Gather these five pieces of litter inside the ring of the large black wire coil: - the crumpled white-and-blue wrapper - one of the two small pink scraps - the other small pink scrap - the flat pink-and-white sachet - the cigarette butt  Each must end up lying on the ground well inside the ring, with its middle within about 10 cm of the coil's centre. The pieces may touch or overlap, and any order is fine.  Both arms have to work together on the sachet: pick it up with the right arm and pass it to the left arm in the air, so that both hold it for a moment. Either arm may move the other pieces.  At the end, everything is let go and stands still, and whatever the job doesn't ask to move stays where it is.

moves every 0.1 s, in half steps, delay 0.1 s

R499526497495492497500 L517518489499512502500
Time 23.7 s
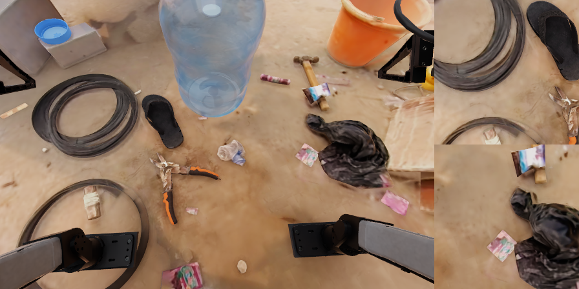C567 R584562311499587549600499505098 L408563301501590544600498504098

R499550494492484495500 L535536480499524502500
R499570490488478492500 L548548469501536503500
R497570486489472491500 L559544464505544503500
R495568485492470490500 L563542462505548503500
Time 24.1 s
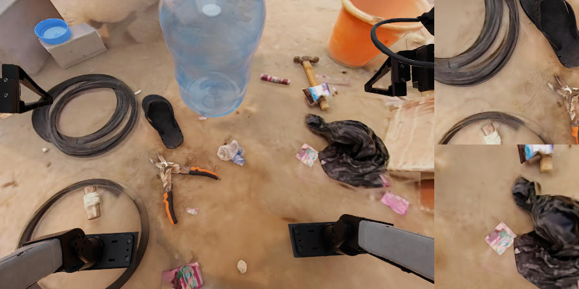C567 R583572310497591542599498512098 L412571298504591540600498494098

R495568485492468490500 L564544463505550503500
R495568485491468492500 L565546466503550502500
R497568486491468492500 L565548466503550502500
R497570486491468492500 L564548468504548500500
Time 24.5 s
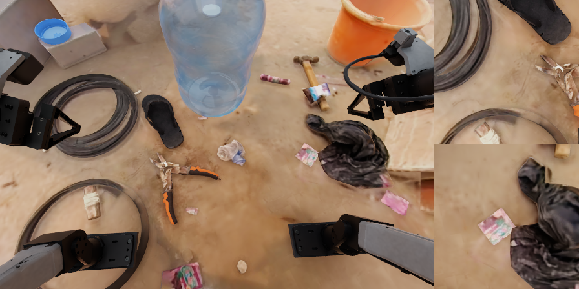C567 R583585308495594534596495526098 L422580292511592538596500471098

R497572486491468492500 L563550465504548500500
R499572487489468491500 L562548464504548500486
R499574487489468491500 L562548464503548499486
R499578490488468490500 L563548465503548499484
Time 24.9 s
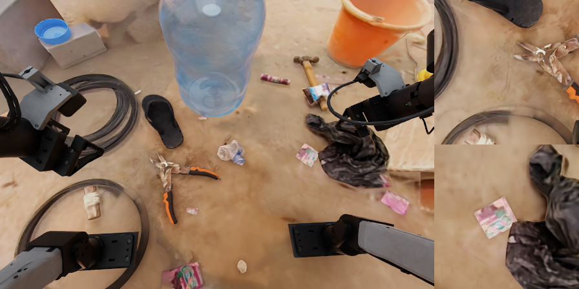C567 R583598306494596527592494540098 L432589287518592534586502449088

R499584487485468490500 L563550465503546499490
R499584487485468490495 L563552462503546499486
R497582486485468490495 L560550463503546499490
R497582486485466490500 L560550463501546498486
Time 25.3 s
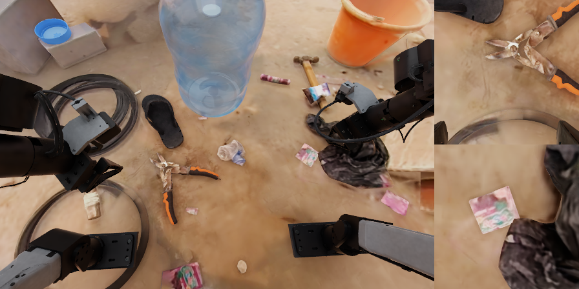C567 R583611304495598519585494553095 L442599281524593528571503430069

R497582486485466490500 L560550463501544498490
R498582484483466489500 L559552460501544498486
R496582483482468491500 L559552460501544498490
R499582483484468492500 L558552459500544500490
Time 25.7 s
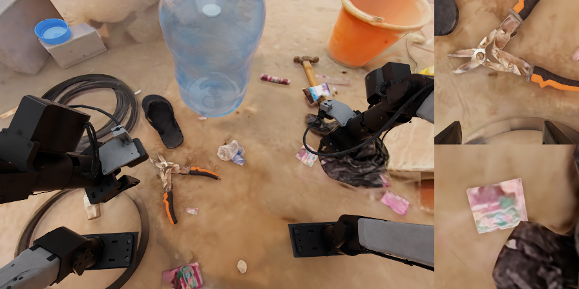C567 R583625302498599510576495565094 L452609276529593521552503415050

R499582483484468492500 L558552459498544499494
R500554486488476492500 L555556459497544501500
R498528489493484496500 L555558459496544502500
R499508497499490497500 L554558457496544502500
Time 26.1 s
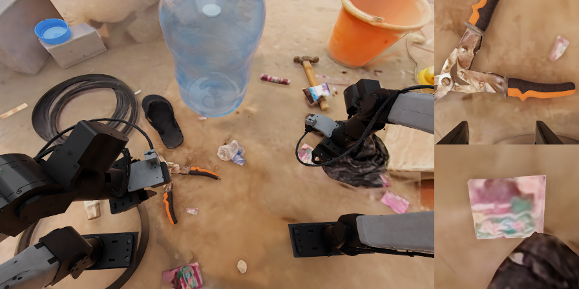C567 R583636299500600502567498574094 L462618270532594514531504405043

R498504499500494500500 L554558457496544502500
R497504498 L535538468497530501500
R497504498 L530534469497528501500
R497504498 L533532471498528499500
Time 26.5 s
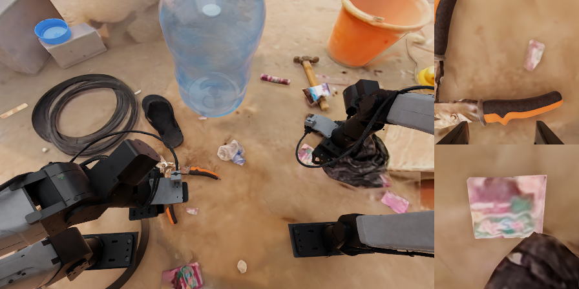C567 R583636299501600502565498576094 L470626265532594507512503401043

R497502498 L534536470496528500500
L521526475496520500500
L520520477497518498500
L521518478497518498500
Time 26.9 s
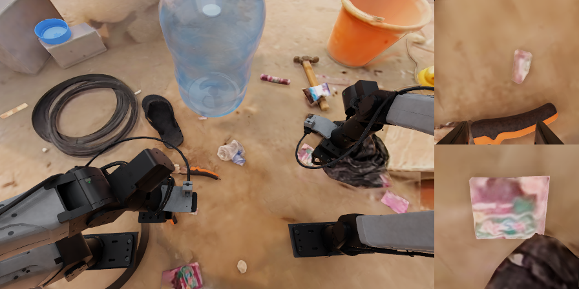C567 R583637299501600502564498577094 L474631263532595503501503400043

L521520478496518500500
L518516480496516500500
L516512482497516498500
L515512484498514496500
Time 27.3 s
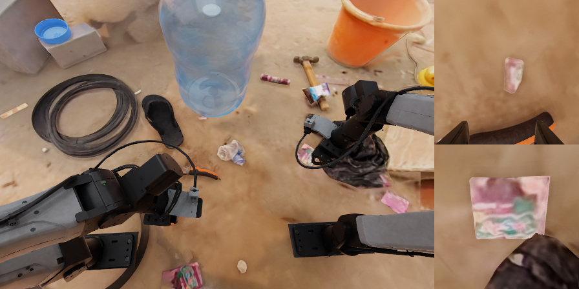C567 R583637299501600502564498577094 L477634261531595500494502400043

L517512485498514496500
L515514481497514498500
L511510483497512498500
L507504485497508498500
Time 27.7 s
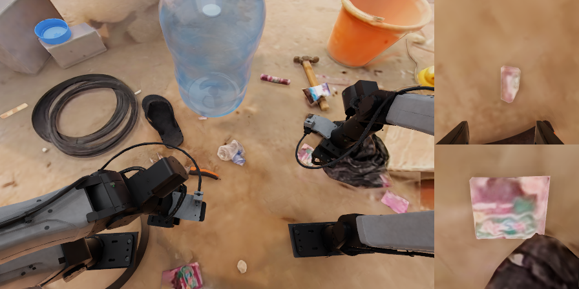C567 R583637299501600502564498577094 L479636260531595499489503401043

L505502489497506498500
L504502491497506498500
L504502491497506498500
L505500492497506498500
L505500492497504498500
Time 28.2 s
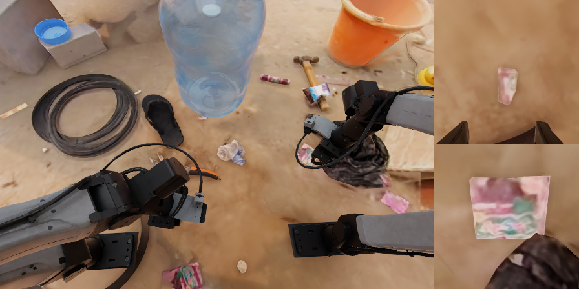C567 R583637299501600502564498577094 L479636259531595499488502401043

L504500493
L502500497
hold
hold
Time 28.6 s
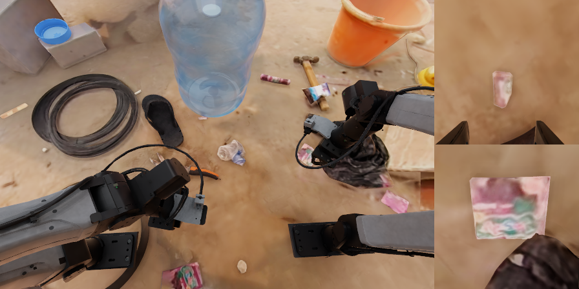C567 R583637299501600502564498577094 L480636258531595497486501401043

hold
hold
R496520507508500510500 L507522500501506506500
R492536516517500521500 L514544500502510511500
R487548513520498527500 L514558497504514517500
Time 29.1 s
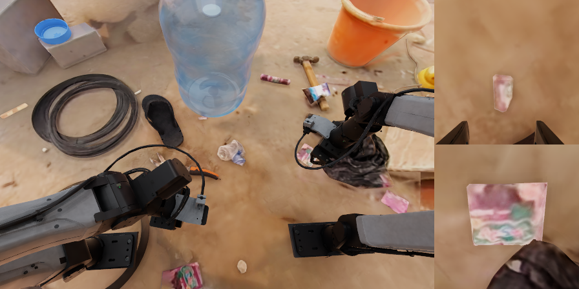C567 R582639301499600506564496577094 L481638258531595496484501401043

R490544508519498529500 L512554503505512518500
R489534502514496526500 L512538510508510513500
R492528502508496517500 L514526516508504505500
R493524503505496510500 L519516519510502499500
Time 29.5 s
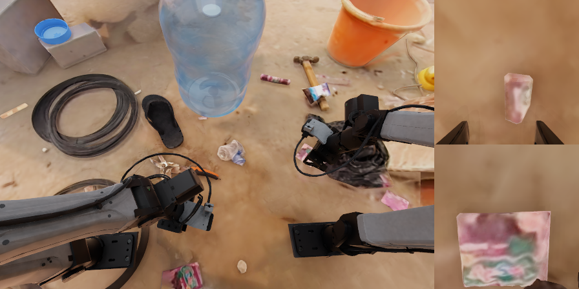C567 R581646302487598516565496576094 L481648255521597492478497403043

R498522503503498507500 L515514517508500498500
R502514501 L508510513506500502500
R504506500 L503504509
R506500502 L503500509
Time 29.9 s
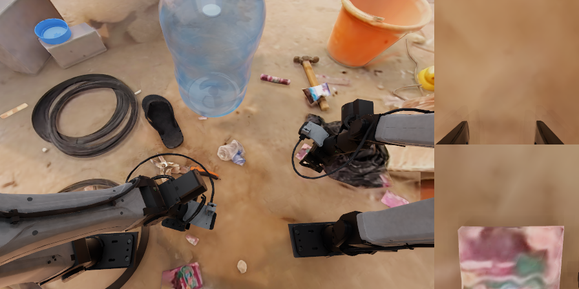C567 R579650302483597517563498577094 L483651256522597494477499403043

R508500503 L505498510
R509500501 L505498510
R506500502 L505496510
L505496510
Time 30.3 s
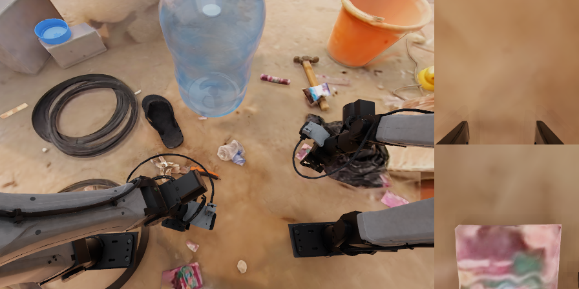C567 R580650302482597517564498577094 L483652256521598494477499403043

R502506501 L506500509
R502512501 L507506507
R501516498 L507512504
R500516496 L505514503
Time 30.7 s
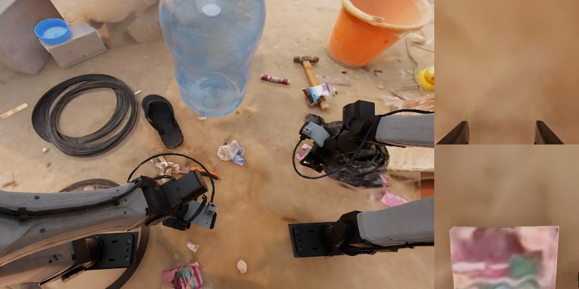C567 R580651303482597518564497577094 L483652257521598496477501403043

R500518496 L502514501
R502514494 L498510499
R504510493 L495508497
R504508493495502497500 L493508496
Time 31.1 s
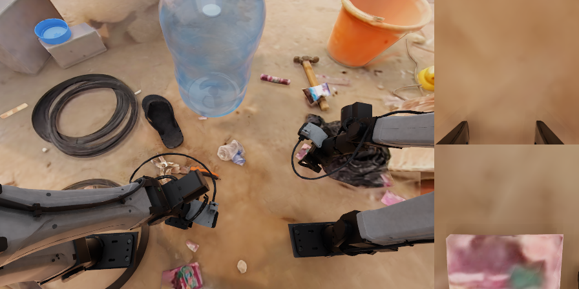C567 R579652303481596519563497577094 L484653258522597496477502403043

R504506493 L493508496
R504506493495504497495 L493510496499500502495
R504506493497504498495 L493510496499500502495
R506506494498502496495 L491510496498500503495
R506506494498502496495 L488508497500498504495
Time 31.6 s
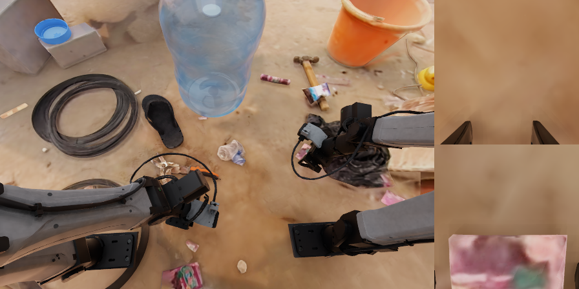C567 R579653303480596519563498578089 L485653258523597496476502403038

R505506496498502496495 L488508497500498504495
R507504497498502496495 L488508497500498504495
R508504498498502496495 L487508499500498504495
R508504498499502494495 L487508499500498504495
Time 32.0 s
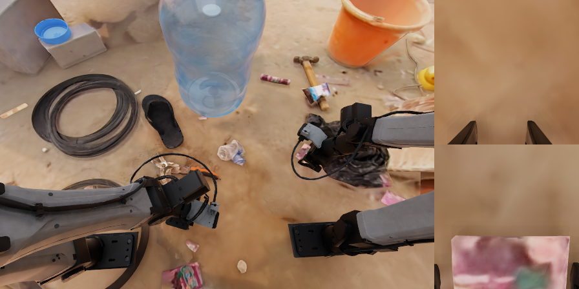C567 R579653303479596519563499578083 L485653258524597495476501403031

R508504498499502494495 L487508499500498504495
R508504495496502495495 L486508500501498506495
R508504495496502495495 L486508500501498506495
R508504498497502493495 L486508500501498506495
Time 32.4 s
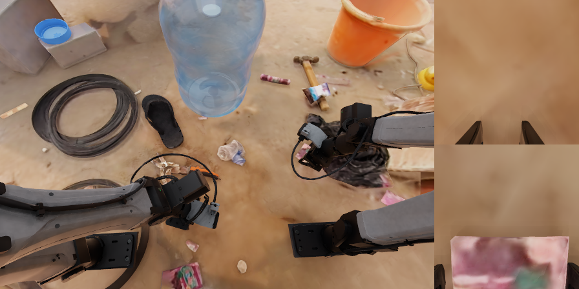C567 R579653303479596519563499577077 L485653257524597495476501403025

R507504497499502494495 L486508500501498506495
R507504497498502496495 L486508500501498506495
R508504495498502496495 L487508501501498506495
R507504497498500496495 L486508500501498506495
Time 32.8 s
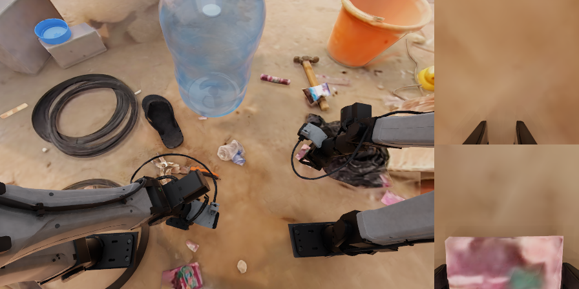C567 R579653303480596519564499577070 L485653257524597495476501403018

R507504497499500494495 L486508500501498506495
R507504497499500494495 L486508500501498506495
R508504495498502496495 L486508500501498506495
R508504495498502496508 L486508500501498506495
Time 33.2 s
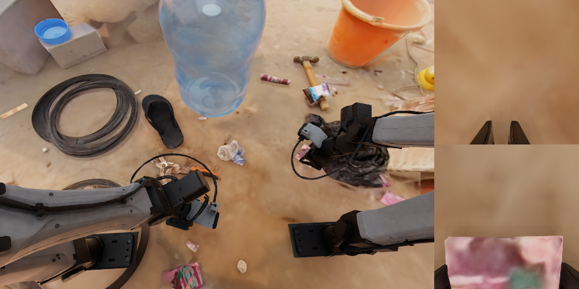C567 R579653303480596519564499577068 L485653257524597495476501403011

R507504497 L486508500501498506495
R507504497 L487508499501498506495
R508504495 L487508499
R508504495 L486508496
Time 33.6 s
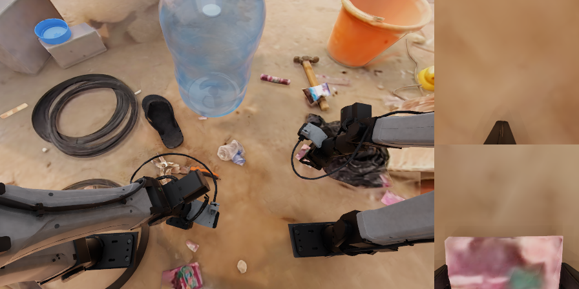C567 R579653303480596519564499577068 L485653258524597496476502403000

R507504497 L486508496
R507504497 L486502496
R507504497 L486496496
R508504495 L486496496500500504540
R508504495 L489496498500500504540
R507504497 L492498495498500503524
R507504497 L492498490
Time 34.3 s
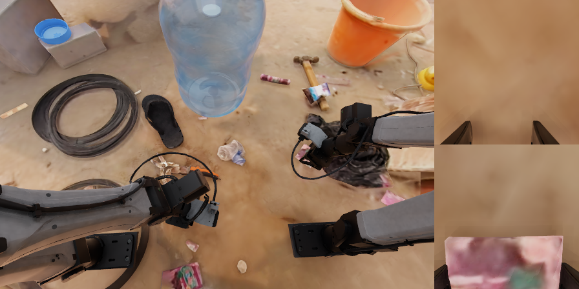C567 R579653303480596519564499577068 L485653259523597499477504403040

R507504497 L493498488494500501500
R507504497 L493498488494500501500
R508504495 L493498488493500500500
R508504495 L509470497496500495500
R507504497 L524440506498500492500
R507504497 L534416506501504487500
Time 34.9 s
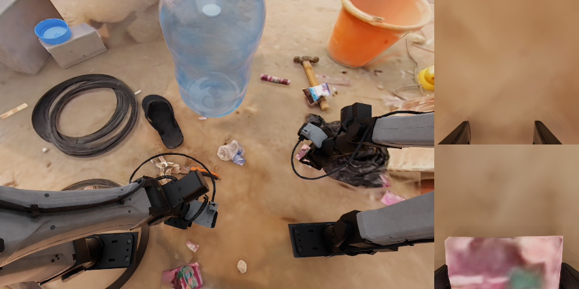C567 R579653303480596519564499577068 L482653258518598496477501403041

R507504497 L556392510508508477500
R508504495 L552394493509512475500
R508504495 L542408472507518478500
R507504497 L529430455502518482500
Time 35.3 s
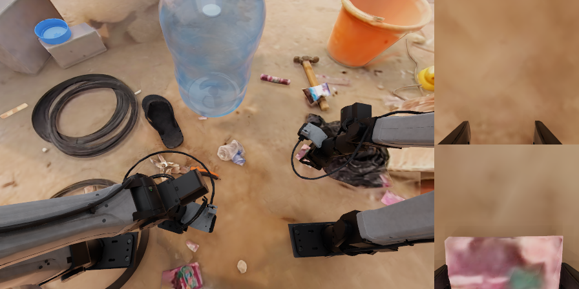C567 R579653303480596519564499577068 L482643255517598496473500404041

R507504497 L526442445501518484500
R507504497 L520456444501516484500
R508504495 L513468447499512487500
R508504495 L506478454497508491500
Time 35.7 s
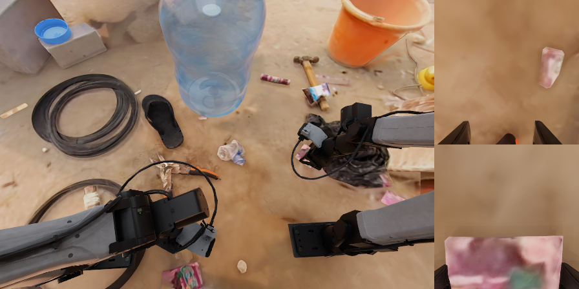C567 R579653303480596519564499577068 L482638246518598494462502408041

R508504495 L510480470497502491500
R507504497 L509482475498502489500
R507504497 L511482476498502489500
R507504497 L511482476498502489500
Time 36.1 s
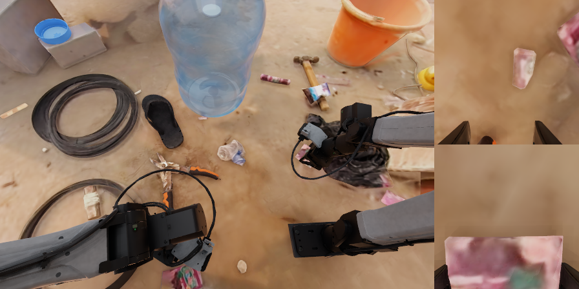C567 R579653303480596519564499577068 L480639240517598493458501409041

R507504497 L514482478498502489500
R508504495 L515480481498502489500
R508504495 L515480481498502489500
R507504497 L515480481498500489500
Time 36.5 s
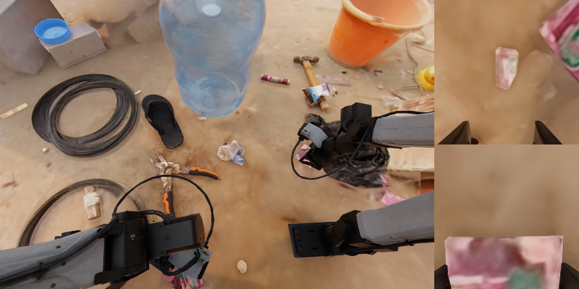C567 R579653303480596519564499577068 L479639237515599492456500410041

R507504497 L515482481498500489500
R507504497 L518480488498500489500
R508504495 L519480493496498488500
R508504495 L522478495497498486500
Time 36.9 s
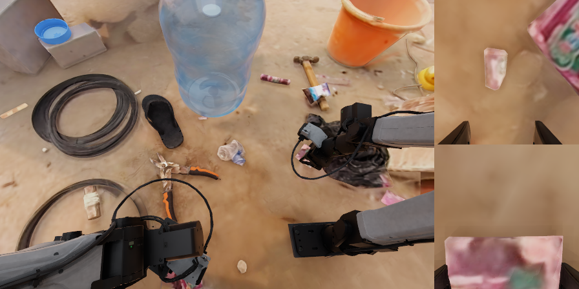C567 R579653303480596519564499577068 L478640235514599492455500411041

R507504497 L522478495497498486500
R507504497 L522478495497498486500
R507504497 L524476496497500486500
R508504495 L520480494498500489500
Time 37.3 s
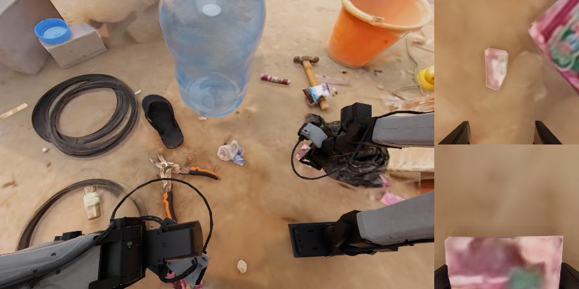C567 R579653303480596519564499577068 L478639235516598493456501410041

R508504495 L516486494495500492500
R507504497 L513490494496500495500
R507504497 L512492496
R508504495 L510492499
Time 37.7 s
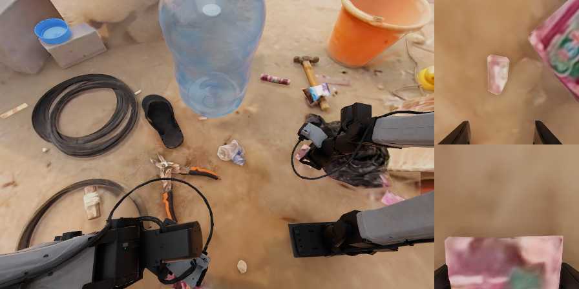C567 R579653303480596519564499577068 L479638235518598492456501410041

R508504495 L510492499
R508504495 L507494500
R507504497 L504496500
R507504497
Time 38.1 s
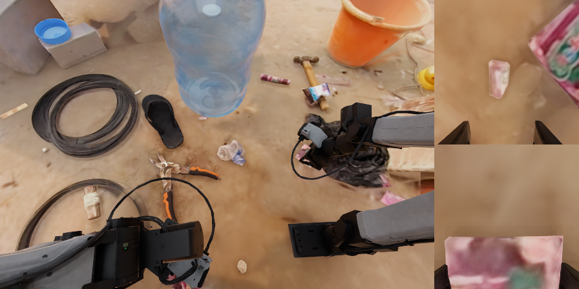C567 R579653303480596519564499577068 L480637234520598491456501410041

R508504495
R507504497
R508504495
R508504495 L508522498500508500500
R507504497 L518542495500516500500
R507504497 L513560492500520504500
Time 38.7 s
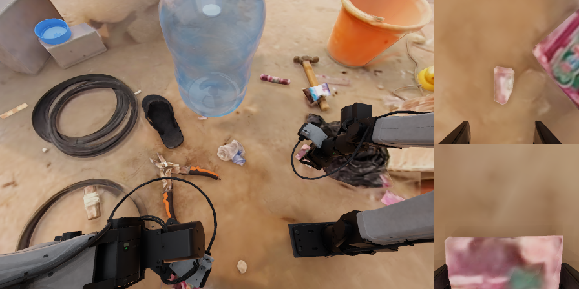C567 R579653303480596519564499577068 L483638235523597491455502411041

R507504497 L500566488501522510500
R508504495 L492556490502522508500
R508504495 L484552492501516510500
R508504495 L478548493500512507500
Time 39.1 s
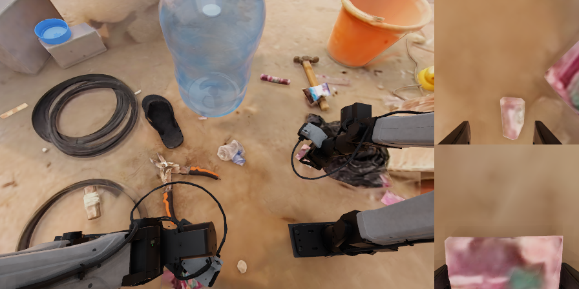C567 R579653303480596519564499577068 L488645234523597490449503414041

R507504497 L473548494499508509500
R508504495 L467540493500506512500
R507504497 L466532494500506512500
R507504497 L468524494500504512500
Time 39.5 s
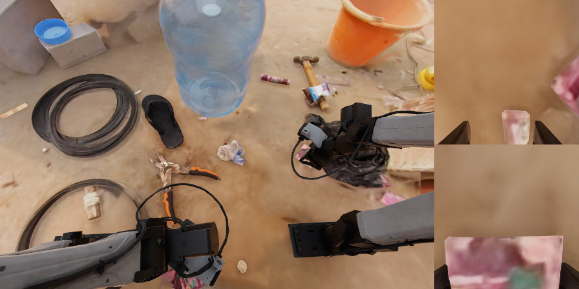C567 R579653303480596519564499577068 L489648234523597490447504415041

R508504495 L469524497499504509500
R508504495 L469524497499504509500
R507504497 L469524497500504512500
R507504497 L476518496499504509500
R508504495 L487514499
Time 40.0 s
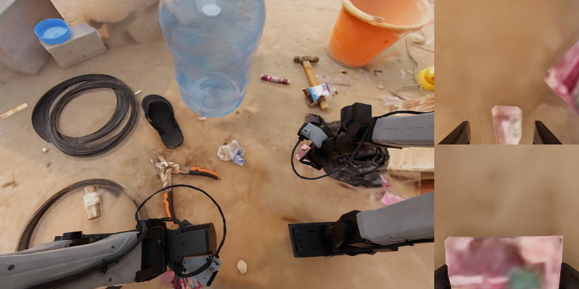C567 R579653303480596519564499577068 L487650233521597489446502416041

R507504497 L491516499
R507504497 L496516500
R507504497 L499516502
R507504497 L499516502
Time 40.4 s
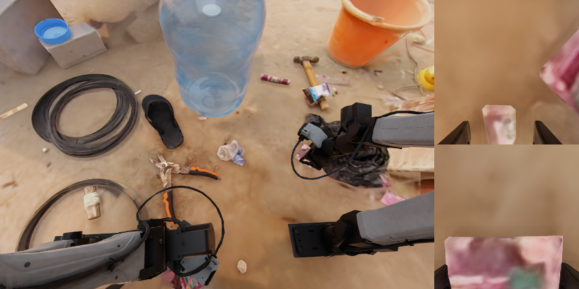C567 R579653303480596519564499577068 L485653233519598489445501417041

R507504497 L499512502
R508504495 L497508501
R507504497 L492508502
R507504497 L493508503
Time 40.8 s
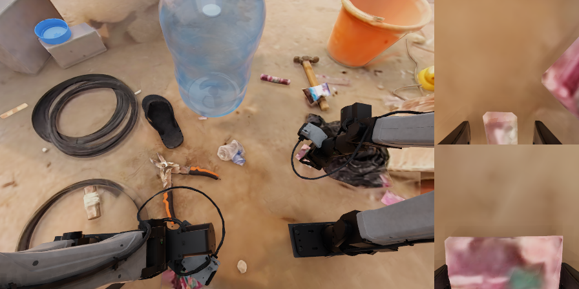C567 R579653303480596519564499577068 L486653233520597488444501417041

R507504497 L493510503502498504495
R507504497 L493510503502498504495
R507504497 L492508505502498504495
R507504497 L494508506502498504495
R507504497 L493508507505498503495
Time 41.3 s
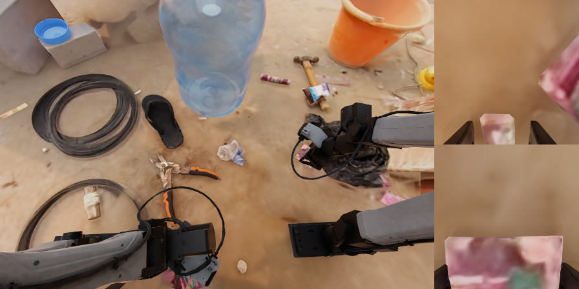C567 R579653303480596519564499577068 L486653232520597487444500417035

R508504495 L493508507505498503495
R508504495 L492508509505498503495
R507504497 L490508508504498505495
R507504497 L491508506504498505495
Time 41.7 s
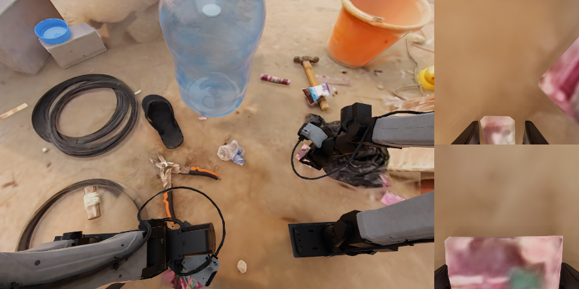C567 R579653303480596519564499577068 L487653232521597487444500417029

R507504497 L491508506504498505495
R508504495 L491508506504498505495
R507504497 L491508506504498505495
R508504495 L491508506504498505495
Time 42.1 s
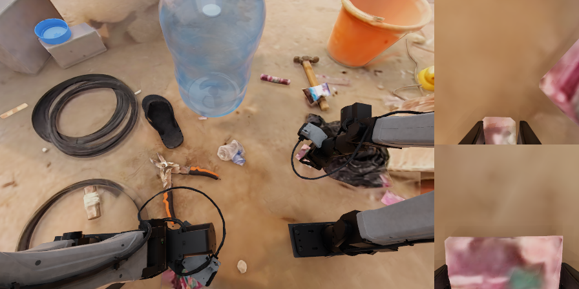C567 R579653303480596519564499577068 L487653232521597487444500417022

R507504497 L488508507504498505495
R507504497 L488508507504498505495
R507504497 L488508507504498505495
R504492517503500495500 L506484509504498500495
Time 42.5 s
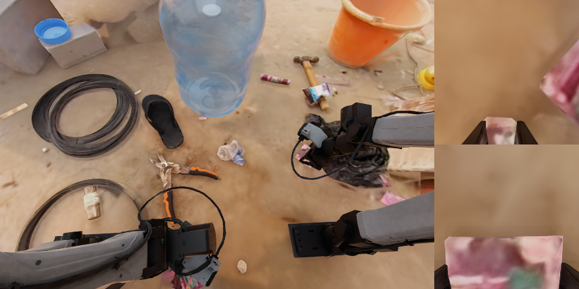C567 R579653303480596519564499577068 L487653232521597487444501417019

R501480539509500494500 L525460514504498493507
R501476543510500492500 L532454513505498492500
R491472544509502494500 L537428517504496486500
R474470540508500498500 L539406518504494483500
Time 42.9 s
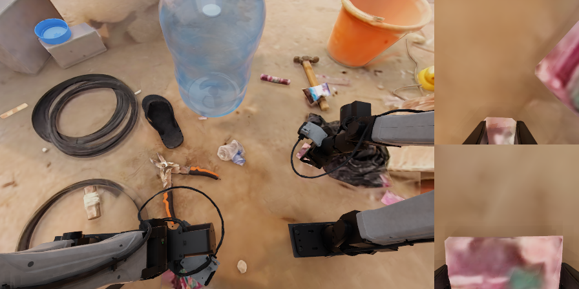C567 R580652304483597519564496577068 L485652233516598488444499417019

R472458536509500501500 L531394530503488481500
R477446532508502503500 L527394543503484481500
R478430534512502503500 L511410560504480483500
R474416540517500504500 L506422568505482484500
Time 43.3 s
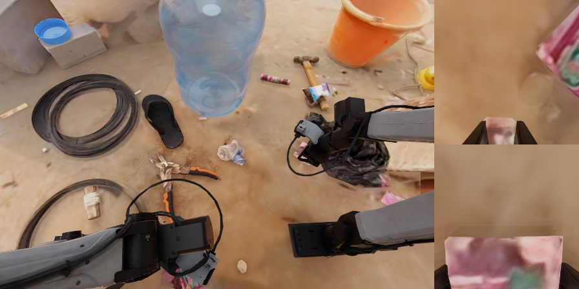C567 R577651305484597516564497577068 L483640236517598489449500414019

R466414542517498506500 L494440575505484484500
R459416538517498511500 L489450576504486486500
R451420535517496518500 L482462576505486489500
R445422533518494524500 L478468574504488491500
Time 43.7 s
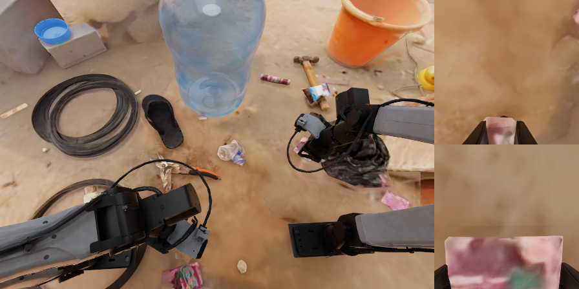C567 R574643306484597517564497577068 L478635248518598493461501408019

R436424532518492528500 L477472573502490489500
R430426531518492531500 L475476572502490489500
R427426529517490533500 L473476571503492488500
R423426526517490533500 L471480570502492489500
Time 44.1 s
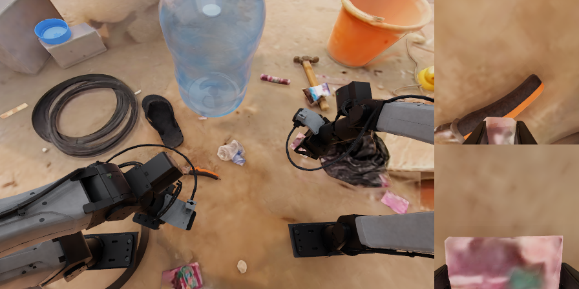C567 R568637307475595519562501578068 L470635260517598495471500404019

R419432522516490534500 L470480569503492492500
R418436516513492535500 L471482570503490492500
R420438510510492535500 L471480574504490491500
R419440504510492535500 L470478576504490491500
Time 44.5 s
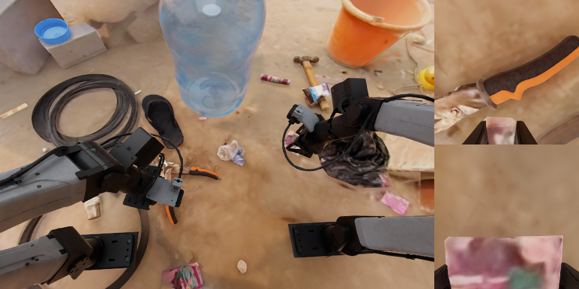C567 R559633307463591519559507581068 L461636270517598496480499402019

R420442503510492535500 L467478574505490492500
R419444500509492534500 L465478575507490490500
R422448492506490535500 L463480576507490490500
R422452488504490534500 L461480575507488490500
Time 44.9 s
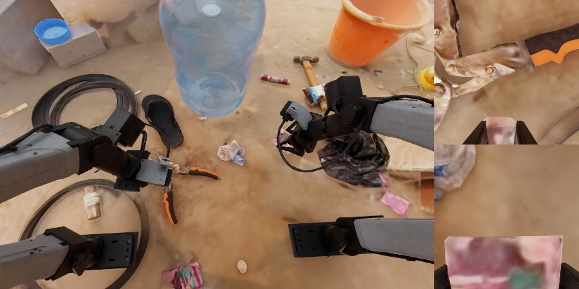C567 R550629307453586519555512583068 L453636280518598497490499401019

R423450490506490535500 L458482573507488493500
R422446492506492535500 L456480572507488493500
R423442493505492537500 L455482573507488493500
R424440492505490537500 L454482575507488493500
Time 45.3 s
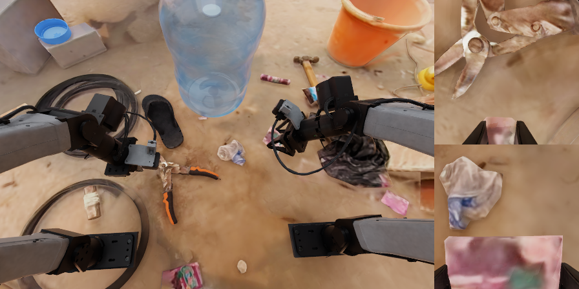C567 R542627306444581519551516584068 L445637289518598498498499400019

R424440492505490537500 L453482577507486493500
R423442490506490535500 L451482576509486494500
R425442487503490535500 L451480576509486494500
R426442485502490534500 L449482574509486494500
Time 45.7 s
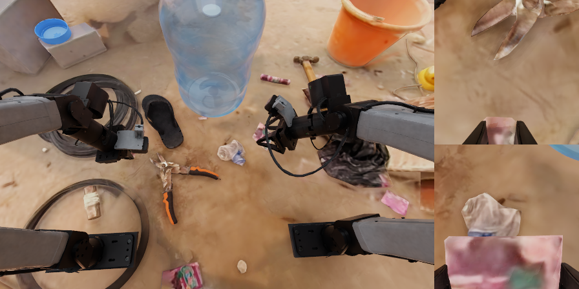C567 R532622307433571520546519587068 L434637300518598500508499400019

R427440484502488534500 L448482576508484495500
R428440482502488534500 L448482573508484495500
R429444480500488533500 L447482575508484495500
R432446480498488532500 L445482574508482495500
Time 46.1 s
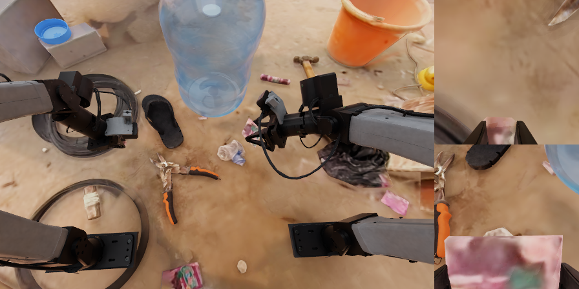C567 R523617308424562520541521589068 L425638309518598502517499401019

R432448480498488532500 L444482576508482495500
R433452478497486531500 L443482573508482495500
R434458474492486531500 L442482575508482495500
R436462473491486528500 L442482575508482495500
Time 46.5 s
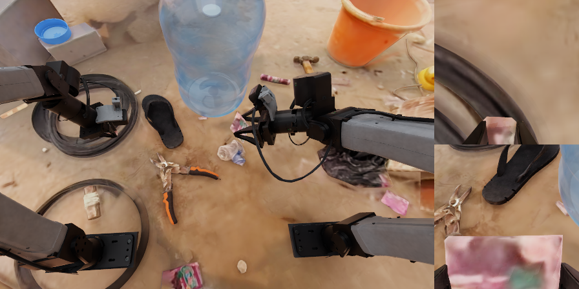C567 R514611309416550520535522591068 L415639319518598504526499404019

R436462473491486528500 L442482575508480495500
R438462474491486528500 L440482573508480495500
R438464474490484527500 L442484572508478495500
R441466474491484525500 L442486572508478495500
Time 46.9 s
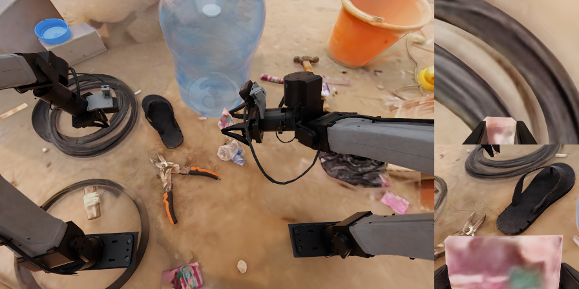C567 R505607309409538518529523593068 L405639329517598506534500406019

R441464474491484525500 L443494570505476496500
R441462474492484523500 L444500568505476496500
R441464474492484523500 L450516558507476497500
R440462478494484524500 L456528550507478497500
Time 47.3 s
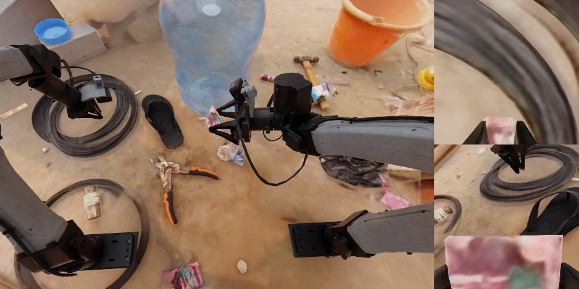C567 R497604308405527515522525594068 L397642338517598508542500409019

R439460480494484524500 L470532535505482496500
R440458482495484523500 L479530529507488497500
R438450486496486524500 L486508522507490497500
R436444489498486525500 L487492520508492498500
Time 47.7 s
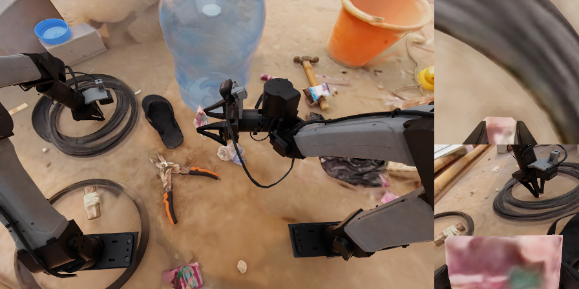C567 R489602307402516511515528595068 L393651341517598508547499412019

R437446490499486523500 L489484517507492497500
R438450493499488523500 L489484517507494497500
R439450494500488522500 L490484515507494497500
R444454495499490521500 L490484515507494497500
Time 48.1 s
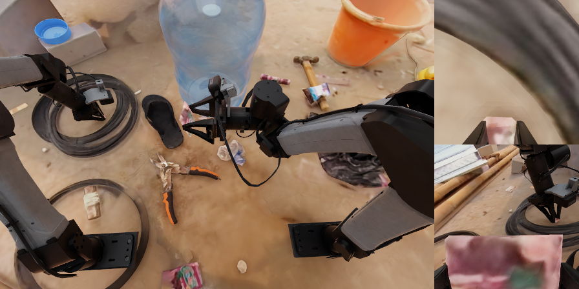C567 R481597306400504506507528596068 L393651341517598508548499412019

R453456496501492517500 L492484516507494497500
R460458496500494514500 L496488514507496497500
R464460496503494514500 L498494511
R467460495503494514500 L500500504
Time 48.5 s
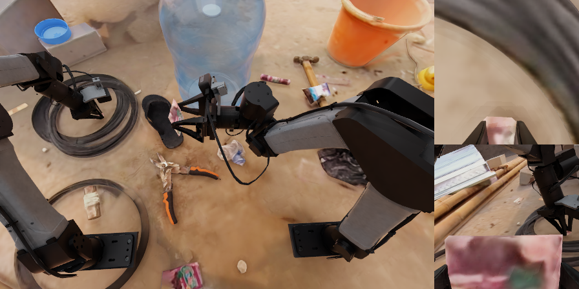C567 R475595306400497504503529596068 L392650343518598511550500413019

R470462495503494514500 L500502504
R470462495502494511500 L499504502
R473464494502494511500 L500506500
R478466493503494509500 L500510500
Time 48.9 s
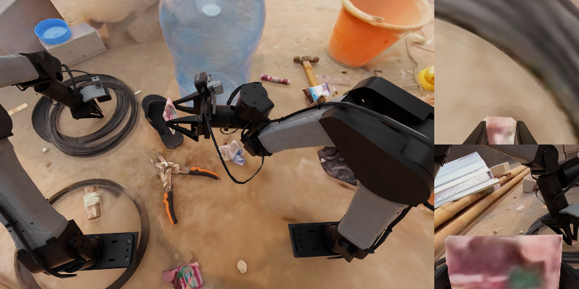C567 R472594306400493503501529596068 L392650343518598512550501414019

R483470494505494508500 L499512497
R485468493505494508500 L500512496497500501517
R485468493506494506500 L500512496497500501517
R485468493506494506500 L500512496497500501509
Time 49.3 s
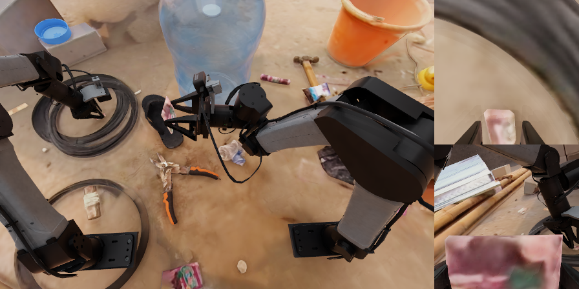C567 R471593306400492503500529596068 L392650344518598513550502414031

R488476492504496505500 L500510496
R494484491 L500508496
R497488493 L500508496
R499490497 L500506496
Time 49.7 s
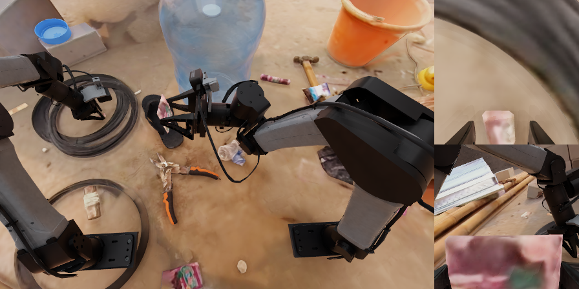C567 R470591306401490501498528596068 L392651344518598512550502414035

R501490498 L500506496
R501490498 L500504496
R501492498 L500504496
R501492498 L500502496
R501492498 L500502496
R500492500 L500502496
R500492500 L502502497
R500492500 L502502497
R501494498
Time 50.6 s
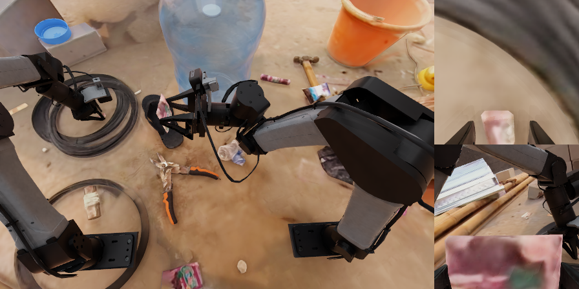C567 R469590306401490501498528596068 L392651344517598512551501414035

R501494498
hold
hold
hold
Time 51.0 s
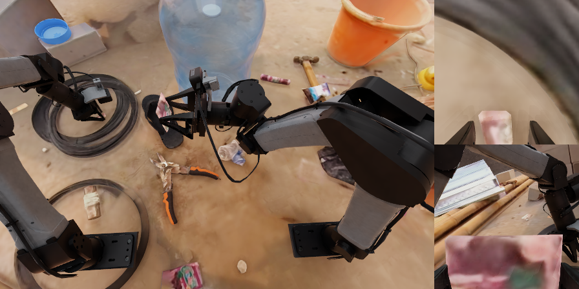C567 R470589306401489501498527596068 L392652343518598512551501414035

hold
L495468516506500502500
L489436531512500503500
L492416531516492501500
L495398530520482499500
L507396514522470493500
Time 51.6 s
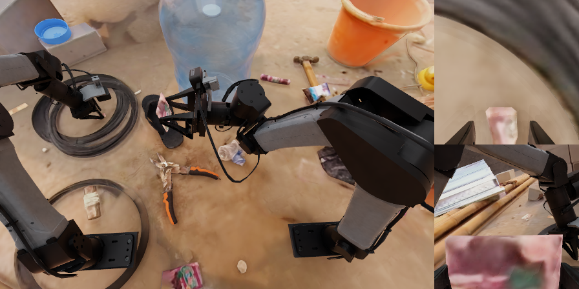C567 R470589306401489501498527596068 L391649344517598513552502414035

L516396501522460488500
L524410492520456480500
L530422486518454476500
L535430482517452473500
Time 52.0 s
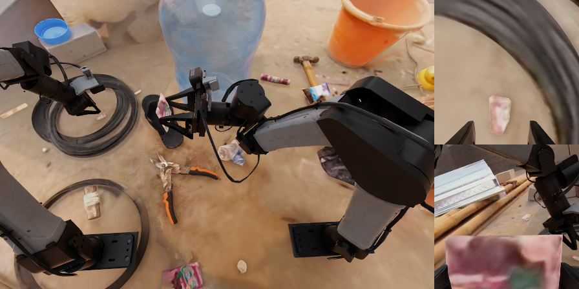C567 R470589305401489501498527596068 L394639343518596523566506425035

L537432479516452472500
L543432478515452469500
L545434479515454467500
L549436479517456463505
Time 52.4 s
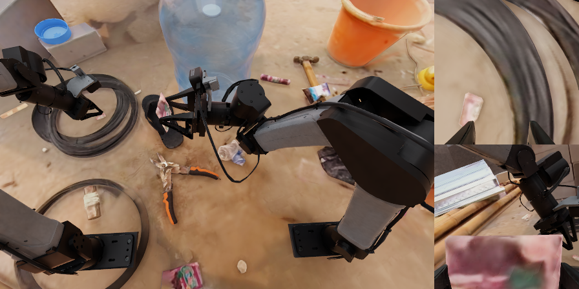C567 R470589305401489501498527596068 L398634337522592533582501442035

L550436482517458463505
L552436482514460459509
L552436482514460459507
L554436483514462457511
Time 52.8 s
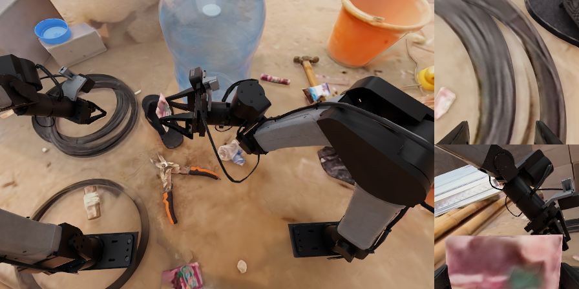C567 R470589305401489501498527596068 L404629333527585545592491462044

L558436480512466455508
L558438480512468453510
L558440480512470453507
L559440479508472451510
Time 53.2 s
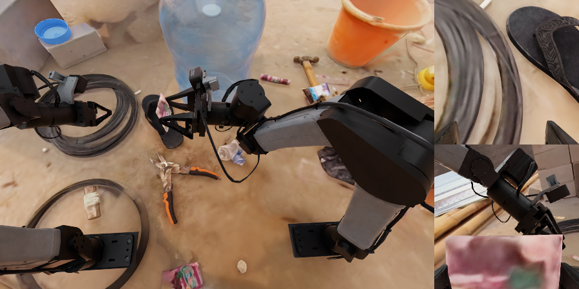C567 R470589305401489501498527596068 L409625329532578554595477477056

L560440477507474449508
L558440476506476447511
L560442474506478447507
L561444473503482444510
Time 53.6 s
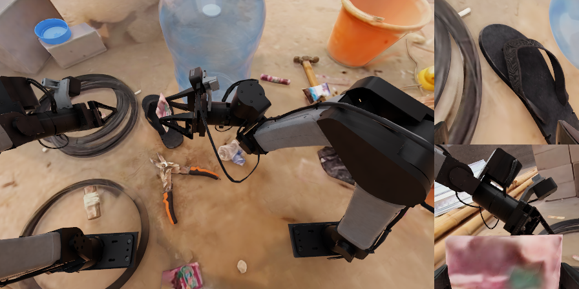C567 R470589305401489501498527596068 L418619324540566564589455491071

L561444473500484445507
L559444472498486444510
L559444472498488444508
L558446469497490443509
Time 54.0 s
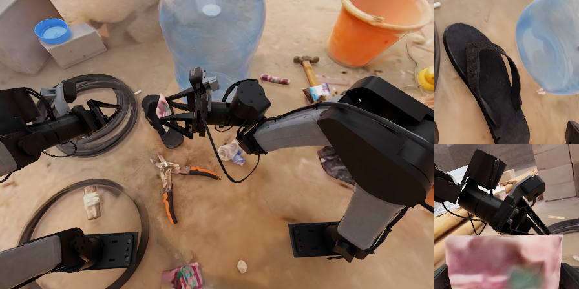C567 R470589305401489501498527596068 L425614320548554569575434498084

L559448467495492442505
L558450466492496442500
L559452464489498443500
L559452464488500442500
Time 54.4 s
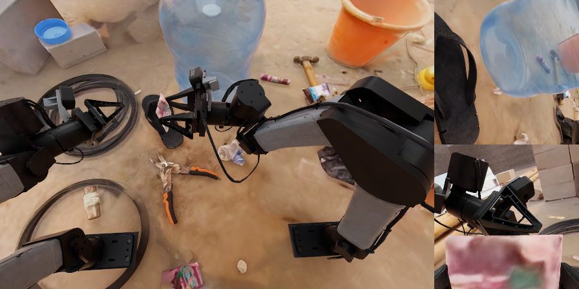C567 R470589305401489501498527596068 L434609315557540572556417502091

L559452464487502444500
L557452463484504444500
L556454462482506443500
L556454462481510445500
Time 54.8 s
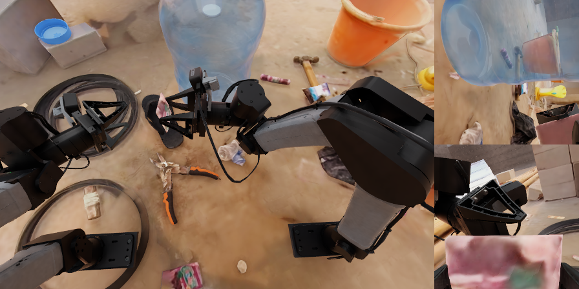C567 R470589305401489501498527596068 L442604311566527571532405506091

L557458460478512445500
L553460463477514451500
L546464466478512457500
L537466472481512464500
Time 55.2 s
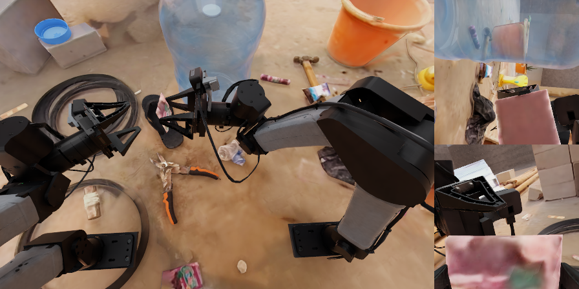C567 R470590305401489501498527596068 L451599306574515566508401513091

L526474479486508474500
L522478481490508479500
L521476483495508482500
L521476483494508484500
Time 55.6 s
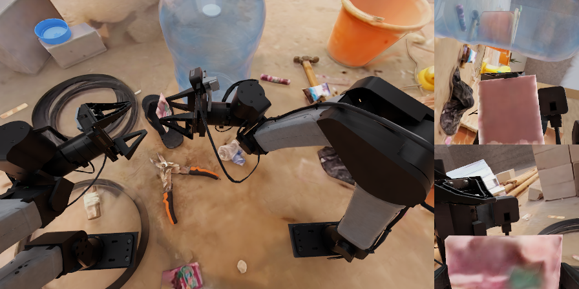C567 R470590305401489501498527596068 L455596303578509562495402521091

L521480483494508484500
L521478483495508485500
L521480483495508485500
L517482485496508488500
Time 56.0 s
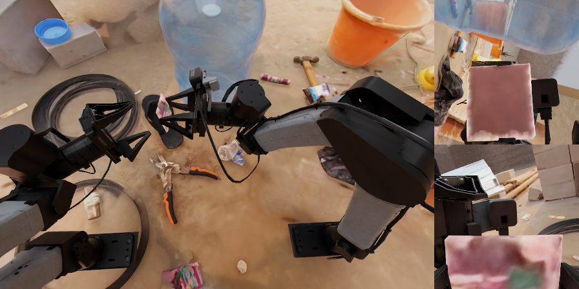C567 R470590305401489501498527596068 L457595301580505560488404524091

L512484489498506492500
L510488492499504494500
L507488493
L507488493
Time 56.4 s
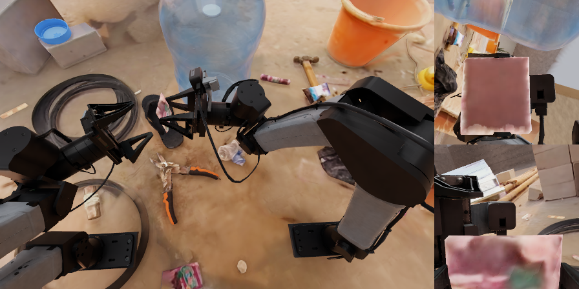C567 R470590305401489501498527596068 L458594300581504559485405527091

L506488494
L506488494
L503490495
L502492497
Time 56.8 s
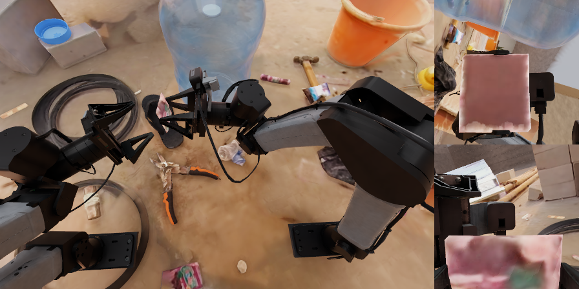C567 R470590305401489501498527596068 L459593300581503558484405527091

L501494498
hold
hold
hold
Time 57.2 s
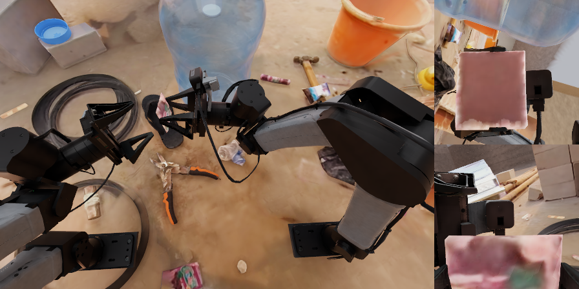C567 R470590305401489501498527596068 L459593300582503558484405526091

hold
L518504509
L533508519
L525514524
L518514531496492500495
L517506533500490500495
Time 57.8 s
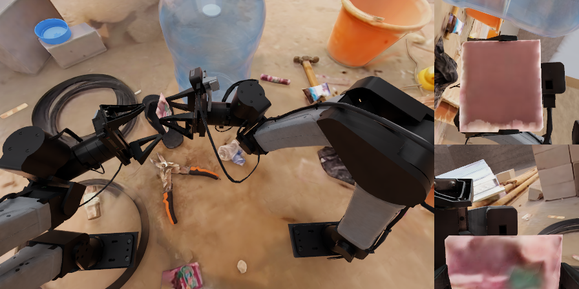C567 R470590305401489501498527596068 L465594299584502554486405527090

L515504531497492501500
L505498529500490500500
L497490527503490499500
L496492524503492499500
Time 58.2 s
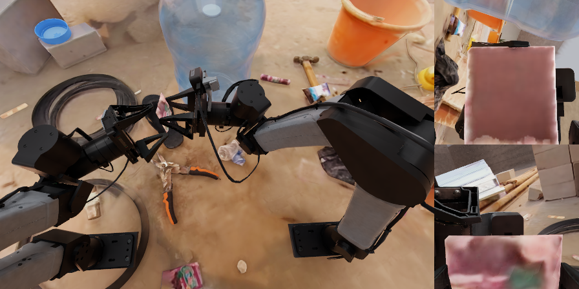C567 R470590305401489501498527596068 L467596301584503555486405528087

L497494519500494500500
L497492519
L498492518
L504496519
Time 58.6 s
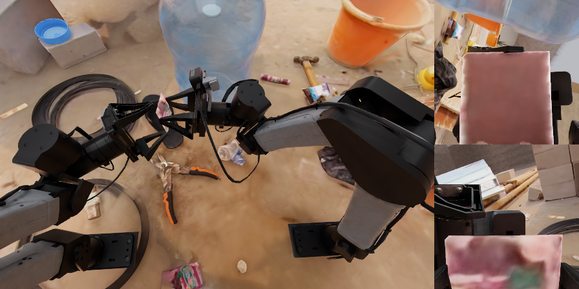C567 R470590305401489501498527596068 L467595302583502556485405526087

L509502515
L512502515
L508498513
L510496514
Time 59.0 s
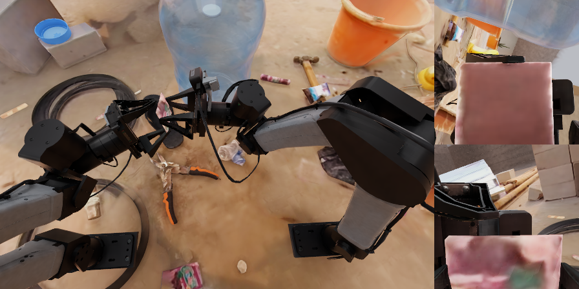C567 R470590305401489501498527596068 L469596304582504556485405528087

L511494512
L511496512
L506496509
L501496506
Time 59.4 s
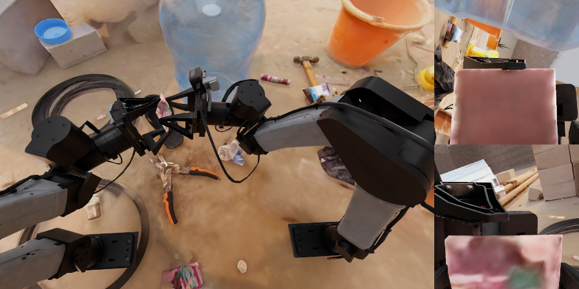C567 R470590305401489501498527596068 L471596306582504557485405528087

L500496504
L500496504
L501496503503500499495
L501494503503500499495
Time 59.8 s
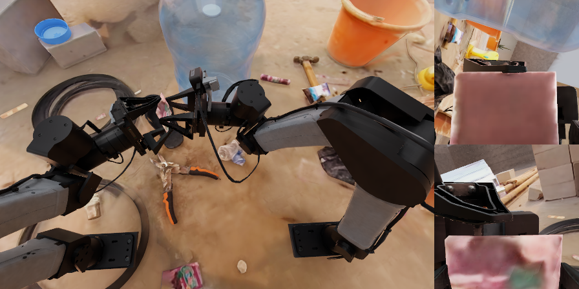C567 R470590305401489501498527596068 L471596306582504557485405528085

L499496502503500499495
L499498502501500498495
L499500502500500500495
L500502500500500500495
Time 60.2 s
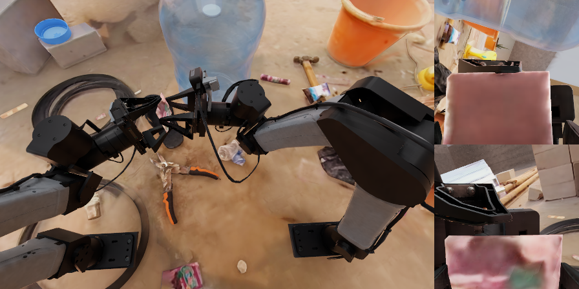C567 R470590305401489501498527596068 L471595307582502557485405526078

L500500500500500500495
L500502500500500500495
L500502500500500500495
L498502499500500500495
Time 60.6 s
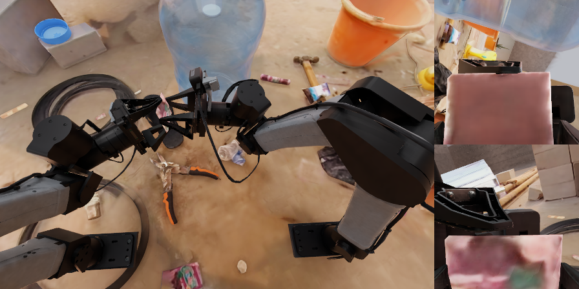C567 R470590305401489501498527596068 L471595307582502557484405526071

L498500499500500500495
L499500497500500500495
L501500498500500500495
L501500498500500500495
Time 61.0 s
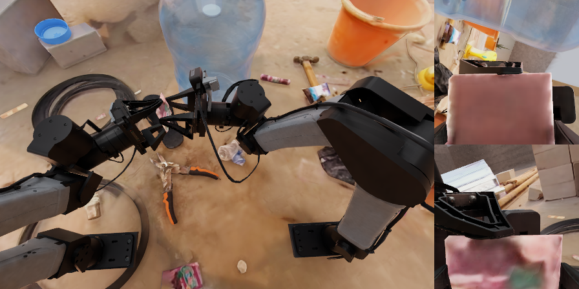C567 R470590305401489501498527596068 L471595307582502557485405526065

L498500499500500500495
L498500499500500500495
L498500499500500500508
hold
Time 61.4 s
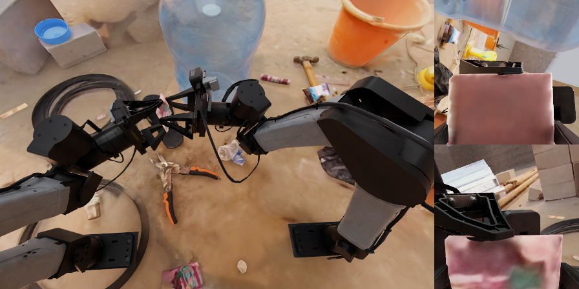C567 R470589305401489501498527596068 L471595307582502557485405527064

hold
hold
hold
R499502502500500500530
R500502500500500500530
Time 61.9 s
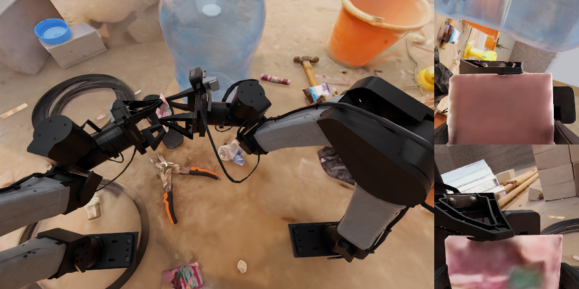C567 R470589305401489501498527596075 L471595307582502557484405527064

R500502500500500500516
R500502500
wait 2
R522504502 L486500489
R546506503 L471500479
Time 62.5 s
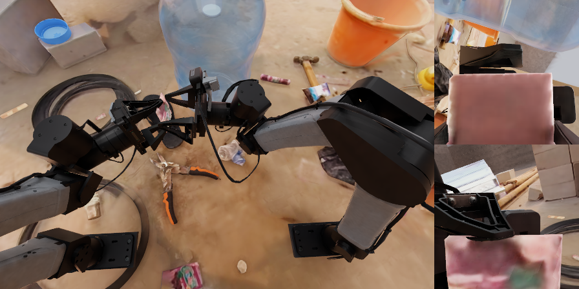C567 R470590305401489501498527596097 L471595307582502557484405526064

R568506501499504494500 L445512479498500511500
R583498508497510491500 L430524483497502519500
R588486507497516486500 L428528496502506530500
R587484506499520483500 L435528508509512537500
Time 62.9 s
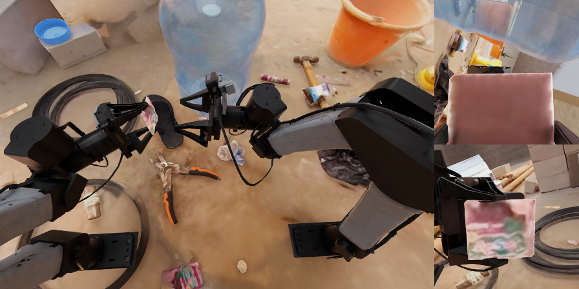C567 R480592305400494504502532595097 L461598305579510560488406532064

R587480506502522482500 L441516528516516541500
R586478508506524483500 L442506541524518547500
R585478512508526481500 L442514548523516549500
R587480513507528478500 L440520552525516550500
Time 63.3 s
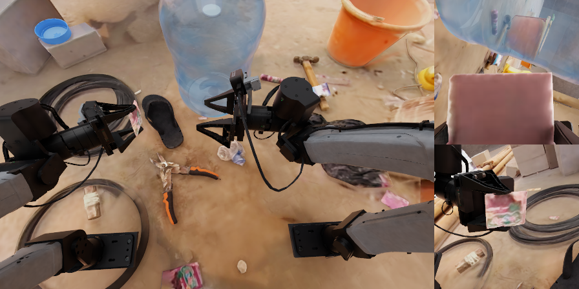C567 R493590304401507514516537592097 L449604308577529557507408539064

R587478516507530478500 L437522557525514550500
R586476518509530479500 L436526559522512550500
R586478518510530478500 L432530561518510552500
R588482519508530477500 L428536563516508553500
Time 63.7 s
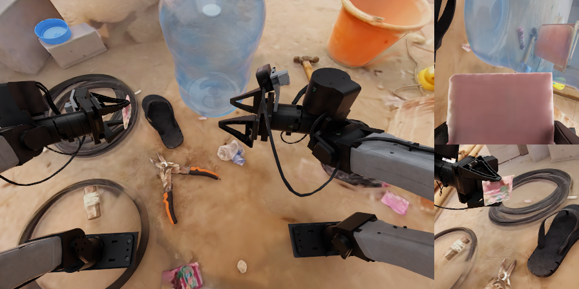C567 R505587304405519525531538587097 L441608315573542554526410535064

R587478521508528477500 L424538563514508552500
R586472522509528475500 L422542561511506553500
R584460526512528477500 L421544559508506553500
R584452528515526477500 L421544559507506552500
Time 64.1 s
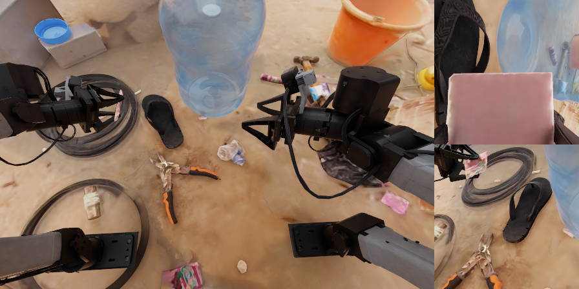C567 R521588303415536538551537578097 L429614325561558553550419531064

R585454527514526475500 L417546558504504553500
R586458525512526474500 L417548558502504552500
R587458523513526473500 L416548555501502550500
R589458524511526472500 L416550553501502550500
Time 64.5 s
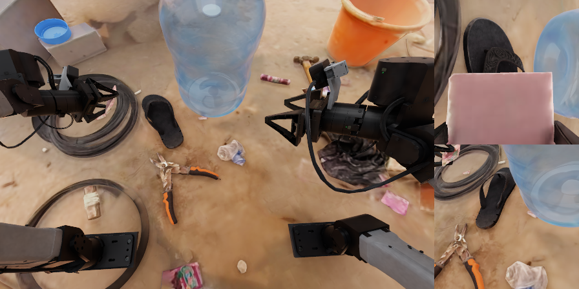C567 R534585304427548548566532568097 L418619334547571553569433528064

R590458523510526470500 L414550552498502551500
R591460521510524470500 L414550552498502551500
R592462519508524469500 L414550552496502550500
R592462519507524471500 L412552550496500550500
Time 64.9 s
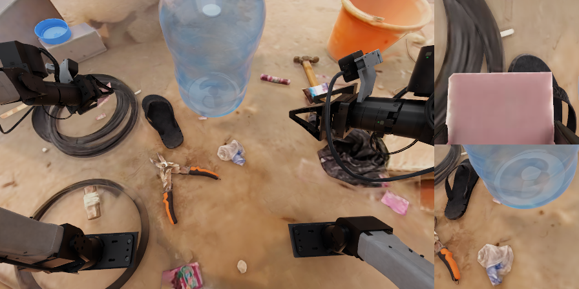C567 R548582305441558556578524557097 L408625342530579553583451527064

R593464518505524470500 L412554550496500550500
R595468516503524469500 L412554550498500551500
R595472516502524468500 L415560547495500552500
R595474516499524468500 L420564543495500552500
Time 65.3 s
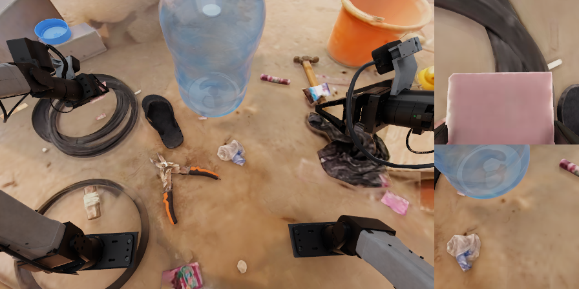C567 R561578306458566562588514545097 L397631350511584553592471527064

R568478516501516477500 L441550528495500537500
R565480514500514478500 L455552518494502532500
R561482509499514480500 L464552519495502530500
R563480510499516480500 L468554520496502528500
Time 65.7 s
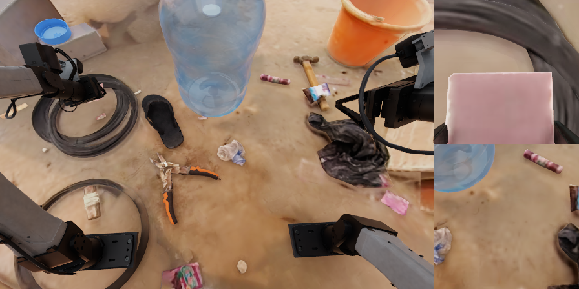C567 R571576307471571564593505536097 L389638355495585553595488527064

R547484509499510483500 L475550510495500523500
R532488509500506488500 L484544506495502516500
R521490509501504491500 L493542503495502508500
R515490507502502494500 L500546500494502506500
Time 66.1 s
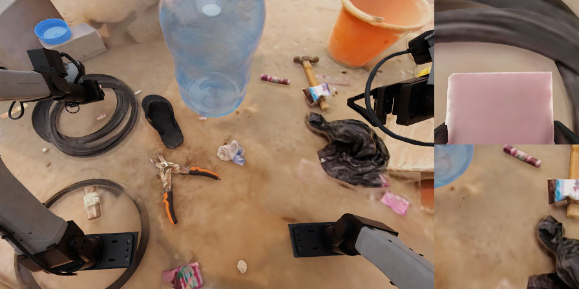C567 R576575308479573565595500531097 L385642357487584553596497528064

R515490507 L501548498493502503500
R512488508 L504544498493502503500
R508492505 L503540495493502503500
R505496503 L503532495493502503500
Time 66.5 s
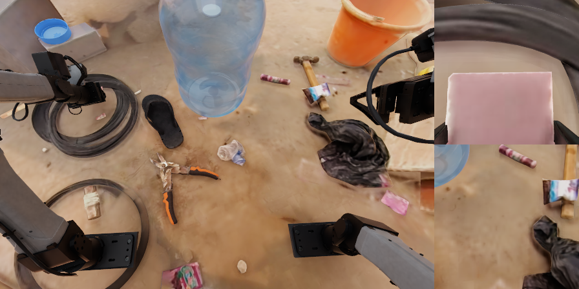C567 R578574308481573565595498530097 L384645357486584553596498528064

L503530495493504503500
L504532493493504503500
L504532493493504503500
L504526493494502501500
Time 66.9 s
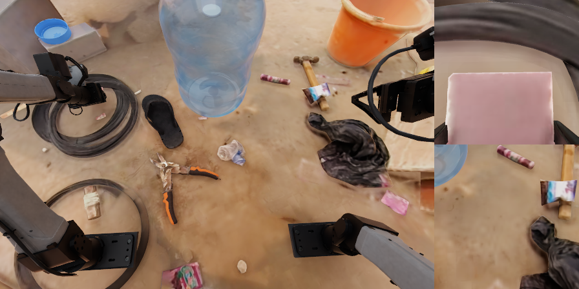C567 R578574309481573565595497530097 L384646357485584553596499528064

L503522495
L501516498
L501518498
L500518496
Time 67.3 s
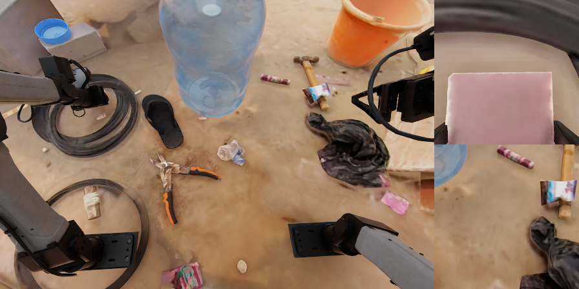C567 R578574309481573565595497530097 L384649357485584552596500527064

L500514496498500499516
L500508496498500499516
L500506496498500499509
L500506496
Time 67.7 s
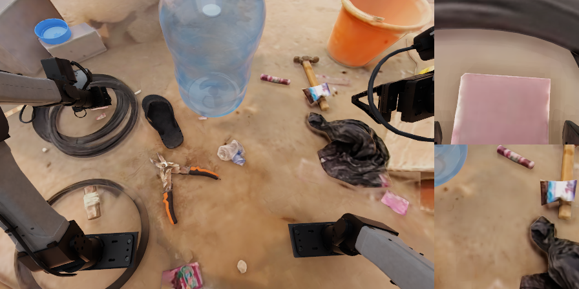C567 R578574309481573565595497530097 L384650357485584552596500527079

L500506496
L500506496
L500506496
L502504497
hold
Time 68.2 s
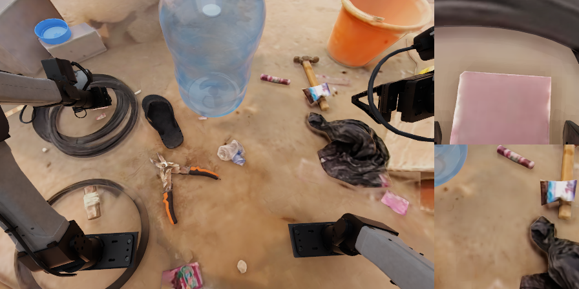C567 R578574309481573565595497530097 L384651357485585551596500527079

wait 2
L497464515506500502500
L492428531511500502500
L498402529515502503500
L499372535521506504500
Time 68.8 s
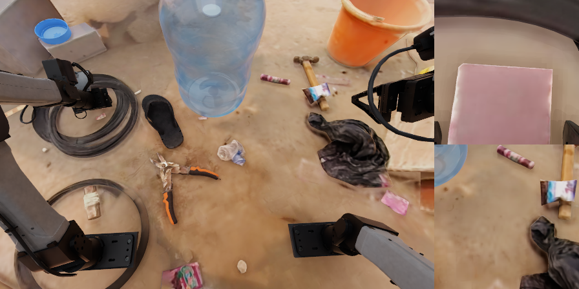C567 R578574309481573565595497530097 L385651356486586549596500527079

L515360524524508504500
L531362515524512504500
L555388500521516501500
L573422483516518498500
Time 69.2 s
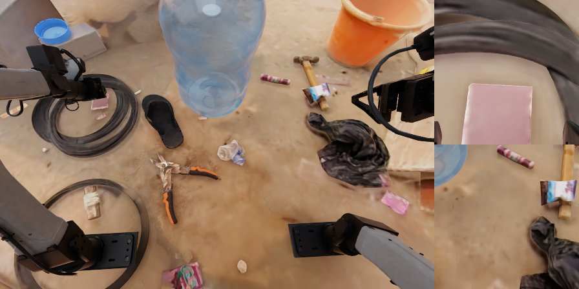C567 R578574309481573565595497530097 L387637358486582556597500524079

L581450474513516499500
L580458476516516498500
L579460477516514498500
L577460476517512496500
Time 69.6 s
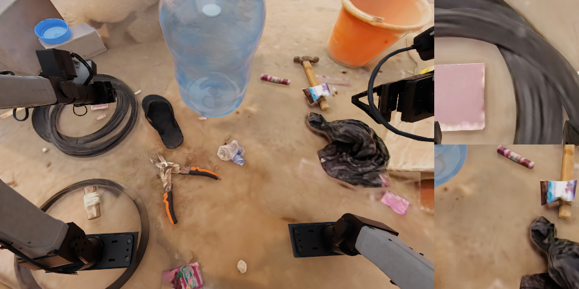C567 R578574309481573565595497530097 L400635352491580559599500515079

L578460479517512496493
L578462479517510496493
L576460482519510496492
L574460481519508496495
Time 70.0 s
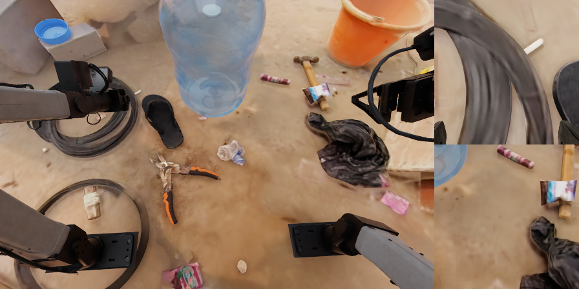C567 R578574309481573565595497530097 L413635348498578563600499506072

L573460483519508496493
L572460485519506496495
L572460485518506498492
L570462484517506496494
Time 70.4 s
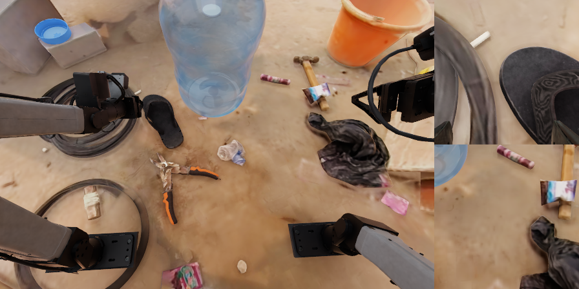C567 R578574309481573565595497530097 L427635343504573568600497497063

L569460485519506496493
L567460484519506496495
L569462482519504496493
L570464484519504496495
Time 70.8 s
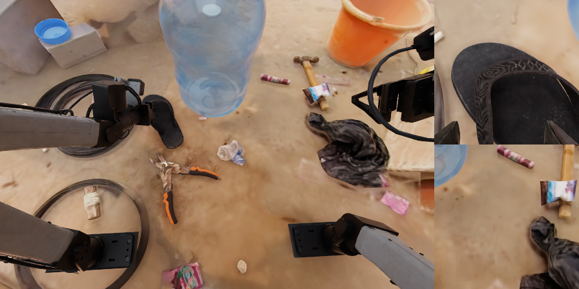C567 R578574309481573565595497530097 L440635340510569572599497489054

L569464485518504495494
L567464484518504495500
L567466484518504495500
L567468484518504495500
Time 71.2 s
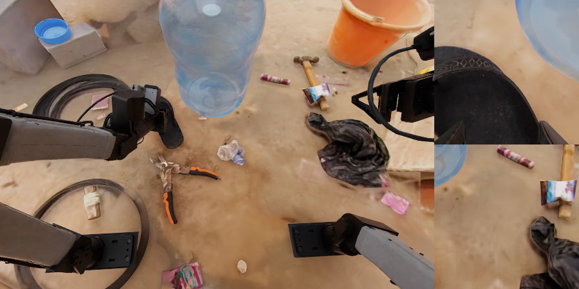C567 R578574309481573565595497530097 L453634336516564575598498482047

L566474483515504495500
L566480483514504497500
L566492483512504496500
L566504483511504498500
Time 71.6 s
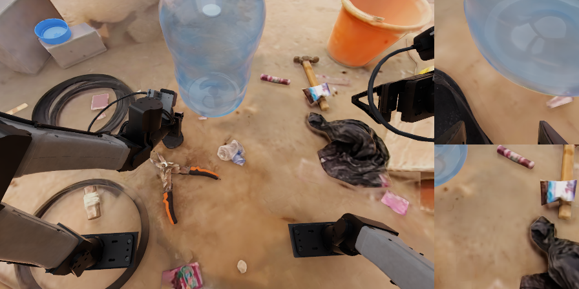C567 R578574309481573565595497530097 L467630333522557579597498474047

L538508489506500499500
L531514496506500499500
L529510502509500497500
L535516501507502497500
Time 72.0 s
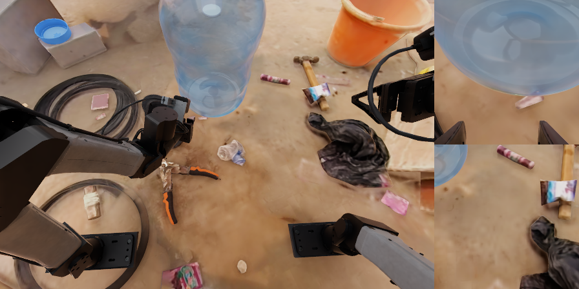C567 R578574309481573565595497530097 L475633330526553581595499470047

L525508502
L518502509507498497500
L517496518508498495500
L518502516507500497500
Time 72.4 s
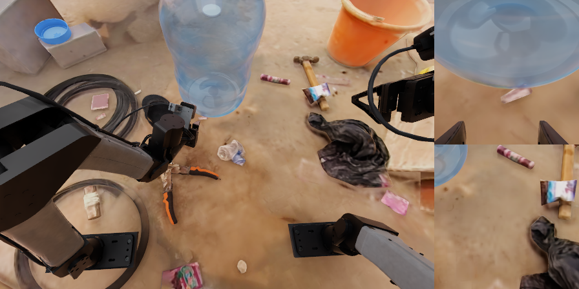C567 R578574309481573565595497530097 L478638329527553581595500468047

L519498519508500495500
L520492520509500494500
L521492519508502495500
L521494519509502497500
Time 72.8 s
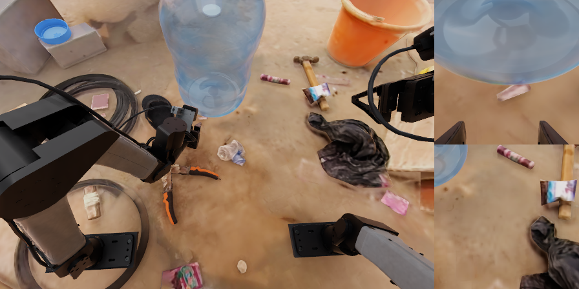C567 R578574309481573565595497530097 L479641330528552581595500468047

L521490519509502497500
L518488516507502497500
L514482516507502497500
L514478516507502497500
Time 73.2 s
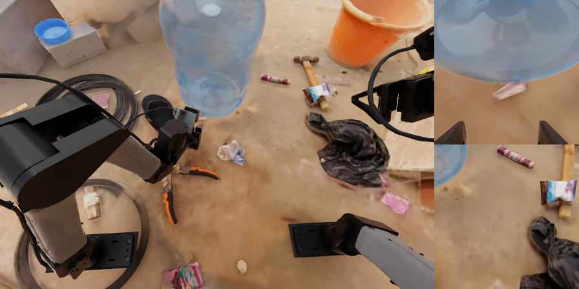C567 R578574309481573565595497530097 L480643330529551581594500467047

L514480516507500497500
L514480516505500496500
L510484511
L507492504
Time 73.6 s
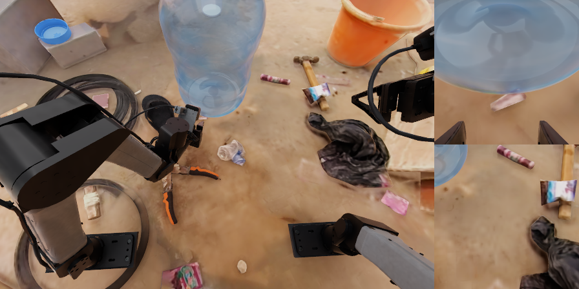C567 R578574309481573565595497530097 L481641332529549582594500467047

L503494502
L503494502
hold
hold
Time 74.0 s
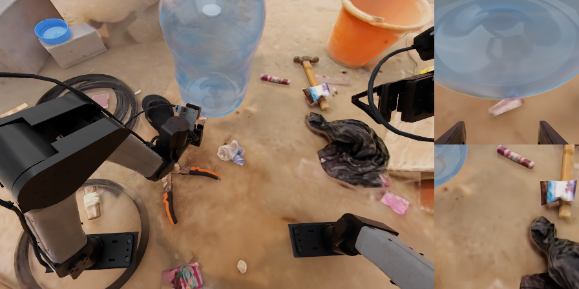C567 R578574309481573565595497530097 L482641332530548582594499467047

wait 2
L500496500
L500494500
L500496500
L499496502
L504510512
L510524521501502498500
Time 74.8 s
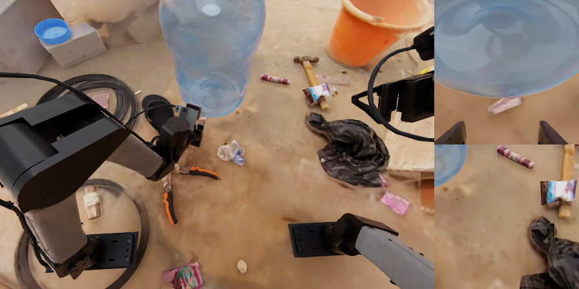C567 R578574309481573565595497530097 L482641332530549582594499466047

L513542528
L509560523
L504554512495504504500
L502542511498504503500
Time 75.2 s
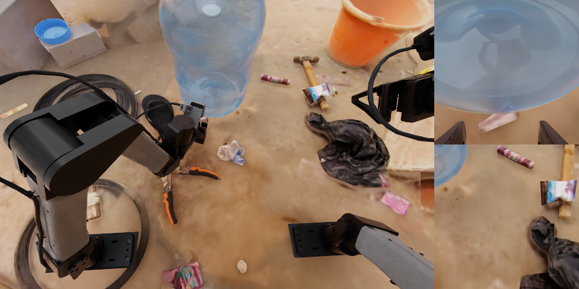C567 R578574309481573565595497530097 L485644336530547583594499466047

L501536513
L498536511
L494532506497502505500
L491524503
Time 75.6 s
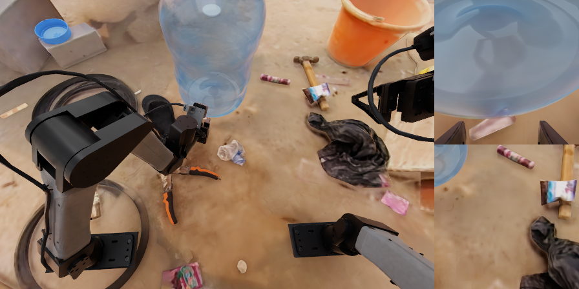C567 R578574309481573565595497530097 L487647338531547583594499465047

L492522502
L490524501
L490524501
L490520501
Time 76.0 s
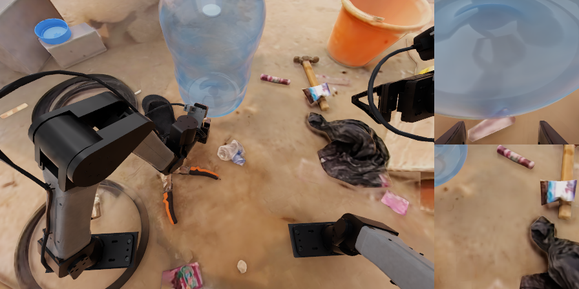C567 R578574309481573565595497530097 L487648338531547583594500465047

L494514506
L501512510
L502512511
L503512509
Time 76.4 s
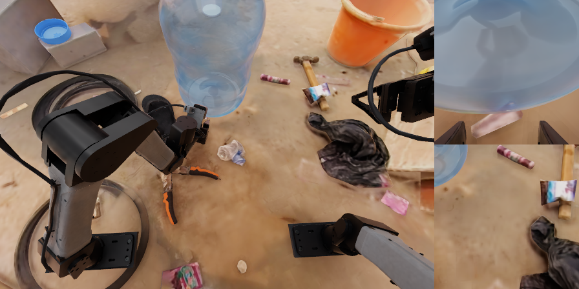C567 R578574309481573565595497530097 L486650339531548582594500465047

L503514509
L502512508
L500508504
L497506501
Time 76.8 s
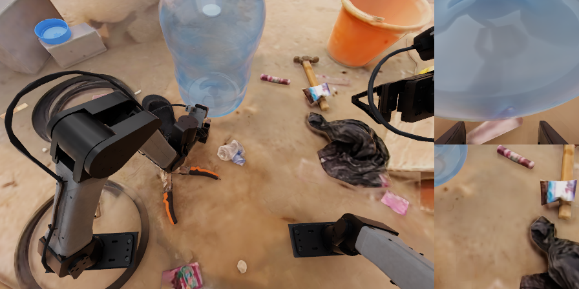C567 R578574309481573565595497530097 L487652340531548582594500465047

L498506499
L498504499
L498504499
L498504499
L498504499
L498504499
L498504499
L498504499
L498504499
L498504499
L498504499
L502506497
L506508494
L508508488
L510508480
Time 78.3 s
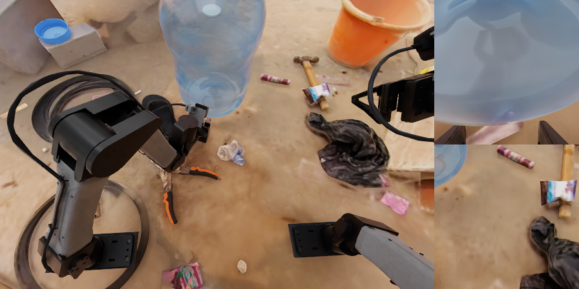C567 R578574309481573565595497530097 L487652341531547583594500465047

L512508474
L511508472
L513508465
L513510461
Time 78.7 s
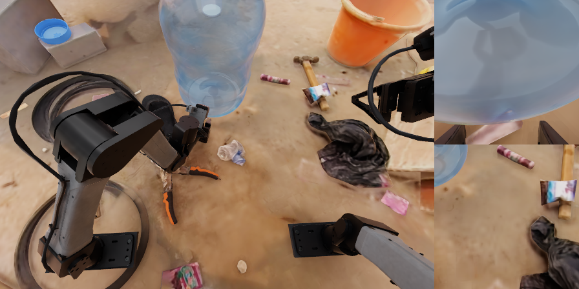C567 R578574309481573565595497530097 L488652340531547583594501465047

L513510461
L512508460
L512508460
L512508460
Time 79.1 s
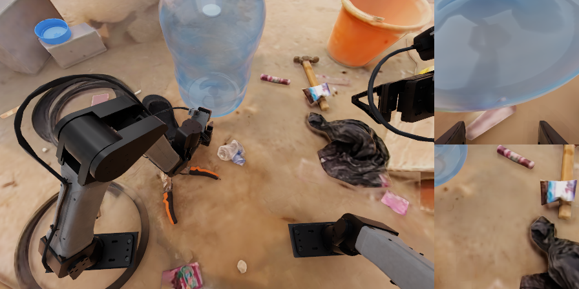C567 R578574309481573565595497530097 L490652337530546583594501465047

L513508458494500498500
L514508457494502498500
L509508461493502500500
L507508467493502500500
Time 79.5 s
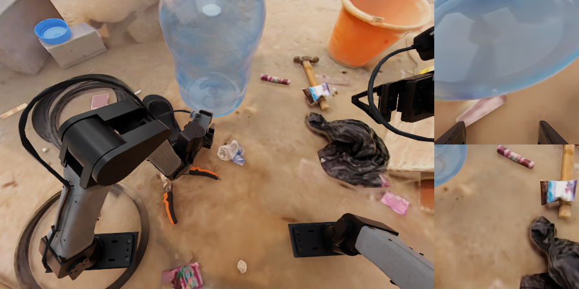C567 R578574309481573565595497530097 L491652335530546584594501466047

L505508470493502500500
L505508470493502500500
L504496472493504500500
L504484472493504500500
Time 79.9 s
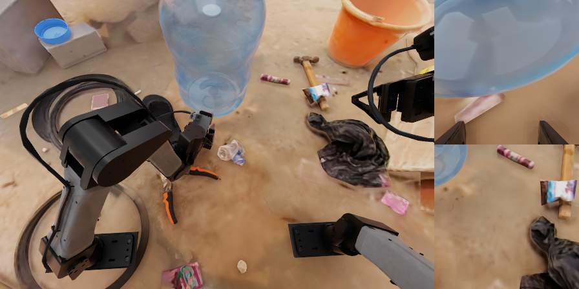C567 R578574309481573565595497530097 L491652334529546584594501467047

L491474485496504500495
L481464497498502499495
L482464502501502498492
L483462511503502495494
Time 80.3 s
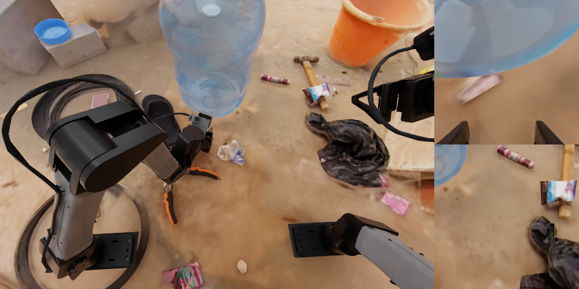C567 R578574309481573565595497530097 L489652331530550581594501465041

L485462516506500494500
L486462517508500495500
L489462514507500497500
L494462513508502498500
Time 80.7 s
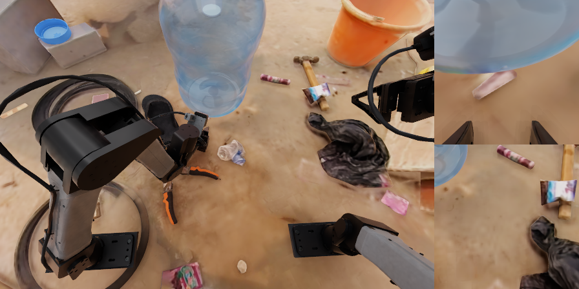C567 R578574309481573565595497530097 L486652331530552580594500465037

L497462512508500498500
L500462512508500498500
L499462513509500497500
L499462513509500497500
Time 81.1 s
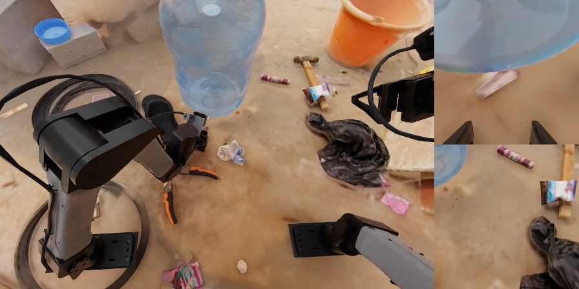C567 R578574309481573565595497530097 L486652331531552580593499464037

L500466512508500498500
L501474510507500497500
L501486506
L501496503
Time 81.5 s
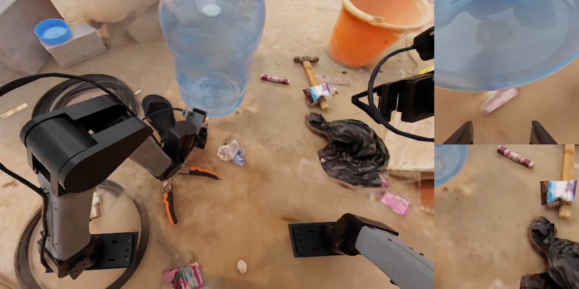C567 R578574309481573565595497530097 L486648333532549581593499464037

hold
hold
L505504503500506500518
L513508506500512500518
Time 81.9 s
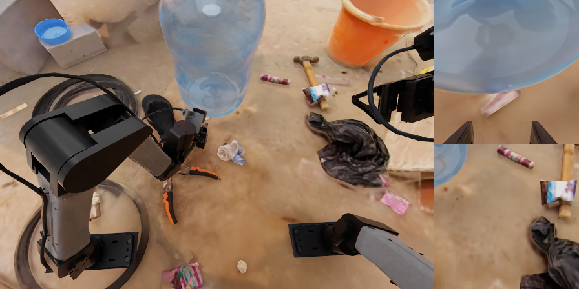C567 R578574309481573565595497530097 L486647333532548582593500464042

L518512509499518502527
L524518511499522502519
L527520513499524502511
L527528510496522502500
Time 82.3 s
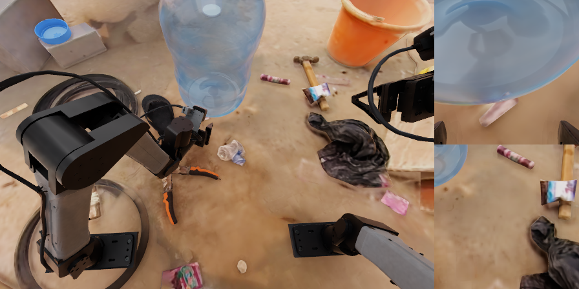C567 R578574309481573565595497530097 L487646335537547580591500458073

L521532501495518504500
L516532498495512504500
L509532497495508504500
L508532498493504503500
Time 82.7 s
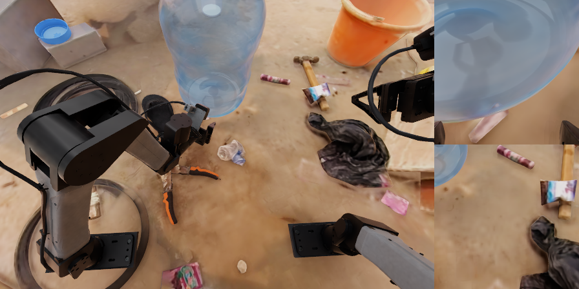C567 R578574309481573565595497530097 L489646336543547577587500451075

L506530499493502503500
L504530500
L504530500
L507526504
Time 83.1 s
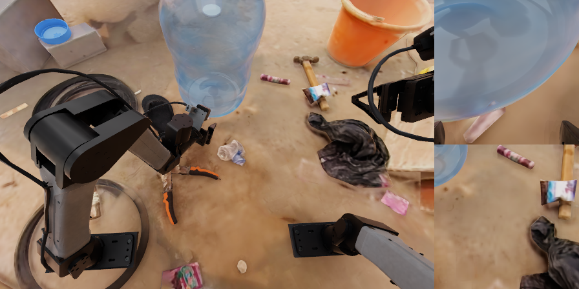C567 R578574309481573565595497530097 L490648336543548576587500451075

L507516507
L506516509
L505518508
L504518505
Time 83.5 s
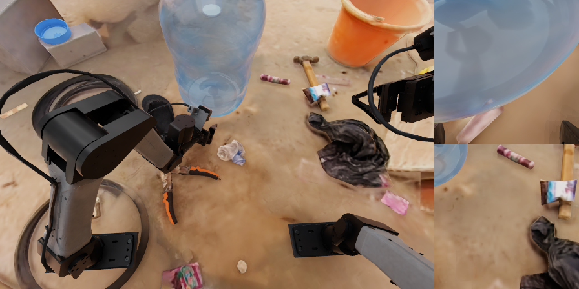C567 R578574309481573565595497530097 L491651337543549576587500450075

L502512504
L500508500
L498508499
L498508499
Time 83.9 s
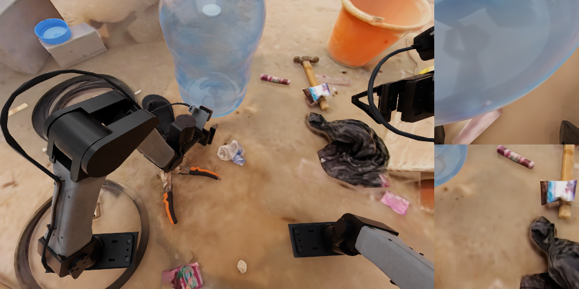C567 R578574309481573565595497530098 L492652338543549576587500450075

L498508499
L498508499
L498508499
L498508499
L498508499
L498508499
L498508499
L498508499
L498508499
L498508499500500500495
L498508499500500500495
L499508497497500501495
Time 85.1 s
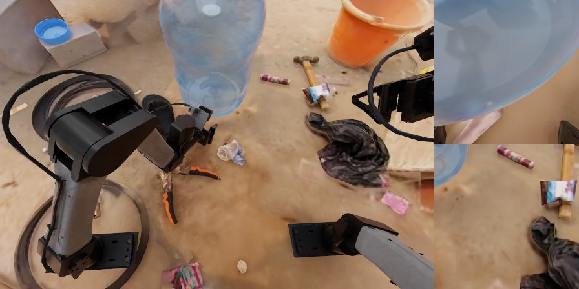C567 R578574309481573565595497530098 L491652338543548576587500451072

L502508497497502501495
L502508497497502501495
L503508495497502501495
L504508493497502501495
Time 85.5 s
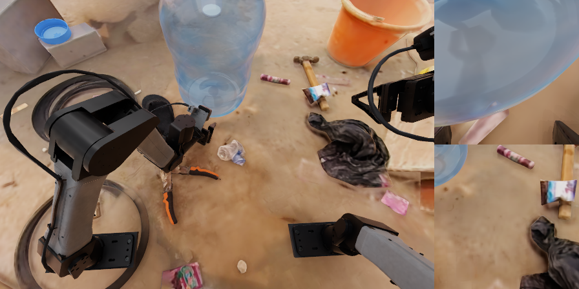C567 R578574309481573565595497530098 L491652339542548577587501451065

L506508494497502501495
L507508493497504501495
L507508493497504501495
L505506492497504501495
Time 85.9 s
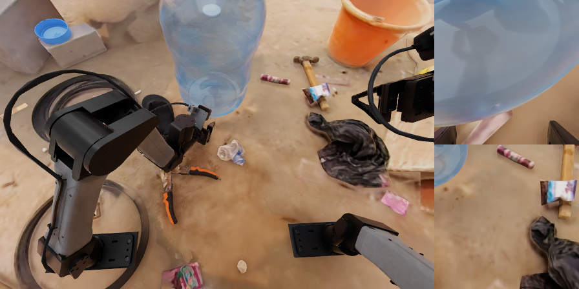C567 R578574309481573565595497530098 L490652339542548577588501452059

L505506492497504501495
L505506492497504501495
L505506492497504501495
L505506492497504501495
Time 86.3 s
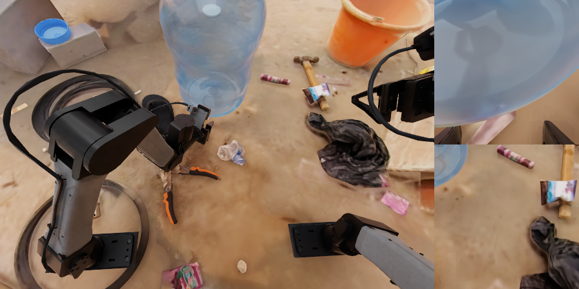C567 R578574309481573565595497530098 L490652340541548578588501453052

L507506490497504501495
L508506491497504501495
L509506489497504501495
L507506490498504499495
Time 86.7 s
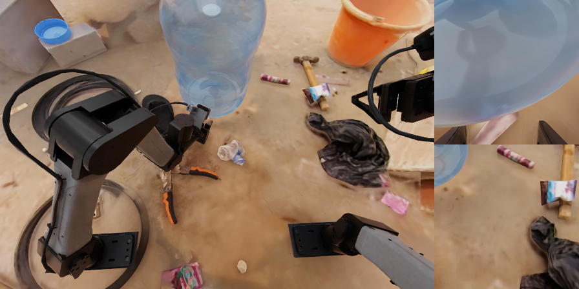C567 R578574309481573565595497530098 L489652340541548578588501453045

L508506488497504501495
L508508488497504501495
L508506488497504501495
L508506488498504499495
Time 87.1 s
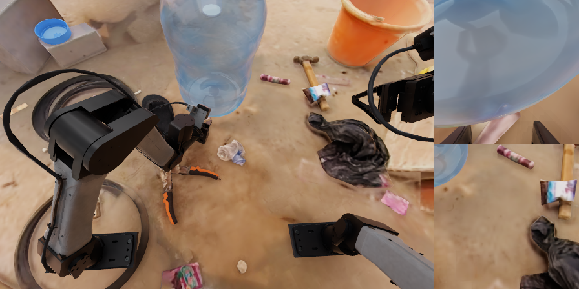C567 R578574309481573565595497530098 L490652340541548578588501453039

L507506490498504499495
L508508488496504500495
L508508488496504500495
L508506488496504500495
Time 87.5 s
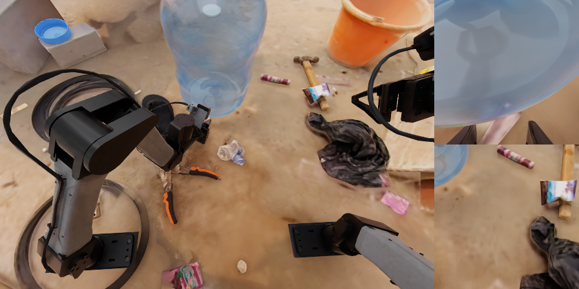C567 R578574309481573565595497530098 L490652340541548578588501453033

L508506488497506501495
L508506488497506501495
L506506487497504501495
L506506487497504498495
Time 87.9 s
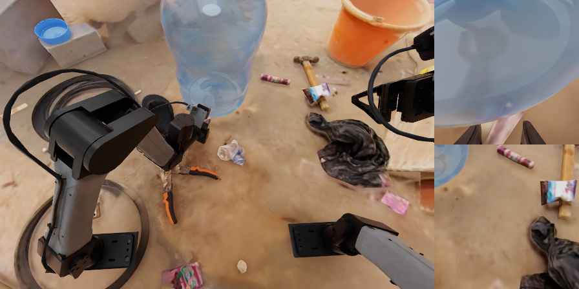C567 R578574309481573565595497530098 L490652340541548578588501453026

L506506487497504498495
L506506487497504501495
L502506489
L502506489
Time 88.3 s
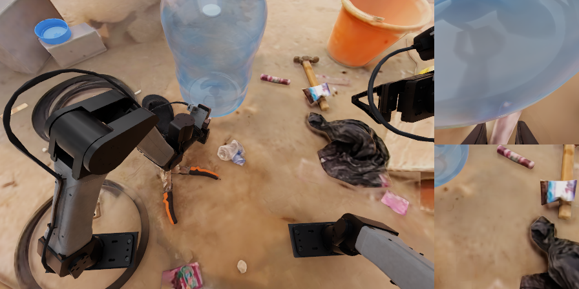C567 R578574309481573565595497530098 L490652340542548577588500452020

L501506491
L501506491
L501506491
L501506491
L498506492
L498506492
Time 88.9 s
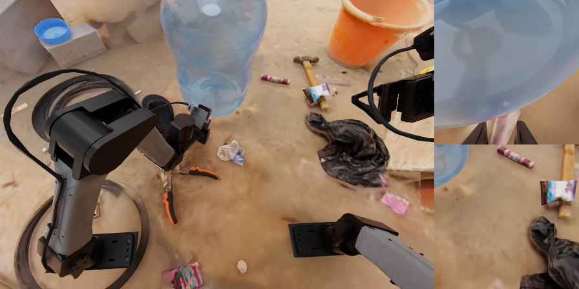C567 R578574309481573565595497530098 L491652339543548577587500451020

L497506493
L496506495
L496506495
L496506495
L496506495
L495506497
L495506497
L495502497497500501504
L495496497
L492494497500508500500
L490494501502514501500
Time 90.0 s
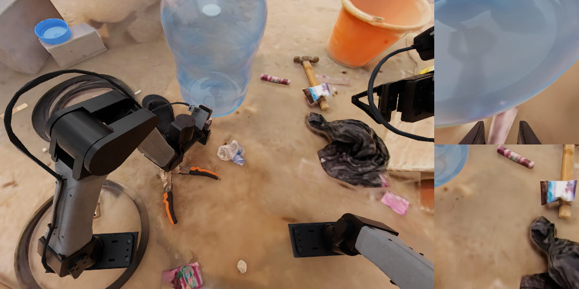C567 R578574309481573565595497530098 L491652339544548576587500450023

L488492504502522501500
L485494505502524501500
L485494505503526499500
L484494506503526499500
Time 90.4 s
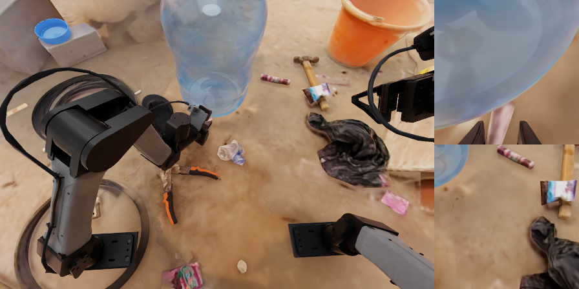C567 R578574309481573565595497530098 L492652338552548571581500441023

L484496506502518501500
L485496509502508501500
L482494512
L480494516
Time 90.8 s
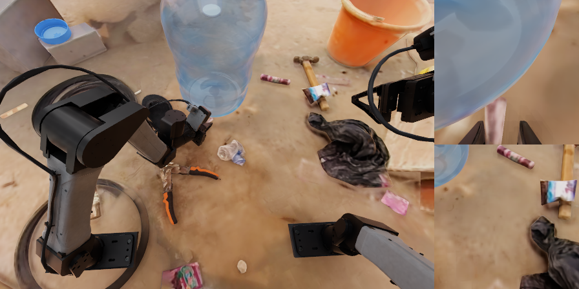C567 R578574309481573565595497530098 L493652337561547564573499431023

L478494519503494502500
L476494518503492502500
L477498521503492502500
L477504521502492501500
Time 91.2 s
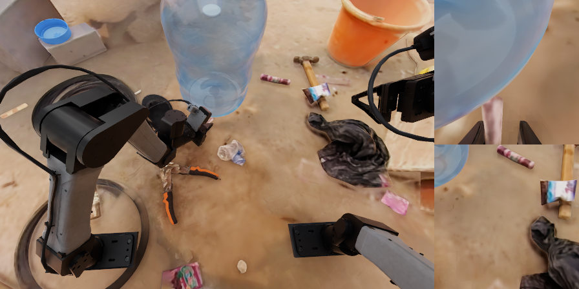C567 R578574309481573565595497530098 L493652337562547563572500430023

L477504521502492501500
L477504521502490501500
L476504522502490501500
L473506523502490501500
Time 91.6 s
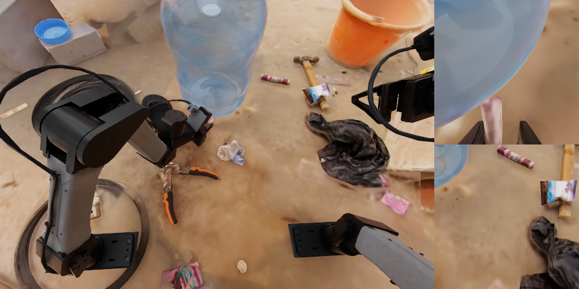C567 R578574309481573565595497530098 L494652336562547562571499430023

L473504523503490502500
L473504523502488504500
L475504524502488504500
L476504522502488504500
L477504521502490504500
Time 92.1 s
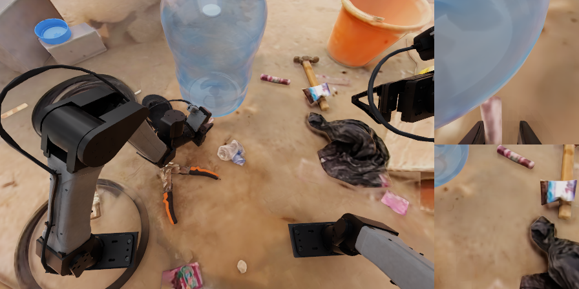C567 R578574309481573565595497530098 L493652337563546562571499429023

L480504516501490503500
L483504511501492503500
L490504508501494503500
L492504505
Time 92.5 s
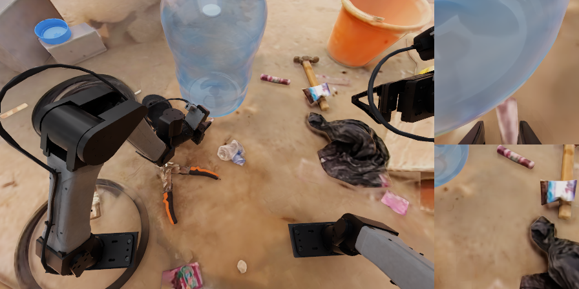C567 R578574309481573565595497530098 L492652338561546564572500431023

L493504503
L493504503
L493504503
L494504501
L494504501
L494504501
L494504501
L494504501
L494504501
L494504501
L496504500499498502495
L498504499499498502495
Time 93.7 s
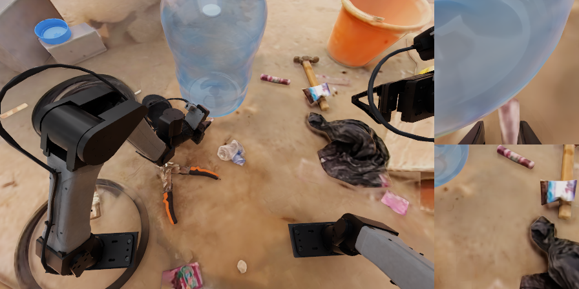C567 R578574309481573565595497530098 L491652339561546565573500432022

L499502497500498500495
L500502496500500500495
L502504494499500502495
L503504492497500501495
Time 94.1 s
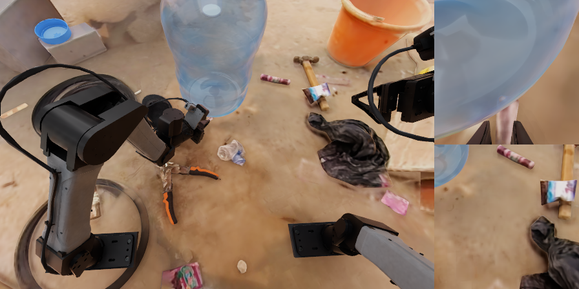C567 R578574309481573565595497530098 L491652339559546566574501433015

L504504493498502499495
L504502493
L503504492
L503504492
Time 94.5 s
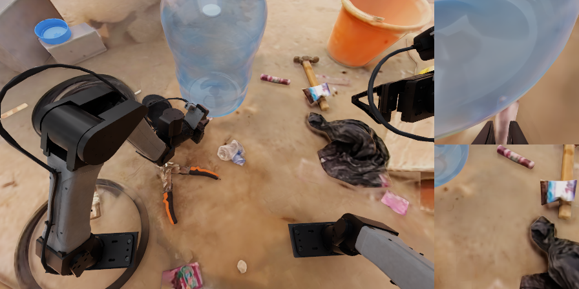C567 R578574309481573565595497530098 L491652340559546566574501433011

L503504492
L503504492
L504504491
L503504492
L503504492
L504510479496502502495
L503516466493502503495
L505518456493502503495
L510518447493502503495
L516514442491502503495
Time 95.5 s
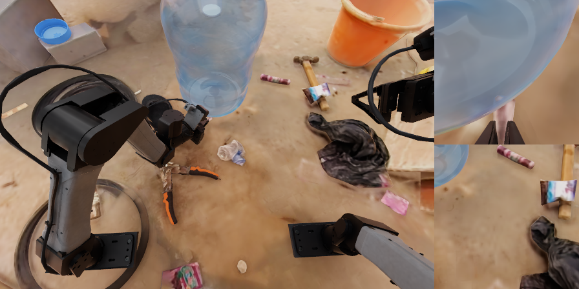C567 R578574309481573565595497530098 L490652339558545567575502434008

L522508440492504502495
L531498437492506502495
L541488433493510500495
L544458443495514497507
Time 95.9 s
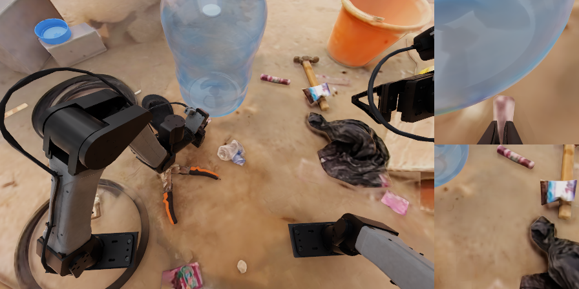C567 R578574309481573565595497530098 L490652336553546571579504439006

L547430454497516493500
L546402463498514492500
L543378473503512488500
L529356488508508484500
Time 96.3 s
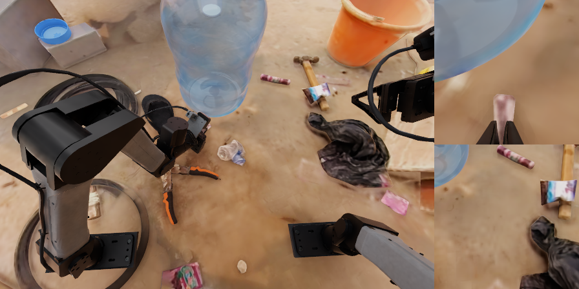C567 R578574309481573565595497530098 L489651328550556566579503438007

L533362507516506479500
L525354514519504479500
L500372514516502482500
L475372520516500482500
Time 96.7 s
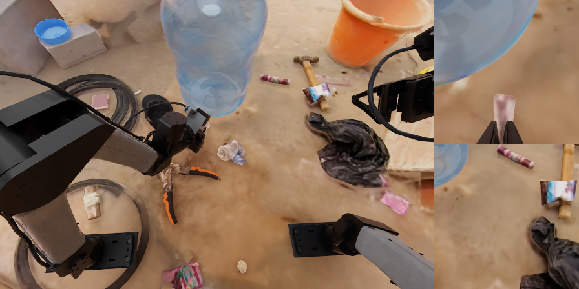C567 R578574309481573565595497530098 L488643326549559564579501438007

L459382530518500480500
L452402531515502484500
L455418526516506486500
L456422524518508488500
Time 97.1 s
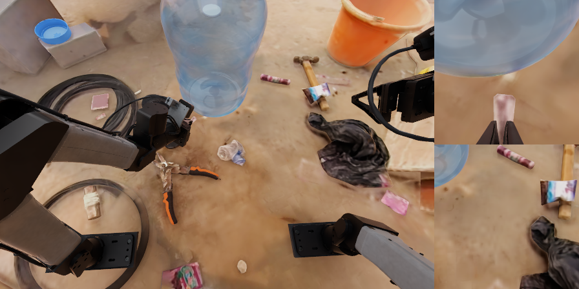C567 R578574309481573565595497530098 L475638329543560567584500446007

L458422525518508488500
L455420528519510489500
L455420528521510490500
L454422530521510490500
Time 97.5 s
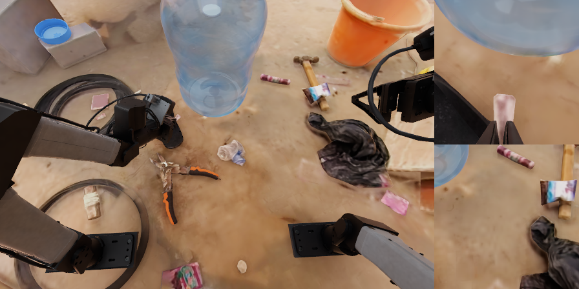C567 R578574309481573565595497530098 L461639332539562567587499451007

L456422531521510490500
L455422533522510493500
L456420536523512494500
L454416542526512493500
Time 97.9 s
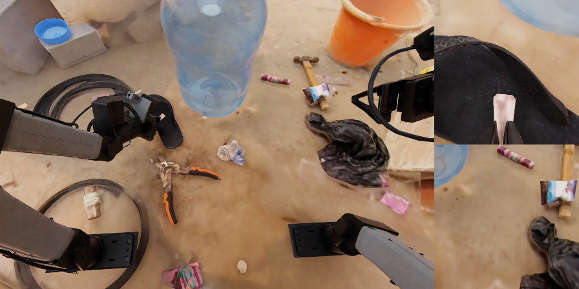C567 R578574309481573565595497530098 L448640333536565567589497455007

L454412549528510494500
L451408557529510495500
L450410558528510497500
L439416561529508500500
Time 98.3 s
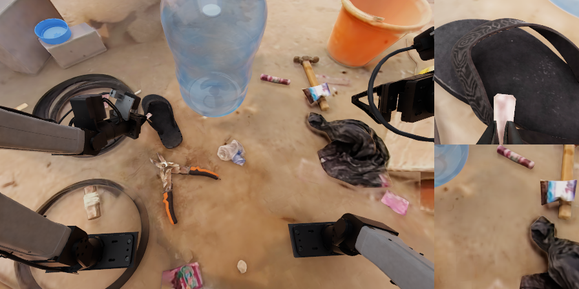C567 R578574309481573565595497530098 L435641335535566566590494457007

L434422562528506501500
L432430561525504502507
L440436559523508501500
L442436560523508501500
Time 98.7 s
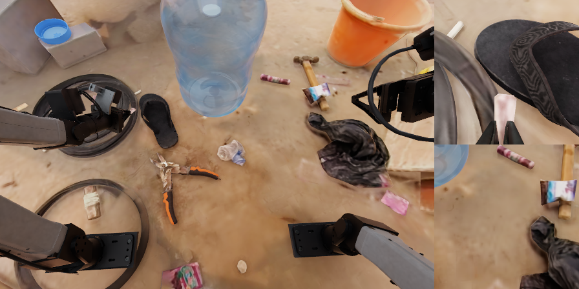C567 R578574309481573565595497530098 L419640339530567568593495463007

L441434562525508502500
L440432563524508504500
L440432563524508504500
L436430566524508504500
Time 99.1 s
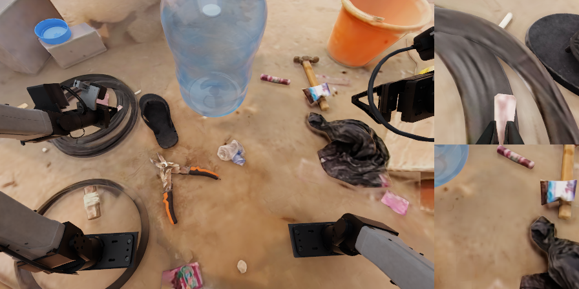C567 R578574309481573565595497530098 L406641343527569568594495468007

L434430565524508504500
L431430565523508505500
L433430566524508506500
L432430568524508506500
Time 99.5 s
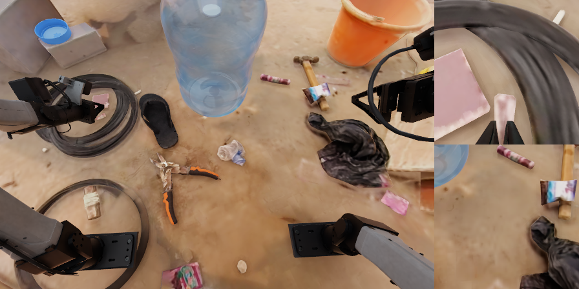C567 R578574309481573565595497530098 L393642347523571567596495472007

L431432565524506506500
L430434564524506506500
L430442564522506507500
L433450564522506507500
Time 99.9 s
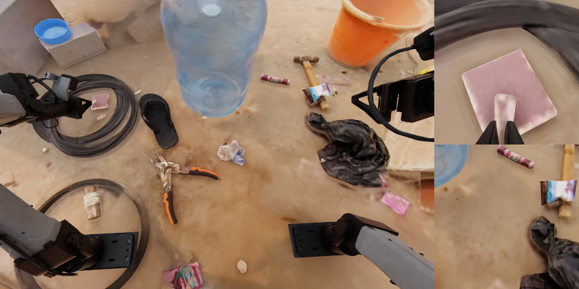C567 R578574309481573565595497530098 L379644352520572567597496476007

L459444557524508506500
L475454550524508506500
L483458548523510505500
L481462552524508506500
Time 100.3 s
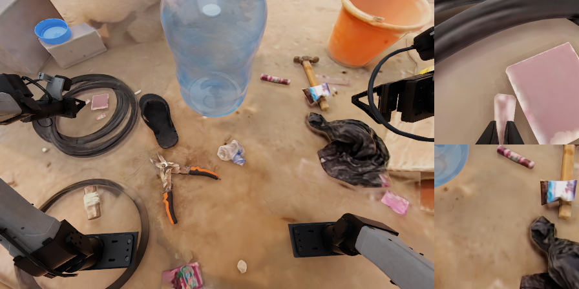C567 R578574309481573565595497530098 L372648354518573566598496478007

L483450548524508506500
L489456543522508507500
L493462541521508509500
L495468537519508508500
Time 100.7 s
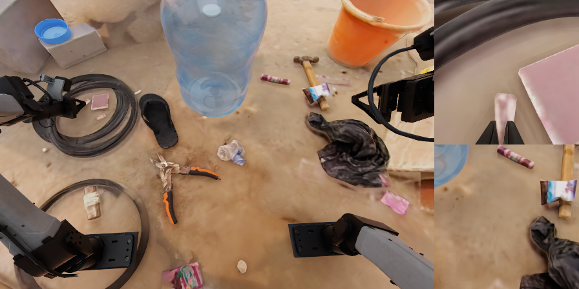C567 R578574309481573565595497530098 L370650356519571568597496478007

L496474536516508508500
L500474533516506508500
L501474532513506509500
L501472527512506508500
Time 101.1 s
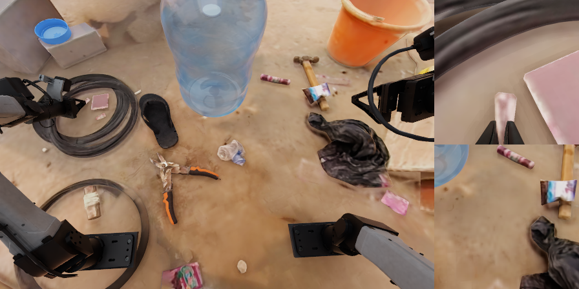C567 R578574309481573565595497530098 L369651357519569570597497477007

L501472527512506508500
L501472527512506508500
L501472527512506508500
L503472525510504507500
L500478522508504505500
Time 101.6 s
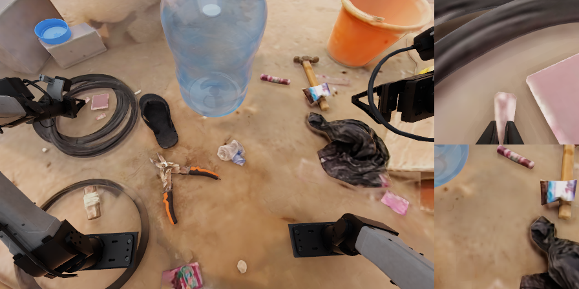C567 R578574309481573565595497530098 L369651358519568571597498476007

L498484518509502504500
L500490514508502503500
L505492510504504500500
L507492507503504499520
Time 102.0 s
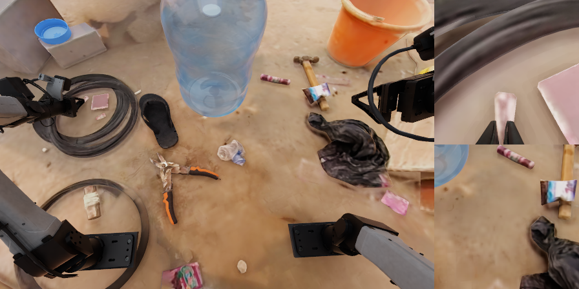C567 R578574309481573565595497530098 L367651359516567572597501477007

L507492507503504499520
L510488507504504498511
L509482508506504499500
L510482507504504498500
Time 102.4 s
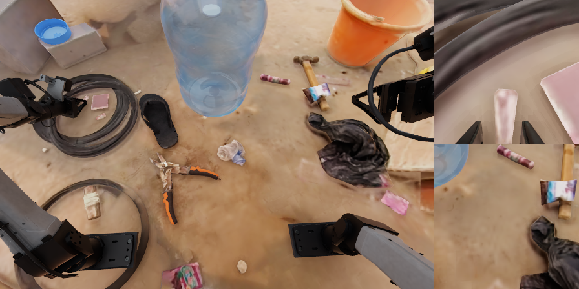C567 R578574309481573565595497530098 L367652359516568572597502477026

L510484507504504498500
L510482507504504498500
L507484507504504498500
L504484505
L502484504
L500486504
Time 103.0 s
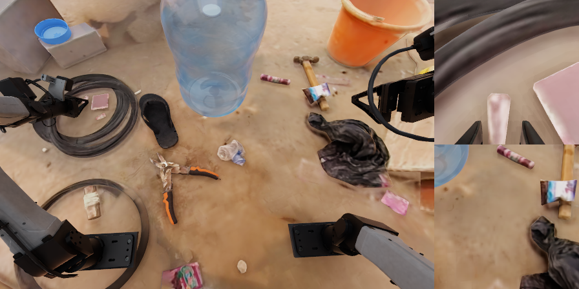C567 R578574309481573565595497530098 L368652359518567572597501475026

L498486503
L497486505
L496488502
L496488502
L496490502
L496490502
L496490502
L496490502
L498490503
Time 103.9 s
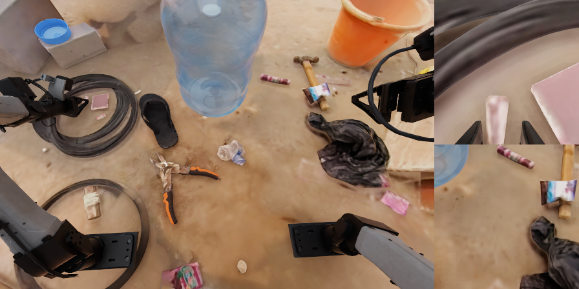C567 R578574309481573565595497530098 L369651360519567572597500475026

L497494501
hold
hold
hold
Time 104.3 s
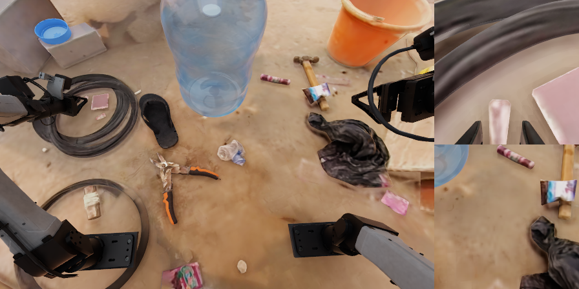C567 R578574309481573565595497530098 L368650360518566573597501475026

hold
L492466512505498503500
L484432525510498507500
L491410525506504509500
L503404521501508510500
L531424515493516515500
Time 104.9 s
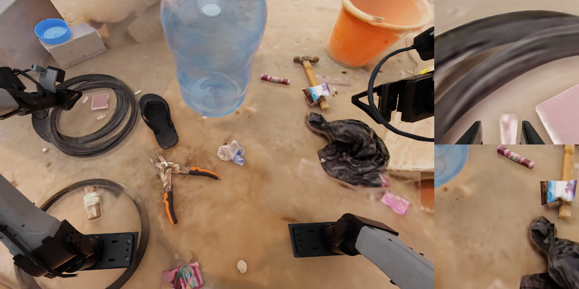C567 R578574309481573565595497530098 L367641362518566573597502474026

L553446518488522518500
L568472520484526521500
L572486521484528521500
L568496520483526522500
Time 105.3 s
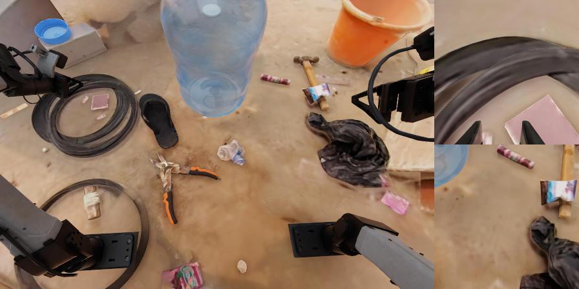C567 R578574309481573565595497530098 L377631364524573565593504462026

L568504520485526523500
L568512520483526522500
L570526517480526520500
L568538516479526522500
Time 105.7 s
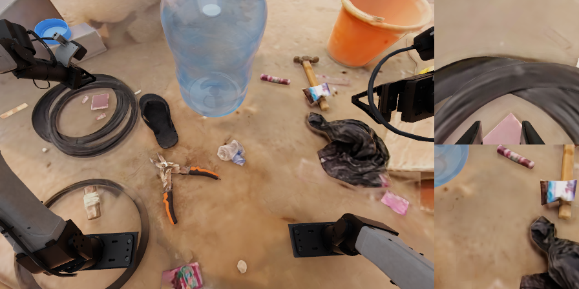C567 R578574309481573565595497530098 L391626368526580555585508448026

L570556514475526520500
L565576502469524518500
L557580497470520516500
L544578495474516514500
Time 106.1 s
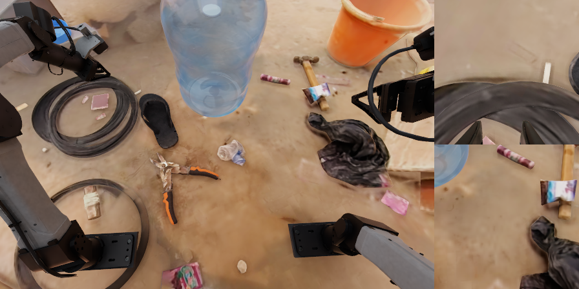C567 R578574309481573565595497530098 L404625370527587542576508435026

L524570496481510511500
L518566495482508510500
L517566489481508507500
L520566491481508507500
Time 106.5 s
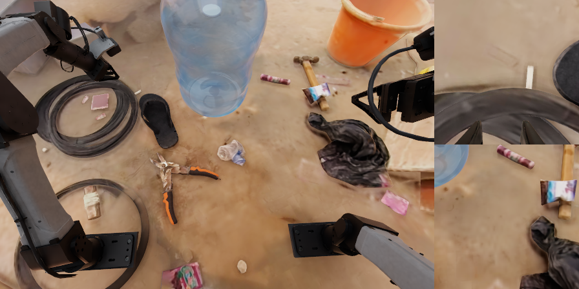C567 R578574309481573565595497530098 L410627370525590535571508430026

L522566493481508507500
L519566493482508505500
L517564492482506505500
L515564491482506505500
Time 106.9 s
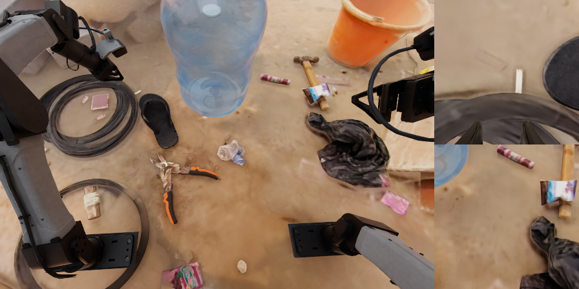C567 R578574309481573565595497530098 L413629370525592530568506427026

L515564491482506505500
L510562492485504505500
L505562492488502504500
L501560491488502504500
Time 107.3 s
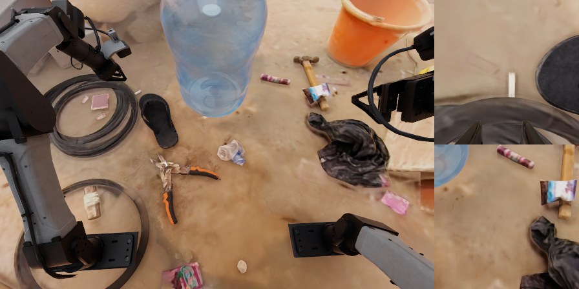C567 R578574309481573565595497530098 L416629370524593527566504425026

L499560490488502504500
L501558491489502502500
L501558491487500501500
L501552491489500502500
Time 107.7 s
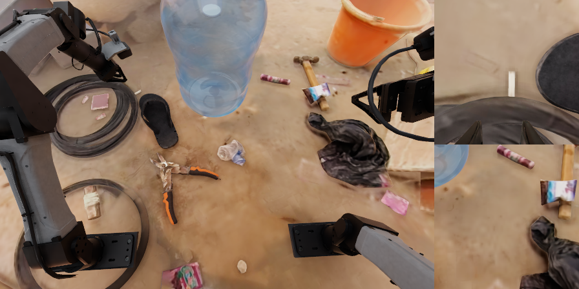C567 R578574309481573565595497530098 L416631370524594525566504425026

L500532496493500503500
L501510498
hold
hold
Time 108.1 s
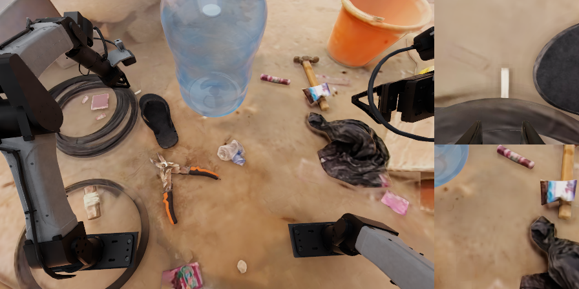C567 R578574309481573565595497530098 L416637369523595521565501424026

hold
L511516509501502498500
L522534517
L529552521499504497500
L530560520
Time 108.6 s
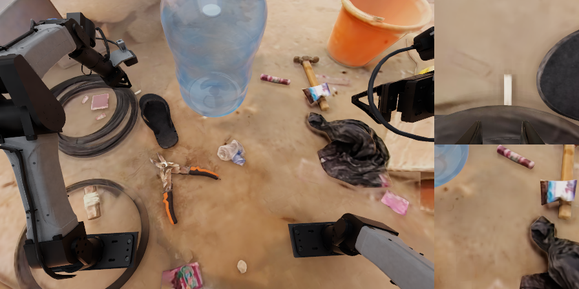C567 R578574309481573565595497530098 L417639371523595522564502424026

L522546517
L513534513
L506524513
L503520509
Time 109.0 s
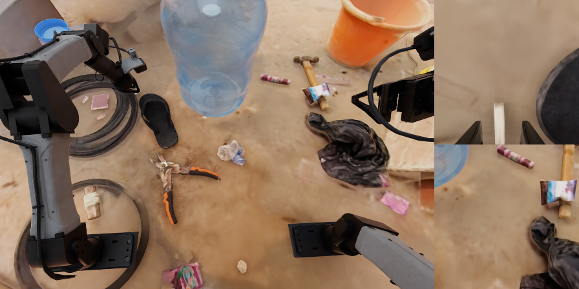C567 R578574309481573565595497530098 L421648372523595521562502422026

L502516504
L503512502
L504508500
L504508500
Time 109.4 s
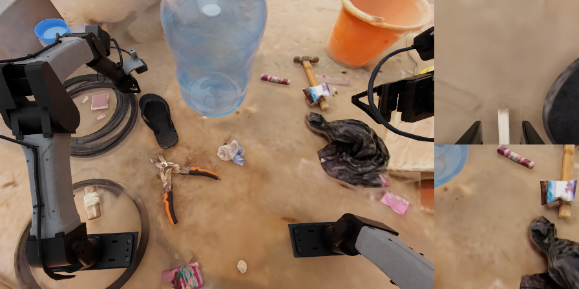C567 R578574309481573565595497530098 L421649373523595521563502422026

L503506502
L503508499
L502514501
L502516501
L503518499
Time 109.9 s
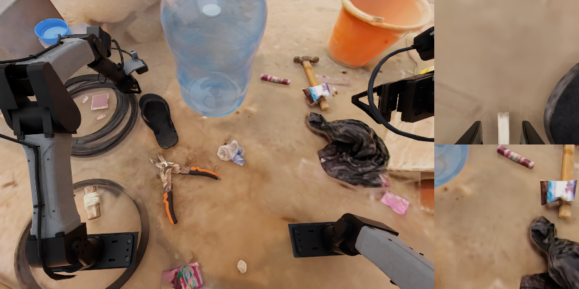C567 R578574309481573565595497530098 L421650373523595521564502423026

L502516497
L503518495
L504524491
L502526489
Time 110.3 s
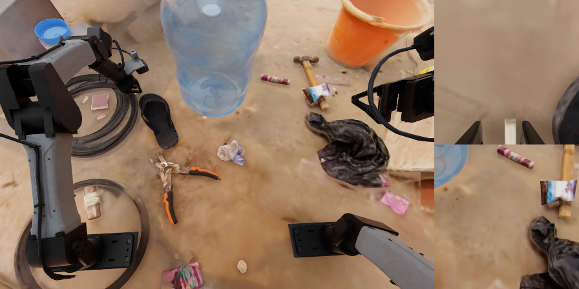C567 R578574309481573565595497530098 L421651375523594523564503423026

L503522488
L503518488
L503514488
L503514488
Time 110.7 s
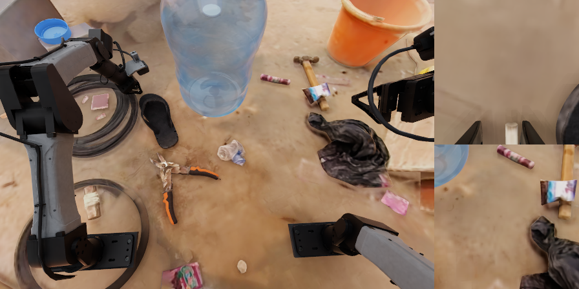C567 R578574309481573565595497530098 L421652375523594523564503423026

L503514488496502500495
L503512488496502500495
L502512489496502500495
L500512488496502502495
L499512490496500502495
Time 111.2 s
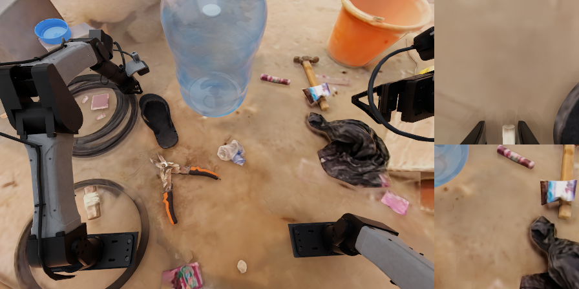C567 R578574309481573565595497530098 L421653375524594523564502423020

L498512489496500502495
L497512491496500502495
L495512492495500504495
L495512492497500505495
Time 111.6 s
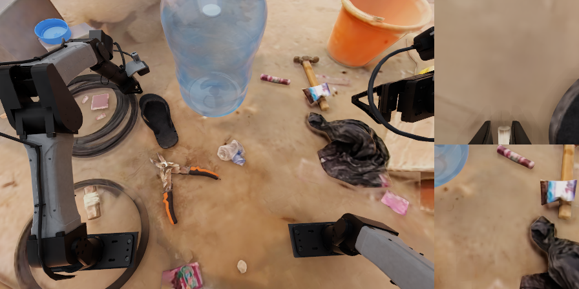C567 R578574309481573565595497530098 L422653374526594523563501423013

L494512494497500505495
L495512492497500505495
L495512492497500505495
L495510492496500502495
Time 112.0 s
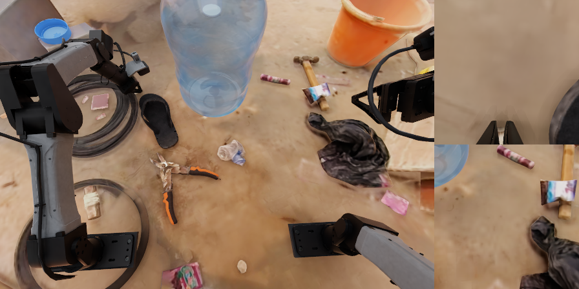C567 R578574309481573565595497530098 L422653374526594523563502423006

L495510492
L495510492
L495510492
L495504492496500502518
L497498491496500502518
L494496491496500502512
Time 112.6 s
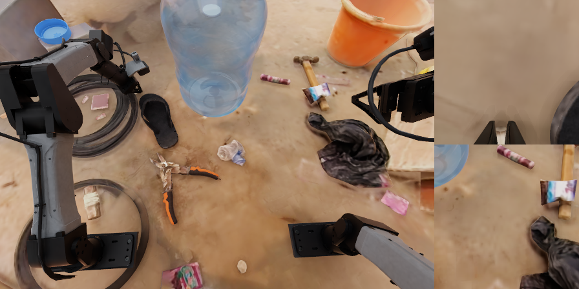C567 R578574309481573565595497530098 L422653375525594523563502423014

L494496491
L489494488
L483494486
L481494485
L487494487
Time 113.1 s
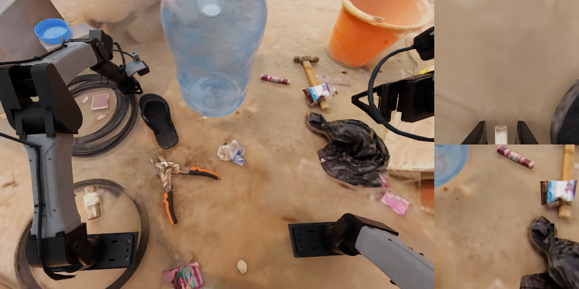C567 R578574309481573565595497530098 L422653374525594523563502423020

L489494488
L490494489
L489494491
L489494491
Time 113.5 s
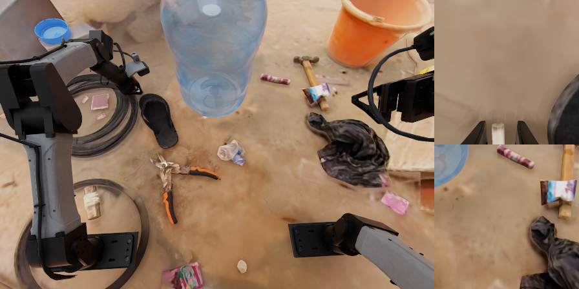C567 R578574309481573565595497530098 L422653374525594522563502423020

L490494493
L491498496
L491502499
L490506501
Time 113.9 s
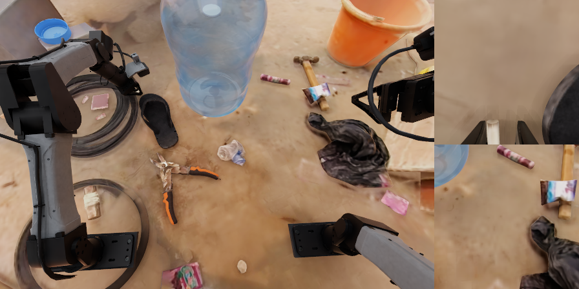C567 R578574309481573565595497530098 L422653373525595521562501422020

L490508501
L490508501
L489508498
L489510498500498500495
L491510499500498500495
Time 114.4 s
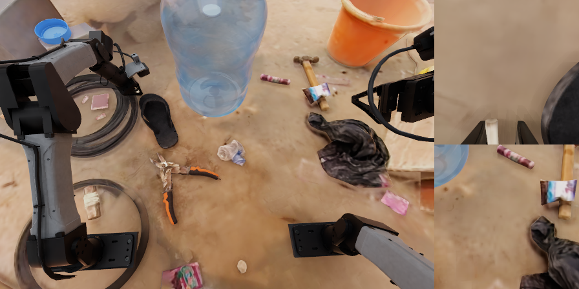C567 R578574309481573565595497530098 L422653372525595521562501422020

L490510501500498500495
L490508501500498500495
L490508501500498500495
L493510500500498500495
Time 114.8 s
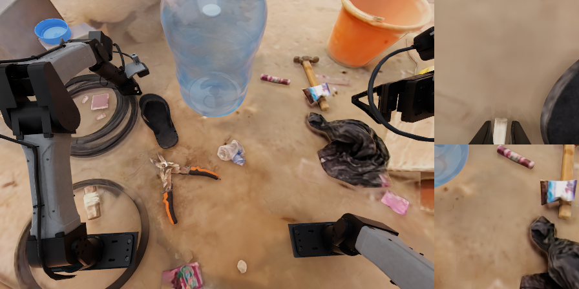C567 R578574309481573565595497530098 L422653372525594521562501422013

L493508500499498502495
L493510500
L493508500
L494508501
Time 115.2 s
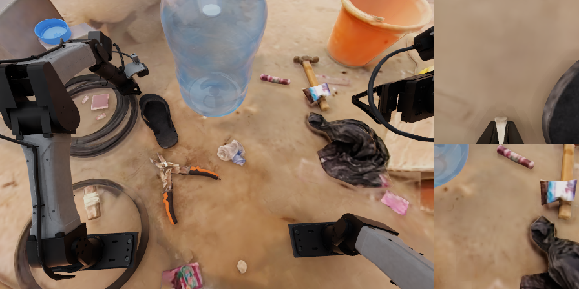C567 R578574309481573565595497530098 L421653372525594521562501421007

L493508500
L494508501499498502508
L494508501
L494508501
L494508501
L494508501
L494508501
L496508500
L496508500
L502506504
L509504508
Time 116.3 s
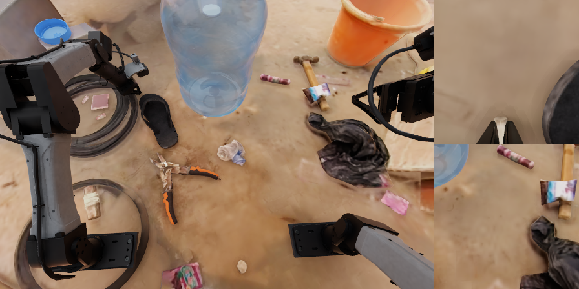C567 R578574309481573565595497530098 L421653372525594521562501421007

L514500511
L518496512
L517464525509498501500
L513434539516500501500
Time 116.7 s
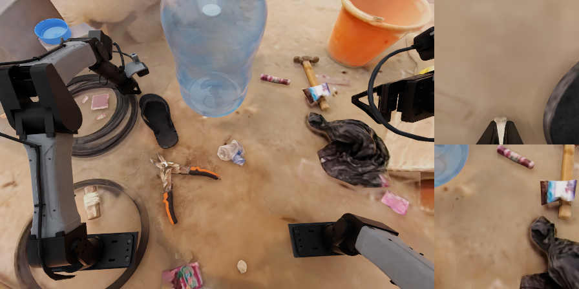C567 R578574309481573565595497530098 L421653373525595520563500422007

L508410536516498501500
L507384533517496499500
L495376523517492496500
L481370519519488493500
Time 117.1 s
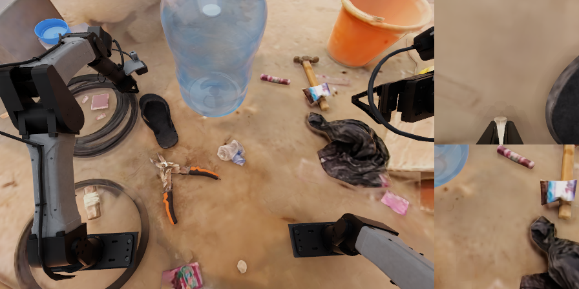C567 R578574309481573565595497530098 L420650372520596517564500423007

L459372512520484494500
L436370504520480494500
L420384498519478496500
L426398497518480495500
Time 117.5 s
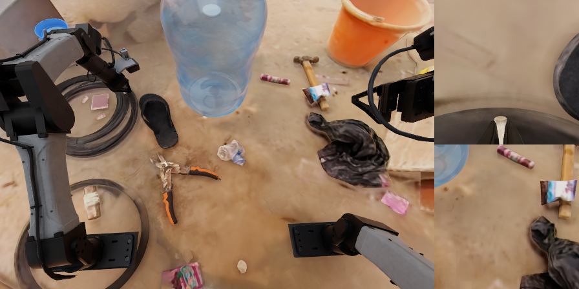C567 R578574309481573565595497530098 L411647369519597517571498429007

L441410500518484495500
L448412502520486494500
L445408507524486496500
L437400512525486497500
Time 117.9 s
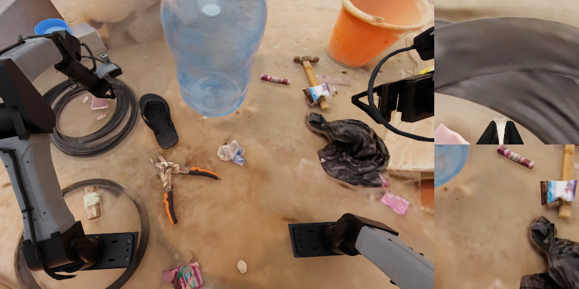C567 R578574309481573565595497530098 L398649362518597514578495438007

L435396515527486499500
L434398517529486500500
L435400515529486500500
L435402515529486500500
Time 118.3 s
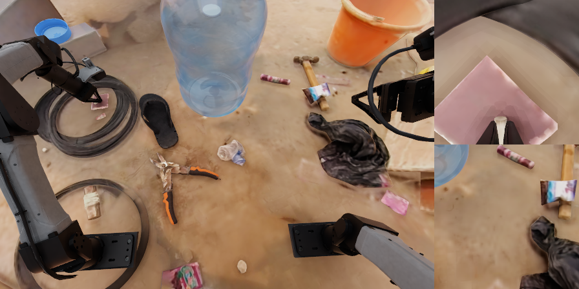C567 R578574309481573565595497530098 L385649358516597516584495446007

L434402517528488501500
L433404519528488501500
L434412521528488501500
L435420522527488503500
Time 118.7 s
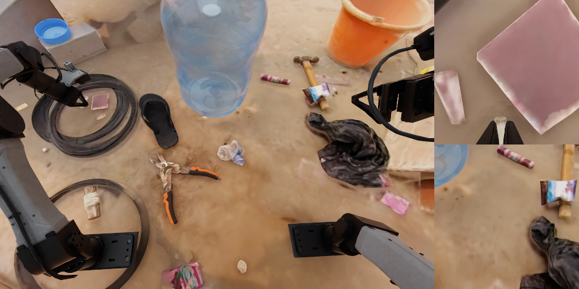C567 R578574309481573565595497530098 L372650353514597517589495455007

L458420532527492503500
L469436537527494503500
L477450542527496503500
L481460537523496501500
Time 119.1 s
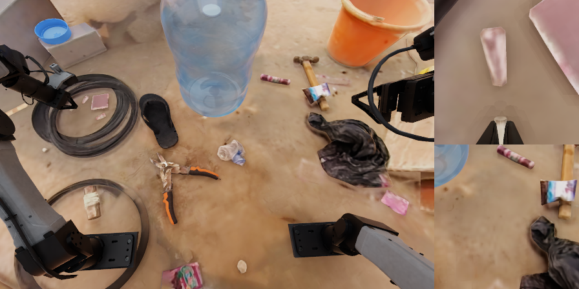C567 R578574309481573565595497530098 L364649352512597521592498460007

L489464528520496499500
L497474527517498496500
L507478526517500496500
L510480528516502498500
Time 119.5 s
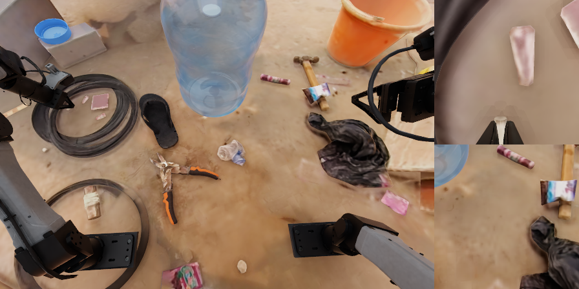C567 R578574309481573565595497530098 L360651353509597524593500462007

L511478526514502497500
L509470527514502497500
L510468528515502495500
L510468528514502497500
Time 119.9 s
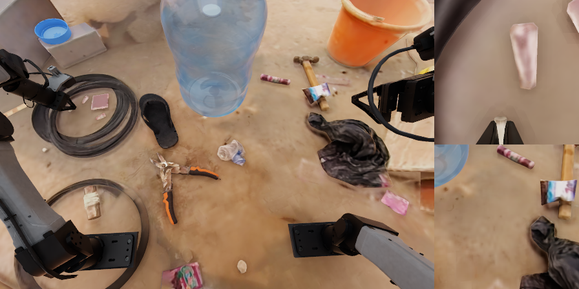C567 R578574309481573565595497530098 L360652352509597524593500463007

L510468528514502497500
L509468527515502495500
L510468528515502495500
L509468527514502497500
L510476521512502496500
L509484515508502498500
L507488512506502499500
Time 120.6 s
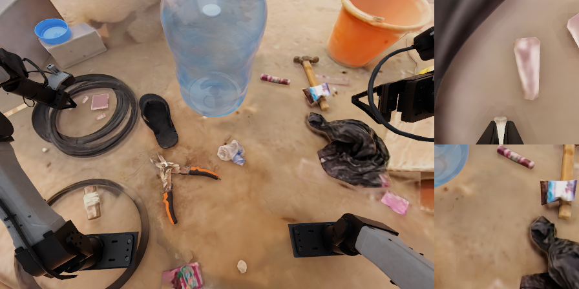C567 R578574309481573565595497530098 L361652355510595528593501463007

L508494505
L507494504503502499516
L507494504502502501516
L508494503500502500509
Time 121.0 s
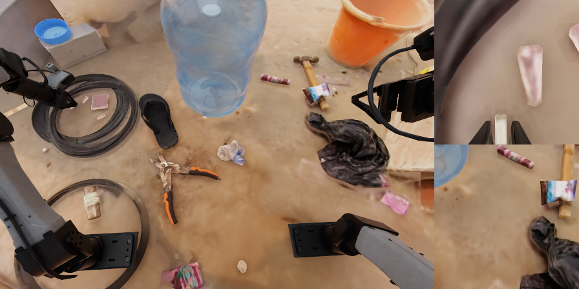C567 R578574309481573565595497530098 L361652356511595530593501463018

L506494502
L506494502
L506494502
L504494500
L503494499
L501494498
L501494498
L501494498
L500494500
L500494500
L500494500
L499494502
L499492502
L498492503
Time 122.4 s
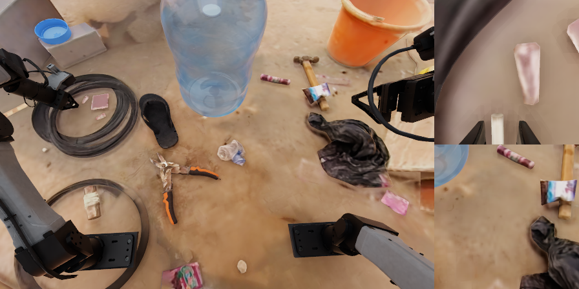C567 R578574309481573565595497530098 L361652355511595529593501463022

L498492503
L498492503
L493458515507500504500
L485424526513500506500
L491400525513504509500
L498380525515508510500
L522392510513516509500
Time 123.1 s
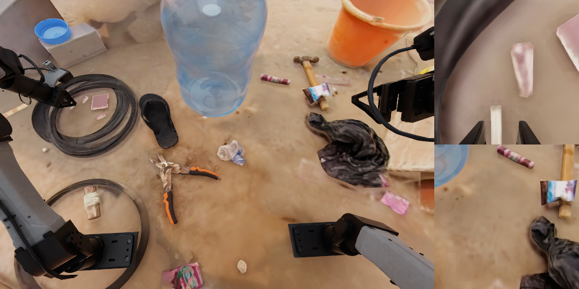C567 R578574309481573565595497530098 L361646355512595528593500462022

L544416498511522509500
L567450481504526505500
L578478472501528503500
L577496469499526502500
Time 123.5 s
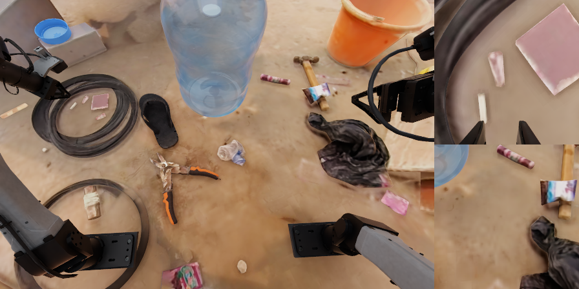C567 R578574309481573565595497530098 L368634353512595530589503454022

L576500468499526502500
L573498469501526503500
L575496470502526504500
L575496470502526504500
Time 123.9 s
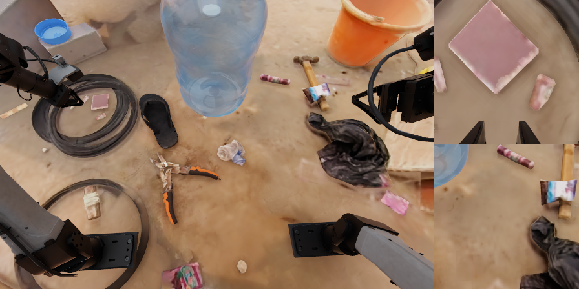C567 R578574309481573565595497530098 L381635346516596525583501444022

L575496470502526504500
L573496471502526504500
L572496473502526504500
L572494473505526503508
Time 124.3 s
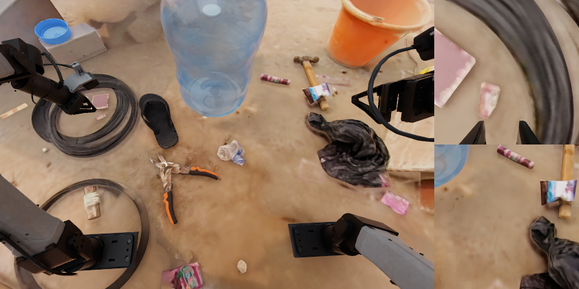C567 R578574309481573565595497530098 L394635340519596521575500434022

L572494473505526503508
L573494471504526505512
L574496474504526505508
L572498473504526505511
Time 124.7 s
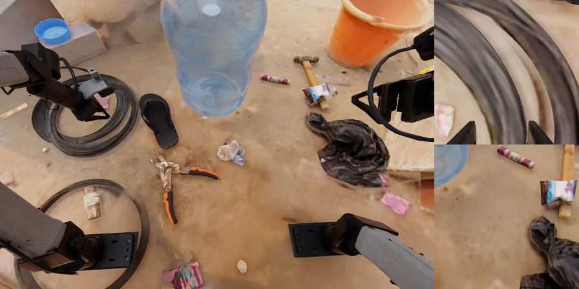C567 R578574309481573565595497530098 L407635334521596519566501425035

L571498472502524504508
L569498471502524504512
L569498471504524505508
L569500471504524505511
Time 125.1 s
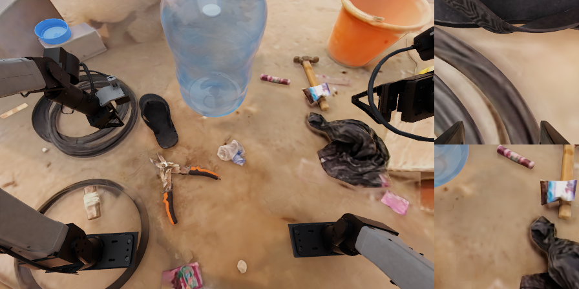C567 R578574309481573565595497530098 L420635329523596516555501417050

L569500471504524505508
L569500471504524505512
L567500470503524507508
L567500470503524507511
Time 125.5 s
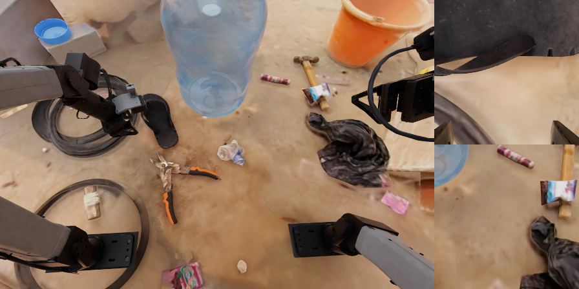C567 R578574309481573565595497530098 L433634323525596513544501410065

L566502471503522507508
L566502471501520506512
L566502471501520506508
L566502471502520504511
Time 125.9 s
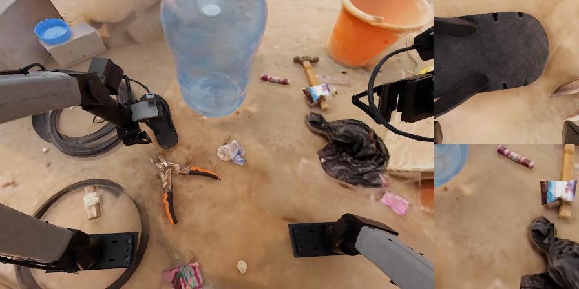C567 R578574309481573565595497530098 L446634317525596510530502405080

L567502470502518504508
L567502470502518504511
L567502470502518504507
L566502471504516505506
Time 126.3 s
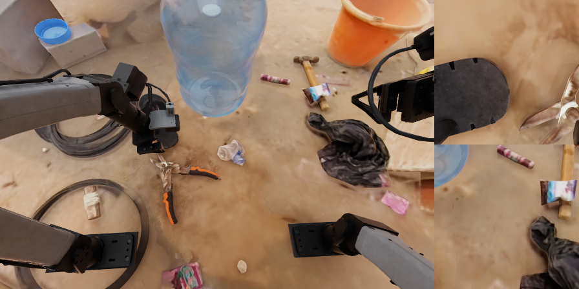C567 R578574309481573565595497530098 L459634311526596506517501401094

L568502473504516505500
L568502473501516506500
L570502476502516504500
L572502485502516504500
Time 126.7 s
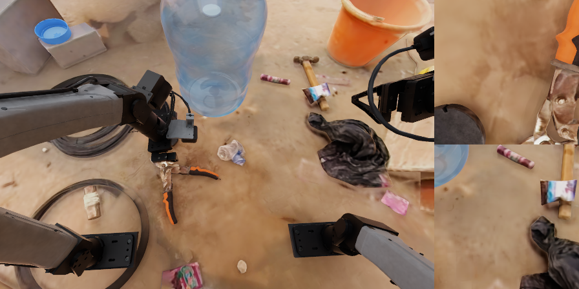C567 R578574309481573565595497530098 L471634305525597502504501400097

L576500492502518504500
L579506499501518506500
L578514501500518507500
L579514506500518507500
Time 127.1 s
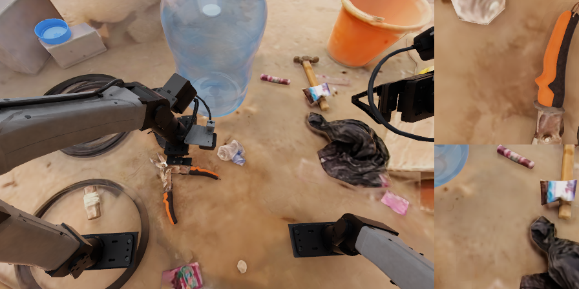C567 R578574309481573565595497530098 L485632301526597501491503400097

L579514513500518507500
L581514519501518506500
L580514523501518506500
L573516523501518506500
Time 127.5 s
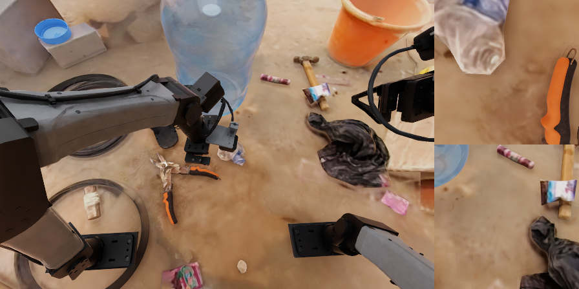C567 R578574309481573565595497530098 L498632302524597497481502402097

L565516525501518506500
L552518522501518506500
L535520516502514504500
L530520512502512504500
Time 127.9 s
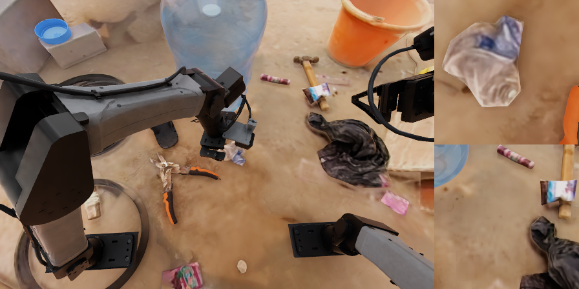C567 R578574309481573565595497530098 L508631305523597495473501404097

L528520511502510504500
L530520512502510504500
L527524510501510506500
L522524510501510506500
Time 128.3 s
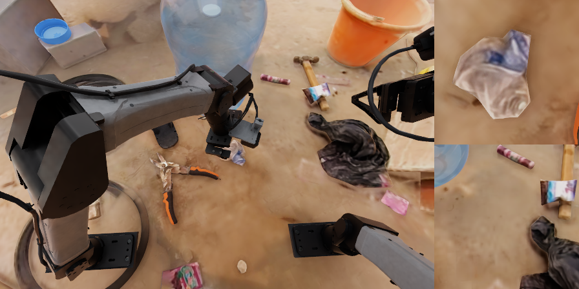C567 R578574309481573565595497530098 L512631306523597495470502405097

L522524510501510506500
L522524510501508506500
L522524510502508504500
L515524507502506504500
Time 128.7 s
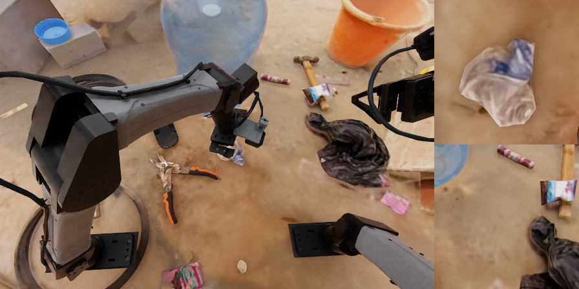C567 R578574309481573565595497530098 L515631307523597494467502406097

L508524505501506506500
L506524506500504504500
L506524506501504506500
L504526505500504504500
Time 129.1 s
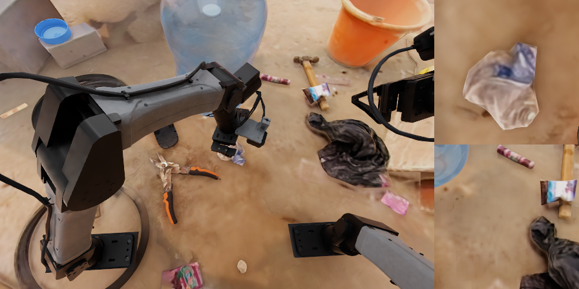C567 R578574309481573565595497530098 L516631307523597494466502406097

L504526505
L503522502
L502512501
hold
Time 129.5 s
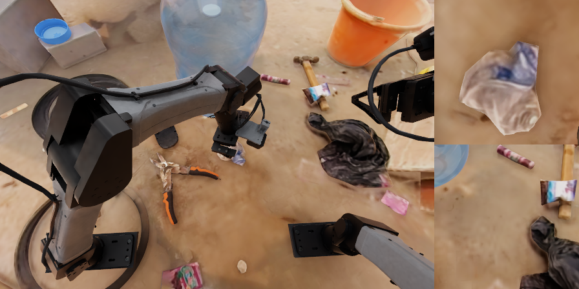C567 R578574309481573565595497530098 L516634307521598493464501407097

hold
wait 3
L503522502
L506544502
L507566500499502502500
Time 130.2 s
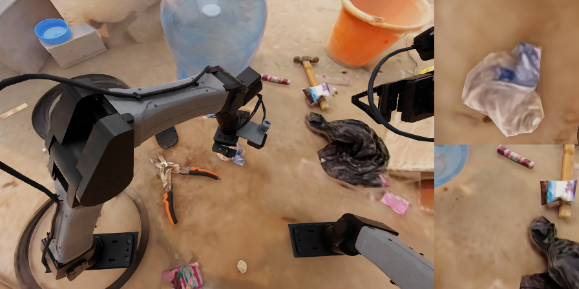C567 R578574309481573565595497530098 L518635308522597494464503407097

L498578492497502505500
L490566486496502507500
L487558487496500507500
L490548489
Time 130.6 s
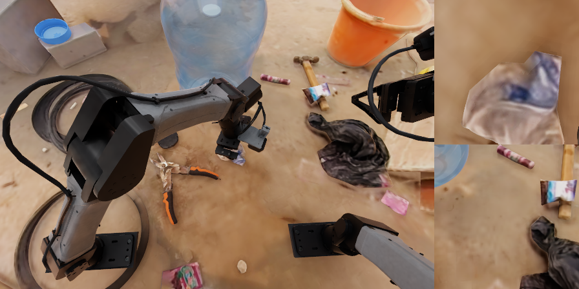C567 R578574309481573565595497530098 L519643309522597495463504407097

L490542489
L485534486494500506500
L487526487495500504500
L489520488
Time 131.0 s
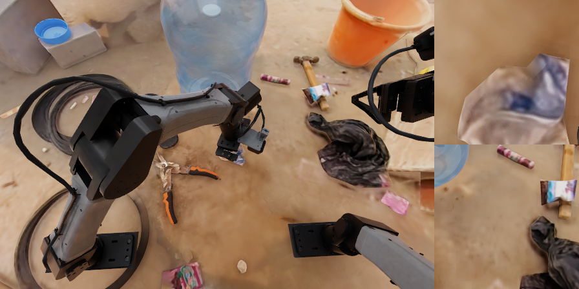C567 R578574309481573565595497530098 L520646309522597495463504407097

L487520487
L487520487495500504500
L488518490
L491520492
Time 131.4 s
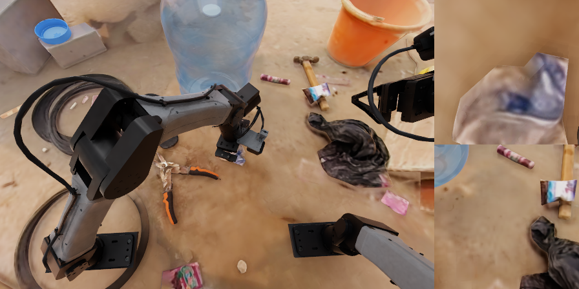C567 R578574309481573565595497530098 L519648309521598495463503407097

L494524494
L496526495
L497524498
L497522498
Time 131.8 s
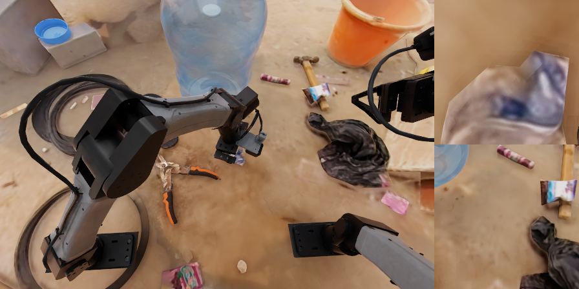C567 R578574309481573565595497530098 L519651308520598494463502407097

L497520498
L497520498
L497516498
L497510498
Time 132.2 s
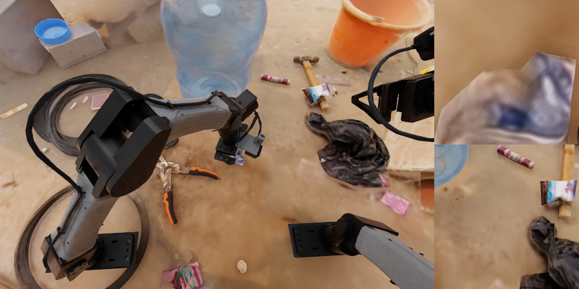C567 R578574309481573565595497530098 L519653308520598494463502407098

L497510498
L497510498
L497510498497500501495
L497510498497500501495
L497510498499500502495
L497510498499500502495
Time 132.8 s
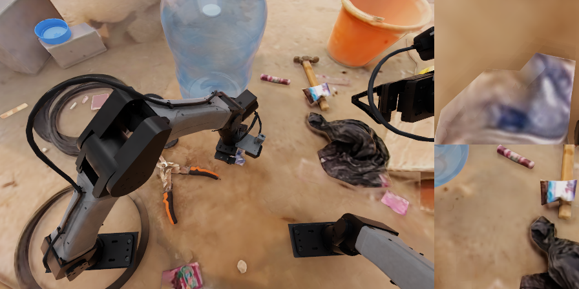C567 R578574309481573565595497530098 L519653308521598494463502407093

L497510498499500502495
L496510500499500502495
L496510500499500502495
L496510500499498502495
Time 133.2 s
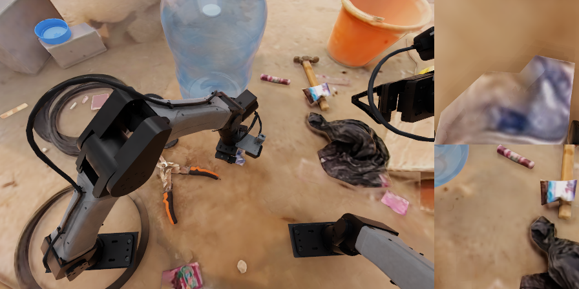C567 R578574309481573565595497530098 L519653308521597493463502407086

L496508500501500503495
L494508498501498503495
L493508500501498503495
L493508500501498503495
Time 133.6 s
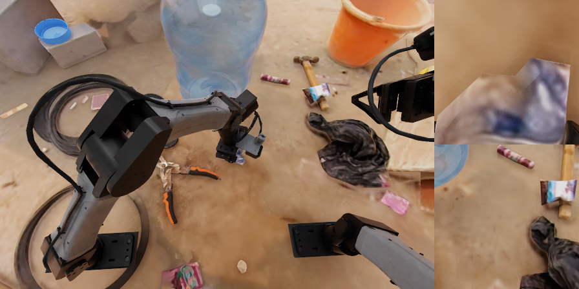C567 R578574309481573565595497530098 L519653307522597493462502407080

L493508500501498503495
L492508502500498504495
L492508502501498506495
L504478512506498499495
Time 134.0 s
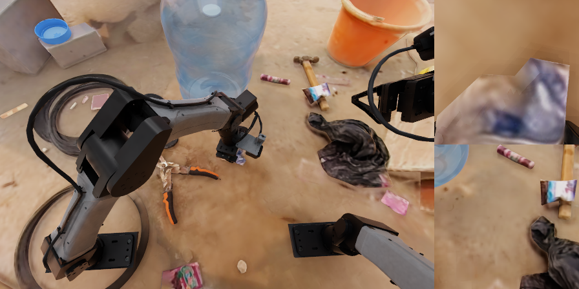C567 R578574309481573565595497530098 L520653307523597492462501407077

L515448524509498497507
L512422522509496497500
L510394521509494494500
L498382511508492491500
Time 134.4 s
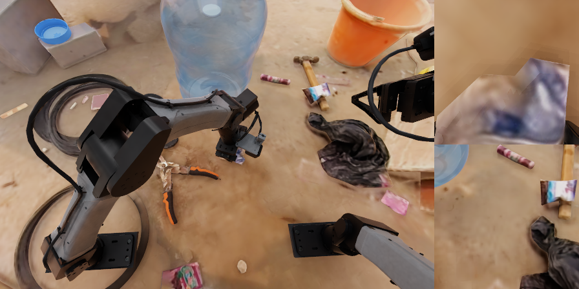C567 R578574309481573565595497530098 L518652307519598492463500407077

L488368507510488488500
L472368496511486486500
L454386487509484487500
L437416483504482491500
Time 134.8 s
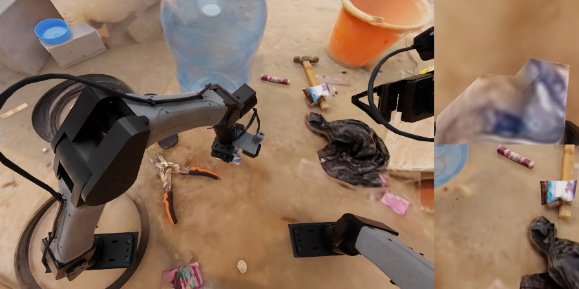C567 R578574309481573565595497530098 L513644304518598493464500407077

L433436490505482492500
L432444491507482490500
L432444494507482490500
L432444501507482490500
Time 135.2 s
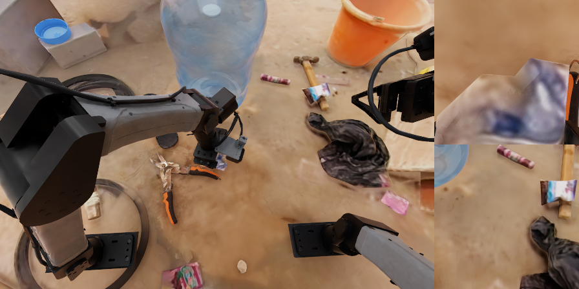C567 R578574309481573565595497530098 L500642298516598492471497404077

L432446509509482489500
L431448518510482488500
L431448522510484488500
L432448532510486488500
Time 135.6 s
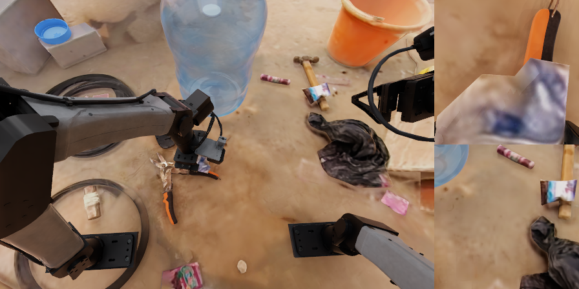C567 R578574309481573565595497530098 L485642297516598492480495402077

L434450536512488489500
L436452540513490487500
L435454541513492487500
L435454546513492487500
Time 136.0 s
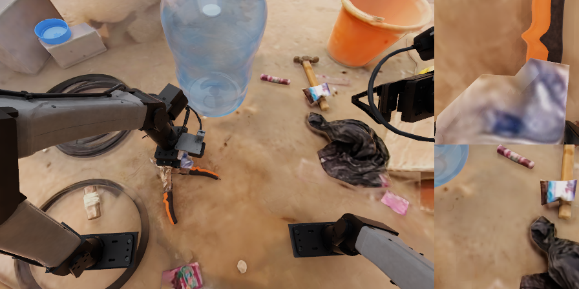C567 R578574309481573565595497530098 L471642300516598493489495401077

L436454547512492489500
L436454544512492489500
L435454541512492489500
L433454540512492489500
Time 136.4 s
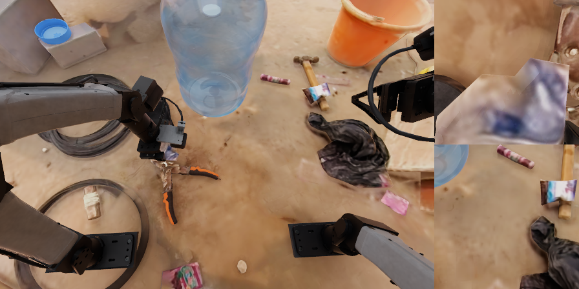C567 R578574309481573565595497530098 L458642306517598496496496400077

L434454539511492490500
L433456540513492492500
L435456546514492490500
L434456550515492491500
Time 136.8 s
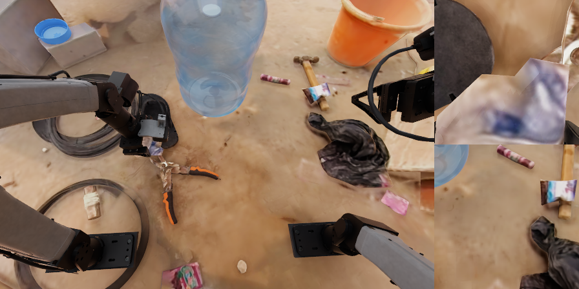C567 R578574309481573565595497530098 L445642310517598496502496400077

L434456555514492493500
L434460555512494493500
L430466552512492493500
L429466551512492493500
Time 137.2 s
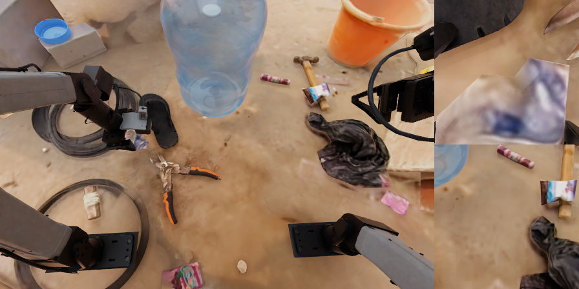C567 R578574309481573565595497530098 L432641315518598499509497400077

L429464551512492493500
L427464553512492493500
L426466555513492494500
L426466552512490496500
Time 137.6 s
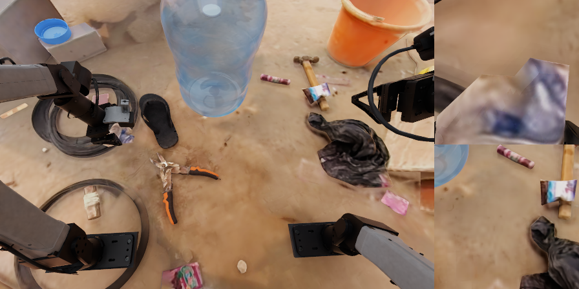C567 R578574309481573565595497530098 L419641319518598500515497401077

L426464552512490496500
L424464551512490496500
L421464551512490496500
L420464550512490496500
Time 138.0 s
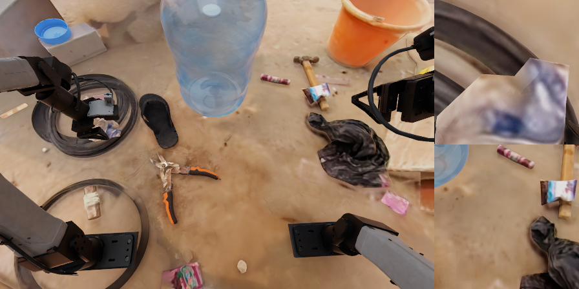C567 R578574309481573565595497530098 L406641324519598501521497402077

L420464550514490497500
L420464550513490499500
L421464549513488499500
L420466550513488499500
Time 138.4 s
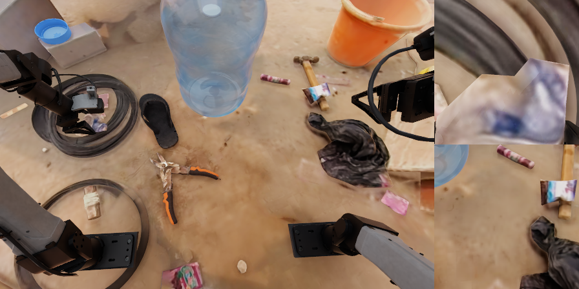C567 R578574309481573565595497530098 L393642330519598502527497404077

L417466547513488499500
L417474547513488499500
L421480544511488498500
L447476535510492499500
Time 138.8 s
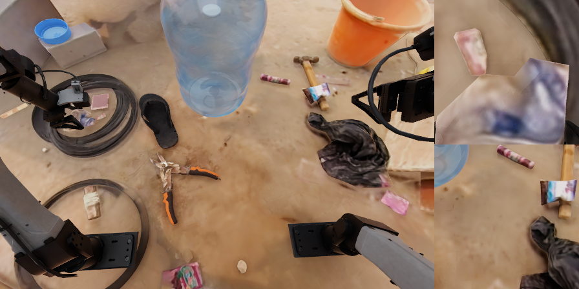C567 R578574309481573565595497530098 L380643335518598504534498406077

L459484530510494499500
L467488529512494500500
L463494528512492500500
L470486521510492499500
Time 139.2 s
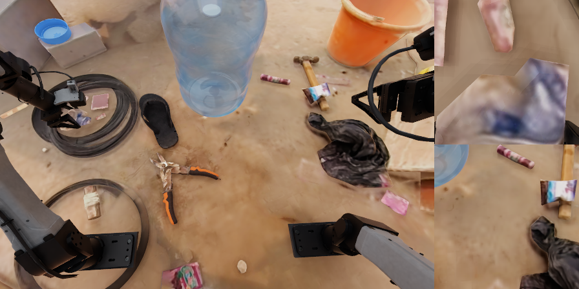C567 R578574309481573565595497530098 L374647337519598504536497407077

L476482522512494500500
L481480526513496501500
L484480525513496501500
L486484522512496500500
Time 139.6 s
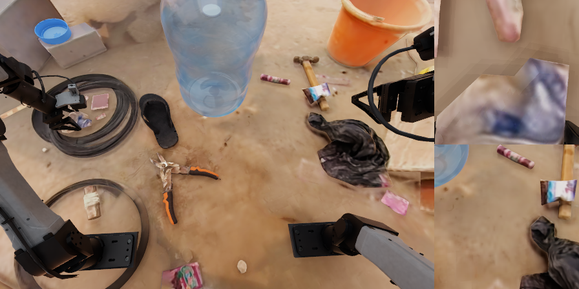C567 R578574309481573565595497530098 L373651337519598504537496407077

L488480518512496500500
L489476517510496499500
L491474513508496498500
L491472511508496498500
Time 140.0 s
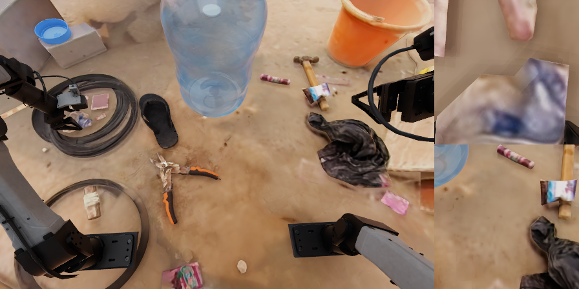C567 R578574309481573565595497530098 L372652338518598505537498407077

L491472511508496498500
L492472512508496498500
L492472512508498498500
L492478512507498500500
L494484513507498500500
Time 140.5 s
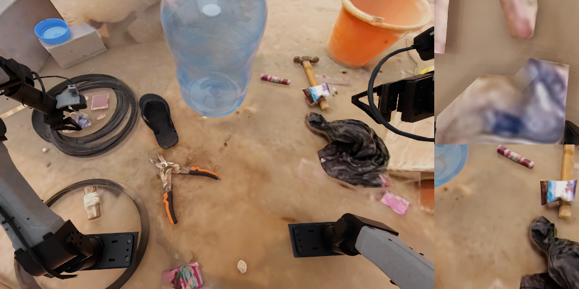C567 R578574309481573565595497530098 L371652338519598506538498408077

L495490511506500502500
L496494509
L495494508503500502519
L496494507503500502519
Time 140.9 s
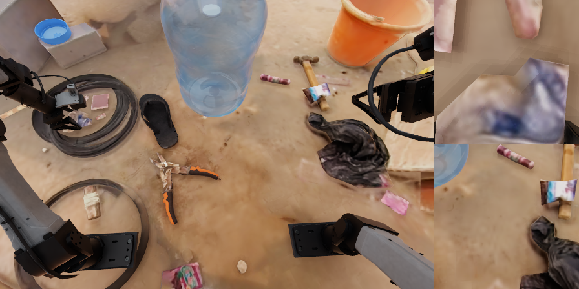C567 R578574309481573565595497530098 L371652339519598507538499408081

L497494505503500502510
L497494505
L498494503
L498494503
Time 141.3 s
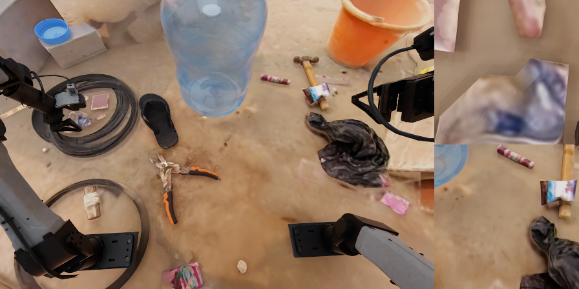C567 R578574309481573565595497530098 L371652339519598508539500408095

L498494503
L499494502
L499494502
L499494502
L500494500
L500494500
L500494500
L500494500
L500496500
L500496500
L500496500
L499494502
L499494502
L499496502
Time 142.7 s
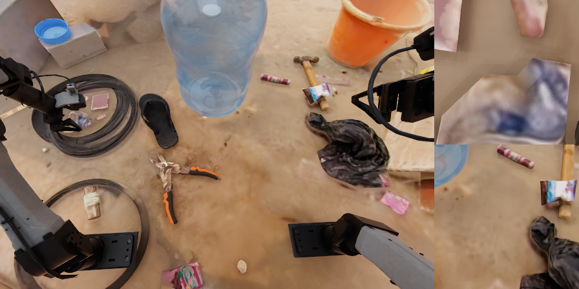C567 R578574309481573565595497530098 L371652339519598509539501408095

hold
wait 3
L493472515505500503500
L485442526510500507500
L489410528510500507500
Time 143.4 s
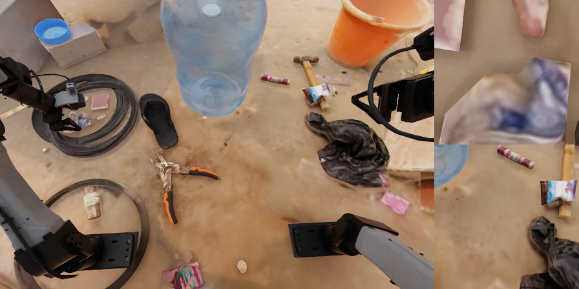C567 R578574309481573565595497530098 L371651340518598509538501408095

L496384524511500505500
L513378513505500503500
L527384506502500501500
L539392506498500499500
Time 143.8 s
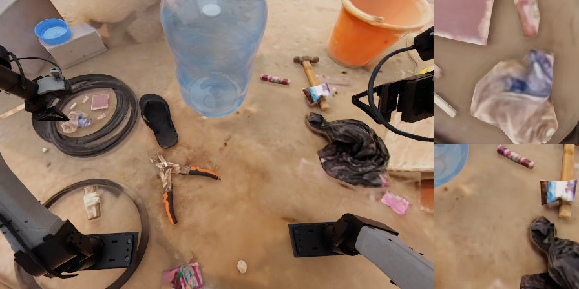C567 R578574309481573565595497530098 L370634340517598511539503408095

L546398506497500498500
L539432513
L522464517
L513488513
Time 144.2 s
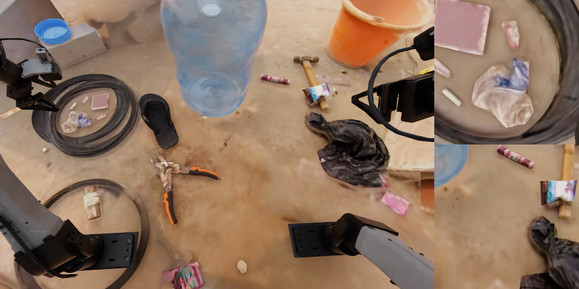C567 R578574309481573565595497530098 L375619340518598509539501408095

L510496507
L509498508
L510498507
L509500508
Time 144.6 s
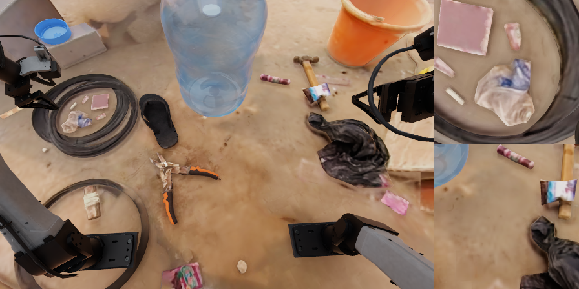C567 R578574309481573565595497530098 L375618340518598510540502408095

L508504505
L505506503
L503510499
L501512498
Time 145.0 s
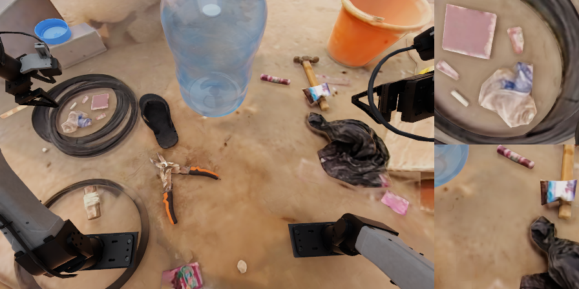C567 R578574309481573565595497530098 L376617341518598510539503408095

L501512498
L501510498
L501510498
L501510498
L501510498
L501510498
L501510498
L501506498
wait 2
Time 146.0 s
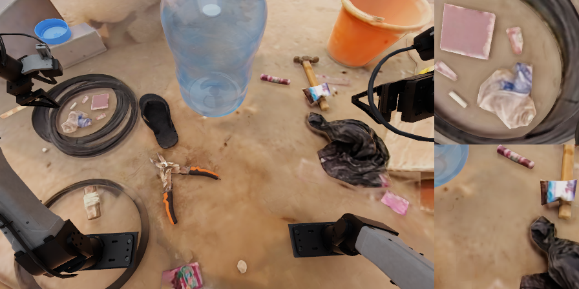C567 R578574309481573565595497530098 L376618341518598510539502408095

hold
hold
hold
hold
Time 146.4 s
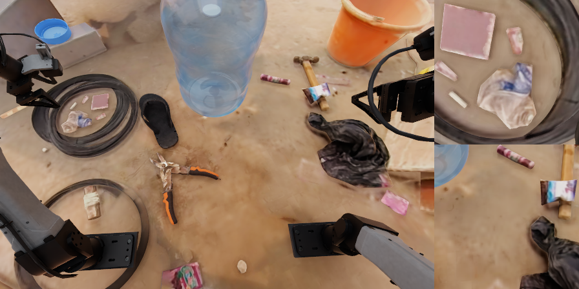C567 R578574309481573565595497530098 L376618341518598510539502408095

hold
hold
hold
hold
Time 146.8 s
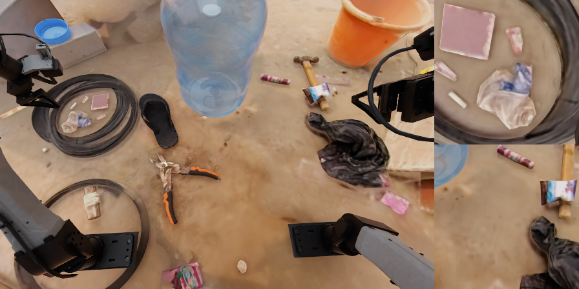C567 R578574309481573565595497530098 L376618341518598510539502408095

done
